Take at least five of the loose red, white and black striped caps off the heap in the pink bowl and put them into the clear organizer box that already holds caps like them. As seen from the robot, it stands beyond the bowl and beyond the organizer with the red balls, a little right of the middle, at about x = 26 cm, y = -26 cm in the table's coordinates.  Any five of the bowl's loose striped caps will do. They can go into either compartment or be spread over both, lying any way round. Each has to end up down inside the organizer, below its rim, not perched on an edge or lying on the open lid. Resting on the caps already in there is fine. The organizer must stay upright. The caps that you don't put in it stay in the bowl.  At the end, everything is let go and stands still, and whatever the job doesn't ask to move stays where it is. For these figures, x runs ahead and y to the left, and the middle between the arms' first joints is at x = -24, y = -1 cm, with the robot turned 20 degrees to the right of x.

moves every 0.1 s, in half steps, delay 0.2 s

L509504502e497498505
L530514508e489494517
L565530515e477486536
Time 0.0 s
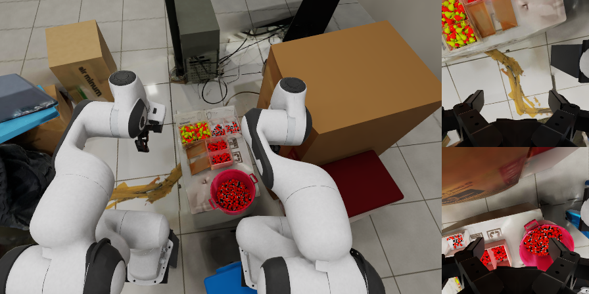C562 R553721367500600499496499400085e549635249 L441721372499600498492498400085e432635255

L609554520e468478560
L651580517498502498500e464468590
L683602506e470462617
L706618487e486462636
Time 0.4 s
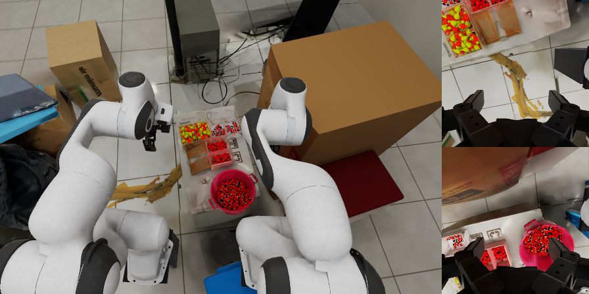C562 R553721367500600499496499400085e549635249 L452724374499600501491501400085e430634260

L719628462494500499500e507464646
L719634435e531470647
L711634408e554478638
L690632386494500501500e571486622
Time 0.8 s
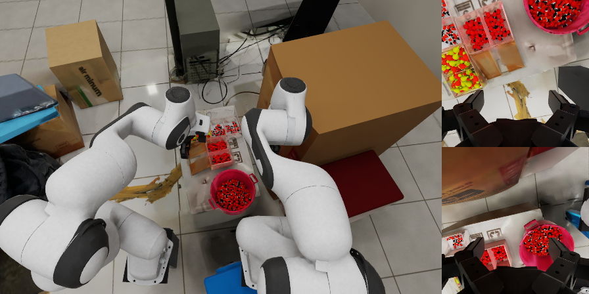C562 R553721367500600499496499400085e549635249 L485740370500600502489502401085e428630275

L666626375e585494601
L636616373e588500579
L604600384e586504559
L574582405498498500500e572506542
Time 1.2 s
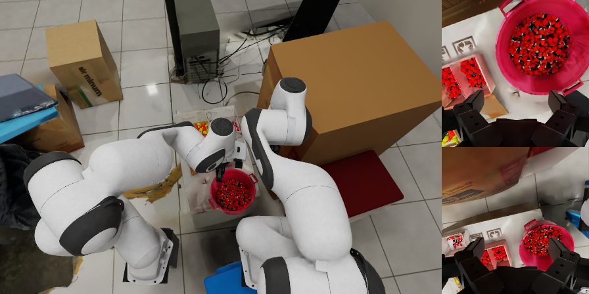C562 R553721367500600499496499400085e549635249 L513757350501600501488501401085e436628290

L544558436e553506528
L518536470e532504516
L502522491
L497514503
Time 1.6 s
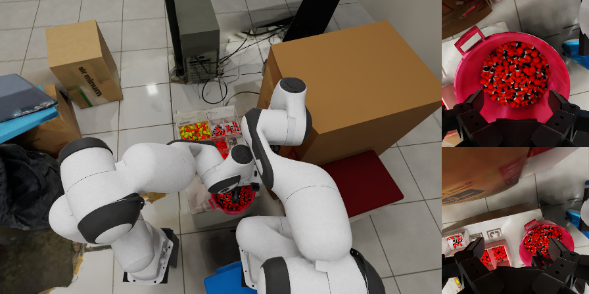C562 R553721367500600499496499400085e549635249 L524766337501600500487500401085e444628295

L495512503
L496512501
L496512499
L496512499
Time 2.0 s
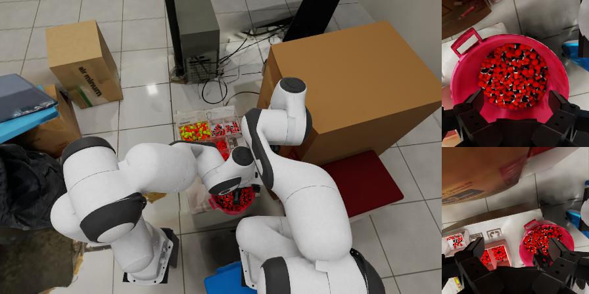C562 R553721367500600499496499400085e549635249 L523766338501600500487500401085e445628295

L498510498
L500508500
L502504500
hold
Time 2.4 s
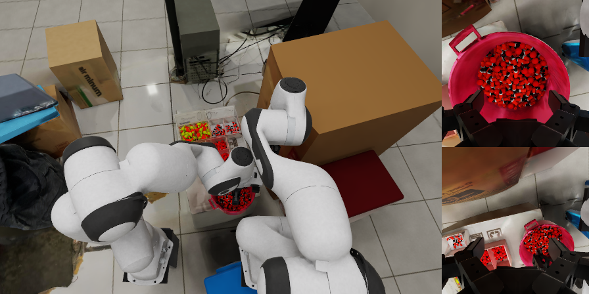C562 R553721367500600499496499400085e549635249 L523767337500600500488500401085e445628295

hold
hold
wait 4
L504510501500500500460
L506524499500500502460
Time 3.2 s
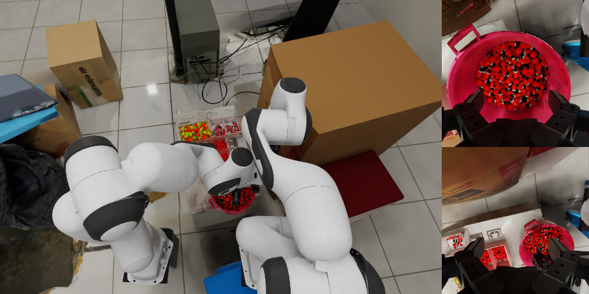C562 R553721367500600499496499400085e549635249 L523768337500600500489500401085e446628296

L508540498500500502460
L510556498500500502460
L512566497500500502466
L514566497498500502475
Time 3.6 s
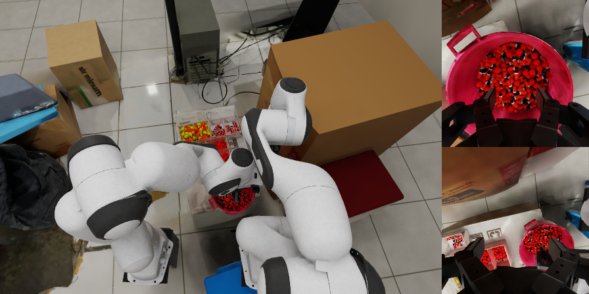C562 R553721367500600499496499400085e549635249 L524771338501600500489500401045e449629297

L514554497498500502486
L514544497
L514536497
L513530495
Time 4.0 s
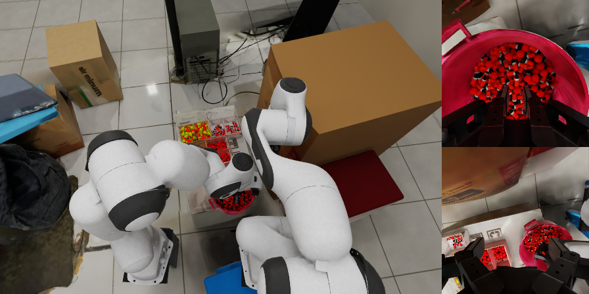C562 R553721367500600499496499400085e549635249 L524780338500600500490500401020e457631301

L511522496
L509520494
L509520494
L509520494
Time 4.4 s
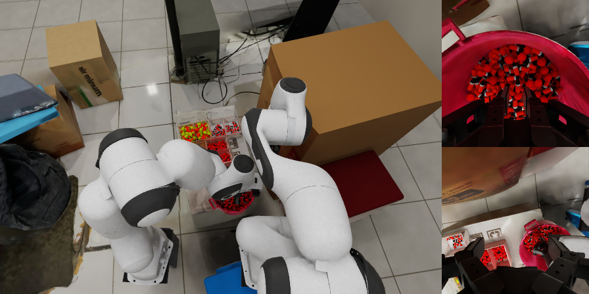C562 R553721367500600499496499400085e549635249 L525783338500600500490500401020e461633303

L509518494
L507518494
L507514494
L507512492
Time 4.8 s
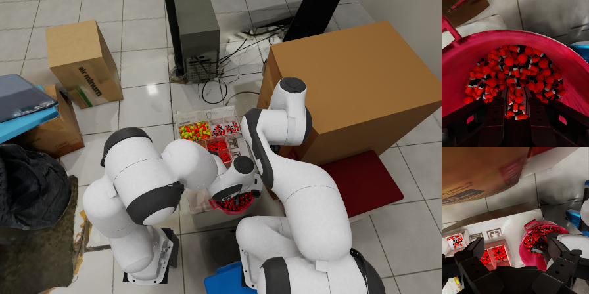C562 R553721367500600499496499400085e549635249 L525785338500600500490500401020e463634304

L507508492
L509506492
L509504494
L509504494
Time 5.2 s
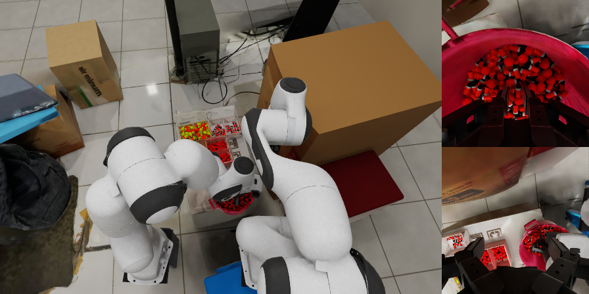C562 R553721367500600499496499400085e549635249 L525786338499600500490500401020e464634304

L507504492
L507504492
L505504495
L503502497
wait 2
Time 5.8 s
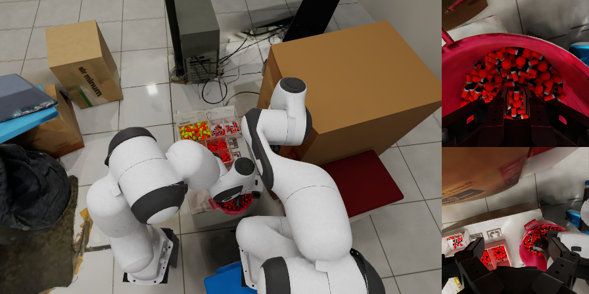C562 R553721367500600499496499400085e549635249 L526787337500600500489500401020e465634305

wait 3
L500500502
hold
hold
L498500502500500500480
L498500500500500500480
L498500500500500500481
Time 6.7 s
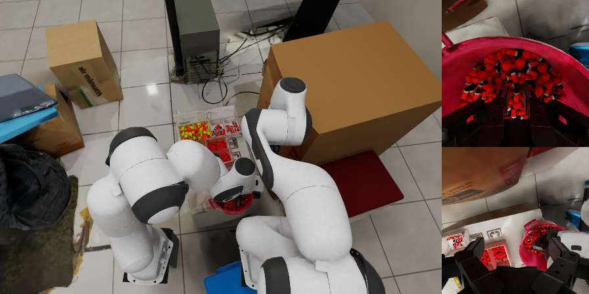C562 R553721367500600499496499400085e549635249 L526787337500600500489500401020e465635305

L498500500500500500494
L498500500500500500493
L498500500500500500493
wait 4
L500492500
L500482500
L498462500
L498440502
L493410506
L488384509
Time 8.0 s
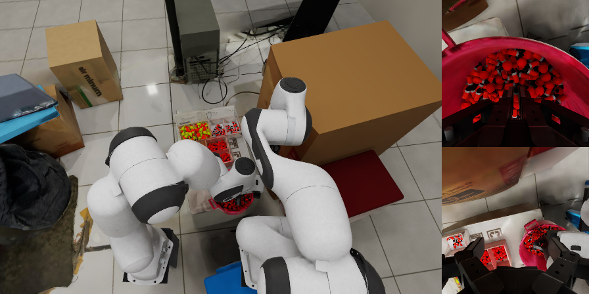C562 R553721367500600499496499400085e549635249 L527786338500600500489500401007e463634304

L480374510
L476372513
L475404509
L477438505
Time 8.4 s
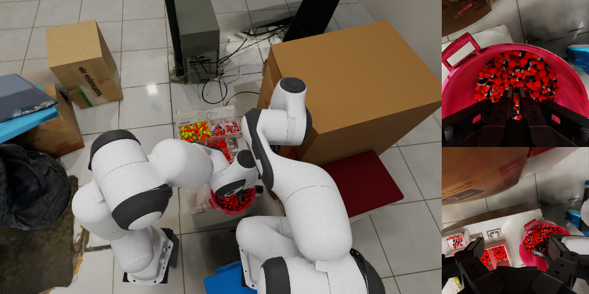C562 R553721367500600499496499400085e549635249 L527772339500600499491499400007e454631300

L478468501
L477486499
L475492499
L480490500
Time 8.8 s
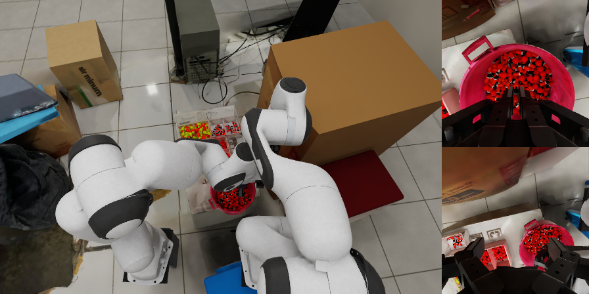C562 R553721367500600499496499400085e549635249 L526766340501600499491499400007e447629297

L486488501
L492488500
L498490498
L499494496
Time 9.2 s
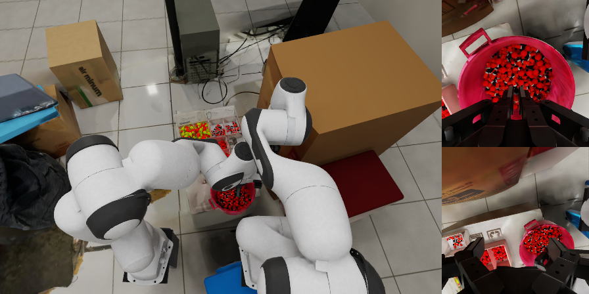C562 R553721367500600499496499400085e549635249 L524765340500600499490499401007e446628296

hold
L502504498
L502504500
L502504502
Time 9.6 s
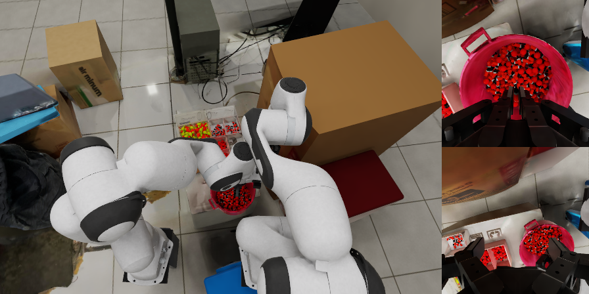C562 R553721367500600499496499400085e549635249 L524764340500600500489500401007e444628295

L502504502
L502504502
L504504501
L504504501
L504504501
L503504526
L503504551500496500493
L505504579
L505504601500496500493
L507508601
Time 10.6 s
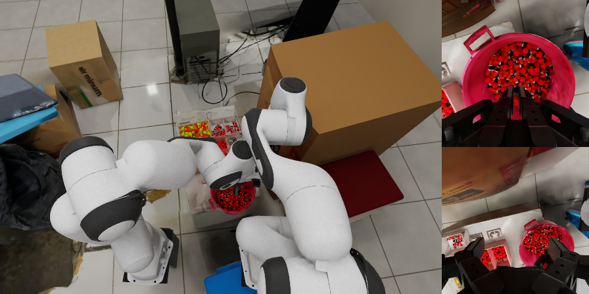C562 R553721367500600499496499400085e549635249 L523764343501600500491500400007e445628296

L508512603498498502493
L508514603499498504493
L510512602499498504493
L510512606498496502493
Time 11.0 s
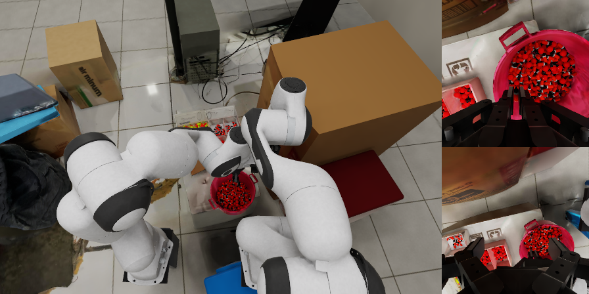C562 R553721367500600499496499400085e549635249 L523763359501600501494501400007e449630301

L511512608
L508512607497496503493
L510512606496494501493
L512510604494494501493
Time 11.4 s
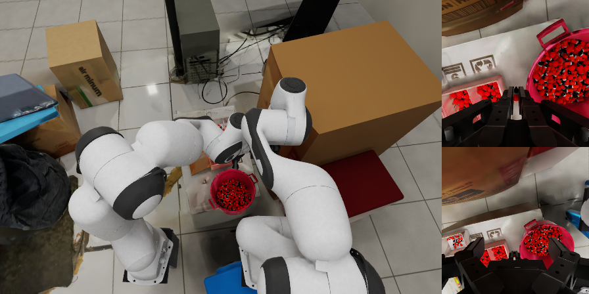C562 R553721367500600499496499400085e549635249 L522763372500600502496502400007e453631306

L514512603494494499493
L516512603494494499493
L518512603493494497493
L517512601493494497493
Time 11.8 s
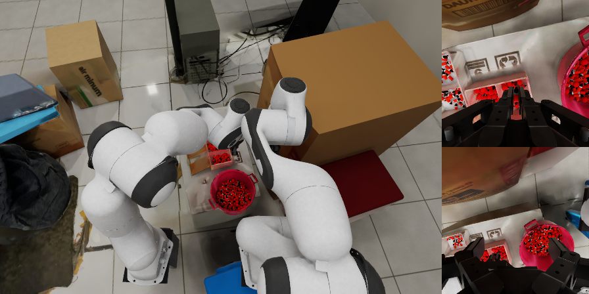C562 R553721367500600499496499400085e549635249 L521763389498600503500503400007e459635313

L520512602493496497493
L518512605493496495493
L520512604493496495493
L520516604493498495493
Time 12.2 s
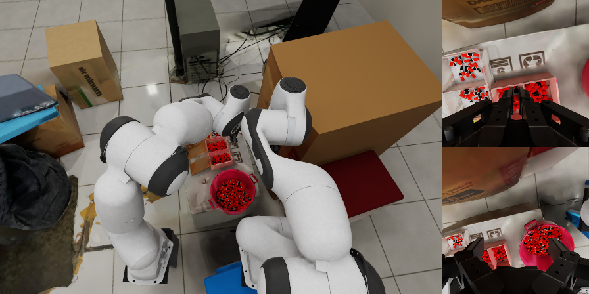C562 R553721367500600499496499400085e549635249 L521763401498600503503503400007e463638318

L520520604493500495493
L520524602493500495493
L521548590495500495493
L521568577494500493493
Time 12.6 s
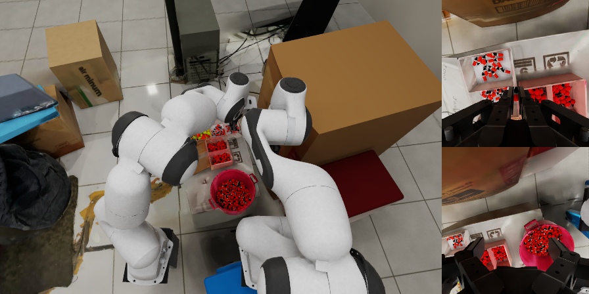C562 R553721367500600499496499400085e549635249 L521764416497600502504503400007e468644326

L522580563492502493493
L524582544494502493493
L525574529496502493493
L528562518496502491493
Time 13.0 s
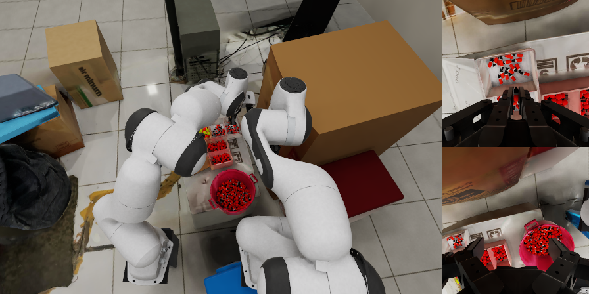C562 R553721367500600499496499400085e549635249 L520773425496600501505502400007e472651333

L527550513496502489493
L527538511496500489493
L525530511497500488493
L523528511497500488493
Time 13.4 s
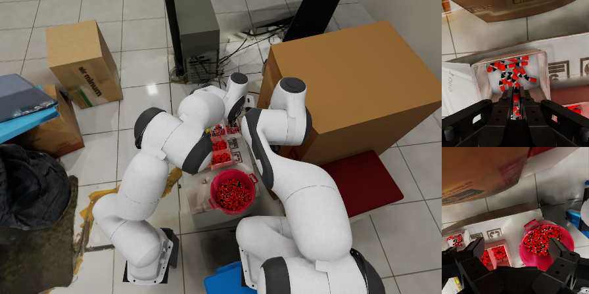C562 R553721367500600499496499400085e549635249 L521780426495600501504501400007e475656336

L522528510497500488493
L522530510497500488493
L522530508496500489493
L522526508496500489493
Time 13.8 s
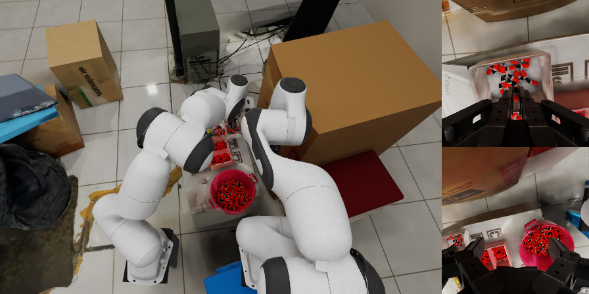C562 R553721367500600499496499400085e549635249 L521783426495600501504502400007e476657337

L522520510496500489514
L522516510497500488507
L522512510497500488507
L522512510497500488500
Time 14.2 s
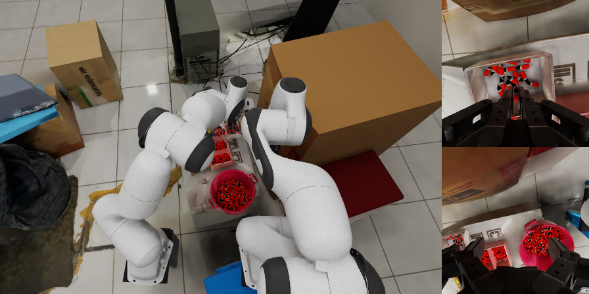C562 R553721367500600499496499400085e549635249 L521785426495600501504501400016e476658338

L522512508497500488500
L518510508498500490500
L512508508
L507504505
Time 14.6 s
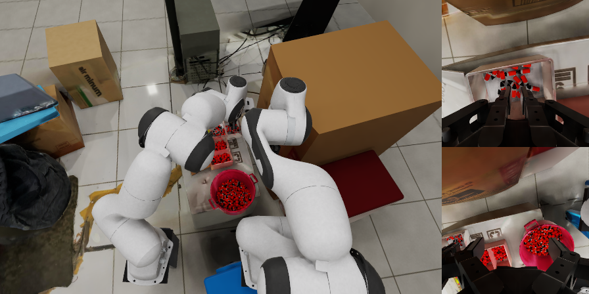C562 R553721367500600499496499400085e549635249 L523786427499600500504500400014e476659339

hold
hold
L502498498
L499498496
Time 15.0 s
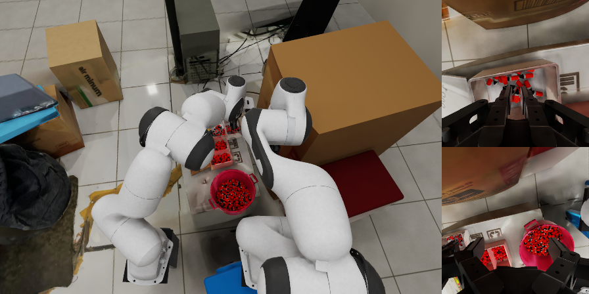C562 R553721367500600499496499400085e549635249 L524787428500600500505500400014e476660340

L497498497
L497498497
L497498497
L497498497
L497498497
L497498497
L497498497
L497498497
L497498497
L497498497
L497498497
L497498497
L498498498
L498496498
L498496500
L498496500
L498472500
L498450498
L499416494
L496392489498502502500
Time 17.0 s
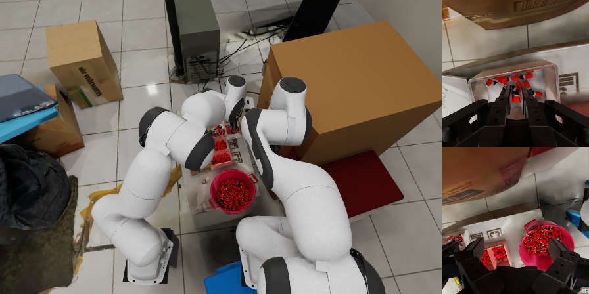C562 R553721367500600499496499400085e549635249 L524785428501600501505501400014e475658339

L490388455497504503500
L484394426497506505500
L477430401497508507500
L472462389499510506500
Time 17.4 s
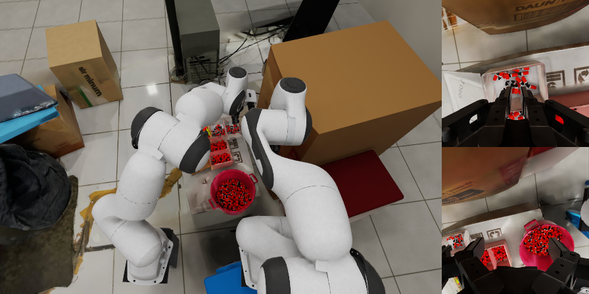C562 R553721367500600499496499400085e549635249 L525768424503600500503500400014e471650332

L471484392500508508500
L470496398502508508500
L473498403504506507500
L476496409505506505500
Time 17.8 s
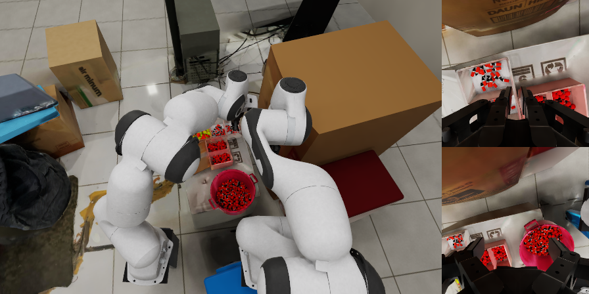C562 R553721367500600499496499400085e549635249 L524765409502600498498498400014e467642324

L478492408505506505500
L478490408505506505500
L481488410505506505500
L483488410505506503500
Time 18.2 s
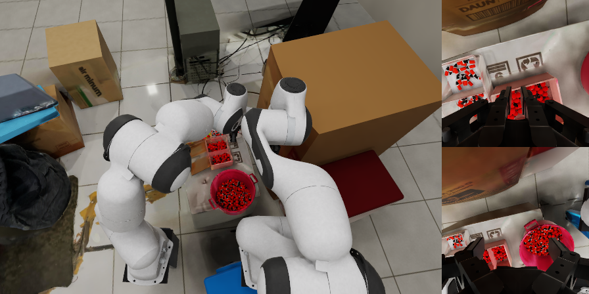C562 R553721367500600499496499400085e549635249 L521765393501600498493498400014e461637316

L484488407505506503500
L485488411505506503500
L485488409507506503500
L485486409509506504500
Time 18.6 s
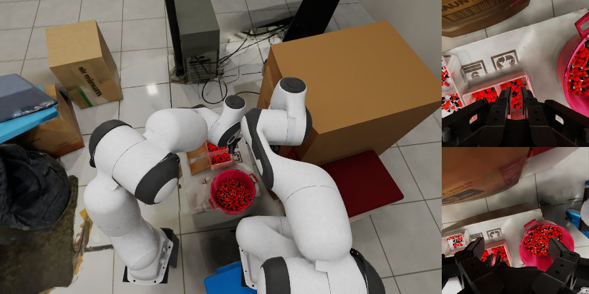C562 R553721367500600499496499400085e549635249 L519765379501600497489497401014e456633309

L485486411511506504500
L485486411517504503500
L487488411520504500500
L487488411522504499500
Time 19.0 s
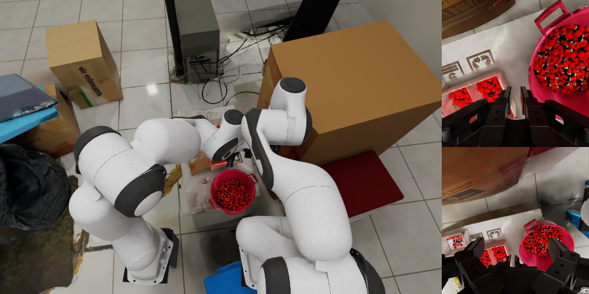C562 R553721367500600499496499400085e549635249 L518765365500600501486501401014e449630303

L488506415524502499500
L487522421528500498500
L490534433526500498500
L492544455522500499500
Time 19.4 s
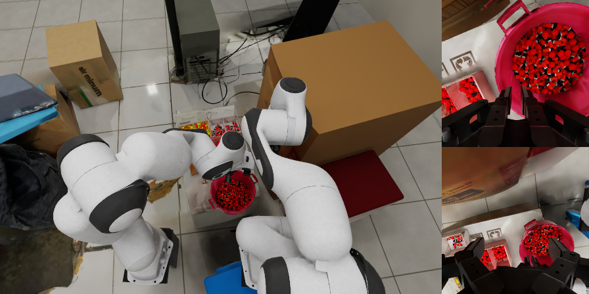C562 R553721367500600499496499400085e549635249 L516767351501599512484512402014e444628297

L496546480518498498500
L500544502514498499500
L504544511510498500500
L511542514506498501500
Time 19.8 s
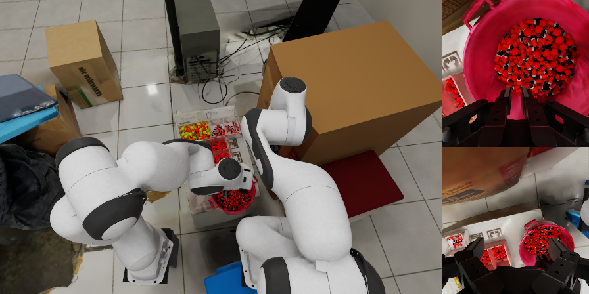C562 R553721367500600499496499400085e549635249 L514772345503598521484521404014e445628296

L515540511
L517538513
L519534514
L520534516
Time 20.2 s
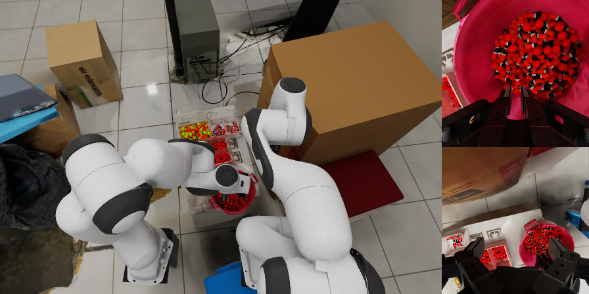C562 R553721367500600499496499400085e549635249 L513776344503597522484522404014e447629299

L520534518504498501500
L520532518
L521528520
L521522520
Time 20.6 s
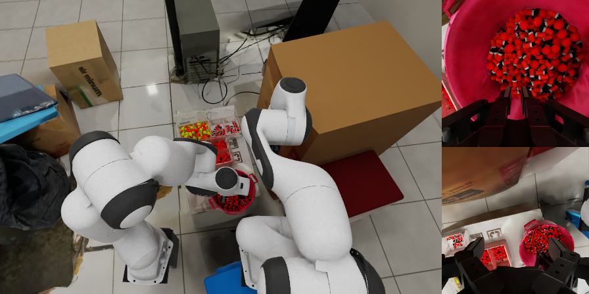C562 R553721367500600499496499400085e549635249 L513779344502597523484523404014e450630301

L519518523
L519514521
L517514521
L517514521
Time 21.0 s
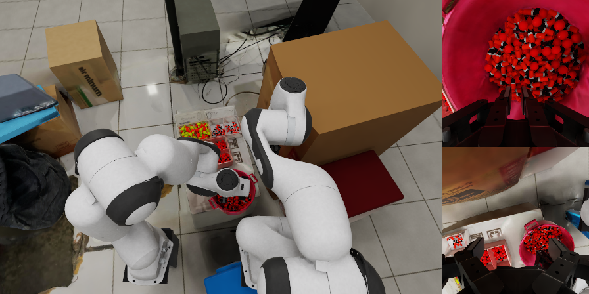C562 R553721367500600499496499400085e549635249 L513780344502597523484523404014e452630302

L516514517
L512514510
L509510502
L503504497
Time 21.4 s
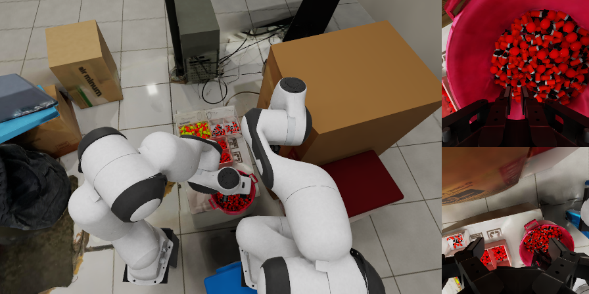C562 R553721367500600499496499400085e549635249 L515782347502597524485524404014e454631304

L501498496
L498492498
L496492499
L496492501
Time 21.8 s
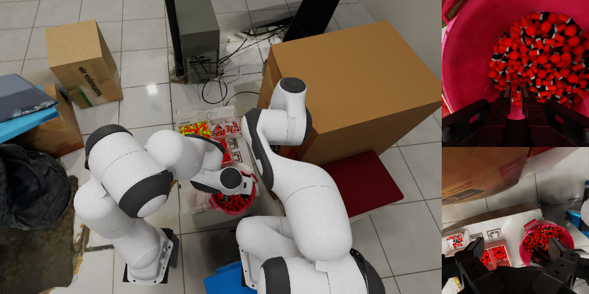C562 R553721367500600499496499400085e549635249 L516783346502597524485523404014e455632306

L496492501
L496492501
L496492501
L496492501
L496492499
L496492499
L496494499
L493498497
L493500497
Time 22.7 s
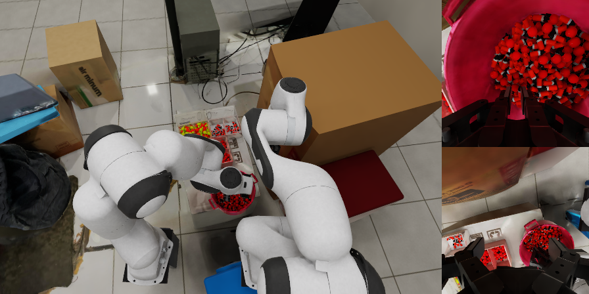C562 R553721367500600499496499400085e549635249 L516782347502597524485524404014e455631305

L495500497
hold
hold
hold
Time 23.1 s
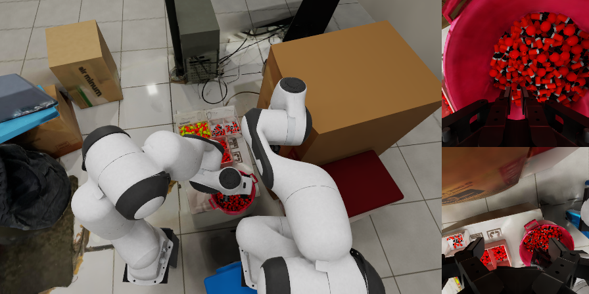C562 R553721367500600499496499400085e549635249 L515782346502597524485524404014e454631305

hold
L500508502
L498514500
L498518500
L498524502
L500530502
L502528502
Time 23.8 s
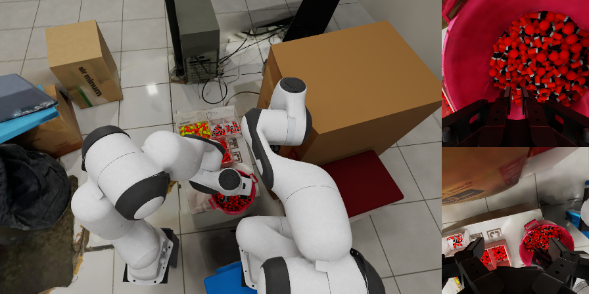C562 R553721367500600499496499400085e549635249 L515782346502597526484526405014e454631305

L504532499
L506534499
L508534500
L510534500
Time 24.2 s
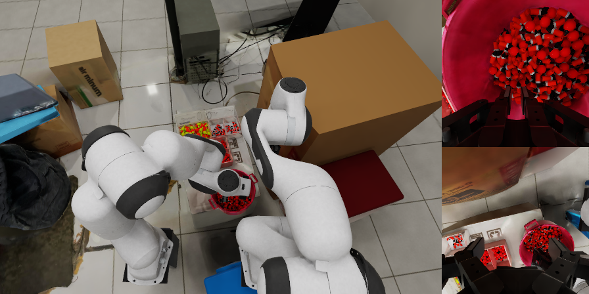C562 R553721367500600499496499400085e549635249 L514782346502596526484526405014e454631305

L513530501
L515528501
L517526503
L517526503
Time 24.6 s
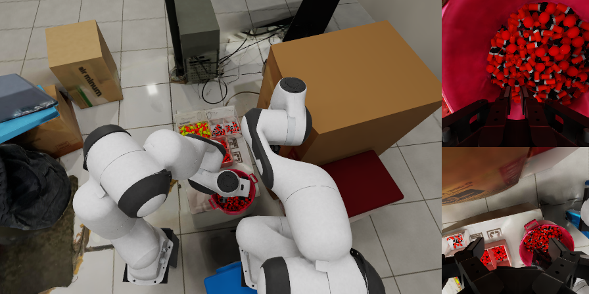C562 R553721367500600499496499400085e549635249 L513783346501597526484526405014e455632306

L513526501
L508524498
L503518495
L501508496
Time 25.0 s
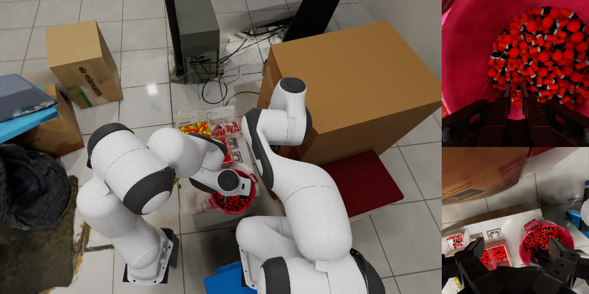C562 R553721367500600499496499400085e549635249 L515786347502597525485525404014e457633308

hold
L500496498
L500496498
L500496498
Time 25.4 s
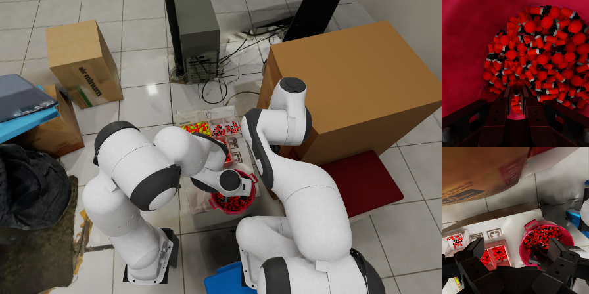C562 R553721367500600499496499400085e549635249 L515787347502597524485524404014e459634310

L500496498
L500496498
L500496498
L500496498
L500496498
L500496498
L500496498
L500498498
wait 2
L500498498500500500486
L500498498500502500486
L500498498500502500487
L498498498500500500493
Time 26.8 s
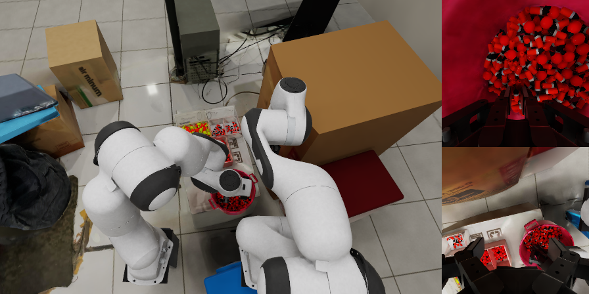C562 R553721367500600499496499400085e549635249 L515787347502597524485524404007e459634309

L498498498500500500493
L498498498500500500493
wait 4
L498492498
L496486499
L496472501
L496458501
L497440505492500502493
L494426509486500503493
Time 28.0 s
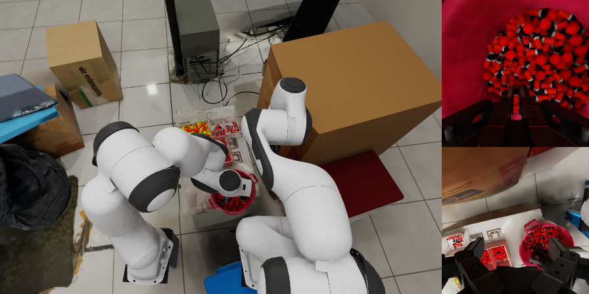C562 R553721367500600499496499400085e549635249 L516786346503597523485524404007e457633307

L489414517477502505493
L486406519468502505493
L487406517466502505493
L495408513468502503493
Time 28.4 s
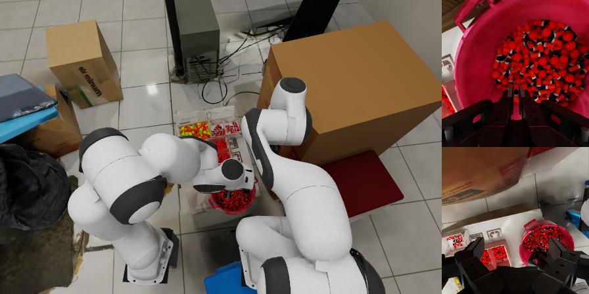C562 R553721367500600499496499400085e549635249 L516776348501599514486514402007e450630301

L502434510478502501493
L505464505485502499493
L504488499490502500493
L501500496492502500493
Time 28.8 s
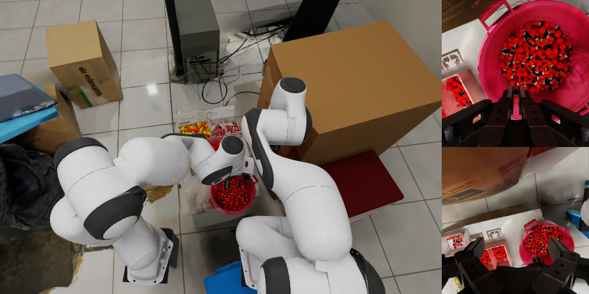C562 R553721367500600499496499400085e549635249 L515764351500600504485504401007e443628295

L501502496492502500493
L502502498492500500493
L502500500494500499493
L503500503
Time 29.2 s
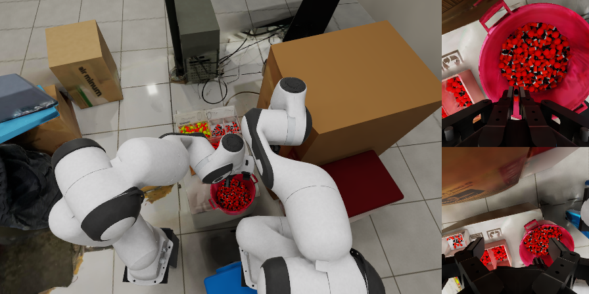C562 R553721367500600499496499400085e549635249 L515765350500600501485501401007e442628295

L505500503
L505502503
L502504502
L502504500
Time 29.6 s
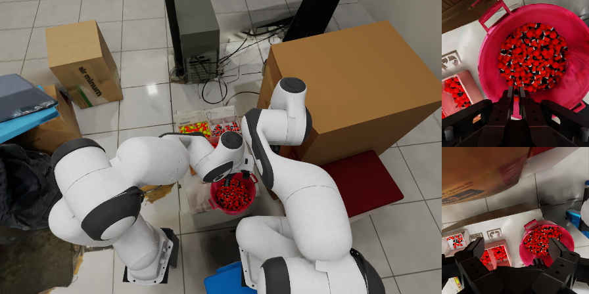C562 R553721367500600499496499400085e549635249 L515764350500600500485500401007e442628295

L500504500
L500504500
L497504525500498502493
L494504548500496502493
L490504578500492500493
L486504597500488502493
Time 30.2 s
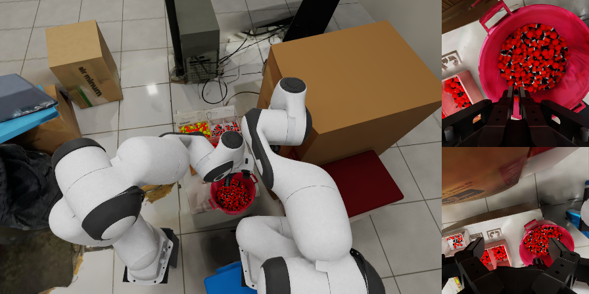C562 R553721367500600499496499400085e549635249 L515764353501600500486500401007e444628297

L485504593500488502493
L487504593500488502493
L487504593500486502493
L489502594500486502493
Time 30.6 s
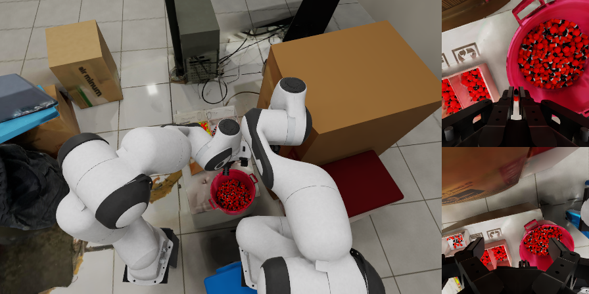C562 R553721367500600499496499400085e549635249 L513764366501600500492500400007e447629302

L488502599500484502493
L489502601500482502493
L488502599500482500493
L489502601500482500493
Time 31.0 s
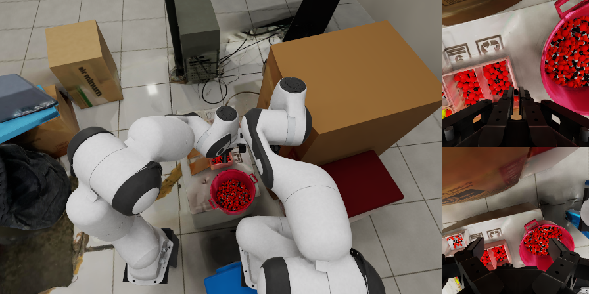C562 R553721367500600499496499400085e549635249 L511764378500600500500500400007e450631307

L489502601500482500493
L488500599500482500493
L489500601500484500493
L489500603500484500493
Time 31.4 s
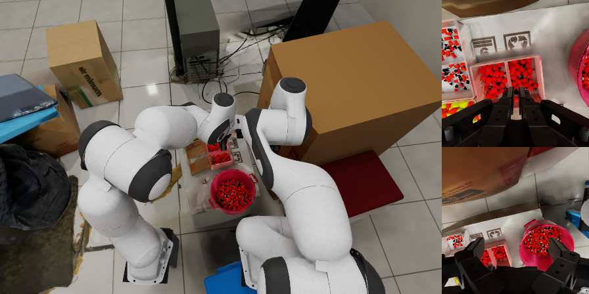C562 R553721367500600499496499400085e549635249 L509765392500600500509500400007e454634313

L491500600500486500493
L491504602500488500493
L489508603500492500493
L491510600
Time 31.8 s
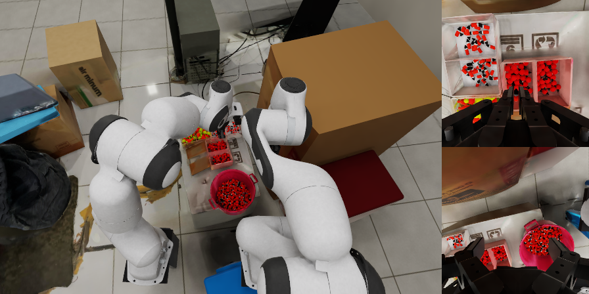C562 R553721367500600499496499400085e549635249 L507765408500600500517500401007e459638321

L490534588
L493554575
L494566560
L499566543
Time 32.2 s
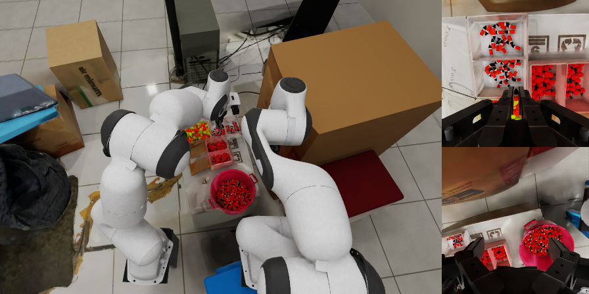C562 R553721367500600499496499400085e549635249 L505770419500600499518499402007e463644329

L505558532
L507546521
L508532517
L507520515
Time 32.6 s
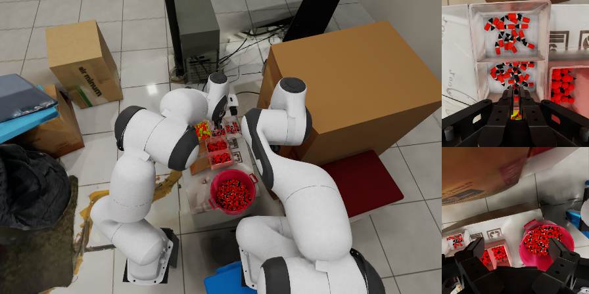C562 R553721367500600499496499400085e549635249 L504781422498600498518499402007e467649335

L507514513
L507510513503498495493
L507510513503498495493
L507512513503498495493
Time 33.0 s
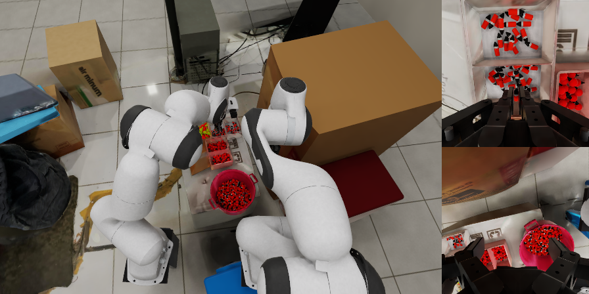C562 R553721367500600499496499400085e549635249 L504784422498600498518499402007e468651337

L507514513503498495493
L507510513503498495493
L509504512505498495514
L509498512505498495507
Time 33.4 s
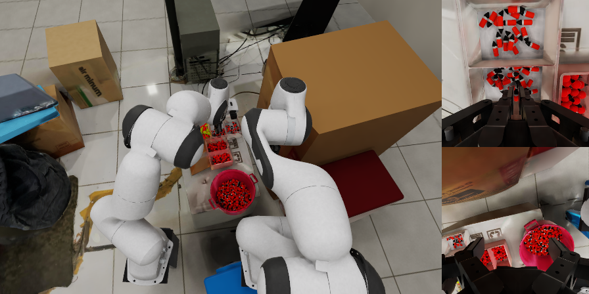C562 R553721367500600499496499400085e549635249 L504787422497600498519499402007e469652337

L509492512505498495507
L506492511503498495500
L506492511503498495500
L506492509
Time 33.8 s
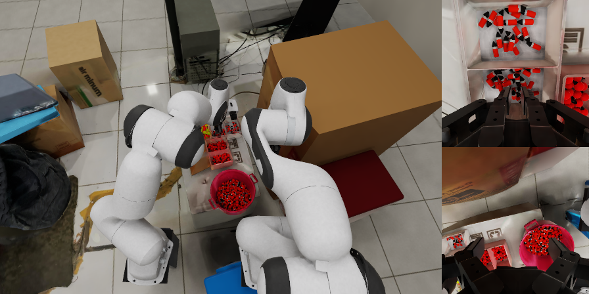C562 R553721367500600499496499400085e549635249 L504787423498600499519499402014e469653338

L503494505
L500496502
L500496498
L500496498
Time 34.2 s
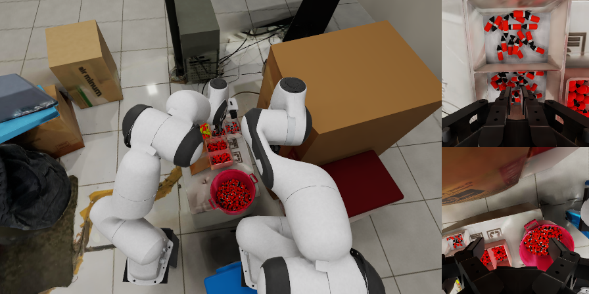C562 R553721367500600499496499400085e549635249 L505787424500600500519500402014e468653339

L502496498
L500496498
L500496498
L500496498
L500496498
L500496498
L500496498
L499498496
L497498497
L497498497
L497498497
L497498497
L497500497
L497500497
L497500497
L497476497
L497452497
L498414492
L496388489
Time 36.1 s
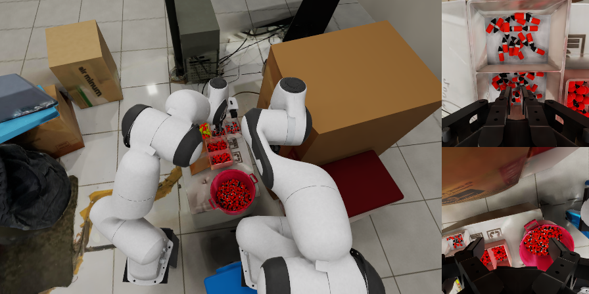C562 R553721367500600499496499400085e549635249 L505785424500600500520500402014e467651337

L495386456500494502500
L492396422501490504500
L490434398501488504500
L490466388501490504500
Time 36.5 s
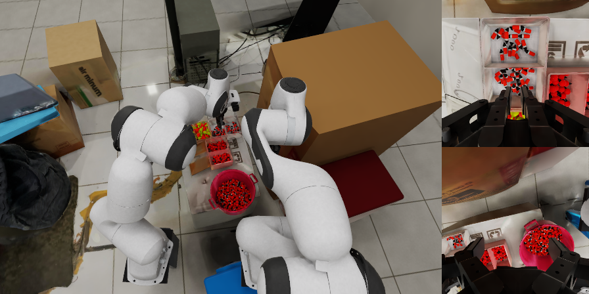C562 R553721367500600499496499400085e549635249 L507767419501600499524499403014e462643329

L489490390501490504500
L489500398503490503500
L488502404505488503500
L491498410506488501500
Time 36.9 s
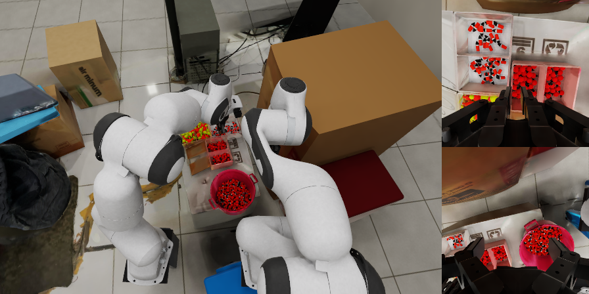C562 R553721367500600499496499400085e549635249 L507764404500600497529497404014e458637320

L493494409506488501500
L495492409506488501500
L495490411506488499500
L497490409506488499500
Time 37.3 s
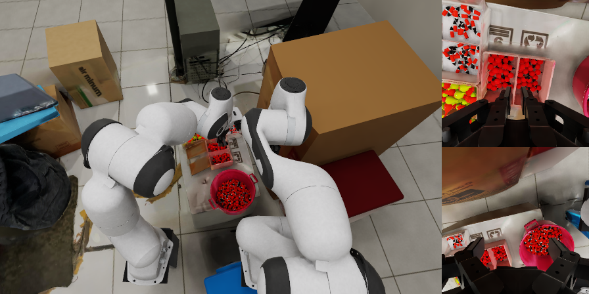C562 R553721367500600499496499400085e549635249 L507765387499600498537498407014e452632311

L499492408506488499500
L499492408506488499500
L501492408504488501500
L501490410505490503500
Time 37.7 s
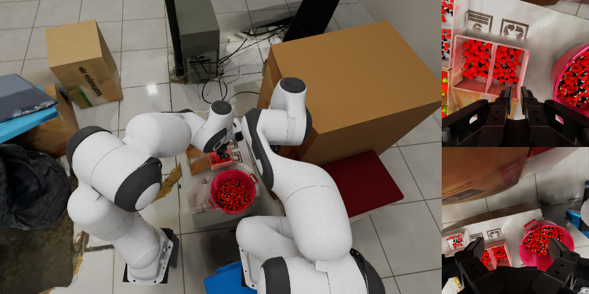C562 R553721367500600499496499400085e549635249 L507764375499600498543498410014e448630305

L504490411505490503500
L504490411504492509500
L503490409503494514500
L503490409500494518500
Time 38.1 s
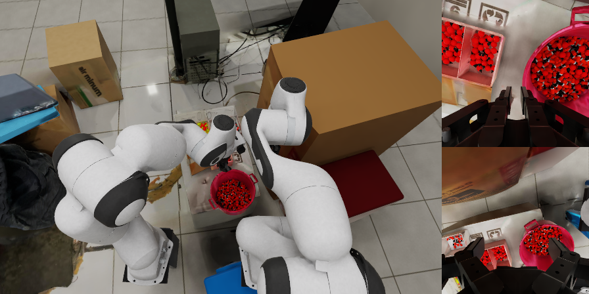C562 R553721367500600499496499400085e549635249 L507764360497600498549499413014e443628299

L504506415501498522500
L504524422499500525500
L504536432499502525500
L505552456498502521500
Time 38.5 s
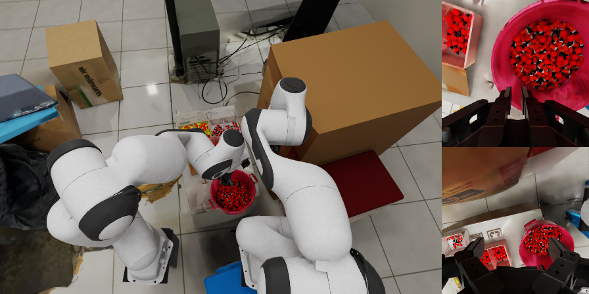C562 R553721367500600499496499400085e549635249 L508765345487599496551503414014e442628295

L508562480498504519500
L508566498497504517500
L511564506499502515500
L519552512500502510500
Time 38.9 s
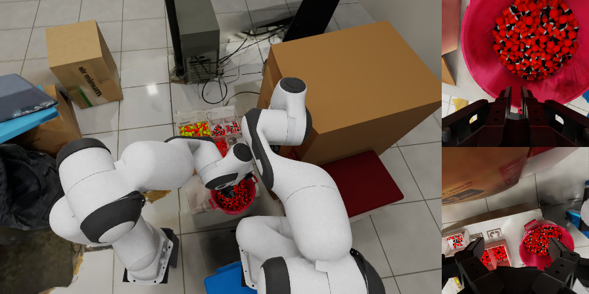C562 R553721367500600499496499400085e549635249 L506770338478597495551507414014e445628296

L525546513501502506500
L525540513
L525536513
L523536513
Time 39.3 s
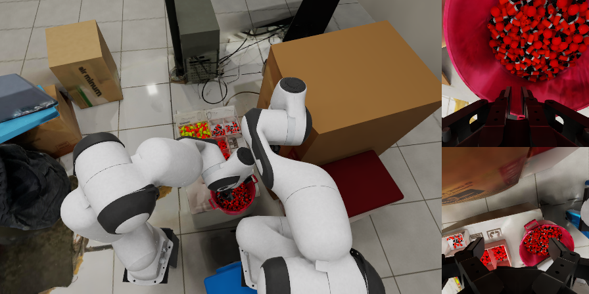C562 R553721367500600499496499400085e549635249 L506775337474596494551508414014e451630299

L523536513
L523536513501504504500
L521532514
L523526513
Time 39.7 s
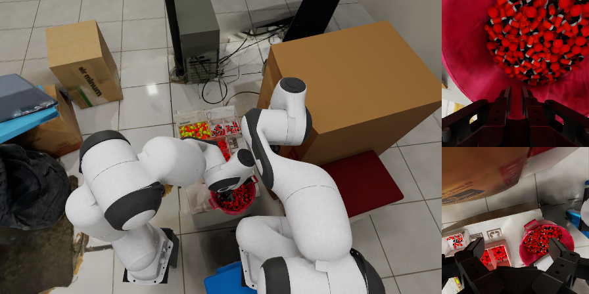C562 R553721367500600499496499400085e549635249 L506778337474596494550508414014e453630301

L523522513
L523518513
L521516514
L521516512
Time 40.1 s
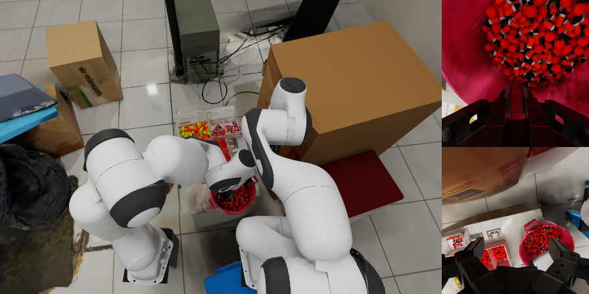C562 R553721367500600499496499400085e549635249 L506779337473596493550508414014e455631302

L519516510
L513516505
L507510503
L502504502
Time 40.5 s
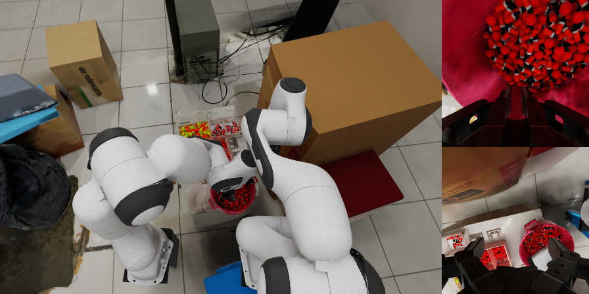C562 R553721367500600499496499400085e549635249 L508781339473596495549509413014e457632303

hold
L498494500
L496492501
L496492501
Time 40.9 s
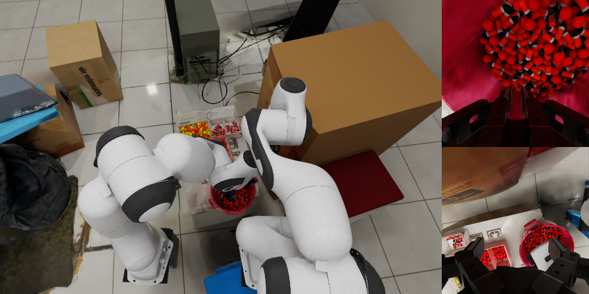C562 R553721367500600499496499400085e549635249 L509782339472596495549509413014e459633305

L496492501
L496492501
L496494501
L496494501
L496494501
L496502501
L496508501
L494514501500498500500
L494520501
L494526501
L494526501
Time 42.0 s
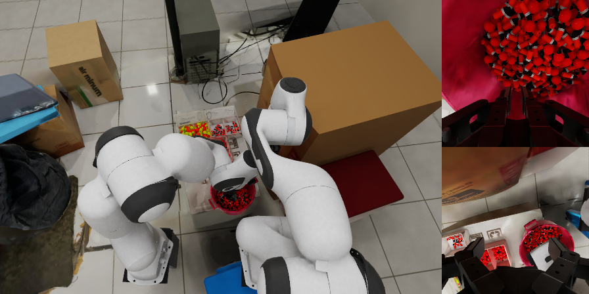C562 R553721367500600499496499400085e549635249 L509782339473596495549510414014e459632304

L495528503
L497530503
L497530503
L497530503
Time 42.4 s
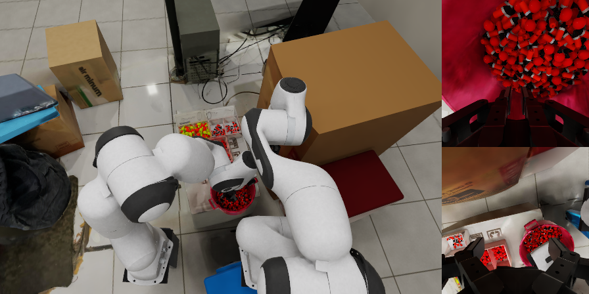C562 R553721367500600499496499400085e549635249 L509783339473596495549510414014e459633305

L497528503
L497526503
L497526505
L497524505
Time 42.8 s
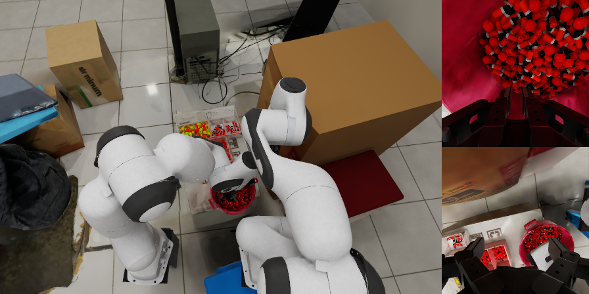C562 R553721367500600499496499400085e549635249 L509784339473596495549510414014e460633305

L498522502
L500516502
L503508503
L505500505
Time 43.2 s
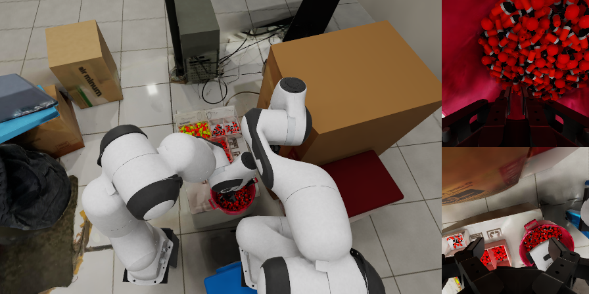C562 R553721367500600499496499400085e549635249 L508786339473596494550509414014e461634306

L505498505
L505498503
L505498503
hold
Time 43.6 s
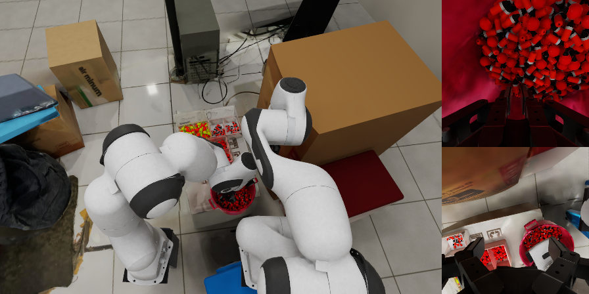C562 R553721367500600499496499400085e549635249 L508787339473596494550509414014e462634307

hold
hold
hold
hold
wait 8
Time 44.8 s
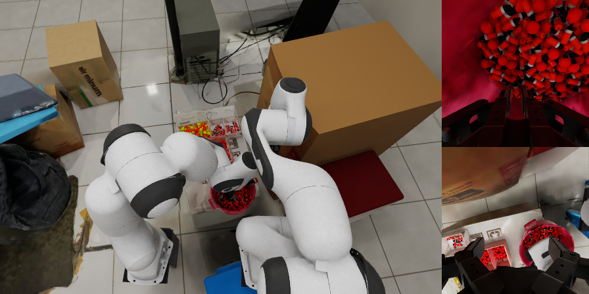C562 R553721367500600499496499400085e549635249 L509787340472596494550509414014e462634307

hold
hold
L500502498
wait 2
L500502498500500498486
L500502498500500498486
L500502498500500498487
L500502498500500498493
L500502498500500498493
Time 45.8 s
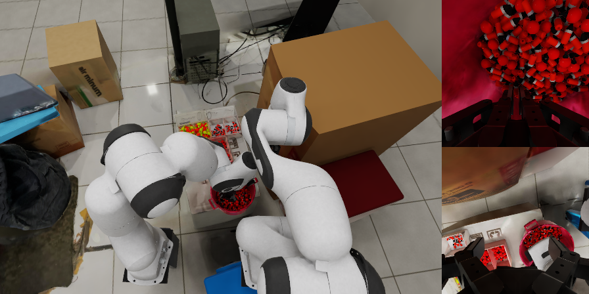C562 R553721367500600499496499400085e549635249 L509787340472596494550509414007e462634307

L500502498500500498493
hold
hold
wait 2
L500494498
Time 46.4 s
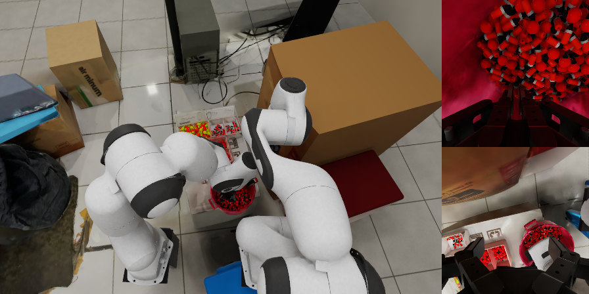C562 R553721367500600499496499400085e549635249 L509787340473596495550509414007e462634307

L500488498
L500472500
L500456500
L503434503502500491493
L503414505504498483493
L502400508504498471493
L497394507506498462493
L495396507506498460493
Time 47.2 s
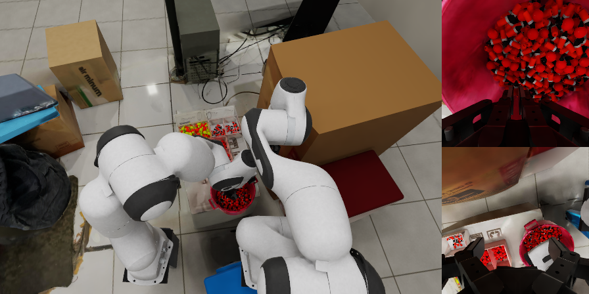C562 R553721367500600499496499400085e549635249 L511780342479598497551508414007e456632303

L493400506506498462493
L494428499502498473493
L494452493501500484493
L496474491498500492493
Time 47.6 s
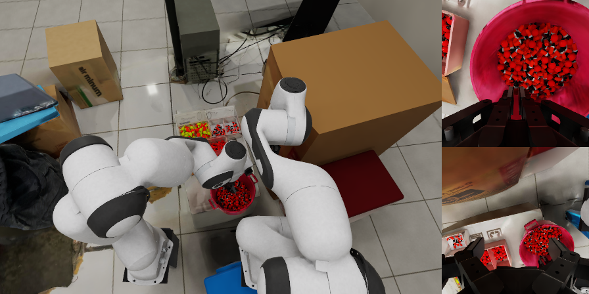C562 R553721367500600499496499400085e549635249 L512768345496600500552502415007e444628296

L498486490
L500490490
L500490492
L500490492
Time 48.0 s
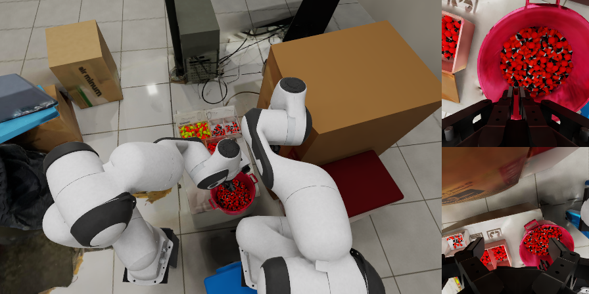C562 R553721367500600499496499400085e549635249 L511766344499600501553501415007e439628292

L501490494
L499492494
L499494494
L497496495
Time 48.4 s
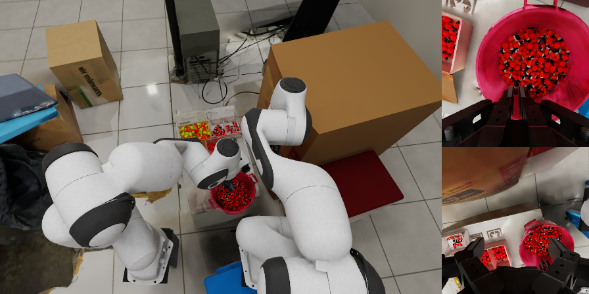C562 R553721367500600499496499400085e549635249 L511765344500600500552500415007e438628292

L497498497
hold
hold
hold
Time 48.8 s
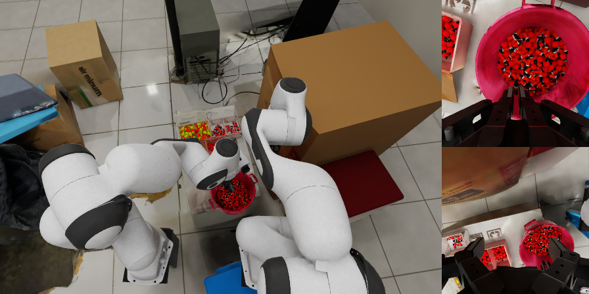C562 R553721367500600499496499400085e549635249 L511764343500600500552500415007e437628291

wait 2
L505502525
L508502549500502500493
L512502577
L517504599500504502493
L517512597
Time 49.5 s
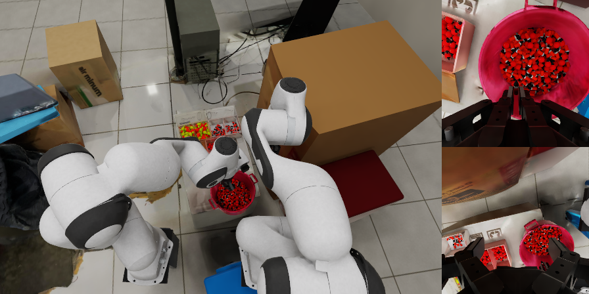C562 R553721367500600499496499400085e549635249 L511763347501600500552499414007e437628292

L518520603499506506493
L519526606499508506493
L519528608499508506493
L520526614499506506493
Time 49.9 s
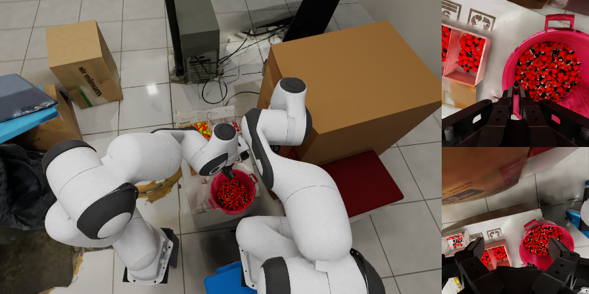C562 R553721367500600499496499400085e549635249 L512761359502600500549499413007e441628297

L520526614499506506493
L522526612499506504493
L522526614499508504493
L522526614499508504493
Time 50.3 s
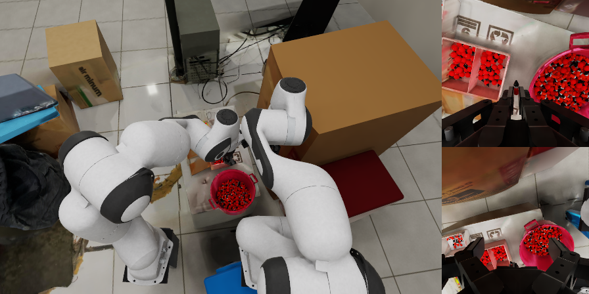C562 R553721367500600499496499400085e549635249 L514761375502600501546500411007e448630304

L522526612497508505493
L522528614497506505493
L523528616499506504493
L521530616499506504493
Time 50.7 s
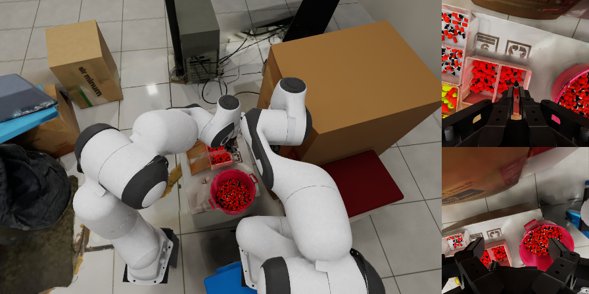C562 R553721367500600499496499400085e549635249 L516761387502600500542500409007e454632310

L521530616499506504493
L521530616499504504493
L520530614499504504493
L521534616
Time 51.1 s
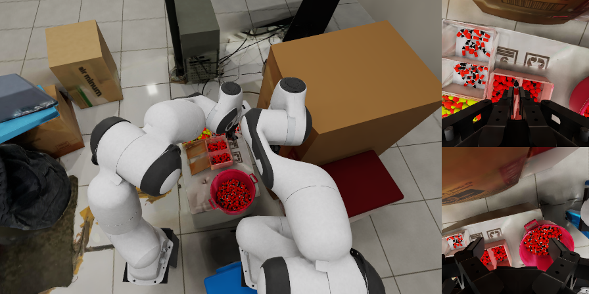C562 R553721367500600499496499400085e549635249 L517761402502600501539500408007e459637318

L521540616
L520544614
L518568603
L517590588
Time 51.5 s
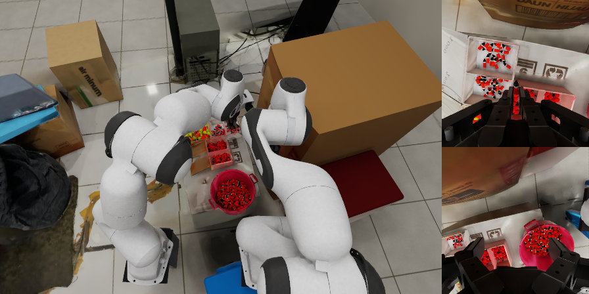C562 R553721367500600499496499400085e549635249 L519761416501600501538501408007e465642325

L513602573
L513604552
L512594538
L513582530
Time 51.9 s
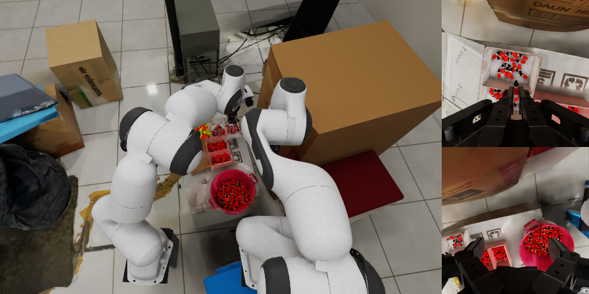C562 R553721367500600499496499400085e549635249 L520770424500600500538500408007e469649333

L511568524
L511558522
L510552520
L510550520
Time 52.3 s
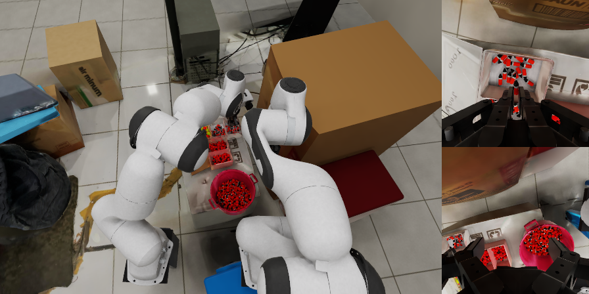C562 R553721367500600499496499400085e549635249 L520778426499600500538500408007e472654336

L510550518
L510550518
L510552518
L508548519
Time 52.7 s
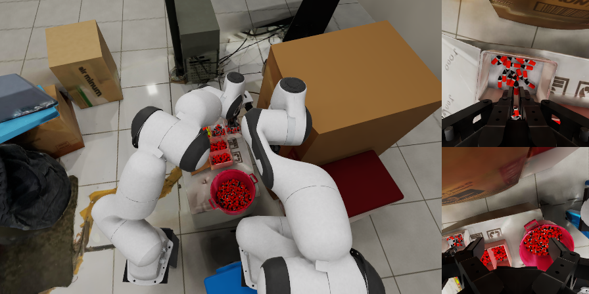C562 R553721367500600499496499400085e549635249 L520780426499600500538500408007e473655337

L508542519500500498514
L508538519500500498507
L510534518501500496507
L510532518
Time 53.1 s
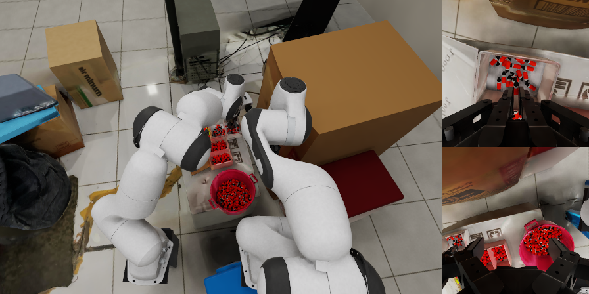C562 R553721367500600499496499400085e549635249 L520782426498600500538500407016e474656338

L510532516
L507530515
L504522511
L504512507
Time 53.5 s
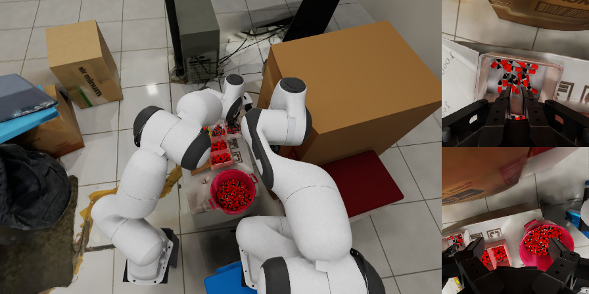C562 R553721367500600499496499400085e549635249 L521785427500600500538500407014e474658340

L503500503
L502494500
L502492498
L499492496
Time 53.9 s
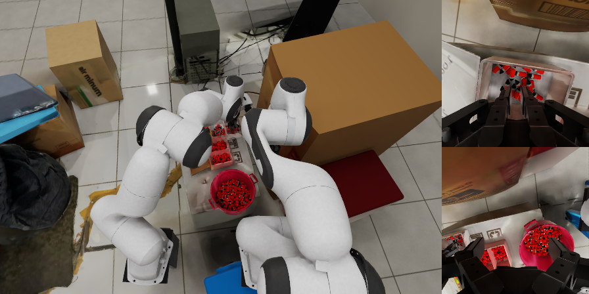C562 R553721367500600499496499400085e549635249 L522787429500600500538500408014e474660341

L497494495
L497496495
L497496495
L497496495
L497496495
L497496495
L497496495
L497496495
L497496495
L496496493
L497498495
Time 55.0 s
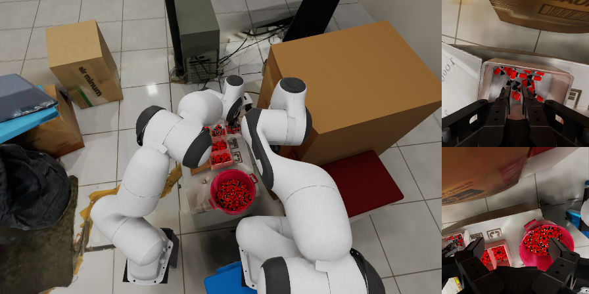C562 R553721367500600499496499400085e549635249 L522786429501600500538500407014e474659341

L497498497
hold
hold
hold
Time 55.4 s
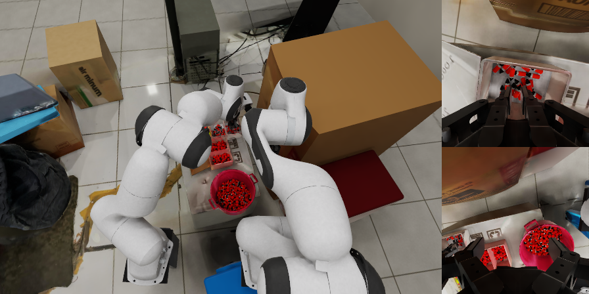C562 R553721367500600499496499400085e549635249 L521786428501600500538500408014e474659341

hold
L500476500
L500452500
L499414496
L499386494
L495386458
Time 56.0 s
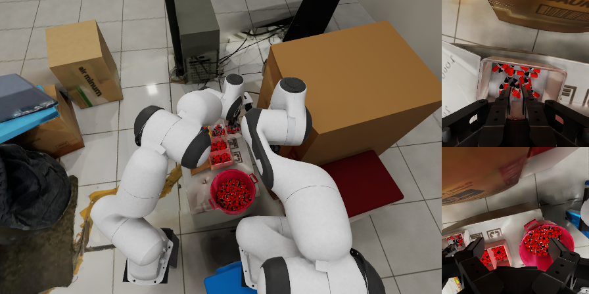C562 R553721367500600499496499400085e549635249 L522782428501600499538499407014e473656339

L492398424
L489438400501502504500
L484470389501500506500
L481492394504498507500
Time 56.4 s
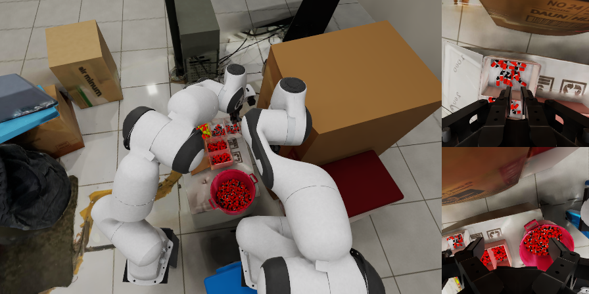C562 R553721367500600499496499400085e549635249 L524765418503600498536497407014e468647330

L481500402506498507500
L483502410508498507500
L486498413509498504500
L488494415509500504500
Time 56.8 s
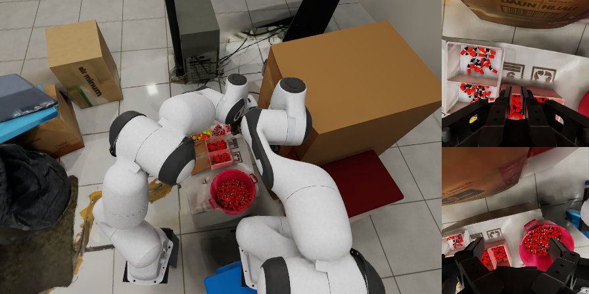C562 R553721367500600499496499400085e549635249 L523765401502600496535496406014e464640321

L489492412509500504500
L489490412509500504500
L491490412509500502500
L494490413511498502500
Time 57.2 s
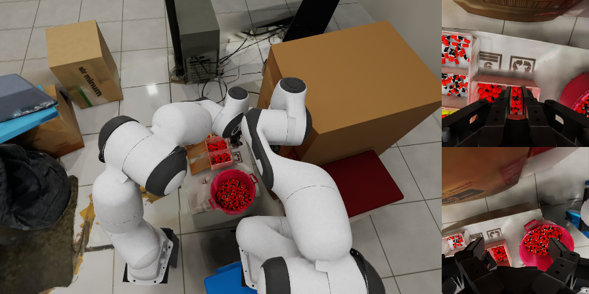C562 R553721367500600499496499400085e549635249 L522765388501600496534496406014e460636315

L494490413511498502500
L496490413509500502500
L498490413509500502500
L498490415509500504500
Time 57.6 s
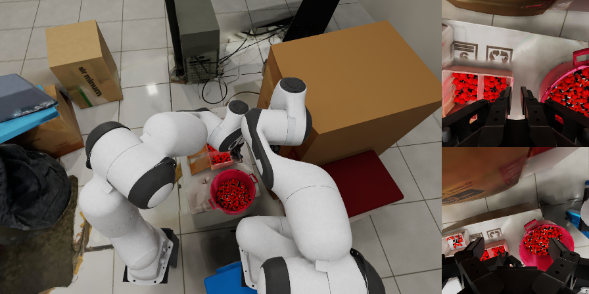C562 R553721367500600499496499400085e549635249 L521764371500600495533496406014e454632307

L499490416508500507500
L501490416506498511500
L501492418505498513500
L500508422504498518500
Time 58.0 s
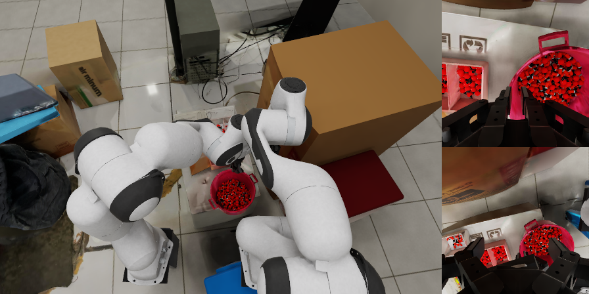C562 R553721367500600499496499400085e549635249 L521764358498600495532496405014e451630302

L501524426504498518500
L499536437504498518500
L500550461503498516500
L503556485505498515500
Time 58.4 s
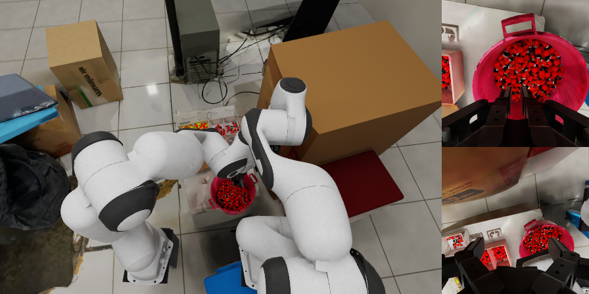C562 R553721367500600499496499400085e549635249 L521766344490599493532496405014e450630300

L505560505505498513500
L511560514504498511500
L518552519506500509500
L523546522508500507500
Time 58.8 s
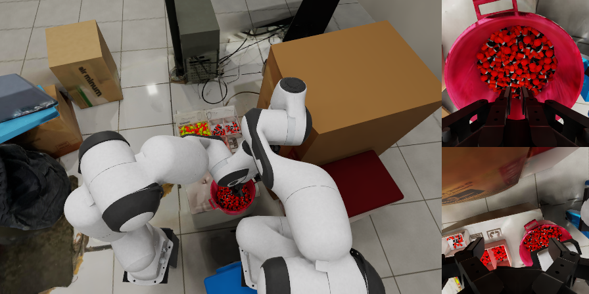C562 R553721367500600499496499400085e549635249 L519772339485598491533496406014e453630300

L525540523509500504500
L527536521509498502500
L525536521509498502500
L525536519507498503500
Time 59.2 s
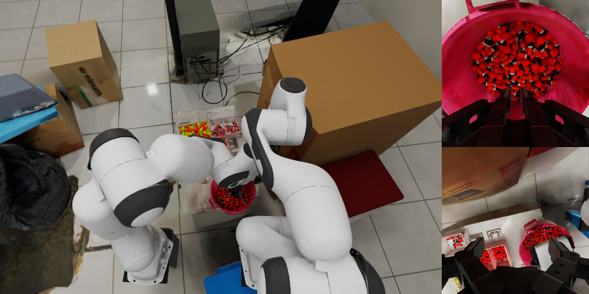C562 R553721367500600499496499400085e549635249 L518777339483598491532496405014e457632303

L525536519507498503500
L525532521507498503500
L527526521509498502500
L527520521509498502500
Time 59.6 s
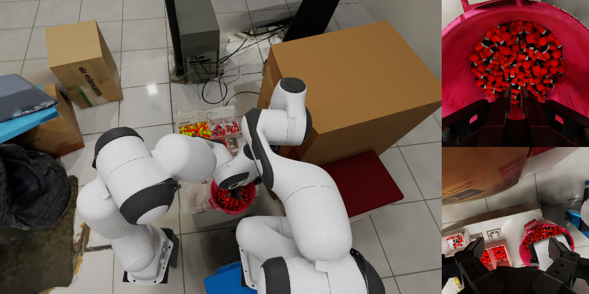C562 R553721367500600499496499400085e549635249 L518779339483598490532496405014e459632304

L525518521509500502500
L525516519509500502500
L525516519509500502500
L522516516506498501500
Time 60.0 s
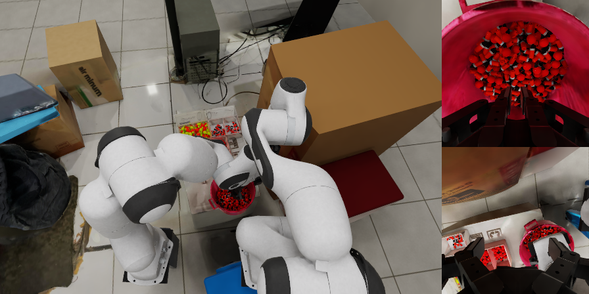C562 R553721367500600499496499400085e549635249 L519780340482598491532497405014e461633305

L516514509
L508510507
L501502504
L497496503
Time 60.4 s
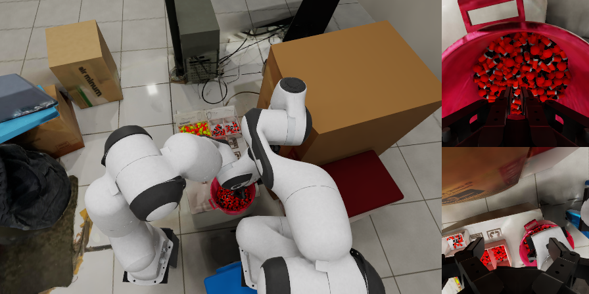C562 R553721367500600499496499400085e549635249 L522783342482598494533500406014e463634306

L496492501
L496492501
L494492501
L494492501
L496492501
L496492499
L496492499
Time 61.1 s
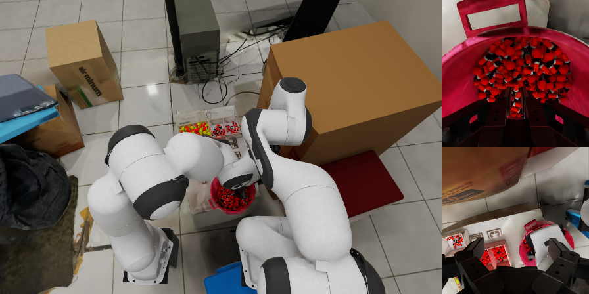C562 R553721367500600499496499400085e549635249 L522783342482598494533500406014e464635306

L497492497
L495494497
L493496495
L493500495
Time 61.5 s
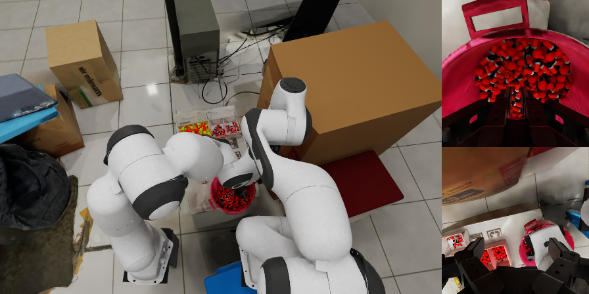C562 R553721367500600499496499400085e549635249 L522782342482598494533500406014e464634306

L495500495
L497502497
hold
hold
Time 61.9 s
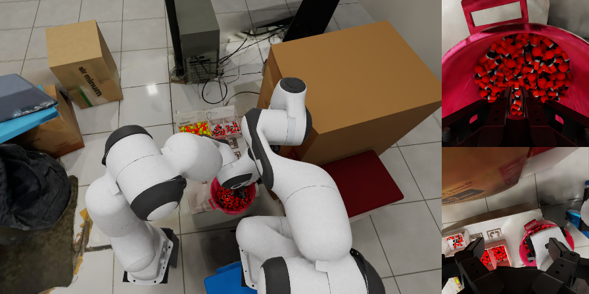C562 R553721367500600499496499400085e549635249 L521782342482598494533500406014e463634306

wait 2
L500508502500506500500
L500514500500510500500
L500518500498512500500
L502522500498510500500
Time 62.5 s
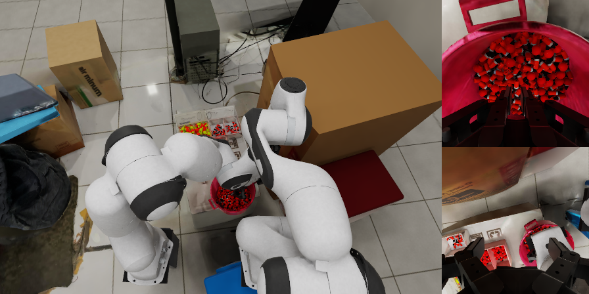C562 R553721367500600499496499400085e549635249 L521782342482598494532501405014e463634306

L502528502498510500500
L505528503500508498500
L505530505
L507532505
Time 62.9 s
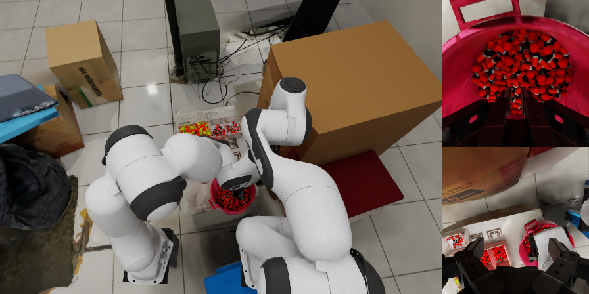C562 R553721367500600499496499400085e549635249 L521783341482598495528501404014e463634306

L507532505
L507530505
L507528505
L507526505
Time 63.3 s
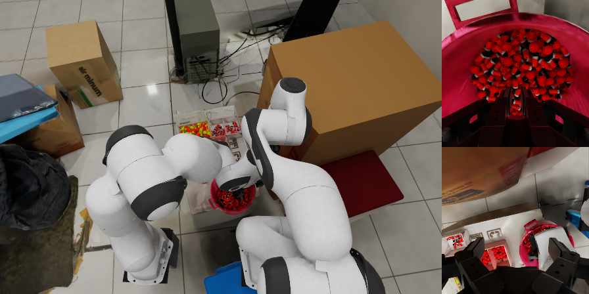C562 R553721367500600499496499400085e549635249 L520784341482598495528501404014e464634306

L508524507
L508522507
L508520507
L506516507
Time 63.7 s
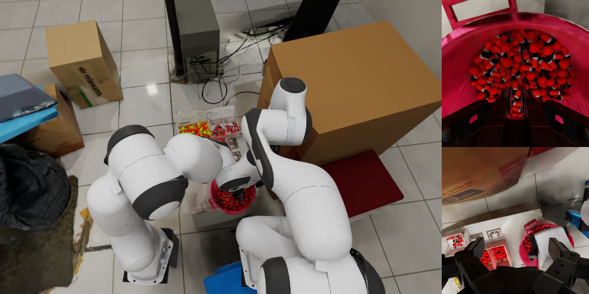C562 R553721367500600499496499400085e549635249 L521785341482598495527500404014e465635307

L508508507
L508502507
L505500505
hold
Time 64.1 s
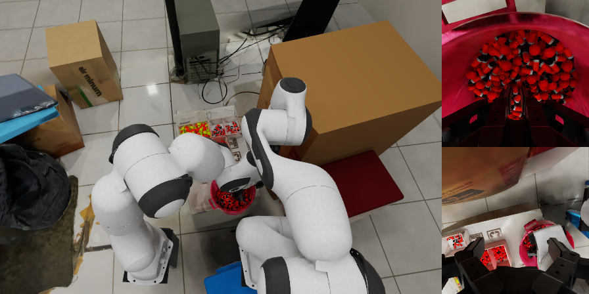C562 R553721367500600499496499400085e549635249 L521787341482598495526500404014e466636308

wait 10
L498500498
hold
hold
L498500498500498500486
L500500498500498500486
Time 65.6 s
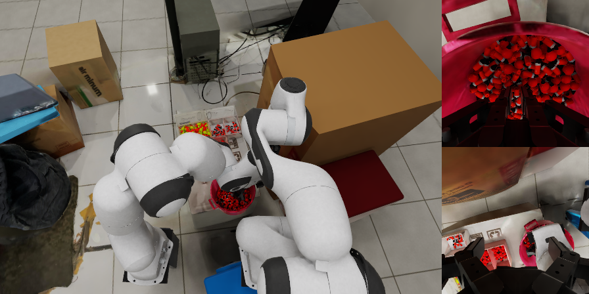C562 R553721367500600499496499400085e549635249 L522787342482598495526500404014e467636308

L500500498500498500487
L498500498500498502494
L498500498498498502493
L499500496498500502493
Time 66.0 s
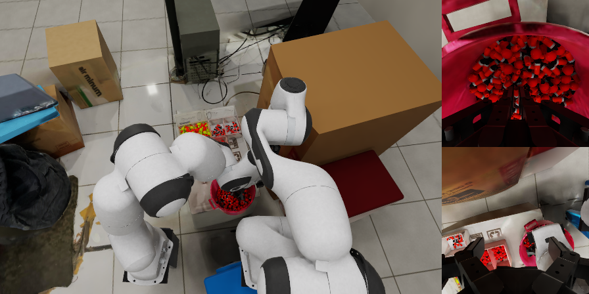C562 R553721367500600499496499400085e549635249 L521787342482598495527500404007e467636308

L499500496
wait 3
L502494498
L502488498
L504474499
L506460499
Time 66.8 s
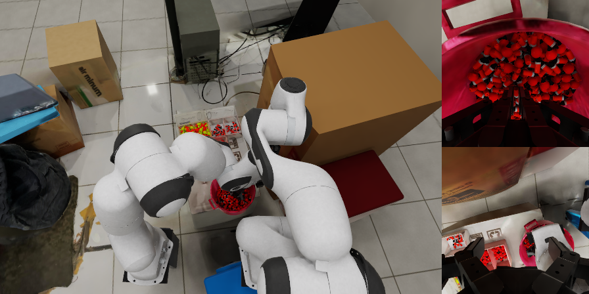C562 R553721367500600499496499400085e549635249 L521787342480598495527500404007e467636308

L506440501502500491493
L507422503505500485493
L501404506507500474493
L491392506509502467493
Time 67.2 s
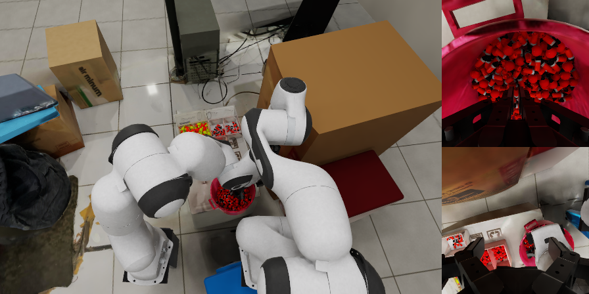C562 R553721367500600499496499400085e549635249 L522782343482598495528500404007e462634306

L483392506509502467493
L481398506510502469493
L482426504507502476493
L488454501506502482493
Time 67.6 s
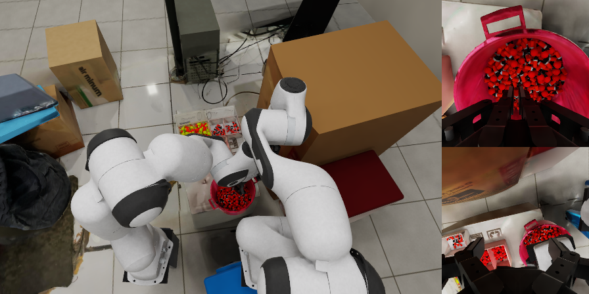C562 R553721367500600499496499400085e549635249 L522769344494600498528500404007e452630300

L492478500504502489493
L496490499502502491493
L498494500503502493493
L498494502503502493493
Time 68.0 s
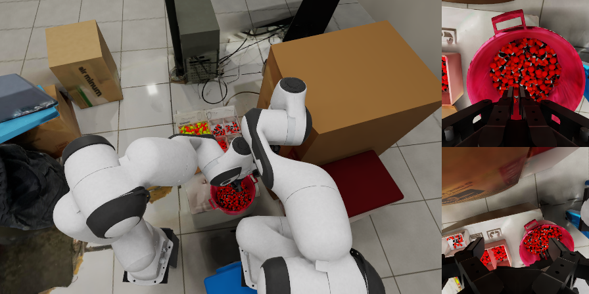C562 R553721367500600499496499400085e549635249 L520765344497600499528500404007e445628297

L498492502503502493493
L498492500
L498492498
L499492496
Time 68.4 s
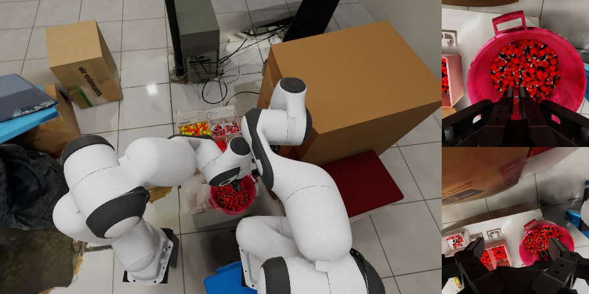C562 R553721367500600499496499400085e549635249 L520765345499600499527500404007e445628296

L501496496
hold
hold
hold
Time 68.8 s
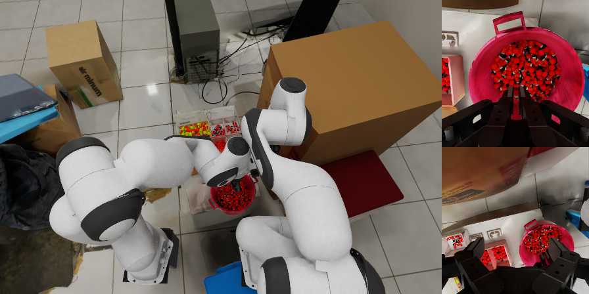C562 R553721367500600499496499400085e549635249 L520764344501600500527500404007e443628295

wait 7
L501504524
L502504549500498502493
L504504577
L509504598500496502493
L510508594
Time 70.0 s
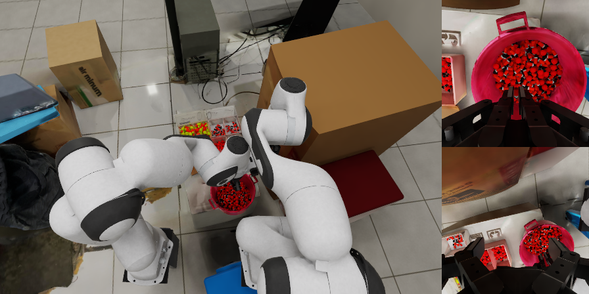C562 R553721367500600499496499400085e549635249 L520763349501600500528500404007e444628297

L511510598
L511512598497498505493
L511510598
L512510604497496505493
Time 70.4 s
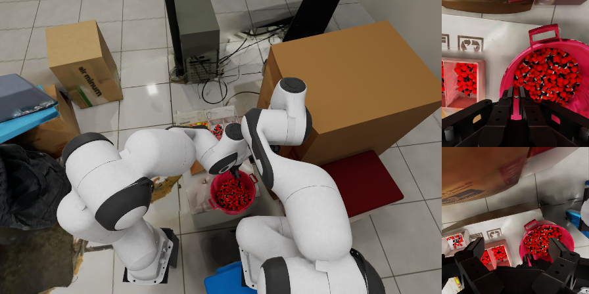C562 R553721367500600499496499400085e549635249 L520763361502600501530500405007e448629301

L512508606499496504493
L512508604
L512510604499496504493
L510510606497496505493
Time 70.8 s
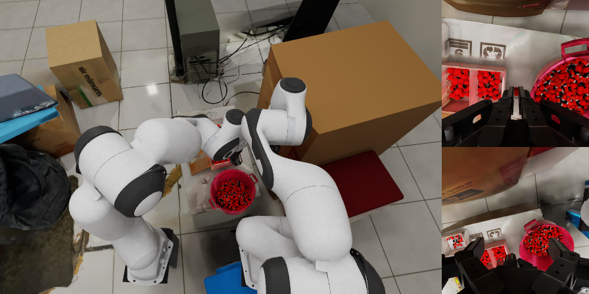C562 R553721367500600499496499400085e549635249 L521763375502600501533501405007e453631307

L510510604497496505493
L511508608
L511508610498496502493
L512508606
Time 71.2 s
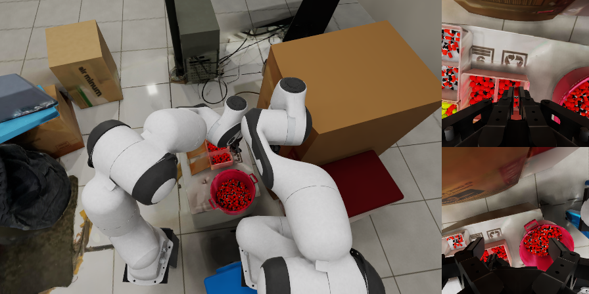C562 R553721367500600499496499400085e549635249 L521764388501600501535500406007e458635313

L511508608
L511508608499498504493
L510508606
L511512608
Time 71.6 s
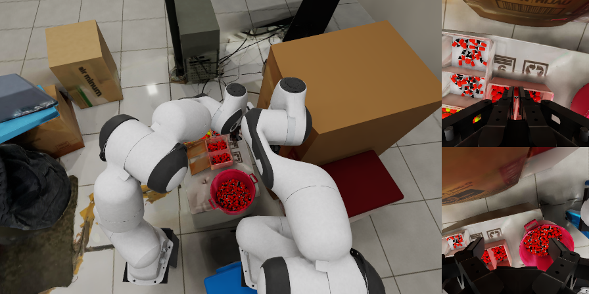C562 R553721367500600499496499400085e549635249 L522764402502600501537500407007e462639320

L511518610
L510520606
L509544592
L508564578
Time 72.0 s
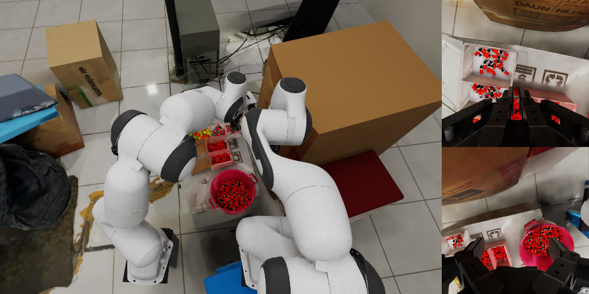C562 R553721367500600499496499400085e549635249 L522765416501600501538500408007e467644328

L507574564
L508574545
L509564535
L512550526
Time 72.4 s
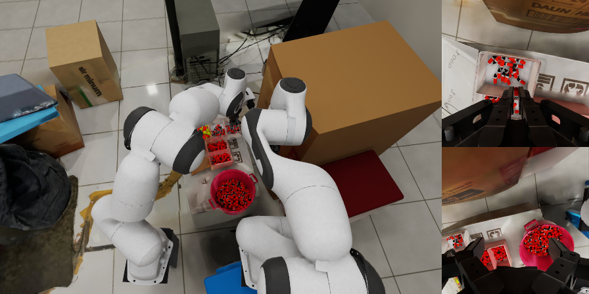C562 R553721367500600499496499400085e549635249 L522776424500600499539499408007e471652335

L510538520
L510526518
L510520518
L510518518
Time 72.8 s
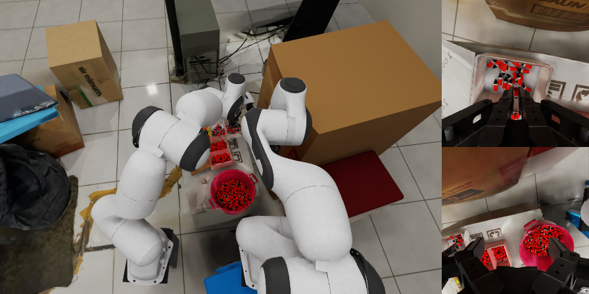C562 R553721367500600499496499400085e549635249 L522782425499600499539499408007e473656338

L510520518
L510522518
L510524518
L510518518
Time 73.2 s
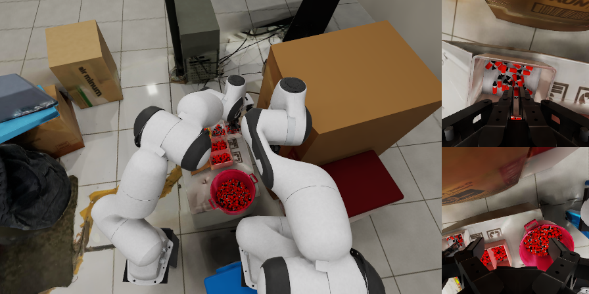C562 R553721367500600499496499400085e549635249 L522784425499600499539499408007e474657339

L510512518502502500514
L510506518502502500507
L510502518502502500507
L510500516
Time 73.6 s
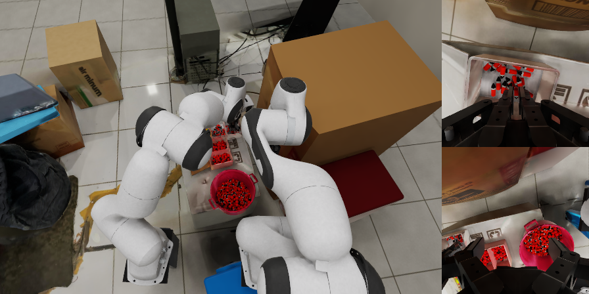C562 R553721367500600499496499400085e549635249 L522786425499600499539499408015e475658339

L510502516
L507502513
L504504509
L501504506
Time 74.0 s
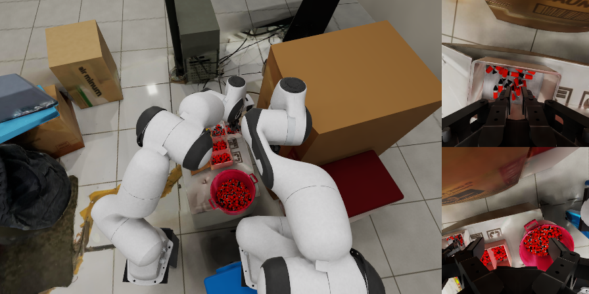C562 R553721367500600499496499400085e549635249 L523786426500600500538500408013e475659340

hold
hold
L497496497
L499496496
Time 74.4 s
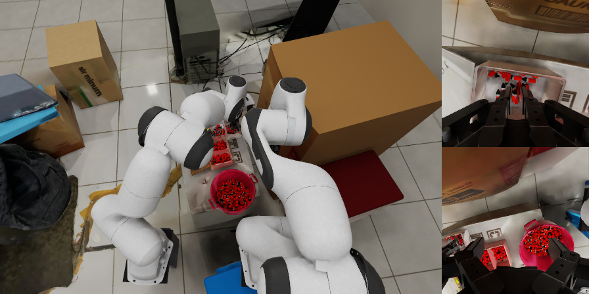C562 R553721367500600499496499400085e549635249 L524787428500600500538500407013e475660341

L497496497
L497496497
L499496496
L499496496
L500496498
L500496498
L500496498
L500496498
L500496498
L500496498
L500496498
L498496498
L498498498
L498498498
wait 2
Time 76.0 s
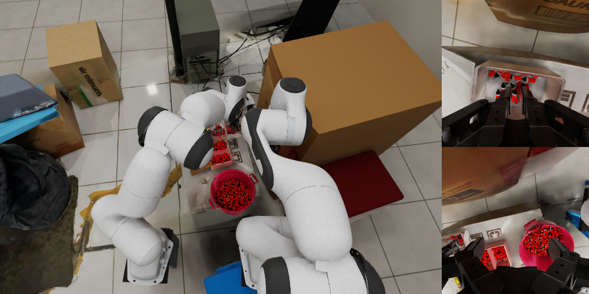C562 R553721367500600499496499400085e549635249 L524786427500600500538500407013e475659340

hold
L497476497
L497452497
L496414493500496500500
L496386491502494500500
L488386455502480502487
L481400422502466502487
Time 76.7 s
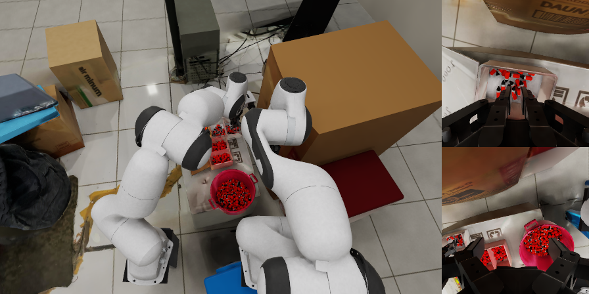C562 R553721367500600499496499400085e549635249 L524777427501600499538498407013e473655337

L477440394503456503487
L475472383501454506500
L475494401503462505500
L475502411505462505500
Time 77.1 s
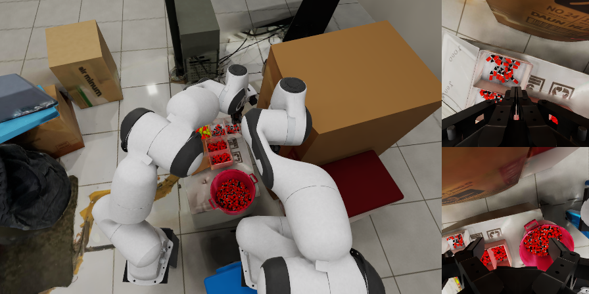C562 R553721367500600499496499400085e549635249 L524764413502600497556497417001e468645327

L474504418507458505499
L477502439507464505499
L480498435507462505499
L481496428507458505499
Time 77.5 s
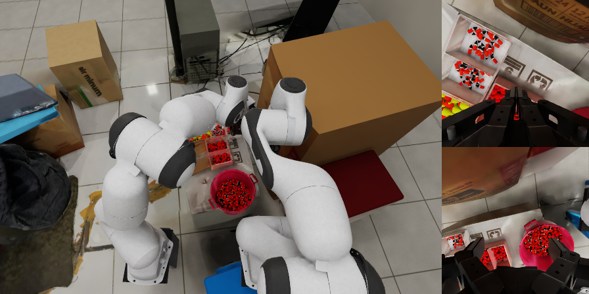C562 R553721367500600499496499400085e549635249 L522765402501600496569496427001e465640321

L482496446509466504499
L483494438509464502499
L481494432509458502499
L479494421509452502499
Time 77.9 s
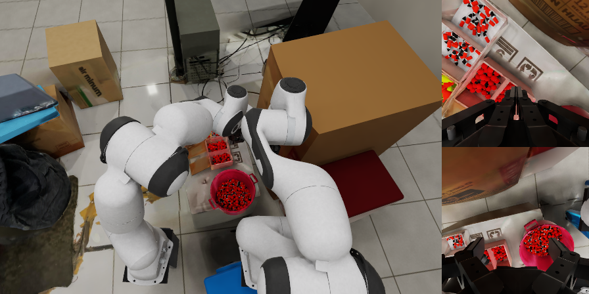C562 R553721367500600499496499400085e549635249 L521764392500600496580497441001e461636315

L479494410509448502499
L480492406508448500499
L480492406508448500499
L484492434508462500499
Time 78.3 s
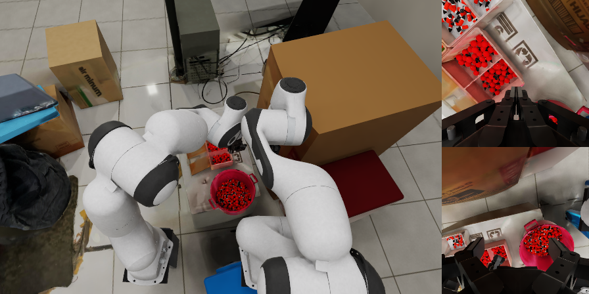C562 R553721367500600499496499400085e549635249 L519765379500600497593499462001e456633309

L484492434506464501499
L485492432508462498499
L489494441508466498499
L491494428505468503499
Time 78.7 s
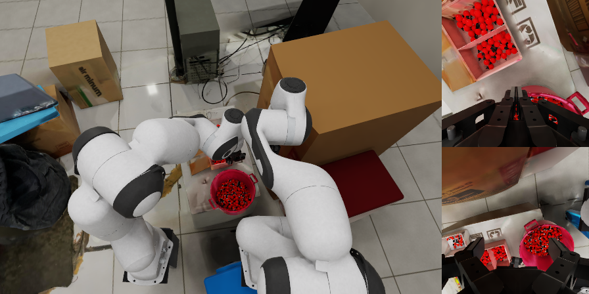C562 R553721367500600499496499400085e549635249 L516764366499600497599500484001e449630303

L491492420502468508499
L493492428500470508499
L492492422497474513499
L489492419494476518499
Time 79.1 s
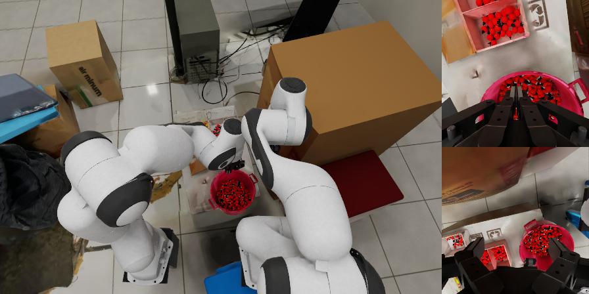C562 R553721367500600499496499400085e549635249 L516764355497600495600503498001e445629300

L490492422492478518499
L492510424490484519499
L496530423486490519499
L497542427485494517499
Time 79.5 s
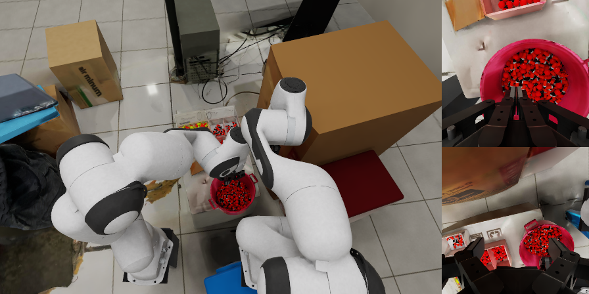C562 R553721367500600499496499400085e549635249 L514764343489599489599512506001e444628298

L501558449487494515499
L506568472489494515499
L510572488490494512499
L514568499492496512499
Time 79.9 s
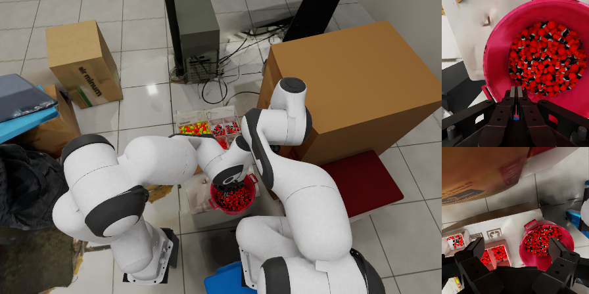C562 R553721367500600499496499400085e549635249 L511768333482597481598519505001e447629298

L522556506495498507499
L526548509
L526542509
L524538507
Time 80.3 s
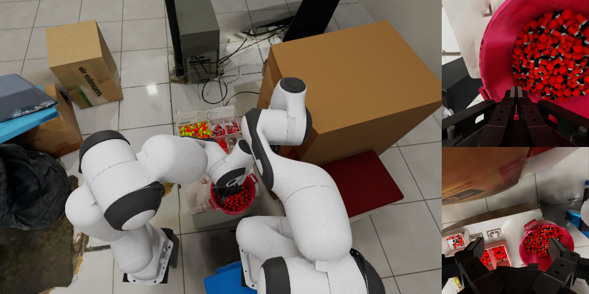C562 R553721367500600499496499400085e549635249 L510775332477595477597525506001e453630301

L524538507
L522538508500500500499
L522540508
L522534508
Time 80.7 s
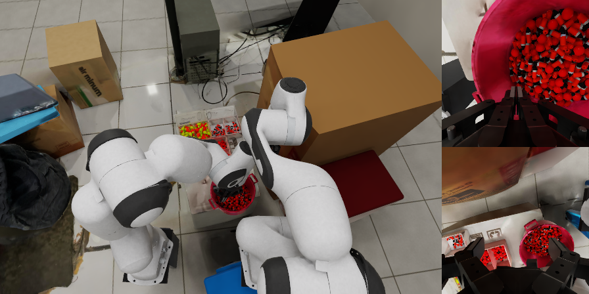C562 R553721367500600499496499400085e549635249 L510778332477595477597525506001e457631302

L522530510
L524524509
L524520509
L522520508
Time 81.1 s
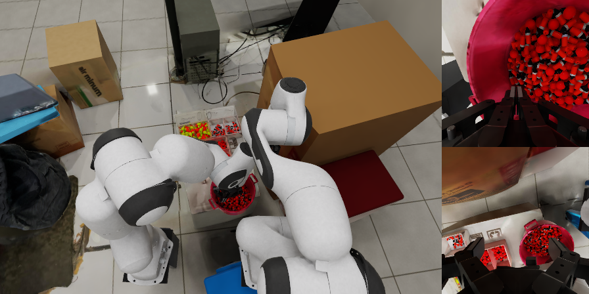C562 R553721367500600499496499400085e549635249 L510779332476594477596526505001e459632303

L522520508
L518520506
L513516503
L507510503
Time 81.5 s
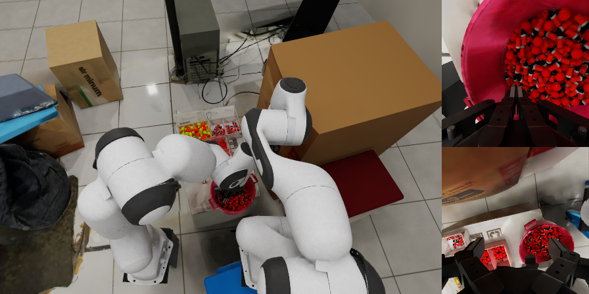C562 R553721367500600499496499400085e549635249 L512781333477595477597525506001e460633304

hold
L500496500
L498492500
L498492498
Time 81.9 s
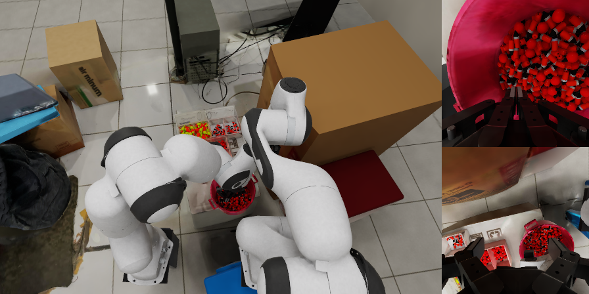C562 R553721367500600499496499400085e549635249 L514783333476594477597525506001e463634305

L498492498
L496492499
L496492499
L496492499
L496492499
L496492499
L496494499
L493496497
L493498497
L493500497
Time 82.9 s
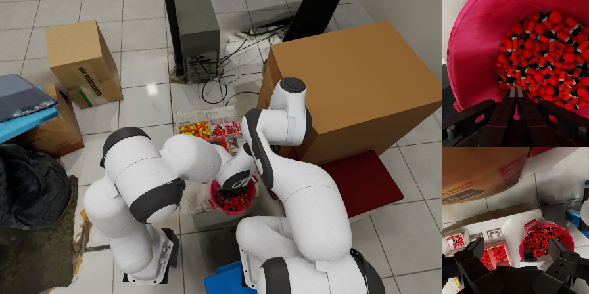C562 R553721367500600499496499400085e549635249 L514782333477595478597525506001e462634304

L496500499
hold
hold
hold
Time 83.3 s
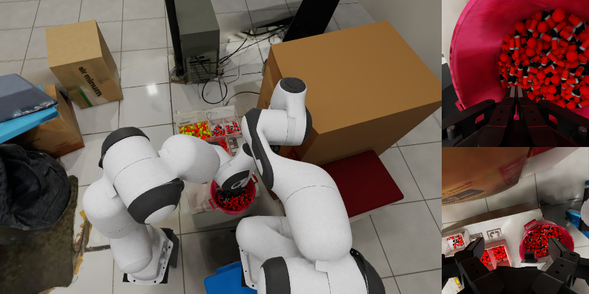C562 R553721367500600499496499400085e549635249 L513782333477595477597525506001e462633304

hold
L497510503
L494518501
L492526502
L495532503
L499534504
L503536505
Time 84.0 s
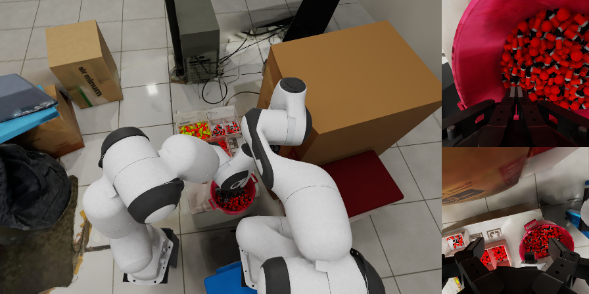C562 R553721367500600499496499400085e549635249 L512783332477594477597525506001e462633304

L506534507
L508534507
L508532509
L508532509
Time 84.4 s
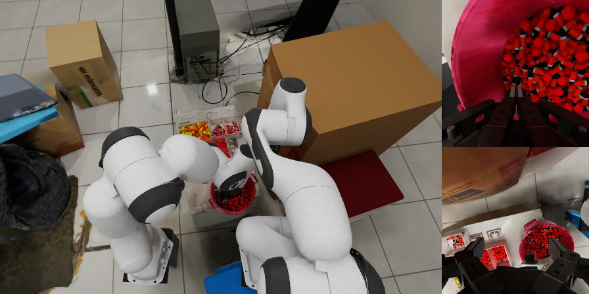C562 R553721367500600499496499400085e549635249 L511784332477594477597525506001e462634305

L508530507
L508528507
L508528509
L508526510
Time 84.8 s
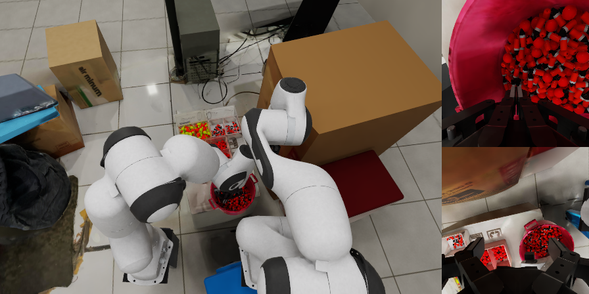C562 R553721367500600499496499400085e549635249 L511785332477594477597525506001e463634305

L506524511
L507518513
L507510515
L510504516
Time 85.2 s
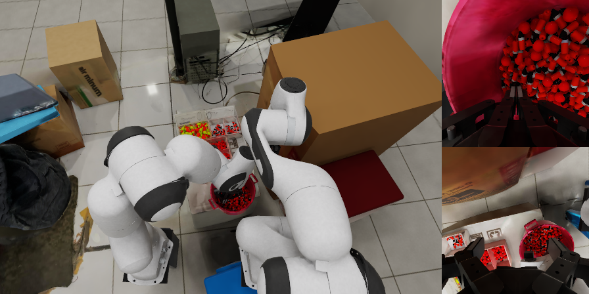C562 R553721367500600499496499400085e549635249 L511787333477595477597525506001e465635306

L508502519
L508502519
L507502521
L504502520
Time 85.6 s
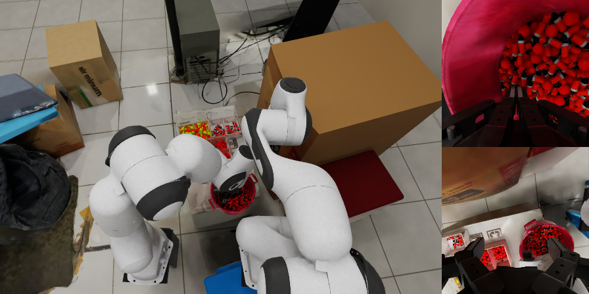C562 R553721367500600499496499400085e549635249 L511787334477595477597525506001e465635306

L504502518
L504502518
L505502515
L505502515
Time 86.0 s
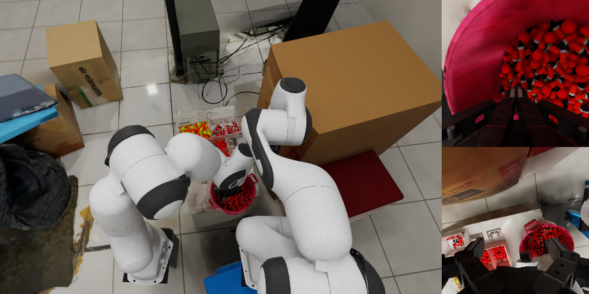C562 R553721367500600499496499400085e549635249 L511787336478595477597524506001e465635307

L504500511
L504496509
L506488507
L506480507
L505474505511504502514
L505470503522506499512
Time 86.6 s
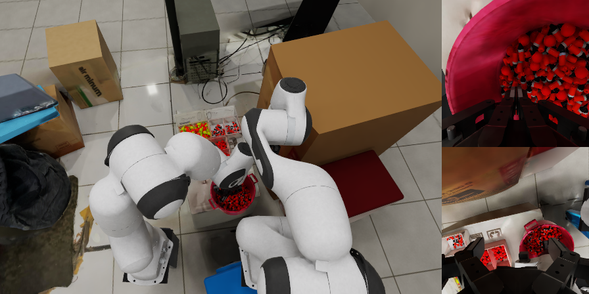C562 R553721367500600499496499400085e549635249 L511787336478595477597524506001e465635306

L503468497536510494512
L505468493545512490500
L502468481547512488500
L495470475544512486500
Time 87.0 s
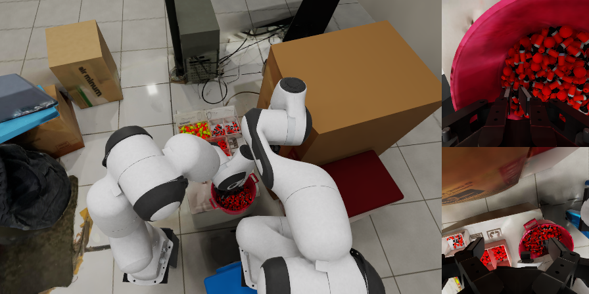C562 R553721367500600499496499400085e549635249 L512785337479597493598522504013e462633304

L493472479532508489500
L493476485519504492500
L494480493511500494500
L496482501509500496500
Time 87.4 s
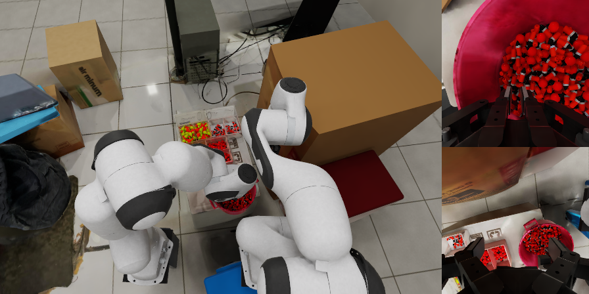C562 R553721367500600499496499400085e549635249 L512784334482598506598518502013e458632301

L497484503507500496500
L498486500507500496500
L498486498505500497500
L497488497
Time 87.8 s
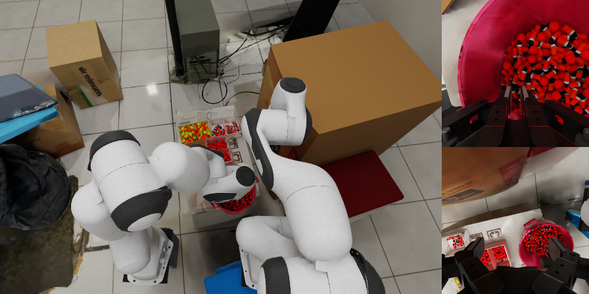C562 R553721367500600499496499400085e549635249 L512783335483598509599516503013e455631300

L499492496
hold
hold
L500504502
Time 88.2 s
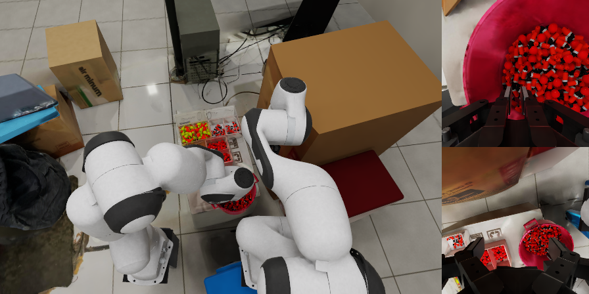C562 R553721367500600499496499400085e549635249 L512781334485598510599515503013e454630299

L500504502
L500504502
L500504502
L500504502
L500504502
L500504502
L500504502
L505502513494512501500
L507498521492522500500
L509498525490524500500
L512498526481522498500
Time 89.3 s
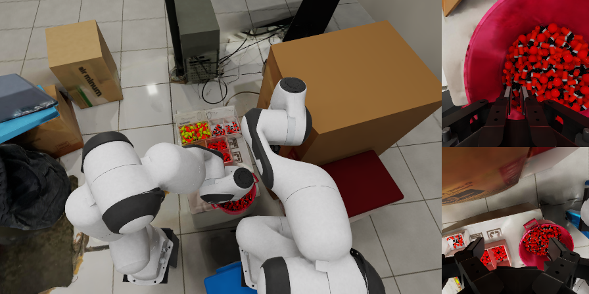C562 R553721367500600499496499400085e549635249 L511781335485598510599515499013e453630299

L513500522472520496500
L510502520471518496500
L510508520469514498500
L510514520467510499500
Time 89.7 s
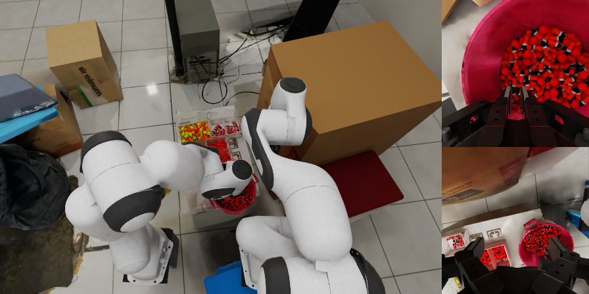C562 R553721367500600499496499400085e549635249 L512780338487599502598513487013e453630300

L514520517467510499500
L514520516475506499500
L515518511484504499500
L513514505489502498500
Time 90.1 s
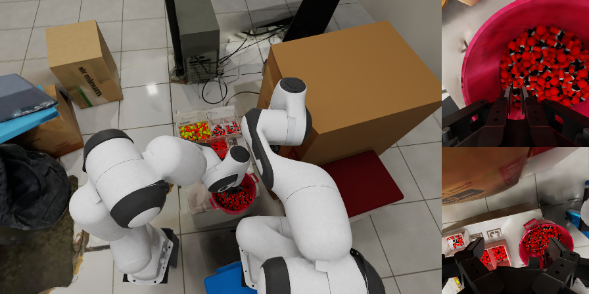C562 R553721367500600499496499400085e549635249 L512780340488599489598510481013e455631302

L512508499491502498500
L512506497491502498500
L512504497491502498500
L510504500493500497500
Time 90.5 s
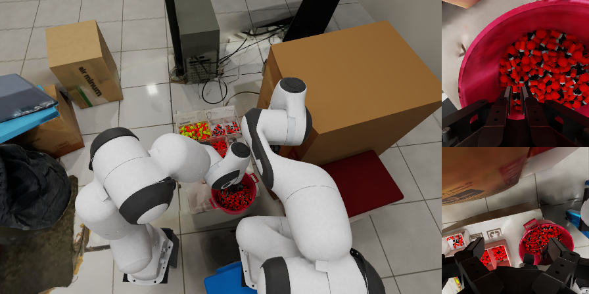C562 R553721367500600499496499400085e549635249 L512782340487598487597510480013e458632303

L509504502
L504504501
hold
hold
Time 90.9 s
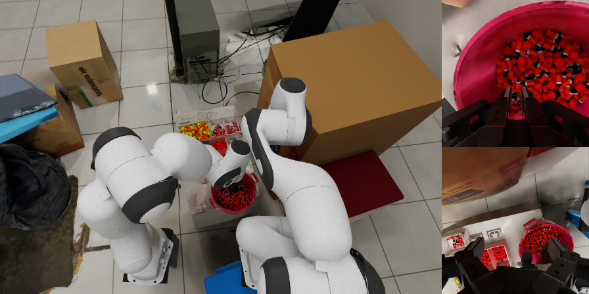C562 R553721367500600499496499400085e549635249 L514782341488598485597509479013e459632304

hold
hold
hold
hold
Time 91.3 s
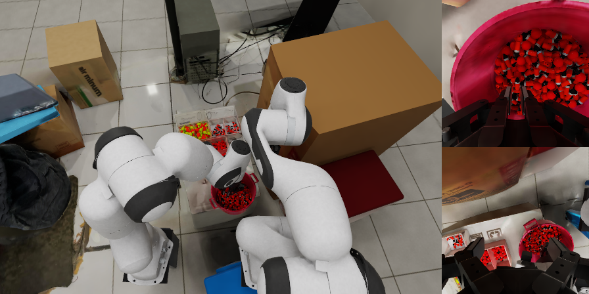C562 R553721367500600499496499400085e549635249 L514782341488598484597509479013e459633304

L500506498500508498500
L500512498499514496500
L500516498499514494500
L498520498501512494500
L498524500501510496500
L496522501503506495500
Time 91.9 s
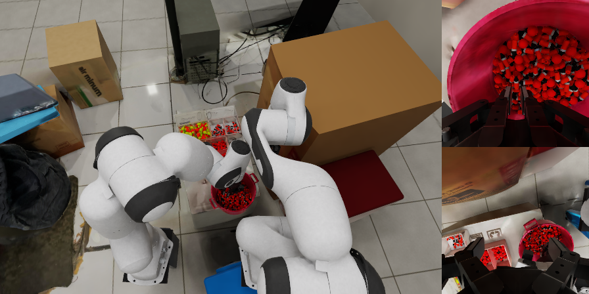C562 R553721367500600499496499400085e549635249 L514783340489598483596507473013e460633305

L496522501
L496520501
L496516501
L496514501
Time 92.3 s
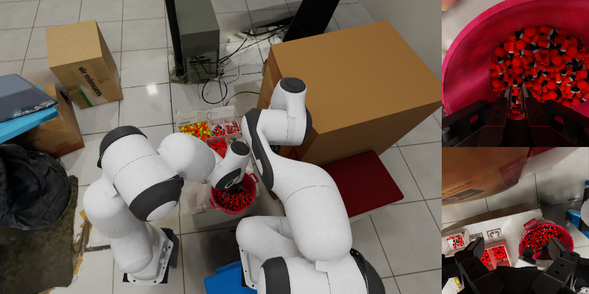C562 R553721367500600499496499400085e549635249 L514786340489598484595506471013e462634305

L496510501
L498508500
L498506500
L498506500
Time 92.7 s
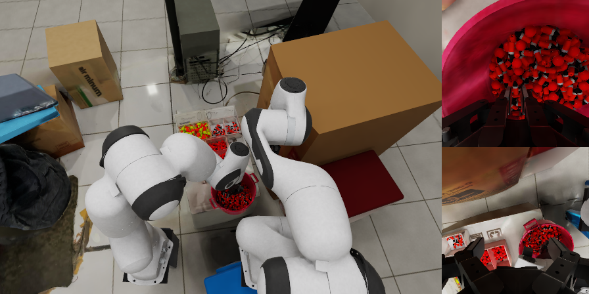C562 R553721367500600499496499400085e549635249 L514786340489598484595506471013e463634306

L496506501
L496504499
hold
hold
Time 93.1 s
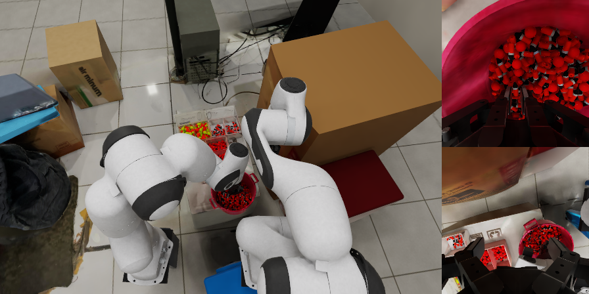C562 R553721367500600499496499400085e549635249 L514787340490598485595505471013e463634306

hold
L500502500
L500504500
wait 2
L500504500500500502487
L498504500500500502487
L498504500500500502487
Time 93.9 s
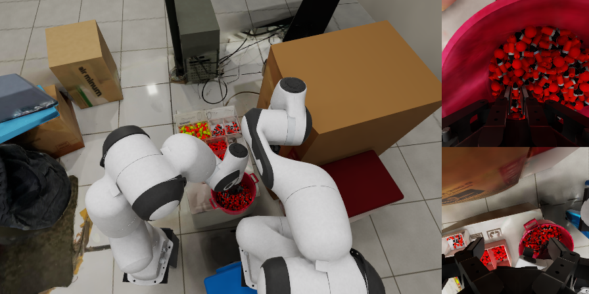C562 R553721367500600499496499400085e549635249 L514787340490598485595505471010e463634306

L498504500500500502494
L498504500500500502493
L498504500500500502493
L498504500
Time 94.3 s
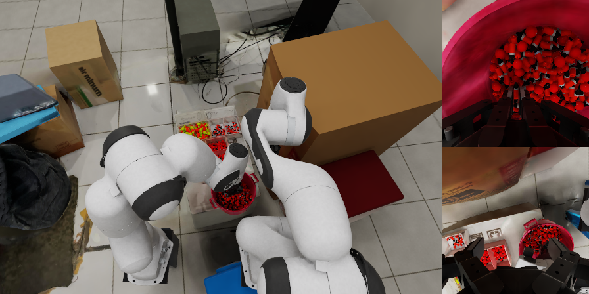C562 R553721367500600499496499400085e549635249 L514787340490598485595505470007e462634306

L498504500
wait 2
L498498500
L498490500
L498476500
L498462502
L501442504504500499493
L501420506507500496493
L504394511516498488493
L505376513523498483493
L500372508523496481493
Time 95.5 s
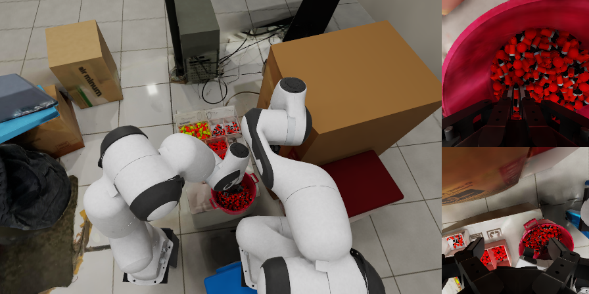C562 R553721367500600499496499400085e549635249 L515784342490599488595506470007e459633304

L495378505521496481493
L490406500514498487493
L485436499509498492493
L484458499505498497493
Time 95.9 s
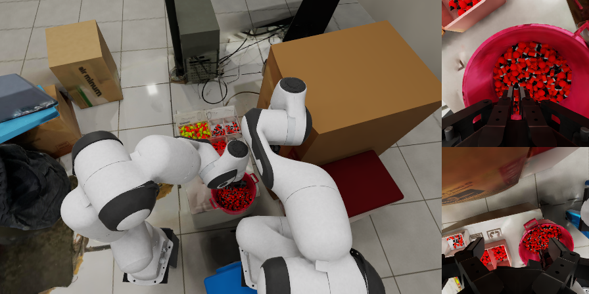C562 R553721367500600499496499400085e549635249 L517770344498600498595501470007e448629299

L484470499
L486474501
L488472501
L492472500
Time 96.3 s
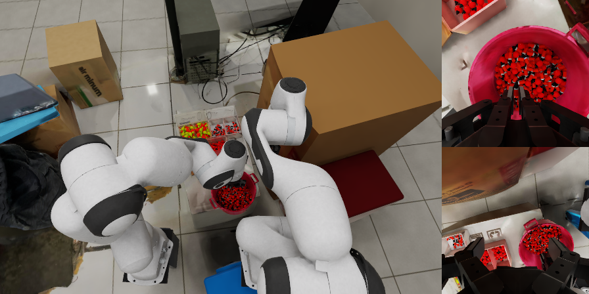C562 R553721367500600499496499400085e549635249 L516769344499600499596501470007e443628297

L494472499
L498478498
L498488500
hold
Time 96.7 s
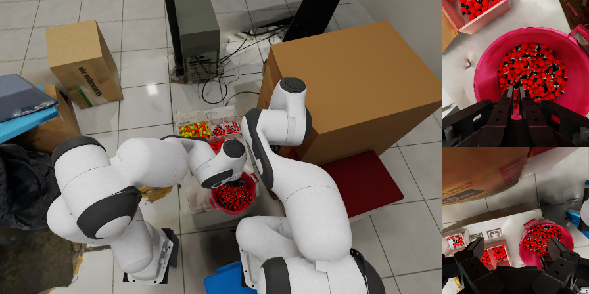C562 R553721367500600499496499400085e549635249 L515765344499600500596501471007e440628296

L500504500
L502506502
L504506501
L505506503
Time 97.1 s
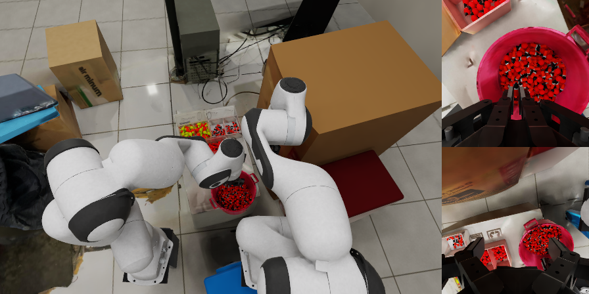C562 R553721367500600499496499400085e549635249 L515764343500600500596500471007e438628295

L505506503
L505506503
L505506503
L505506503
L505506503
L502506528500506500493
L499504553500512500493
L495504581500522500493
L491502602500530500493
L491504600500530500493
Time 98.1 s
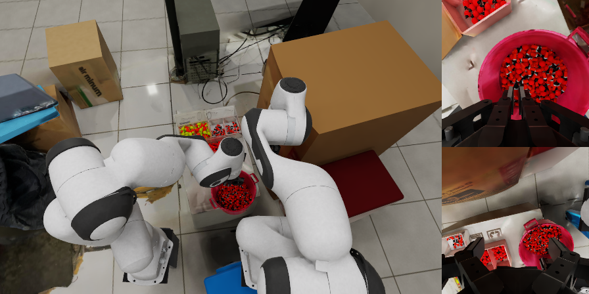C562 R553721367500600499496499400085e549635249 L514765347500600500595500468007e440628296

L491504600498534500493
L492504598498540500493
L495502583498536500493
L497502582496538501493
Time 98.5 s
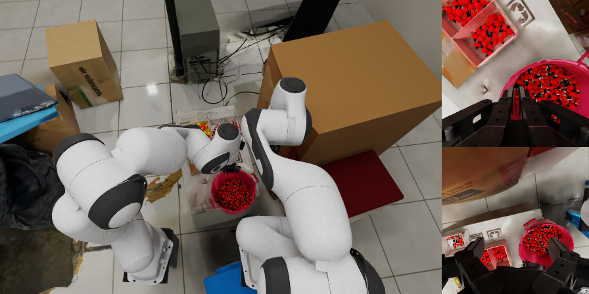C562 R553721367500600499496499400085e549635249 L512765362500600501588501453007e444629301

L498502584496540499493
L500500567494534499493
L499500574494536499493
L498500578494538499493
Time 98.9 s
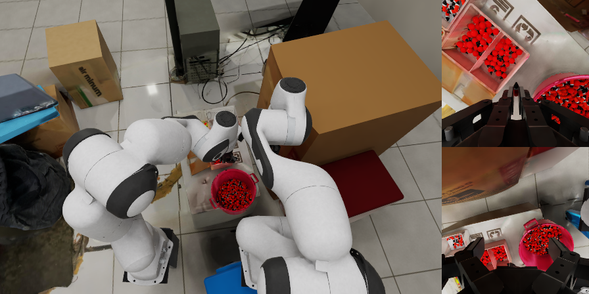C562 R553721367500600499496499400085e549635249 L510765375499600503577502437007e449630305

L502500567493534497493
L500500576493534497493
L499500580495536497493
L500500576495534497493
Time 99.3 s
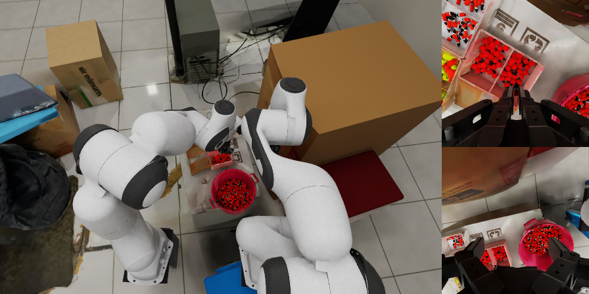C562 R553721367500600499496499400085e549635249 L508765387498600502563503422007e453632310

L499498582495532497493
L500498586493532497493
L501498592493532495493
L500500598493526495493
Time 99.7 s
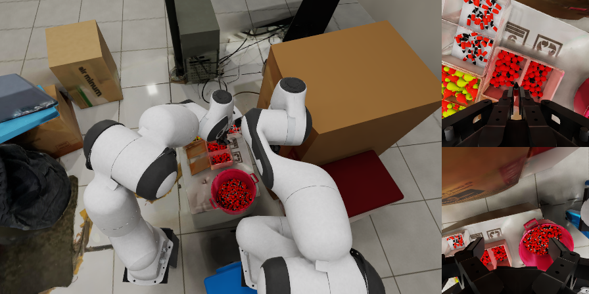C562 R553721367500600499496499400085e549635249 L506765399498600502549503413007e458635315

L501504600495520495493
L503506600495516495493
L507530589495510495493
L510550576495506495493
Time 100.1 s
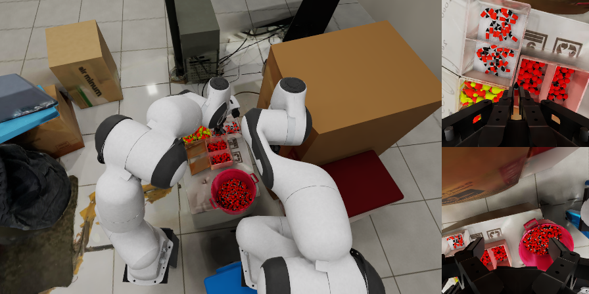C562 R553721367500600499496499400085e549635249 L503766414497600502540503409007e462640323

L513564563494504493493
L519568541494504493493
L522562528496504493494
L524548517498504490494
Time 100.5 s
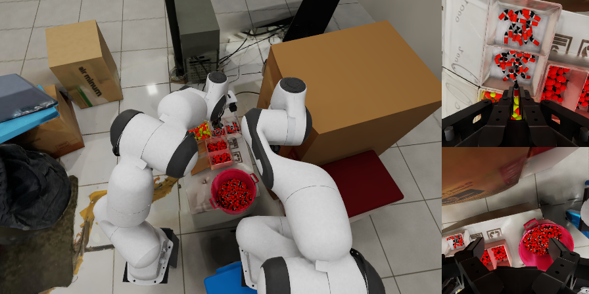C562 R553721367500600499496499400085e549635249 L501774421496600501539502408007e467645329

L523534513500502490494
L523522511500502490494
L519514510500502490494
L519510510500502490494
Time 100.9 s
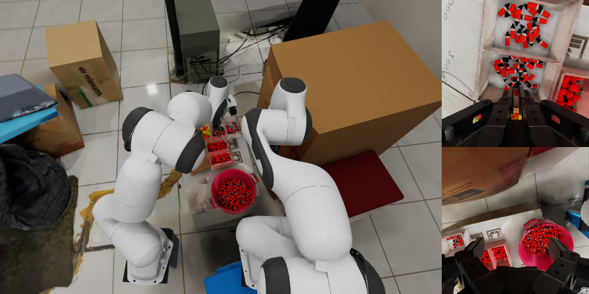C562 R553721367500600499496499400085e549635249 L502783422495600500539502408007e470650334

L519510510500502490494
L519510510500502490494
L521512510500502490494
L521508510500502490494
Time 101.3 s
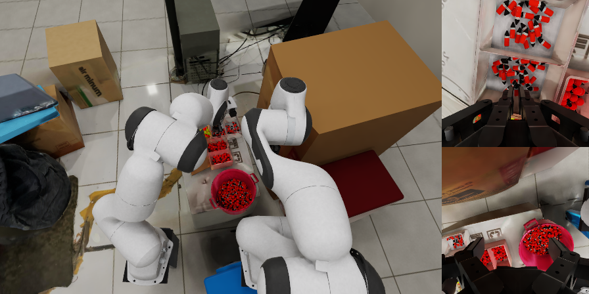C562 R553721367500600499496499400085e549635249 L502786422495600500539502408007e471652335

L521502510500502490514
L519498510500502490507
L519496510500502490507
L519496510500502490500
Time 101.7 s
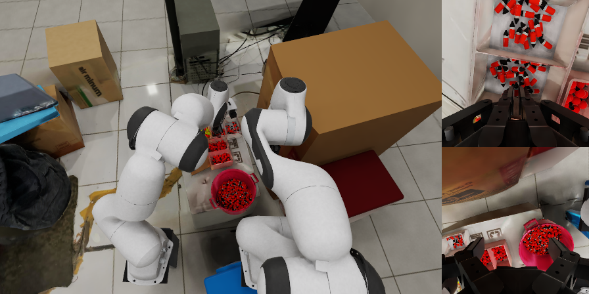C562 R553721367500600499496499400085e549635249 L502787422495600500538502408015e472653336

L514494509500500492500
L509496506501500494500
L505496503
hold
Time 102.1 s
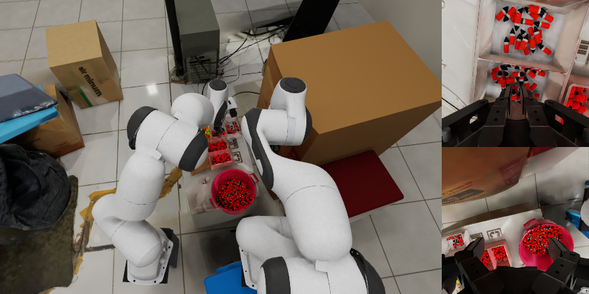C562 R553721367500600499496499400085e549635249 L504787424499600500538500408013e472653336

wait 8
L500478498
L500458498
L499426496500500500540
L498396492498500500540
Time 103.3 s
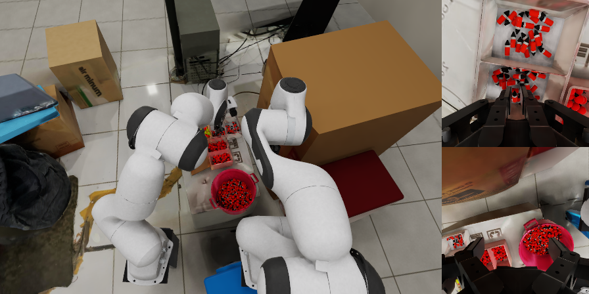C562 R553721367500600499496499400085e549635249 L504786424500600500538500407013e471652336

L496372482498500502540
L492358473499500504540
L490364463499500506540
L488376453498498509533
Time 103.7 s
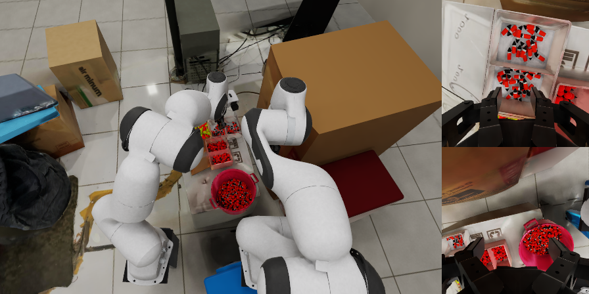C562 R553721367500600499496499400085e549635249 L507770425503600501537499407058e467646331

L485402450498498509520
L483424450498496509507
L479454459500496508500
L475476469500496510500
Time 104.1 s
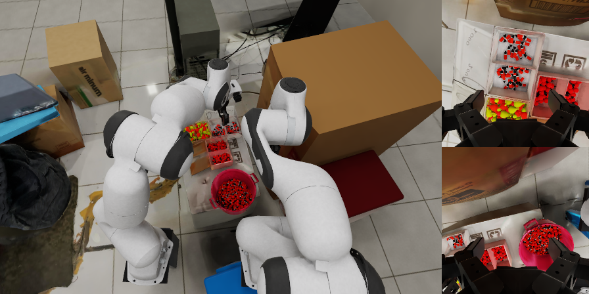C562 R553721367500600499496499400085e549635249 L509756421504600500536499407085e462641325

L472490475500496510500
L473494479500496510500
L476494483500496510500
L478490484500496510500
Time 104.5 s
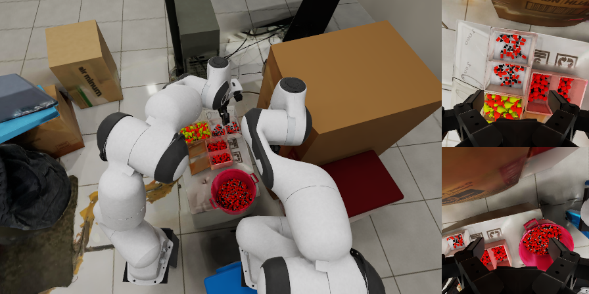C562 R553721367500600499496499400085e549635249 L508754420503600500537499407085e460639322

L483490485499496506500
L489490486
L492492491
L495496495
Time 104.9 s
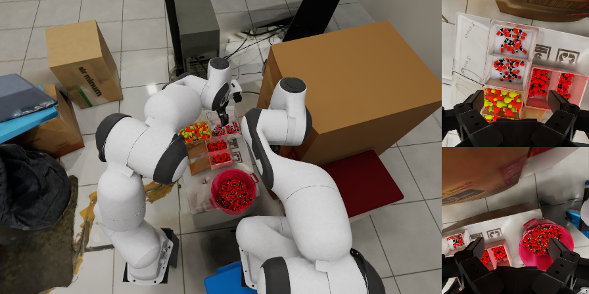C562 R553721367500600499496499400085e549635249 L506753418500600500538500408085e460638321

hold
hold
L503504503
L503504503
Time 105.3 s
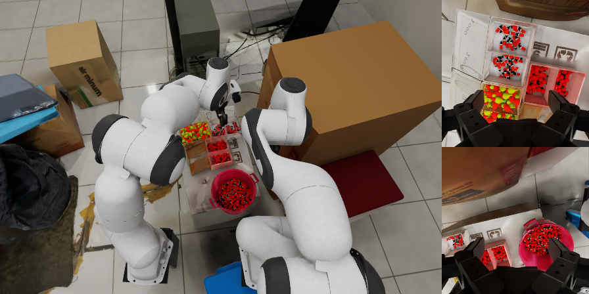C562 R553721367500600499496499400085e549635249 L505752417500600500538500408085e459637320

L503504503
L503504503
L503504503
L503504503
L503504503
L503504503
L503504503
L503504503
L503504503
L503504503
L503502503
L503502505
L503500505
L503498505
L503498503
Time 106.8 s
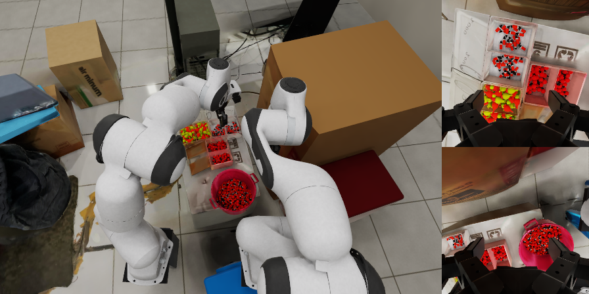C562 R553721367500600499496499400085e549635249 L505753417500600500538500408085e459638321

done
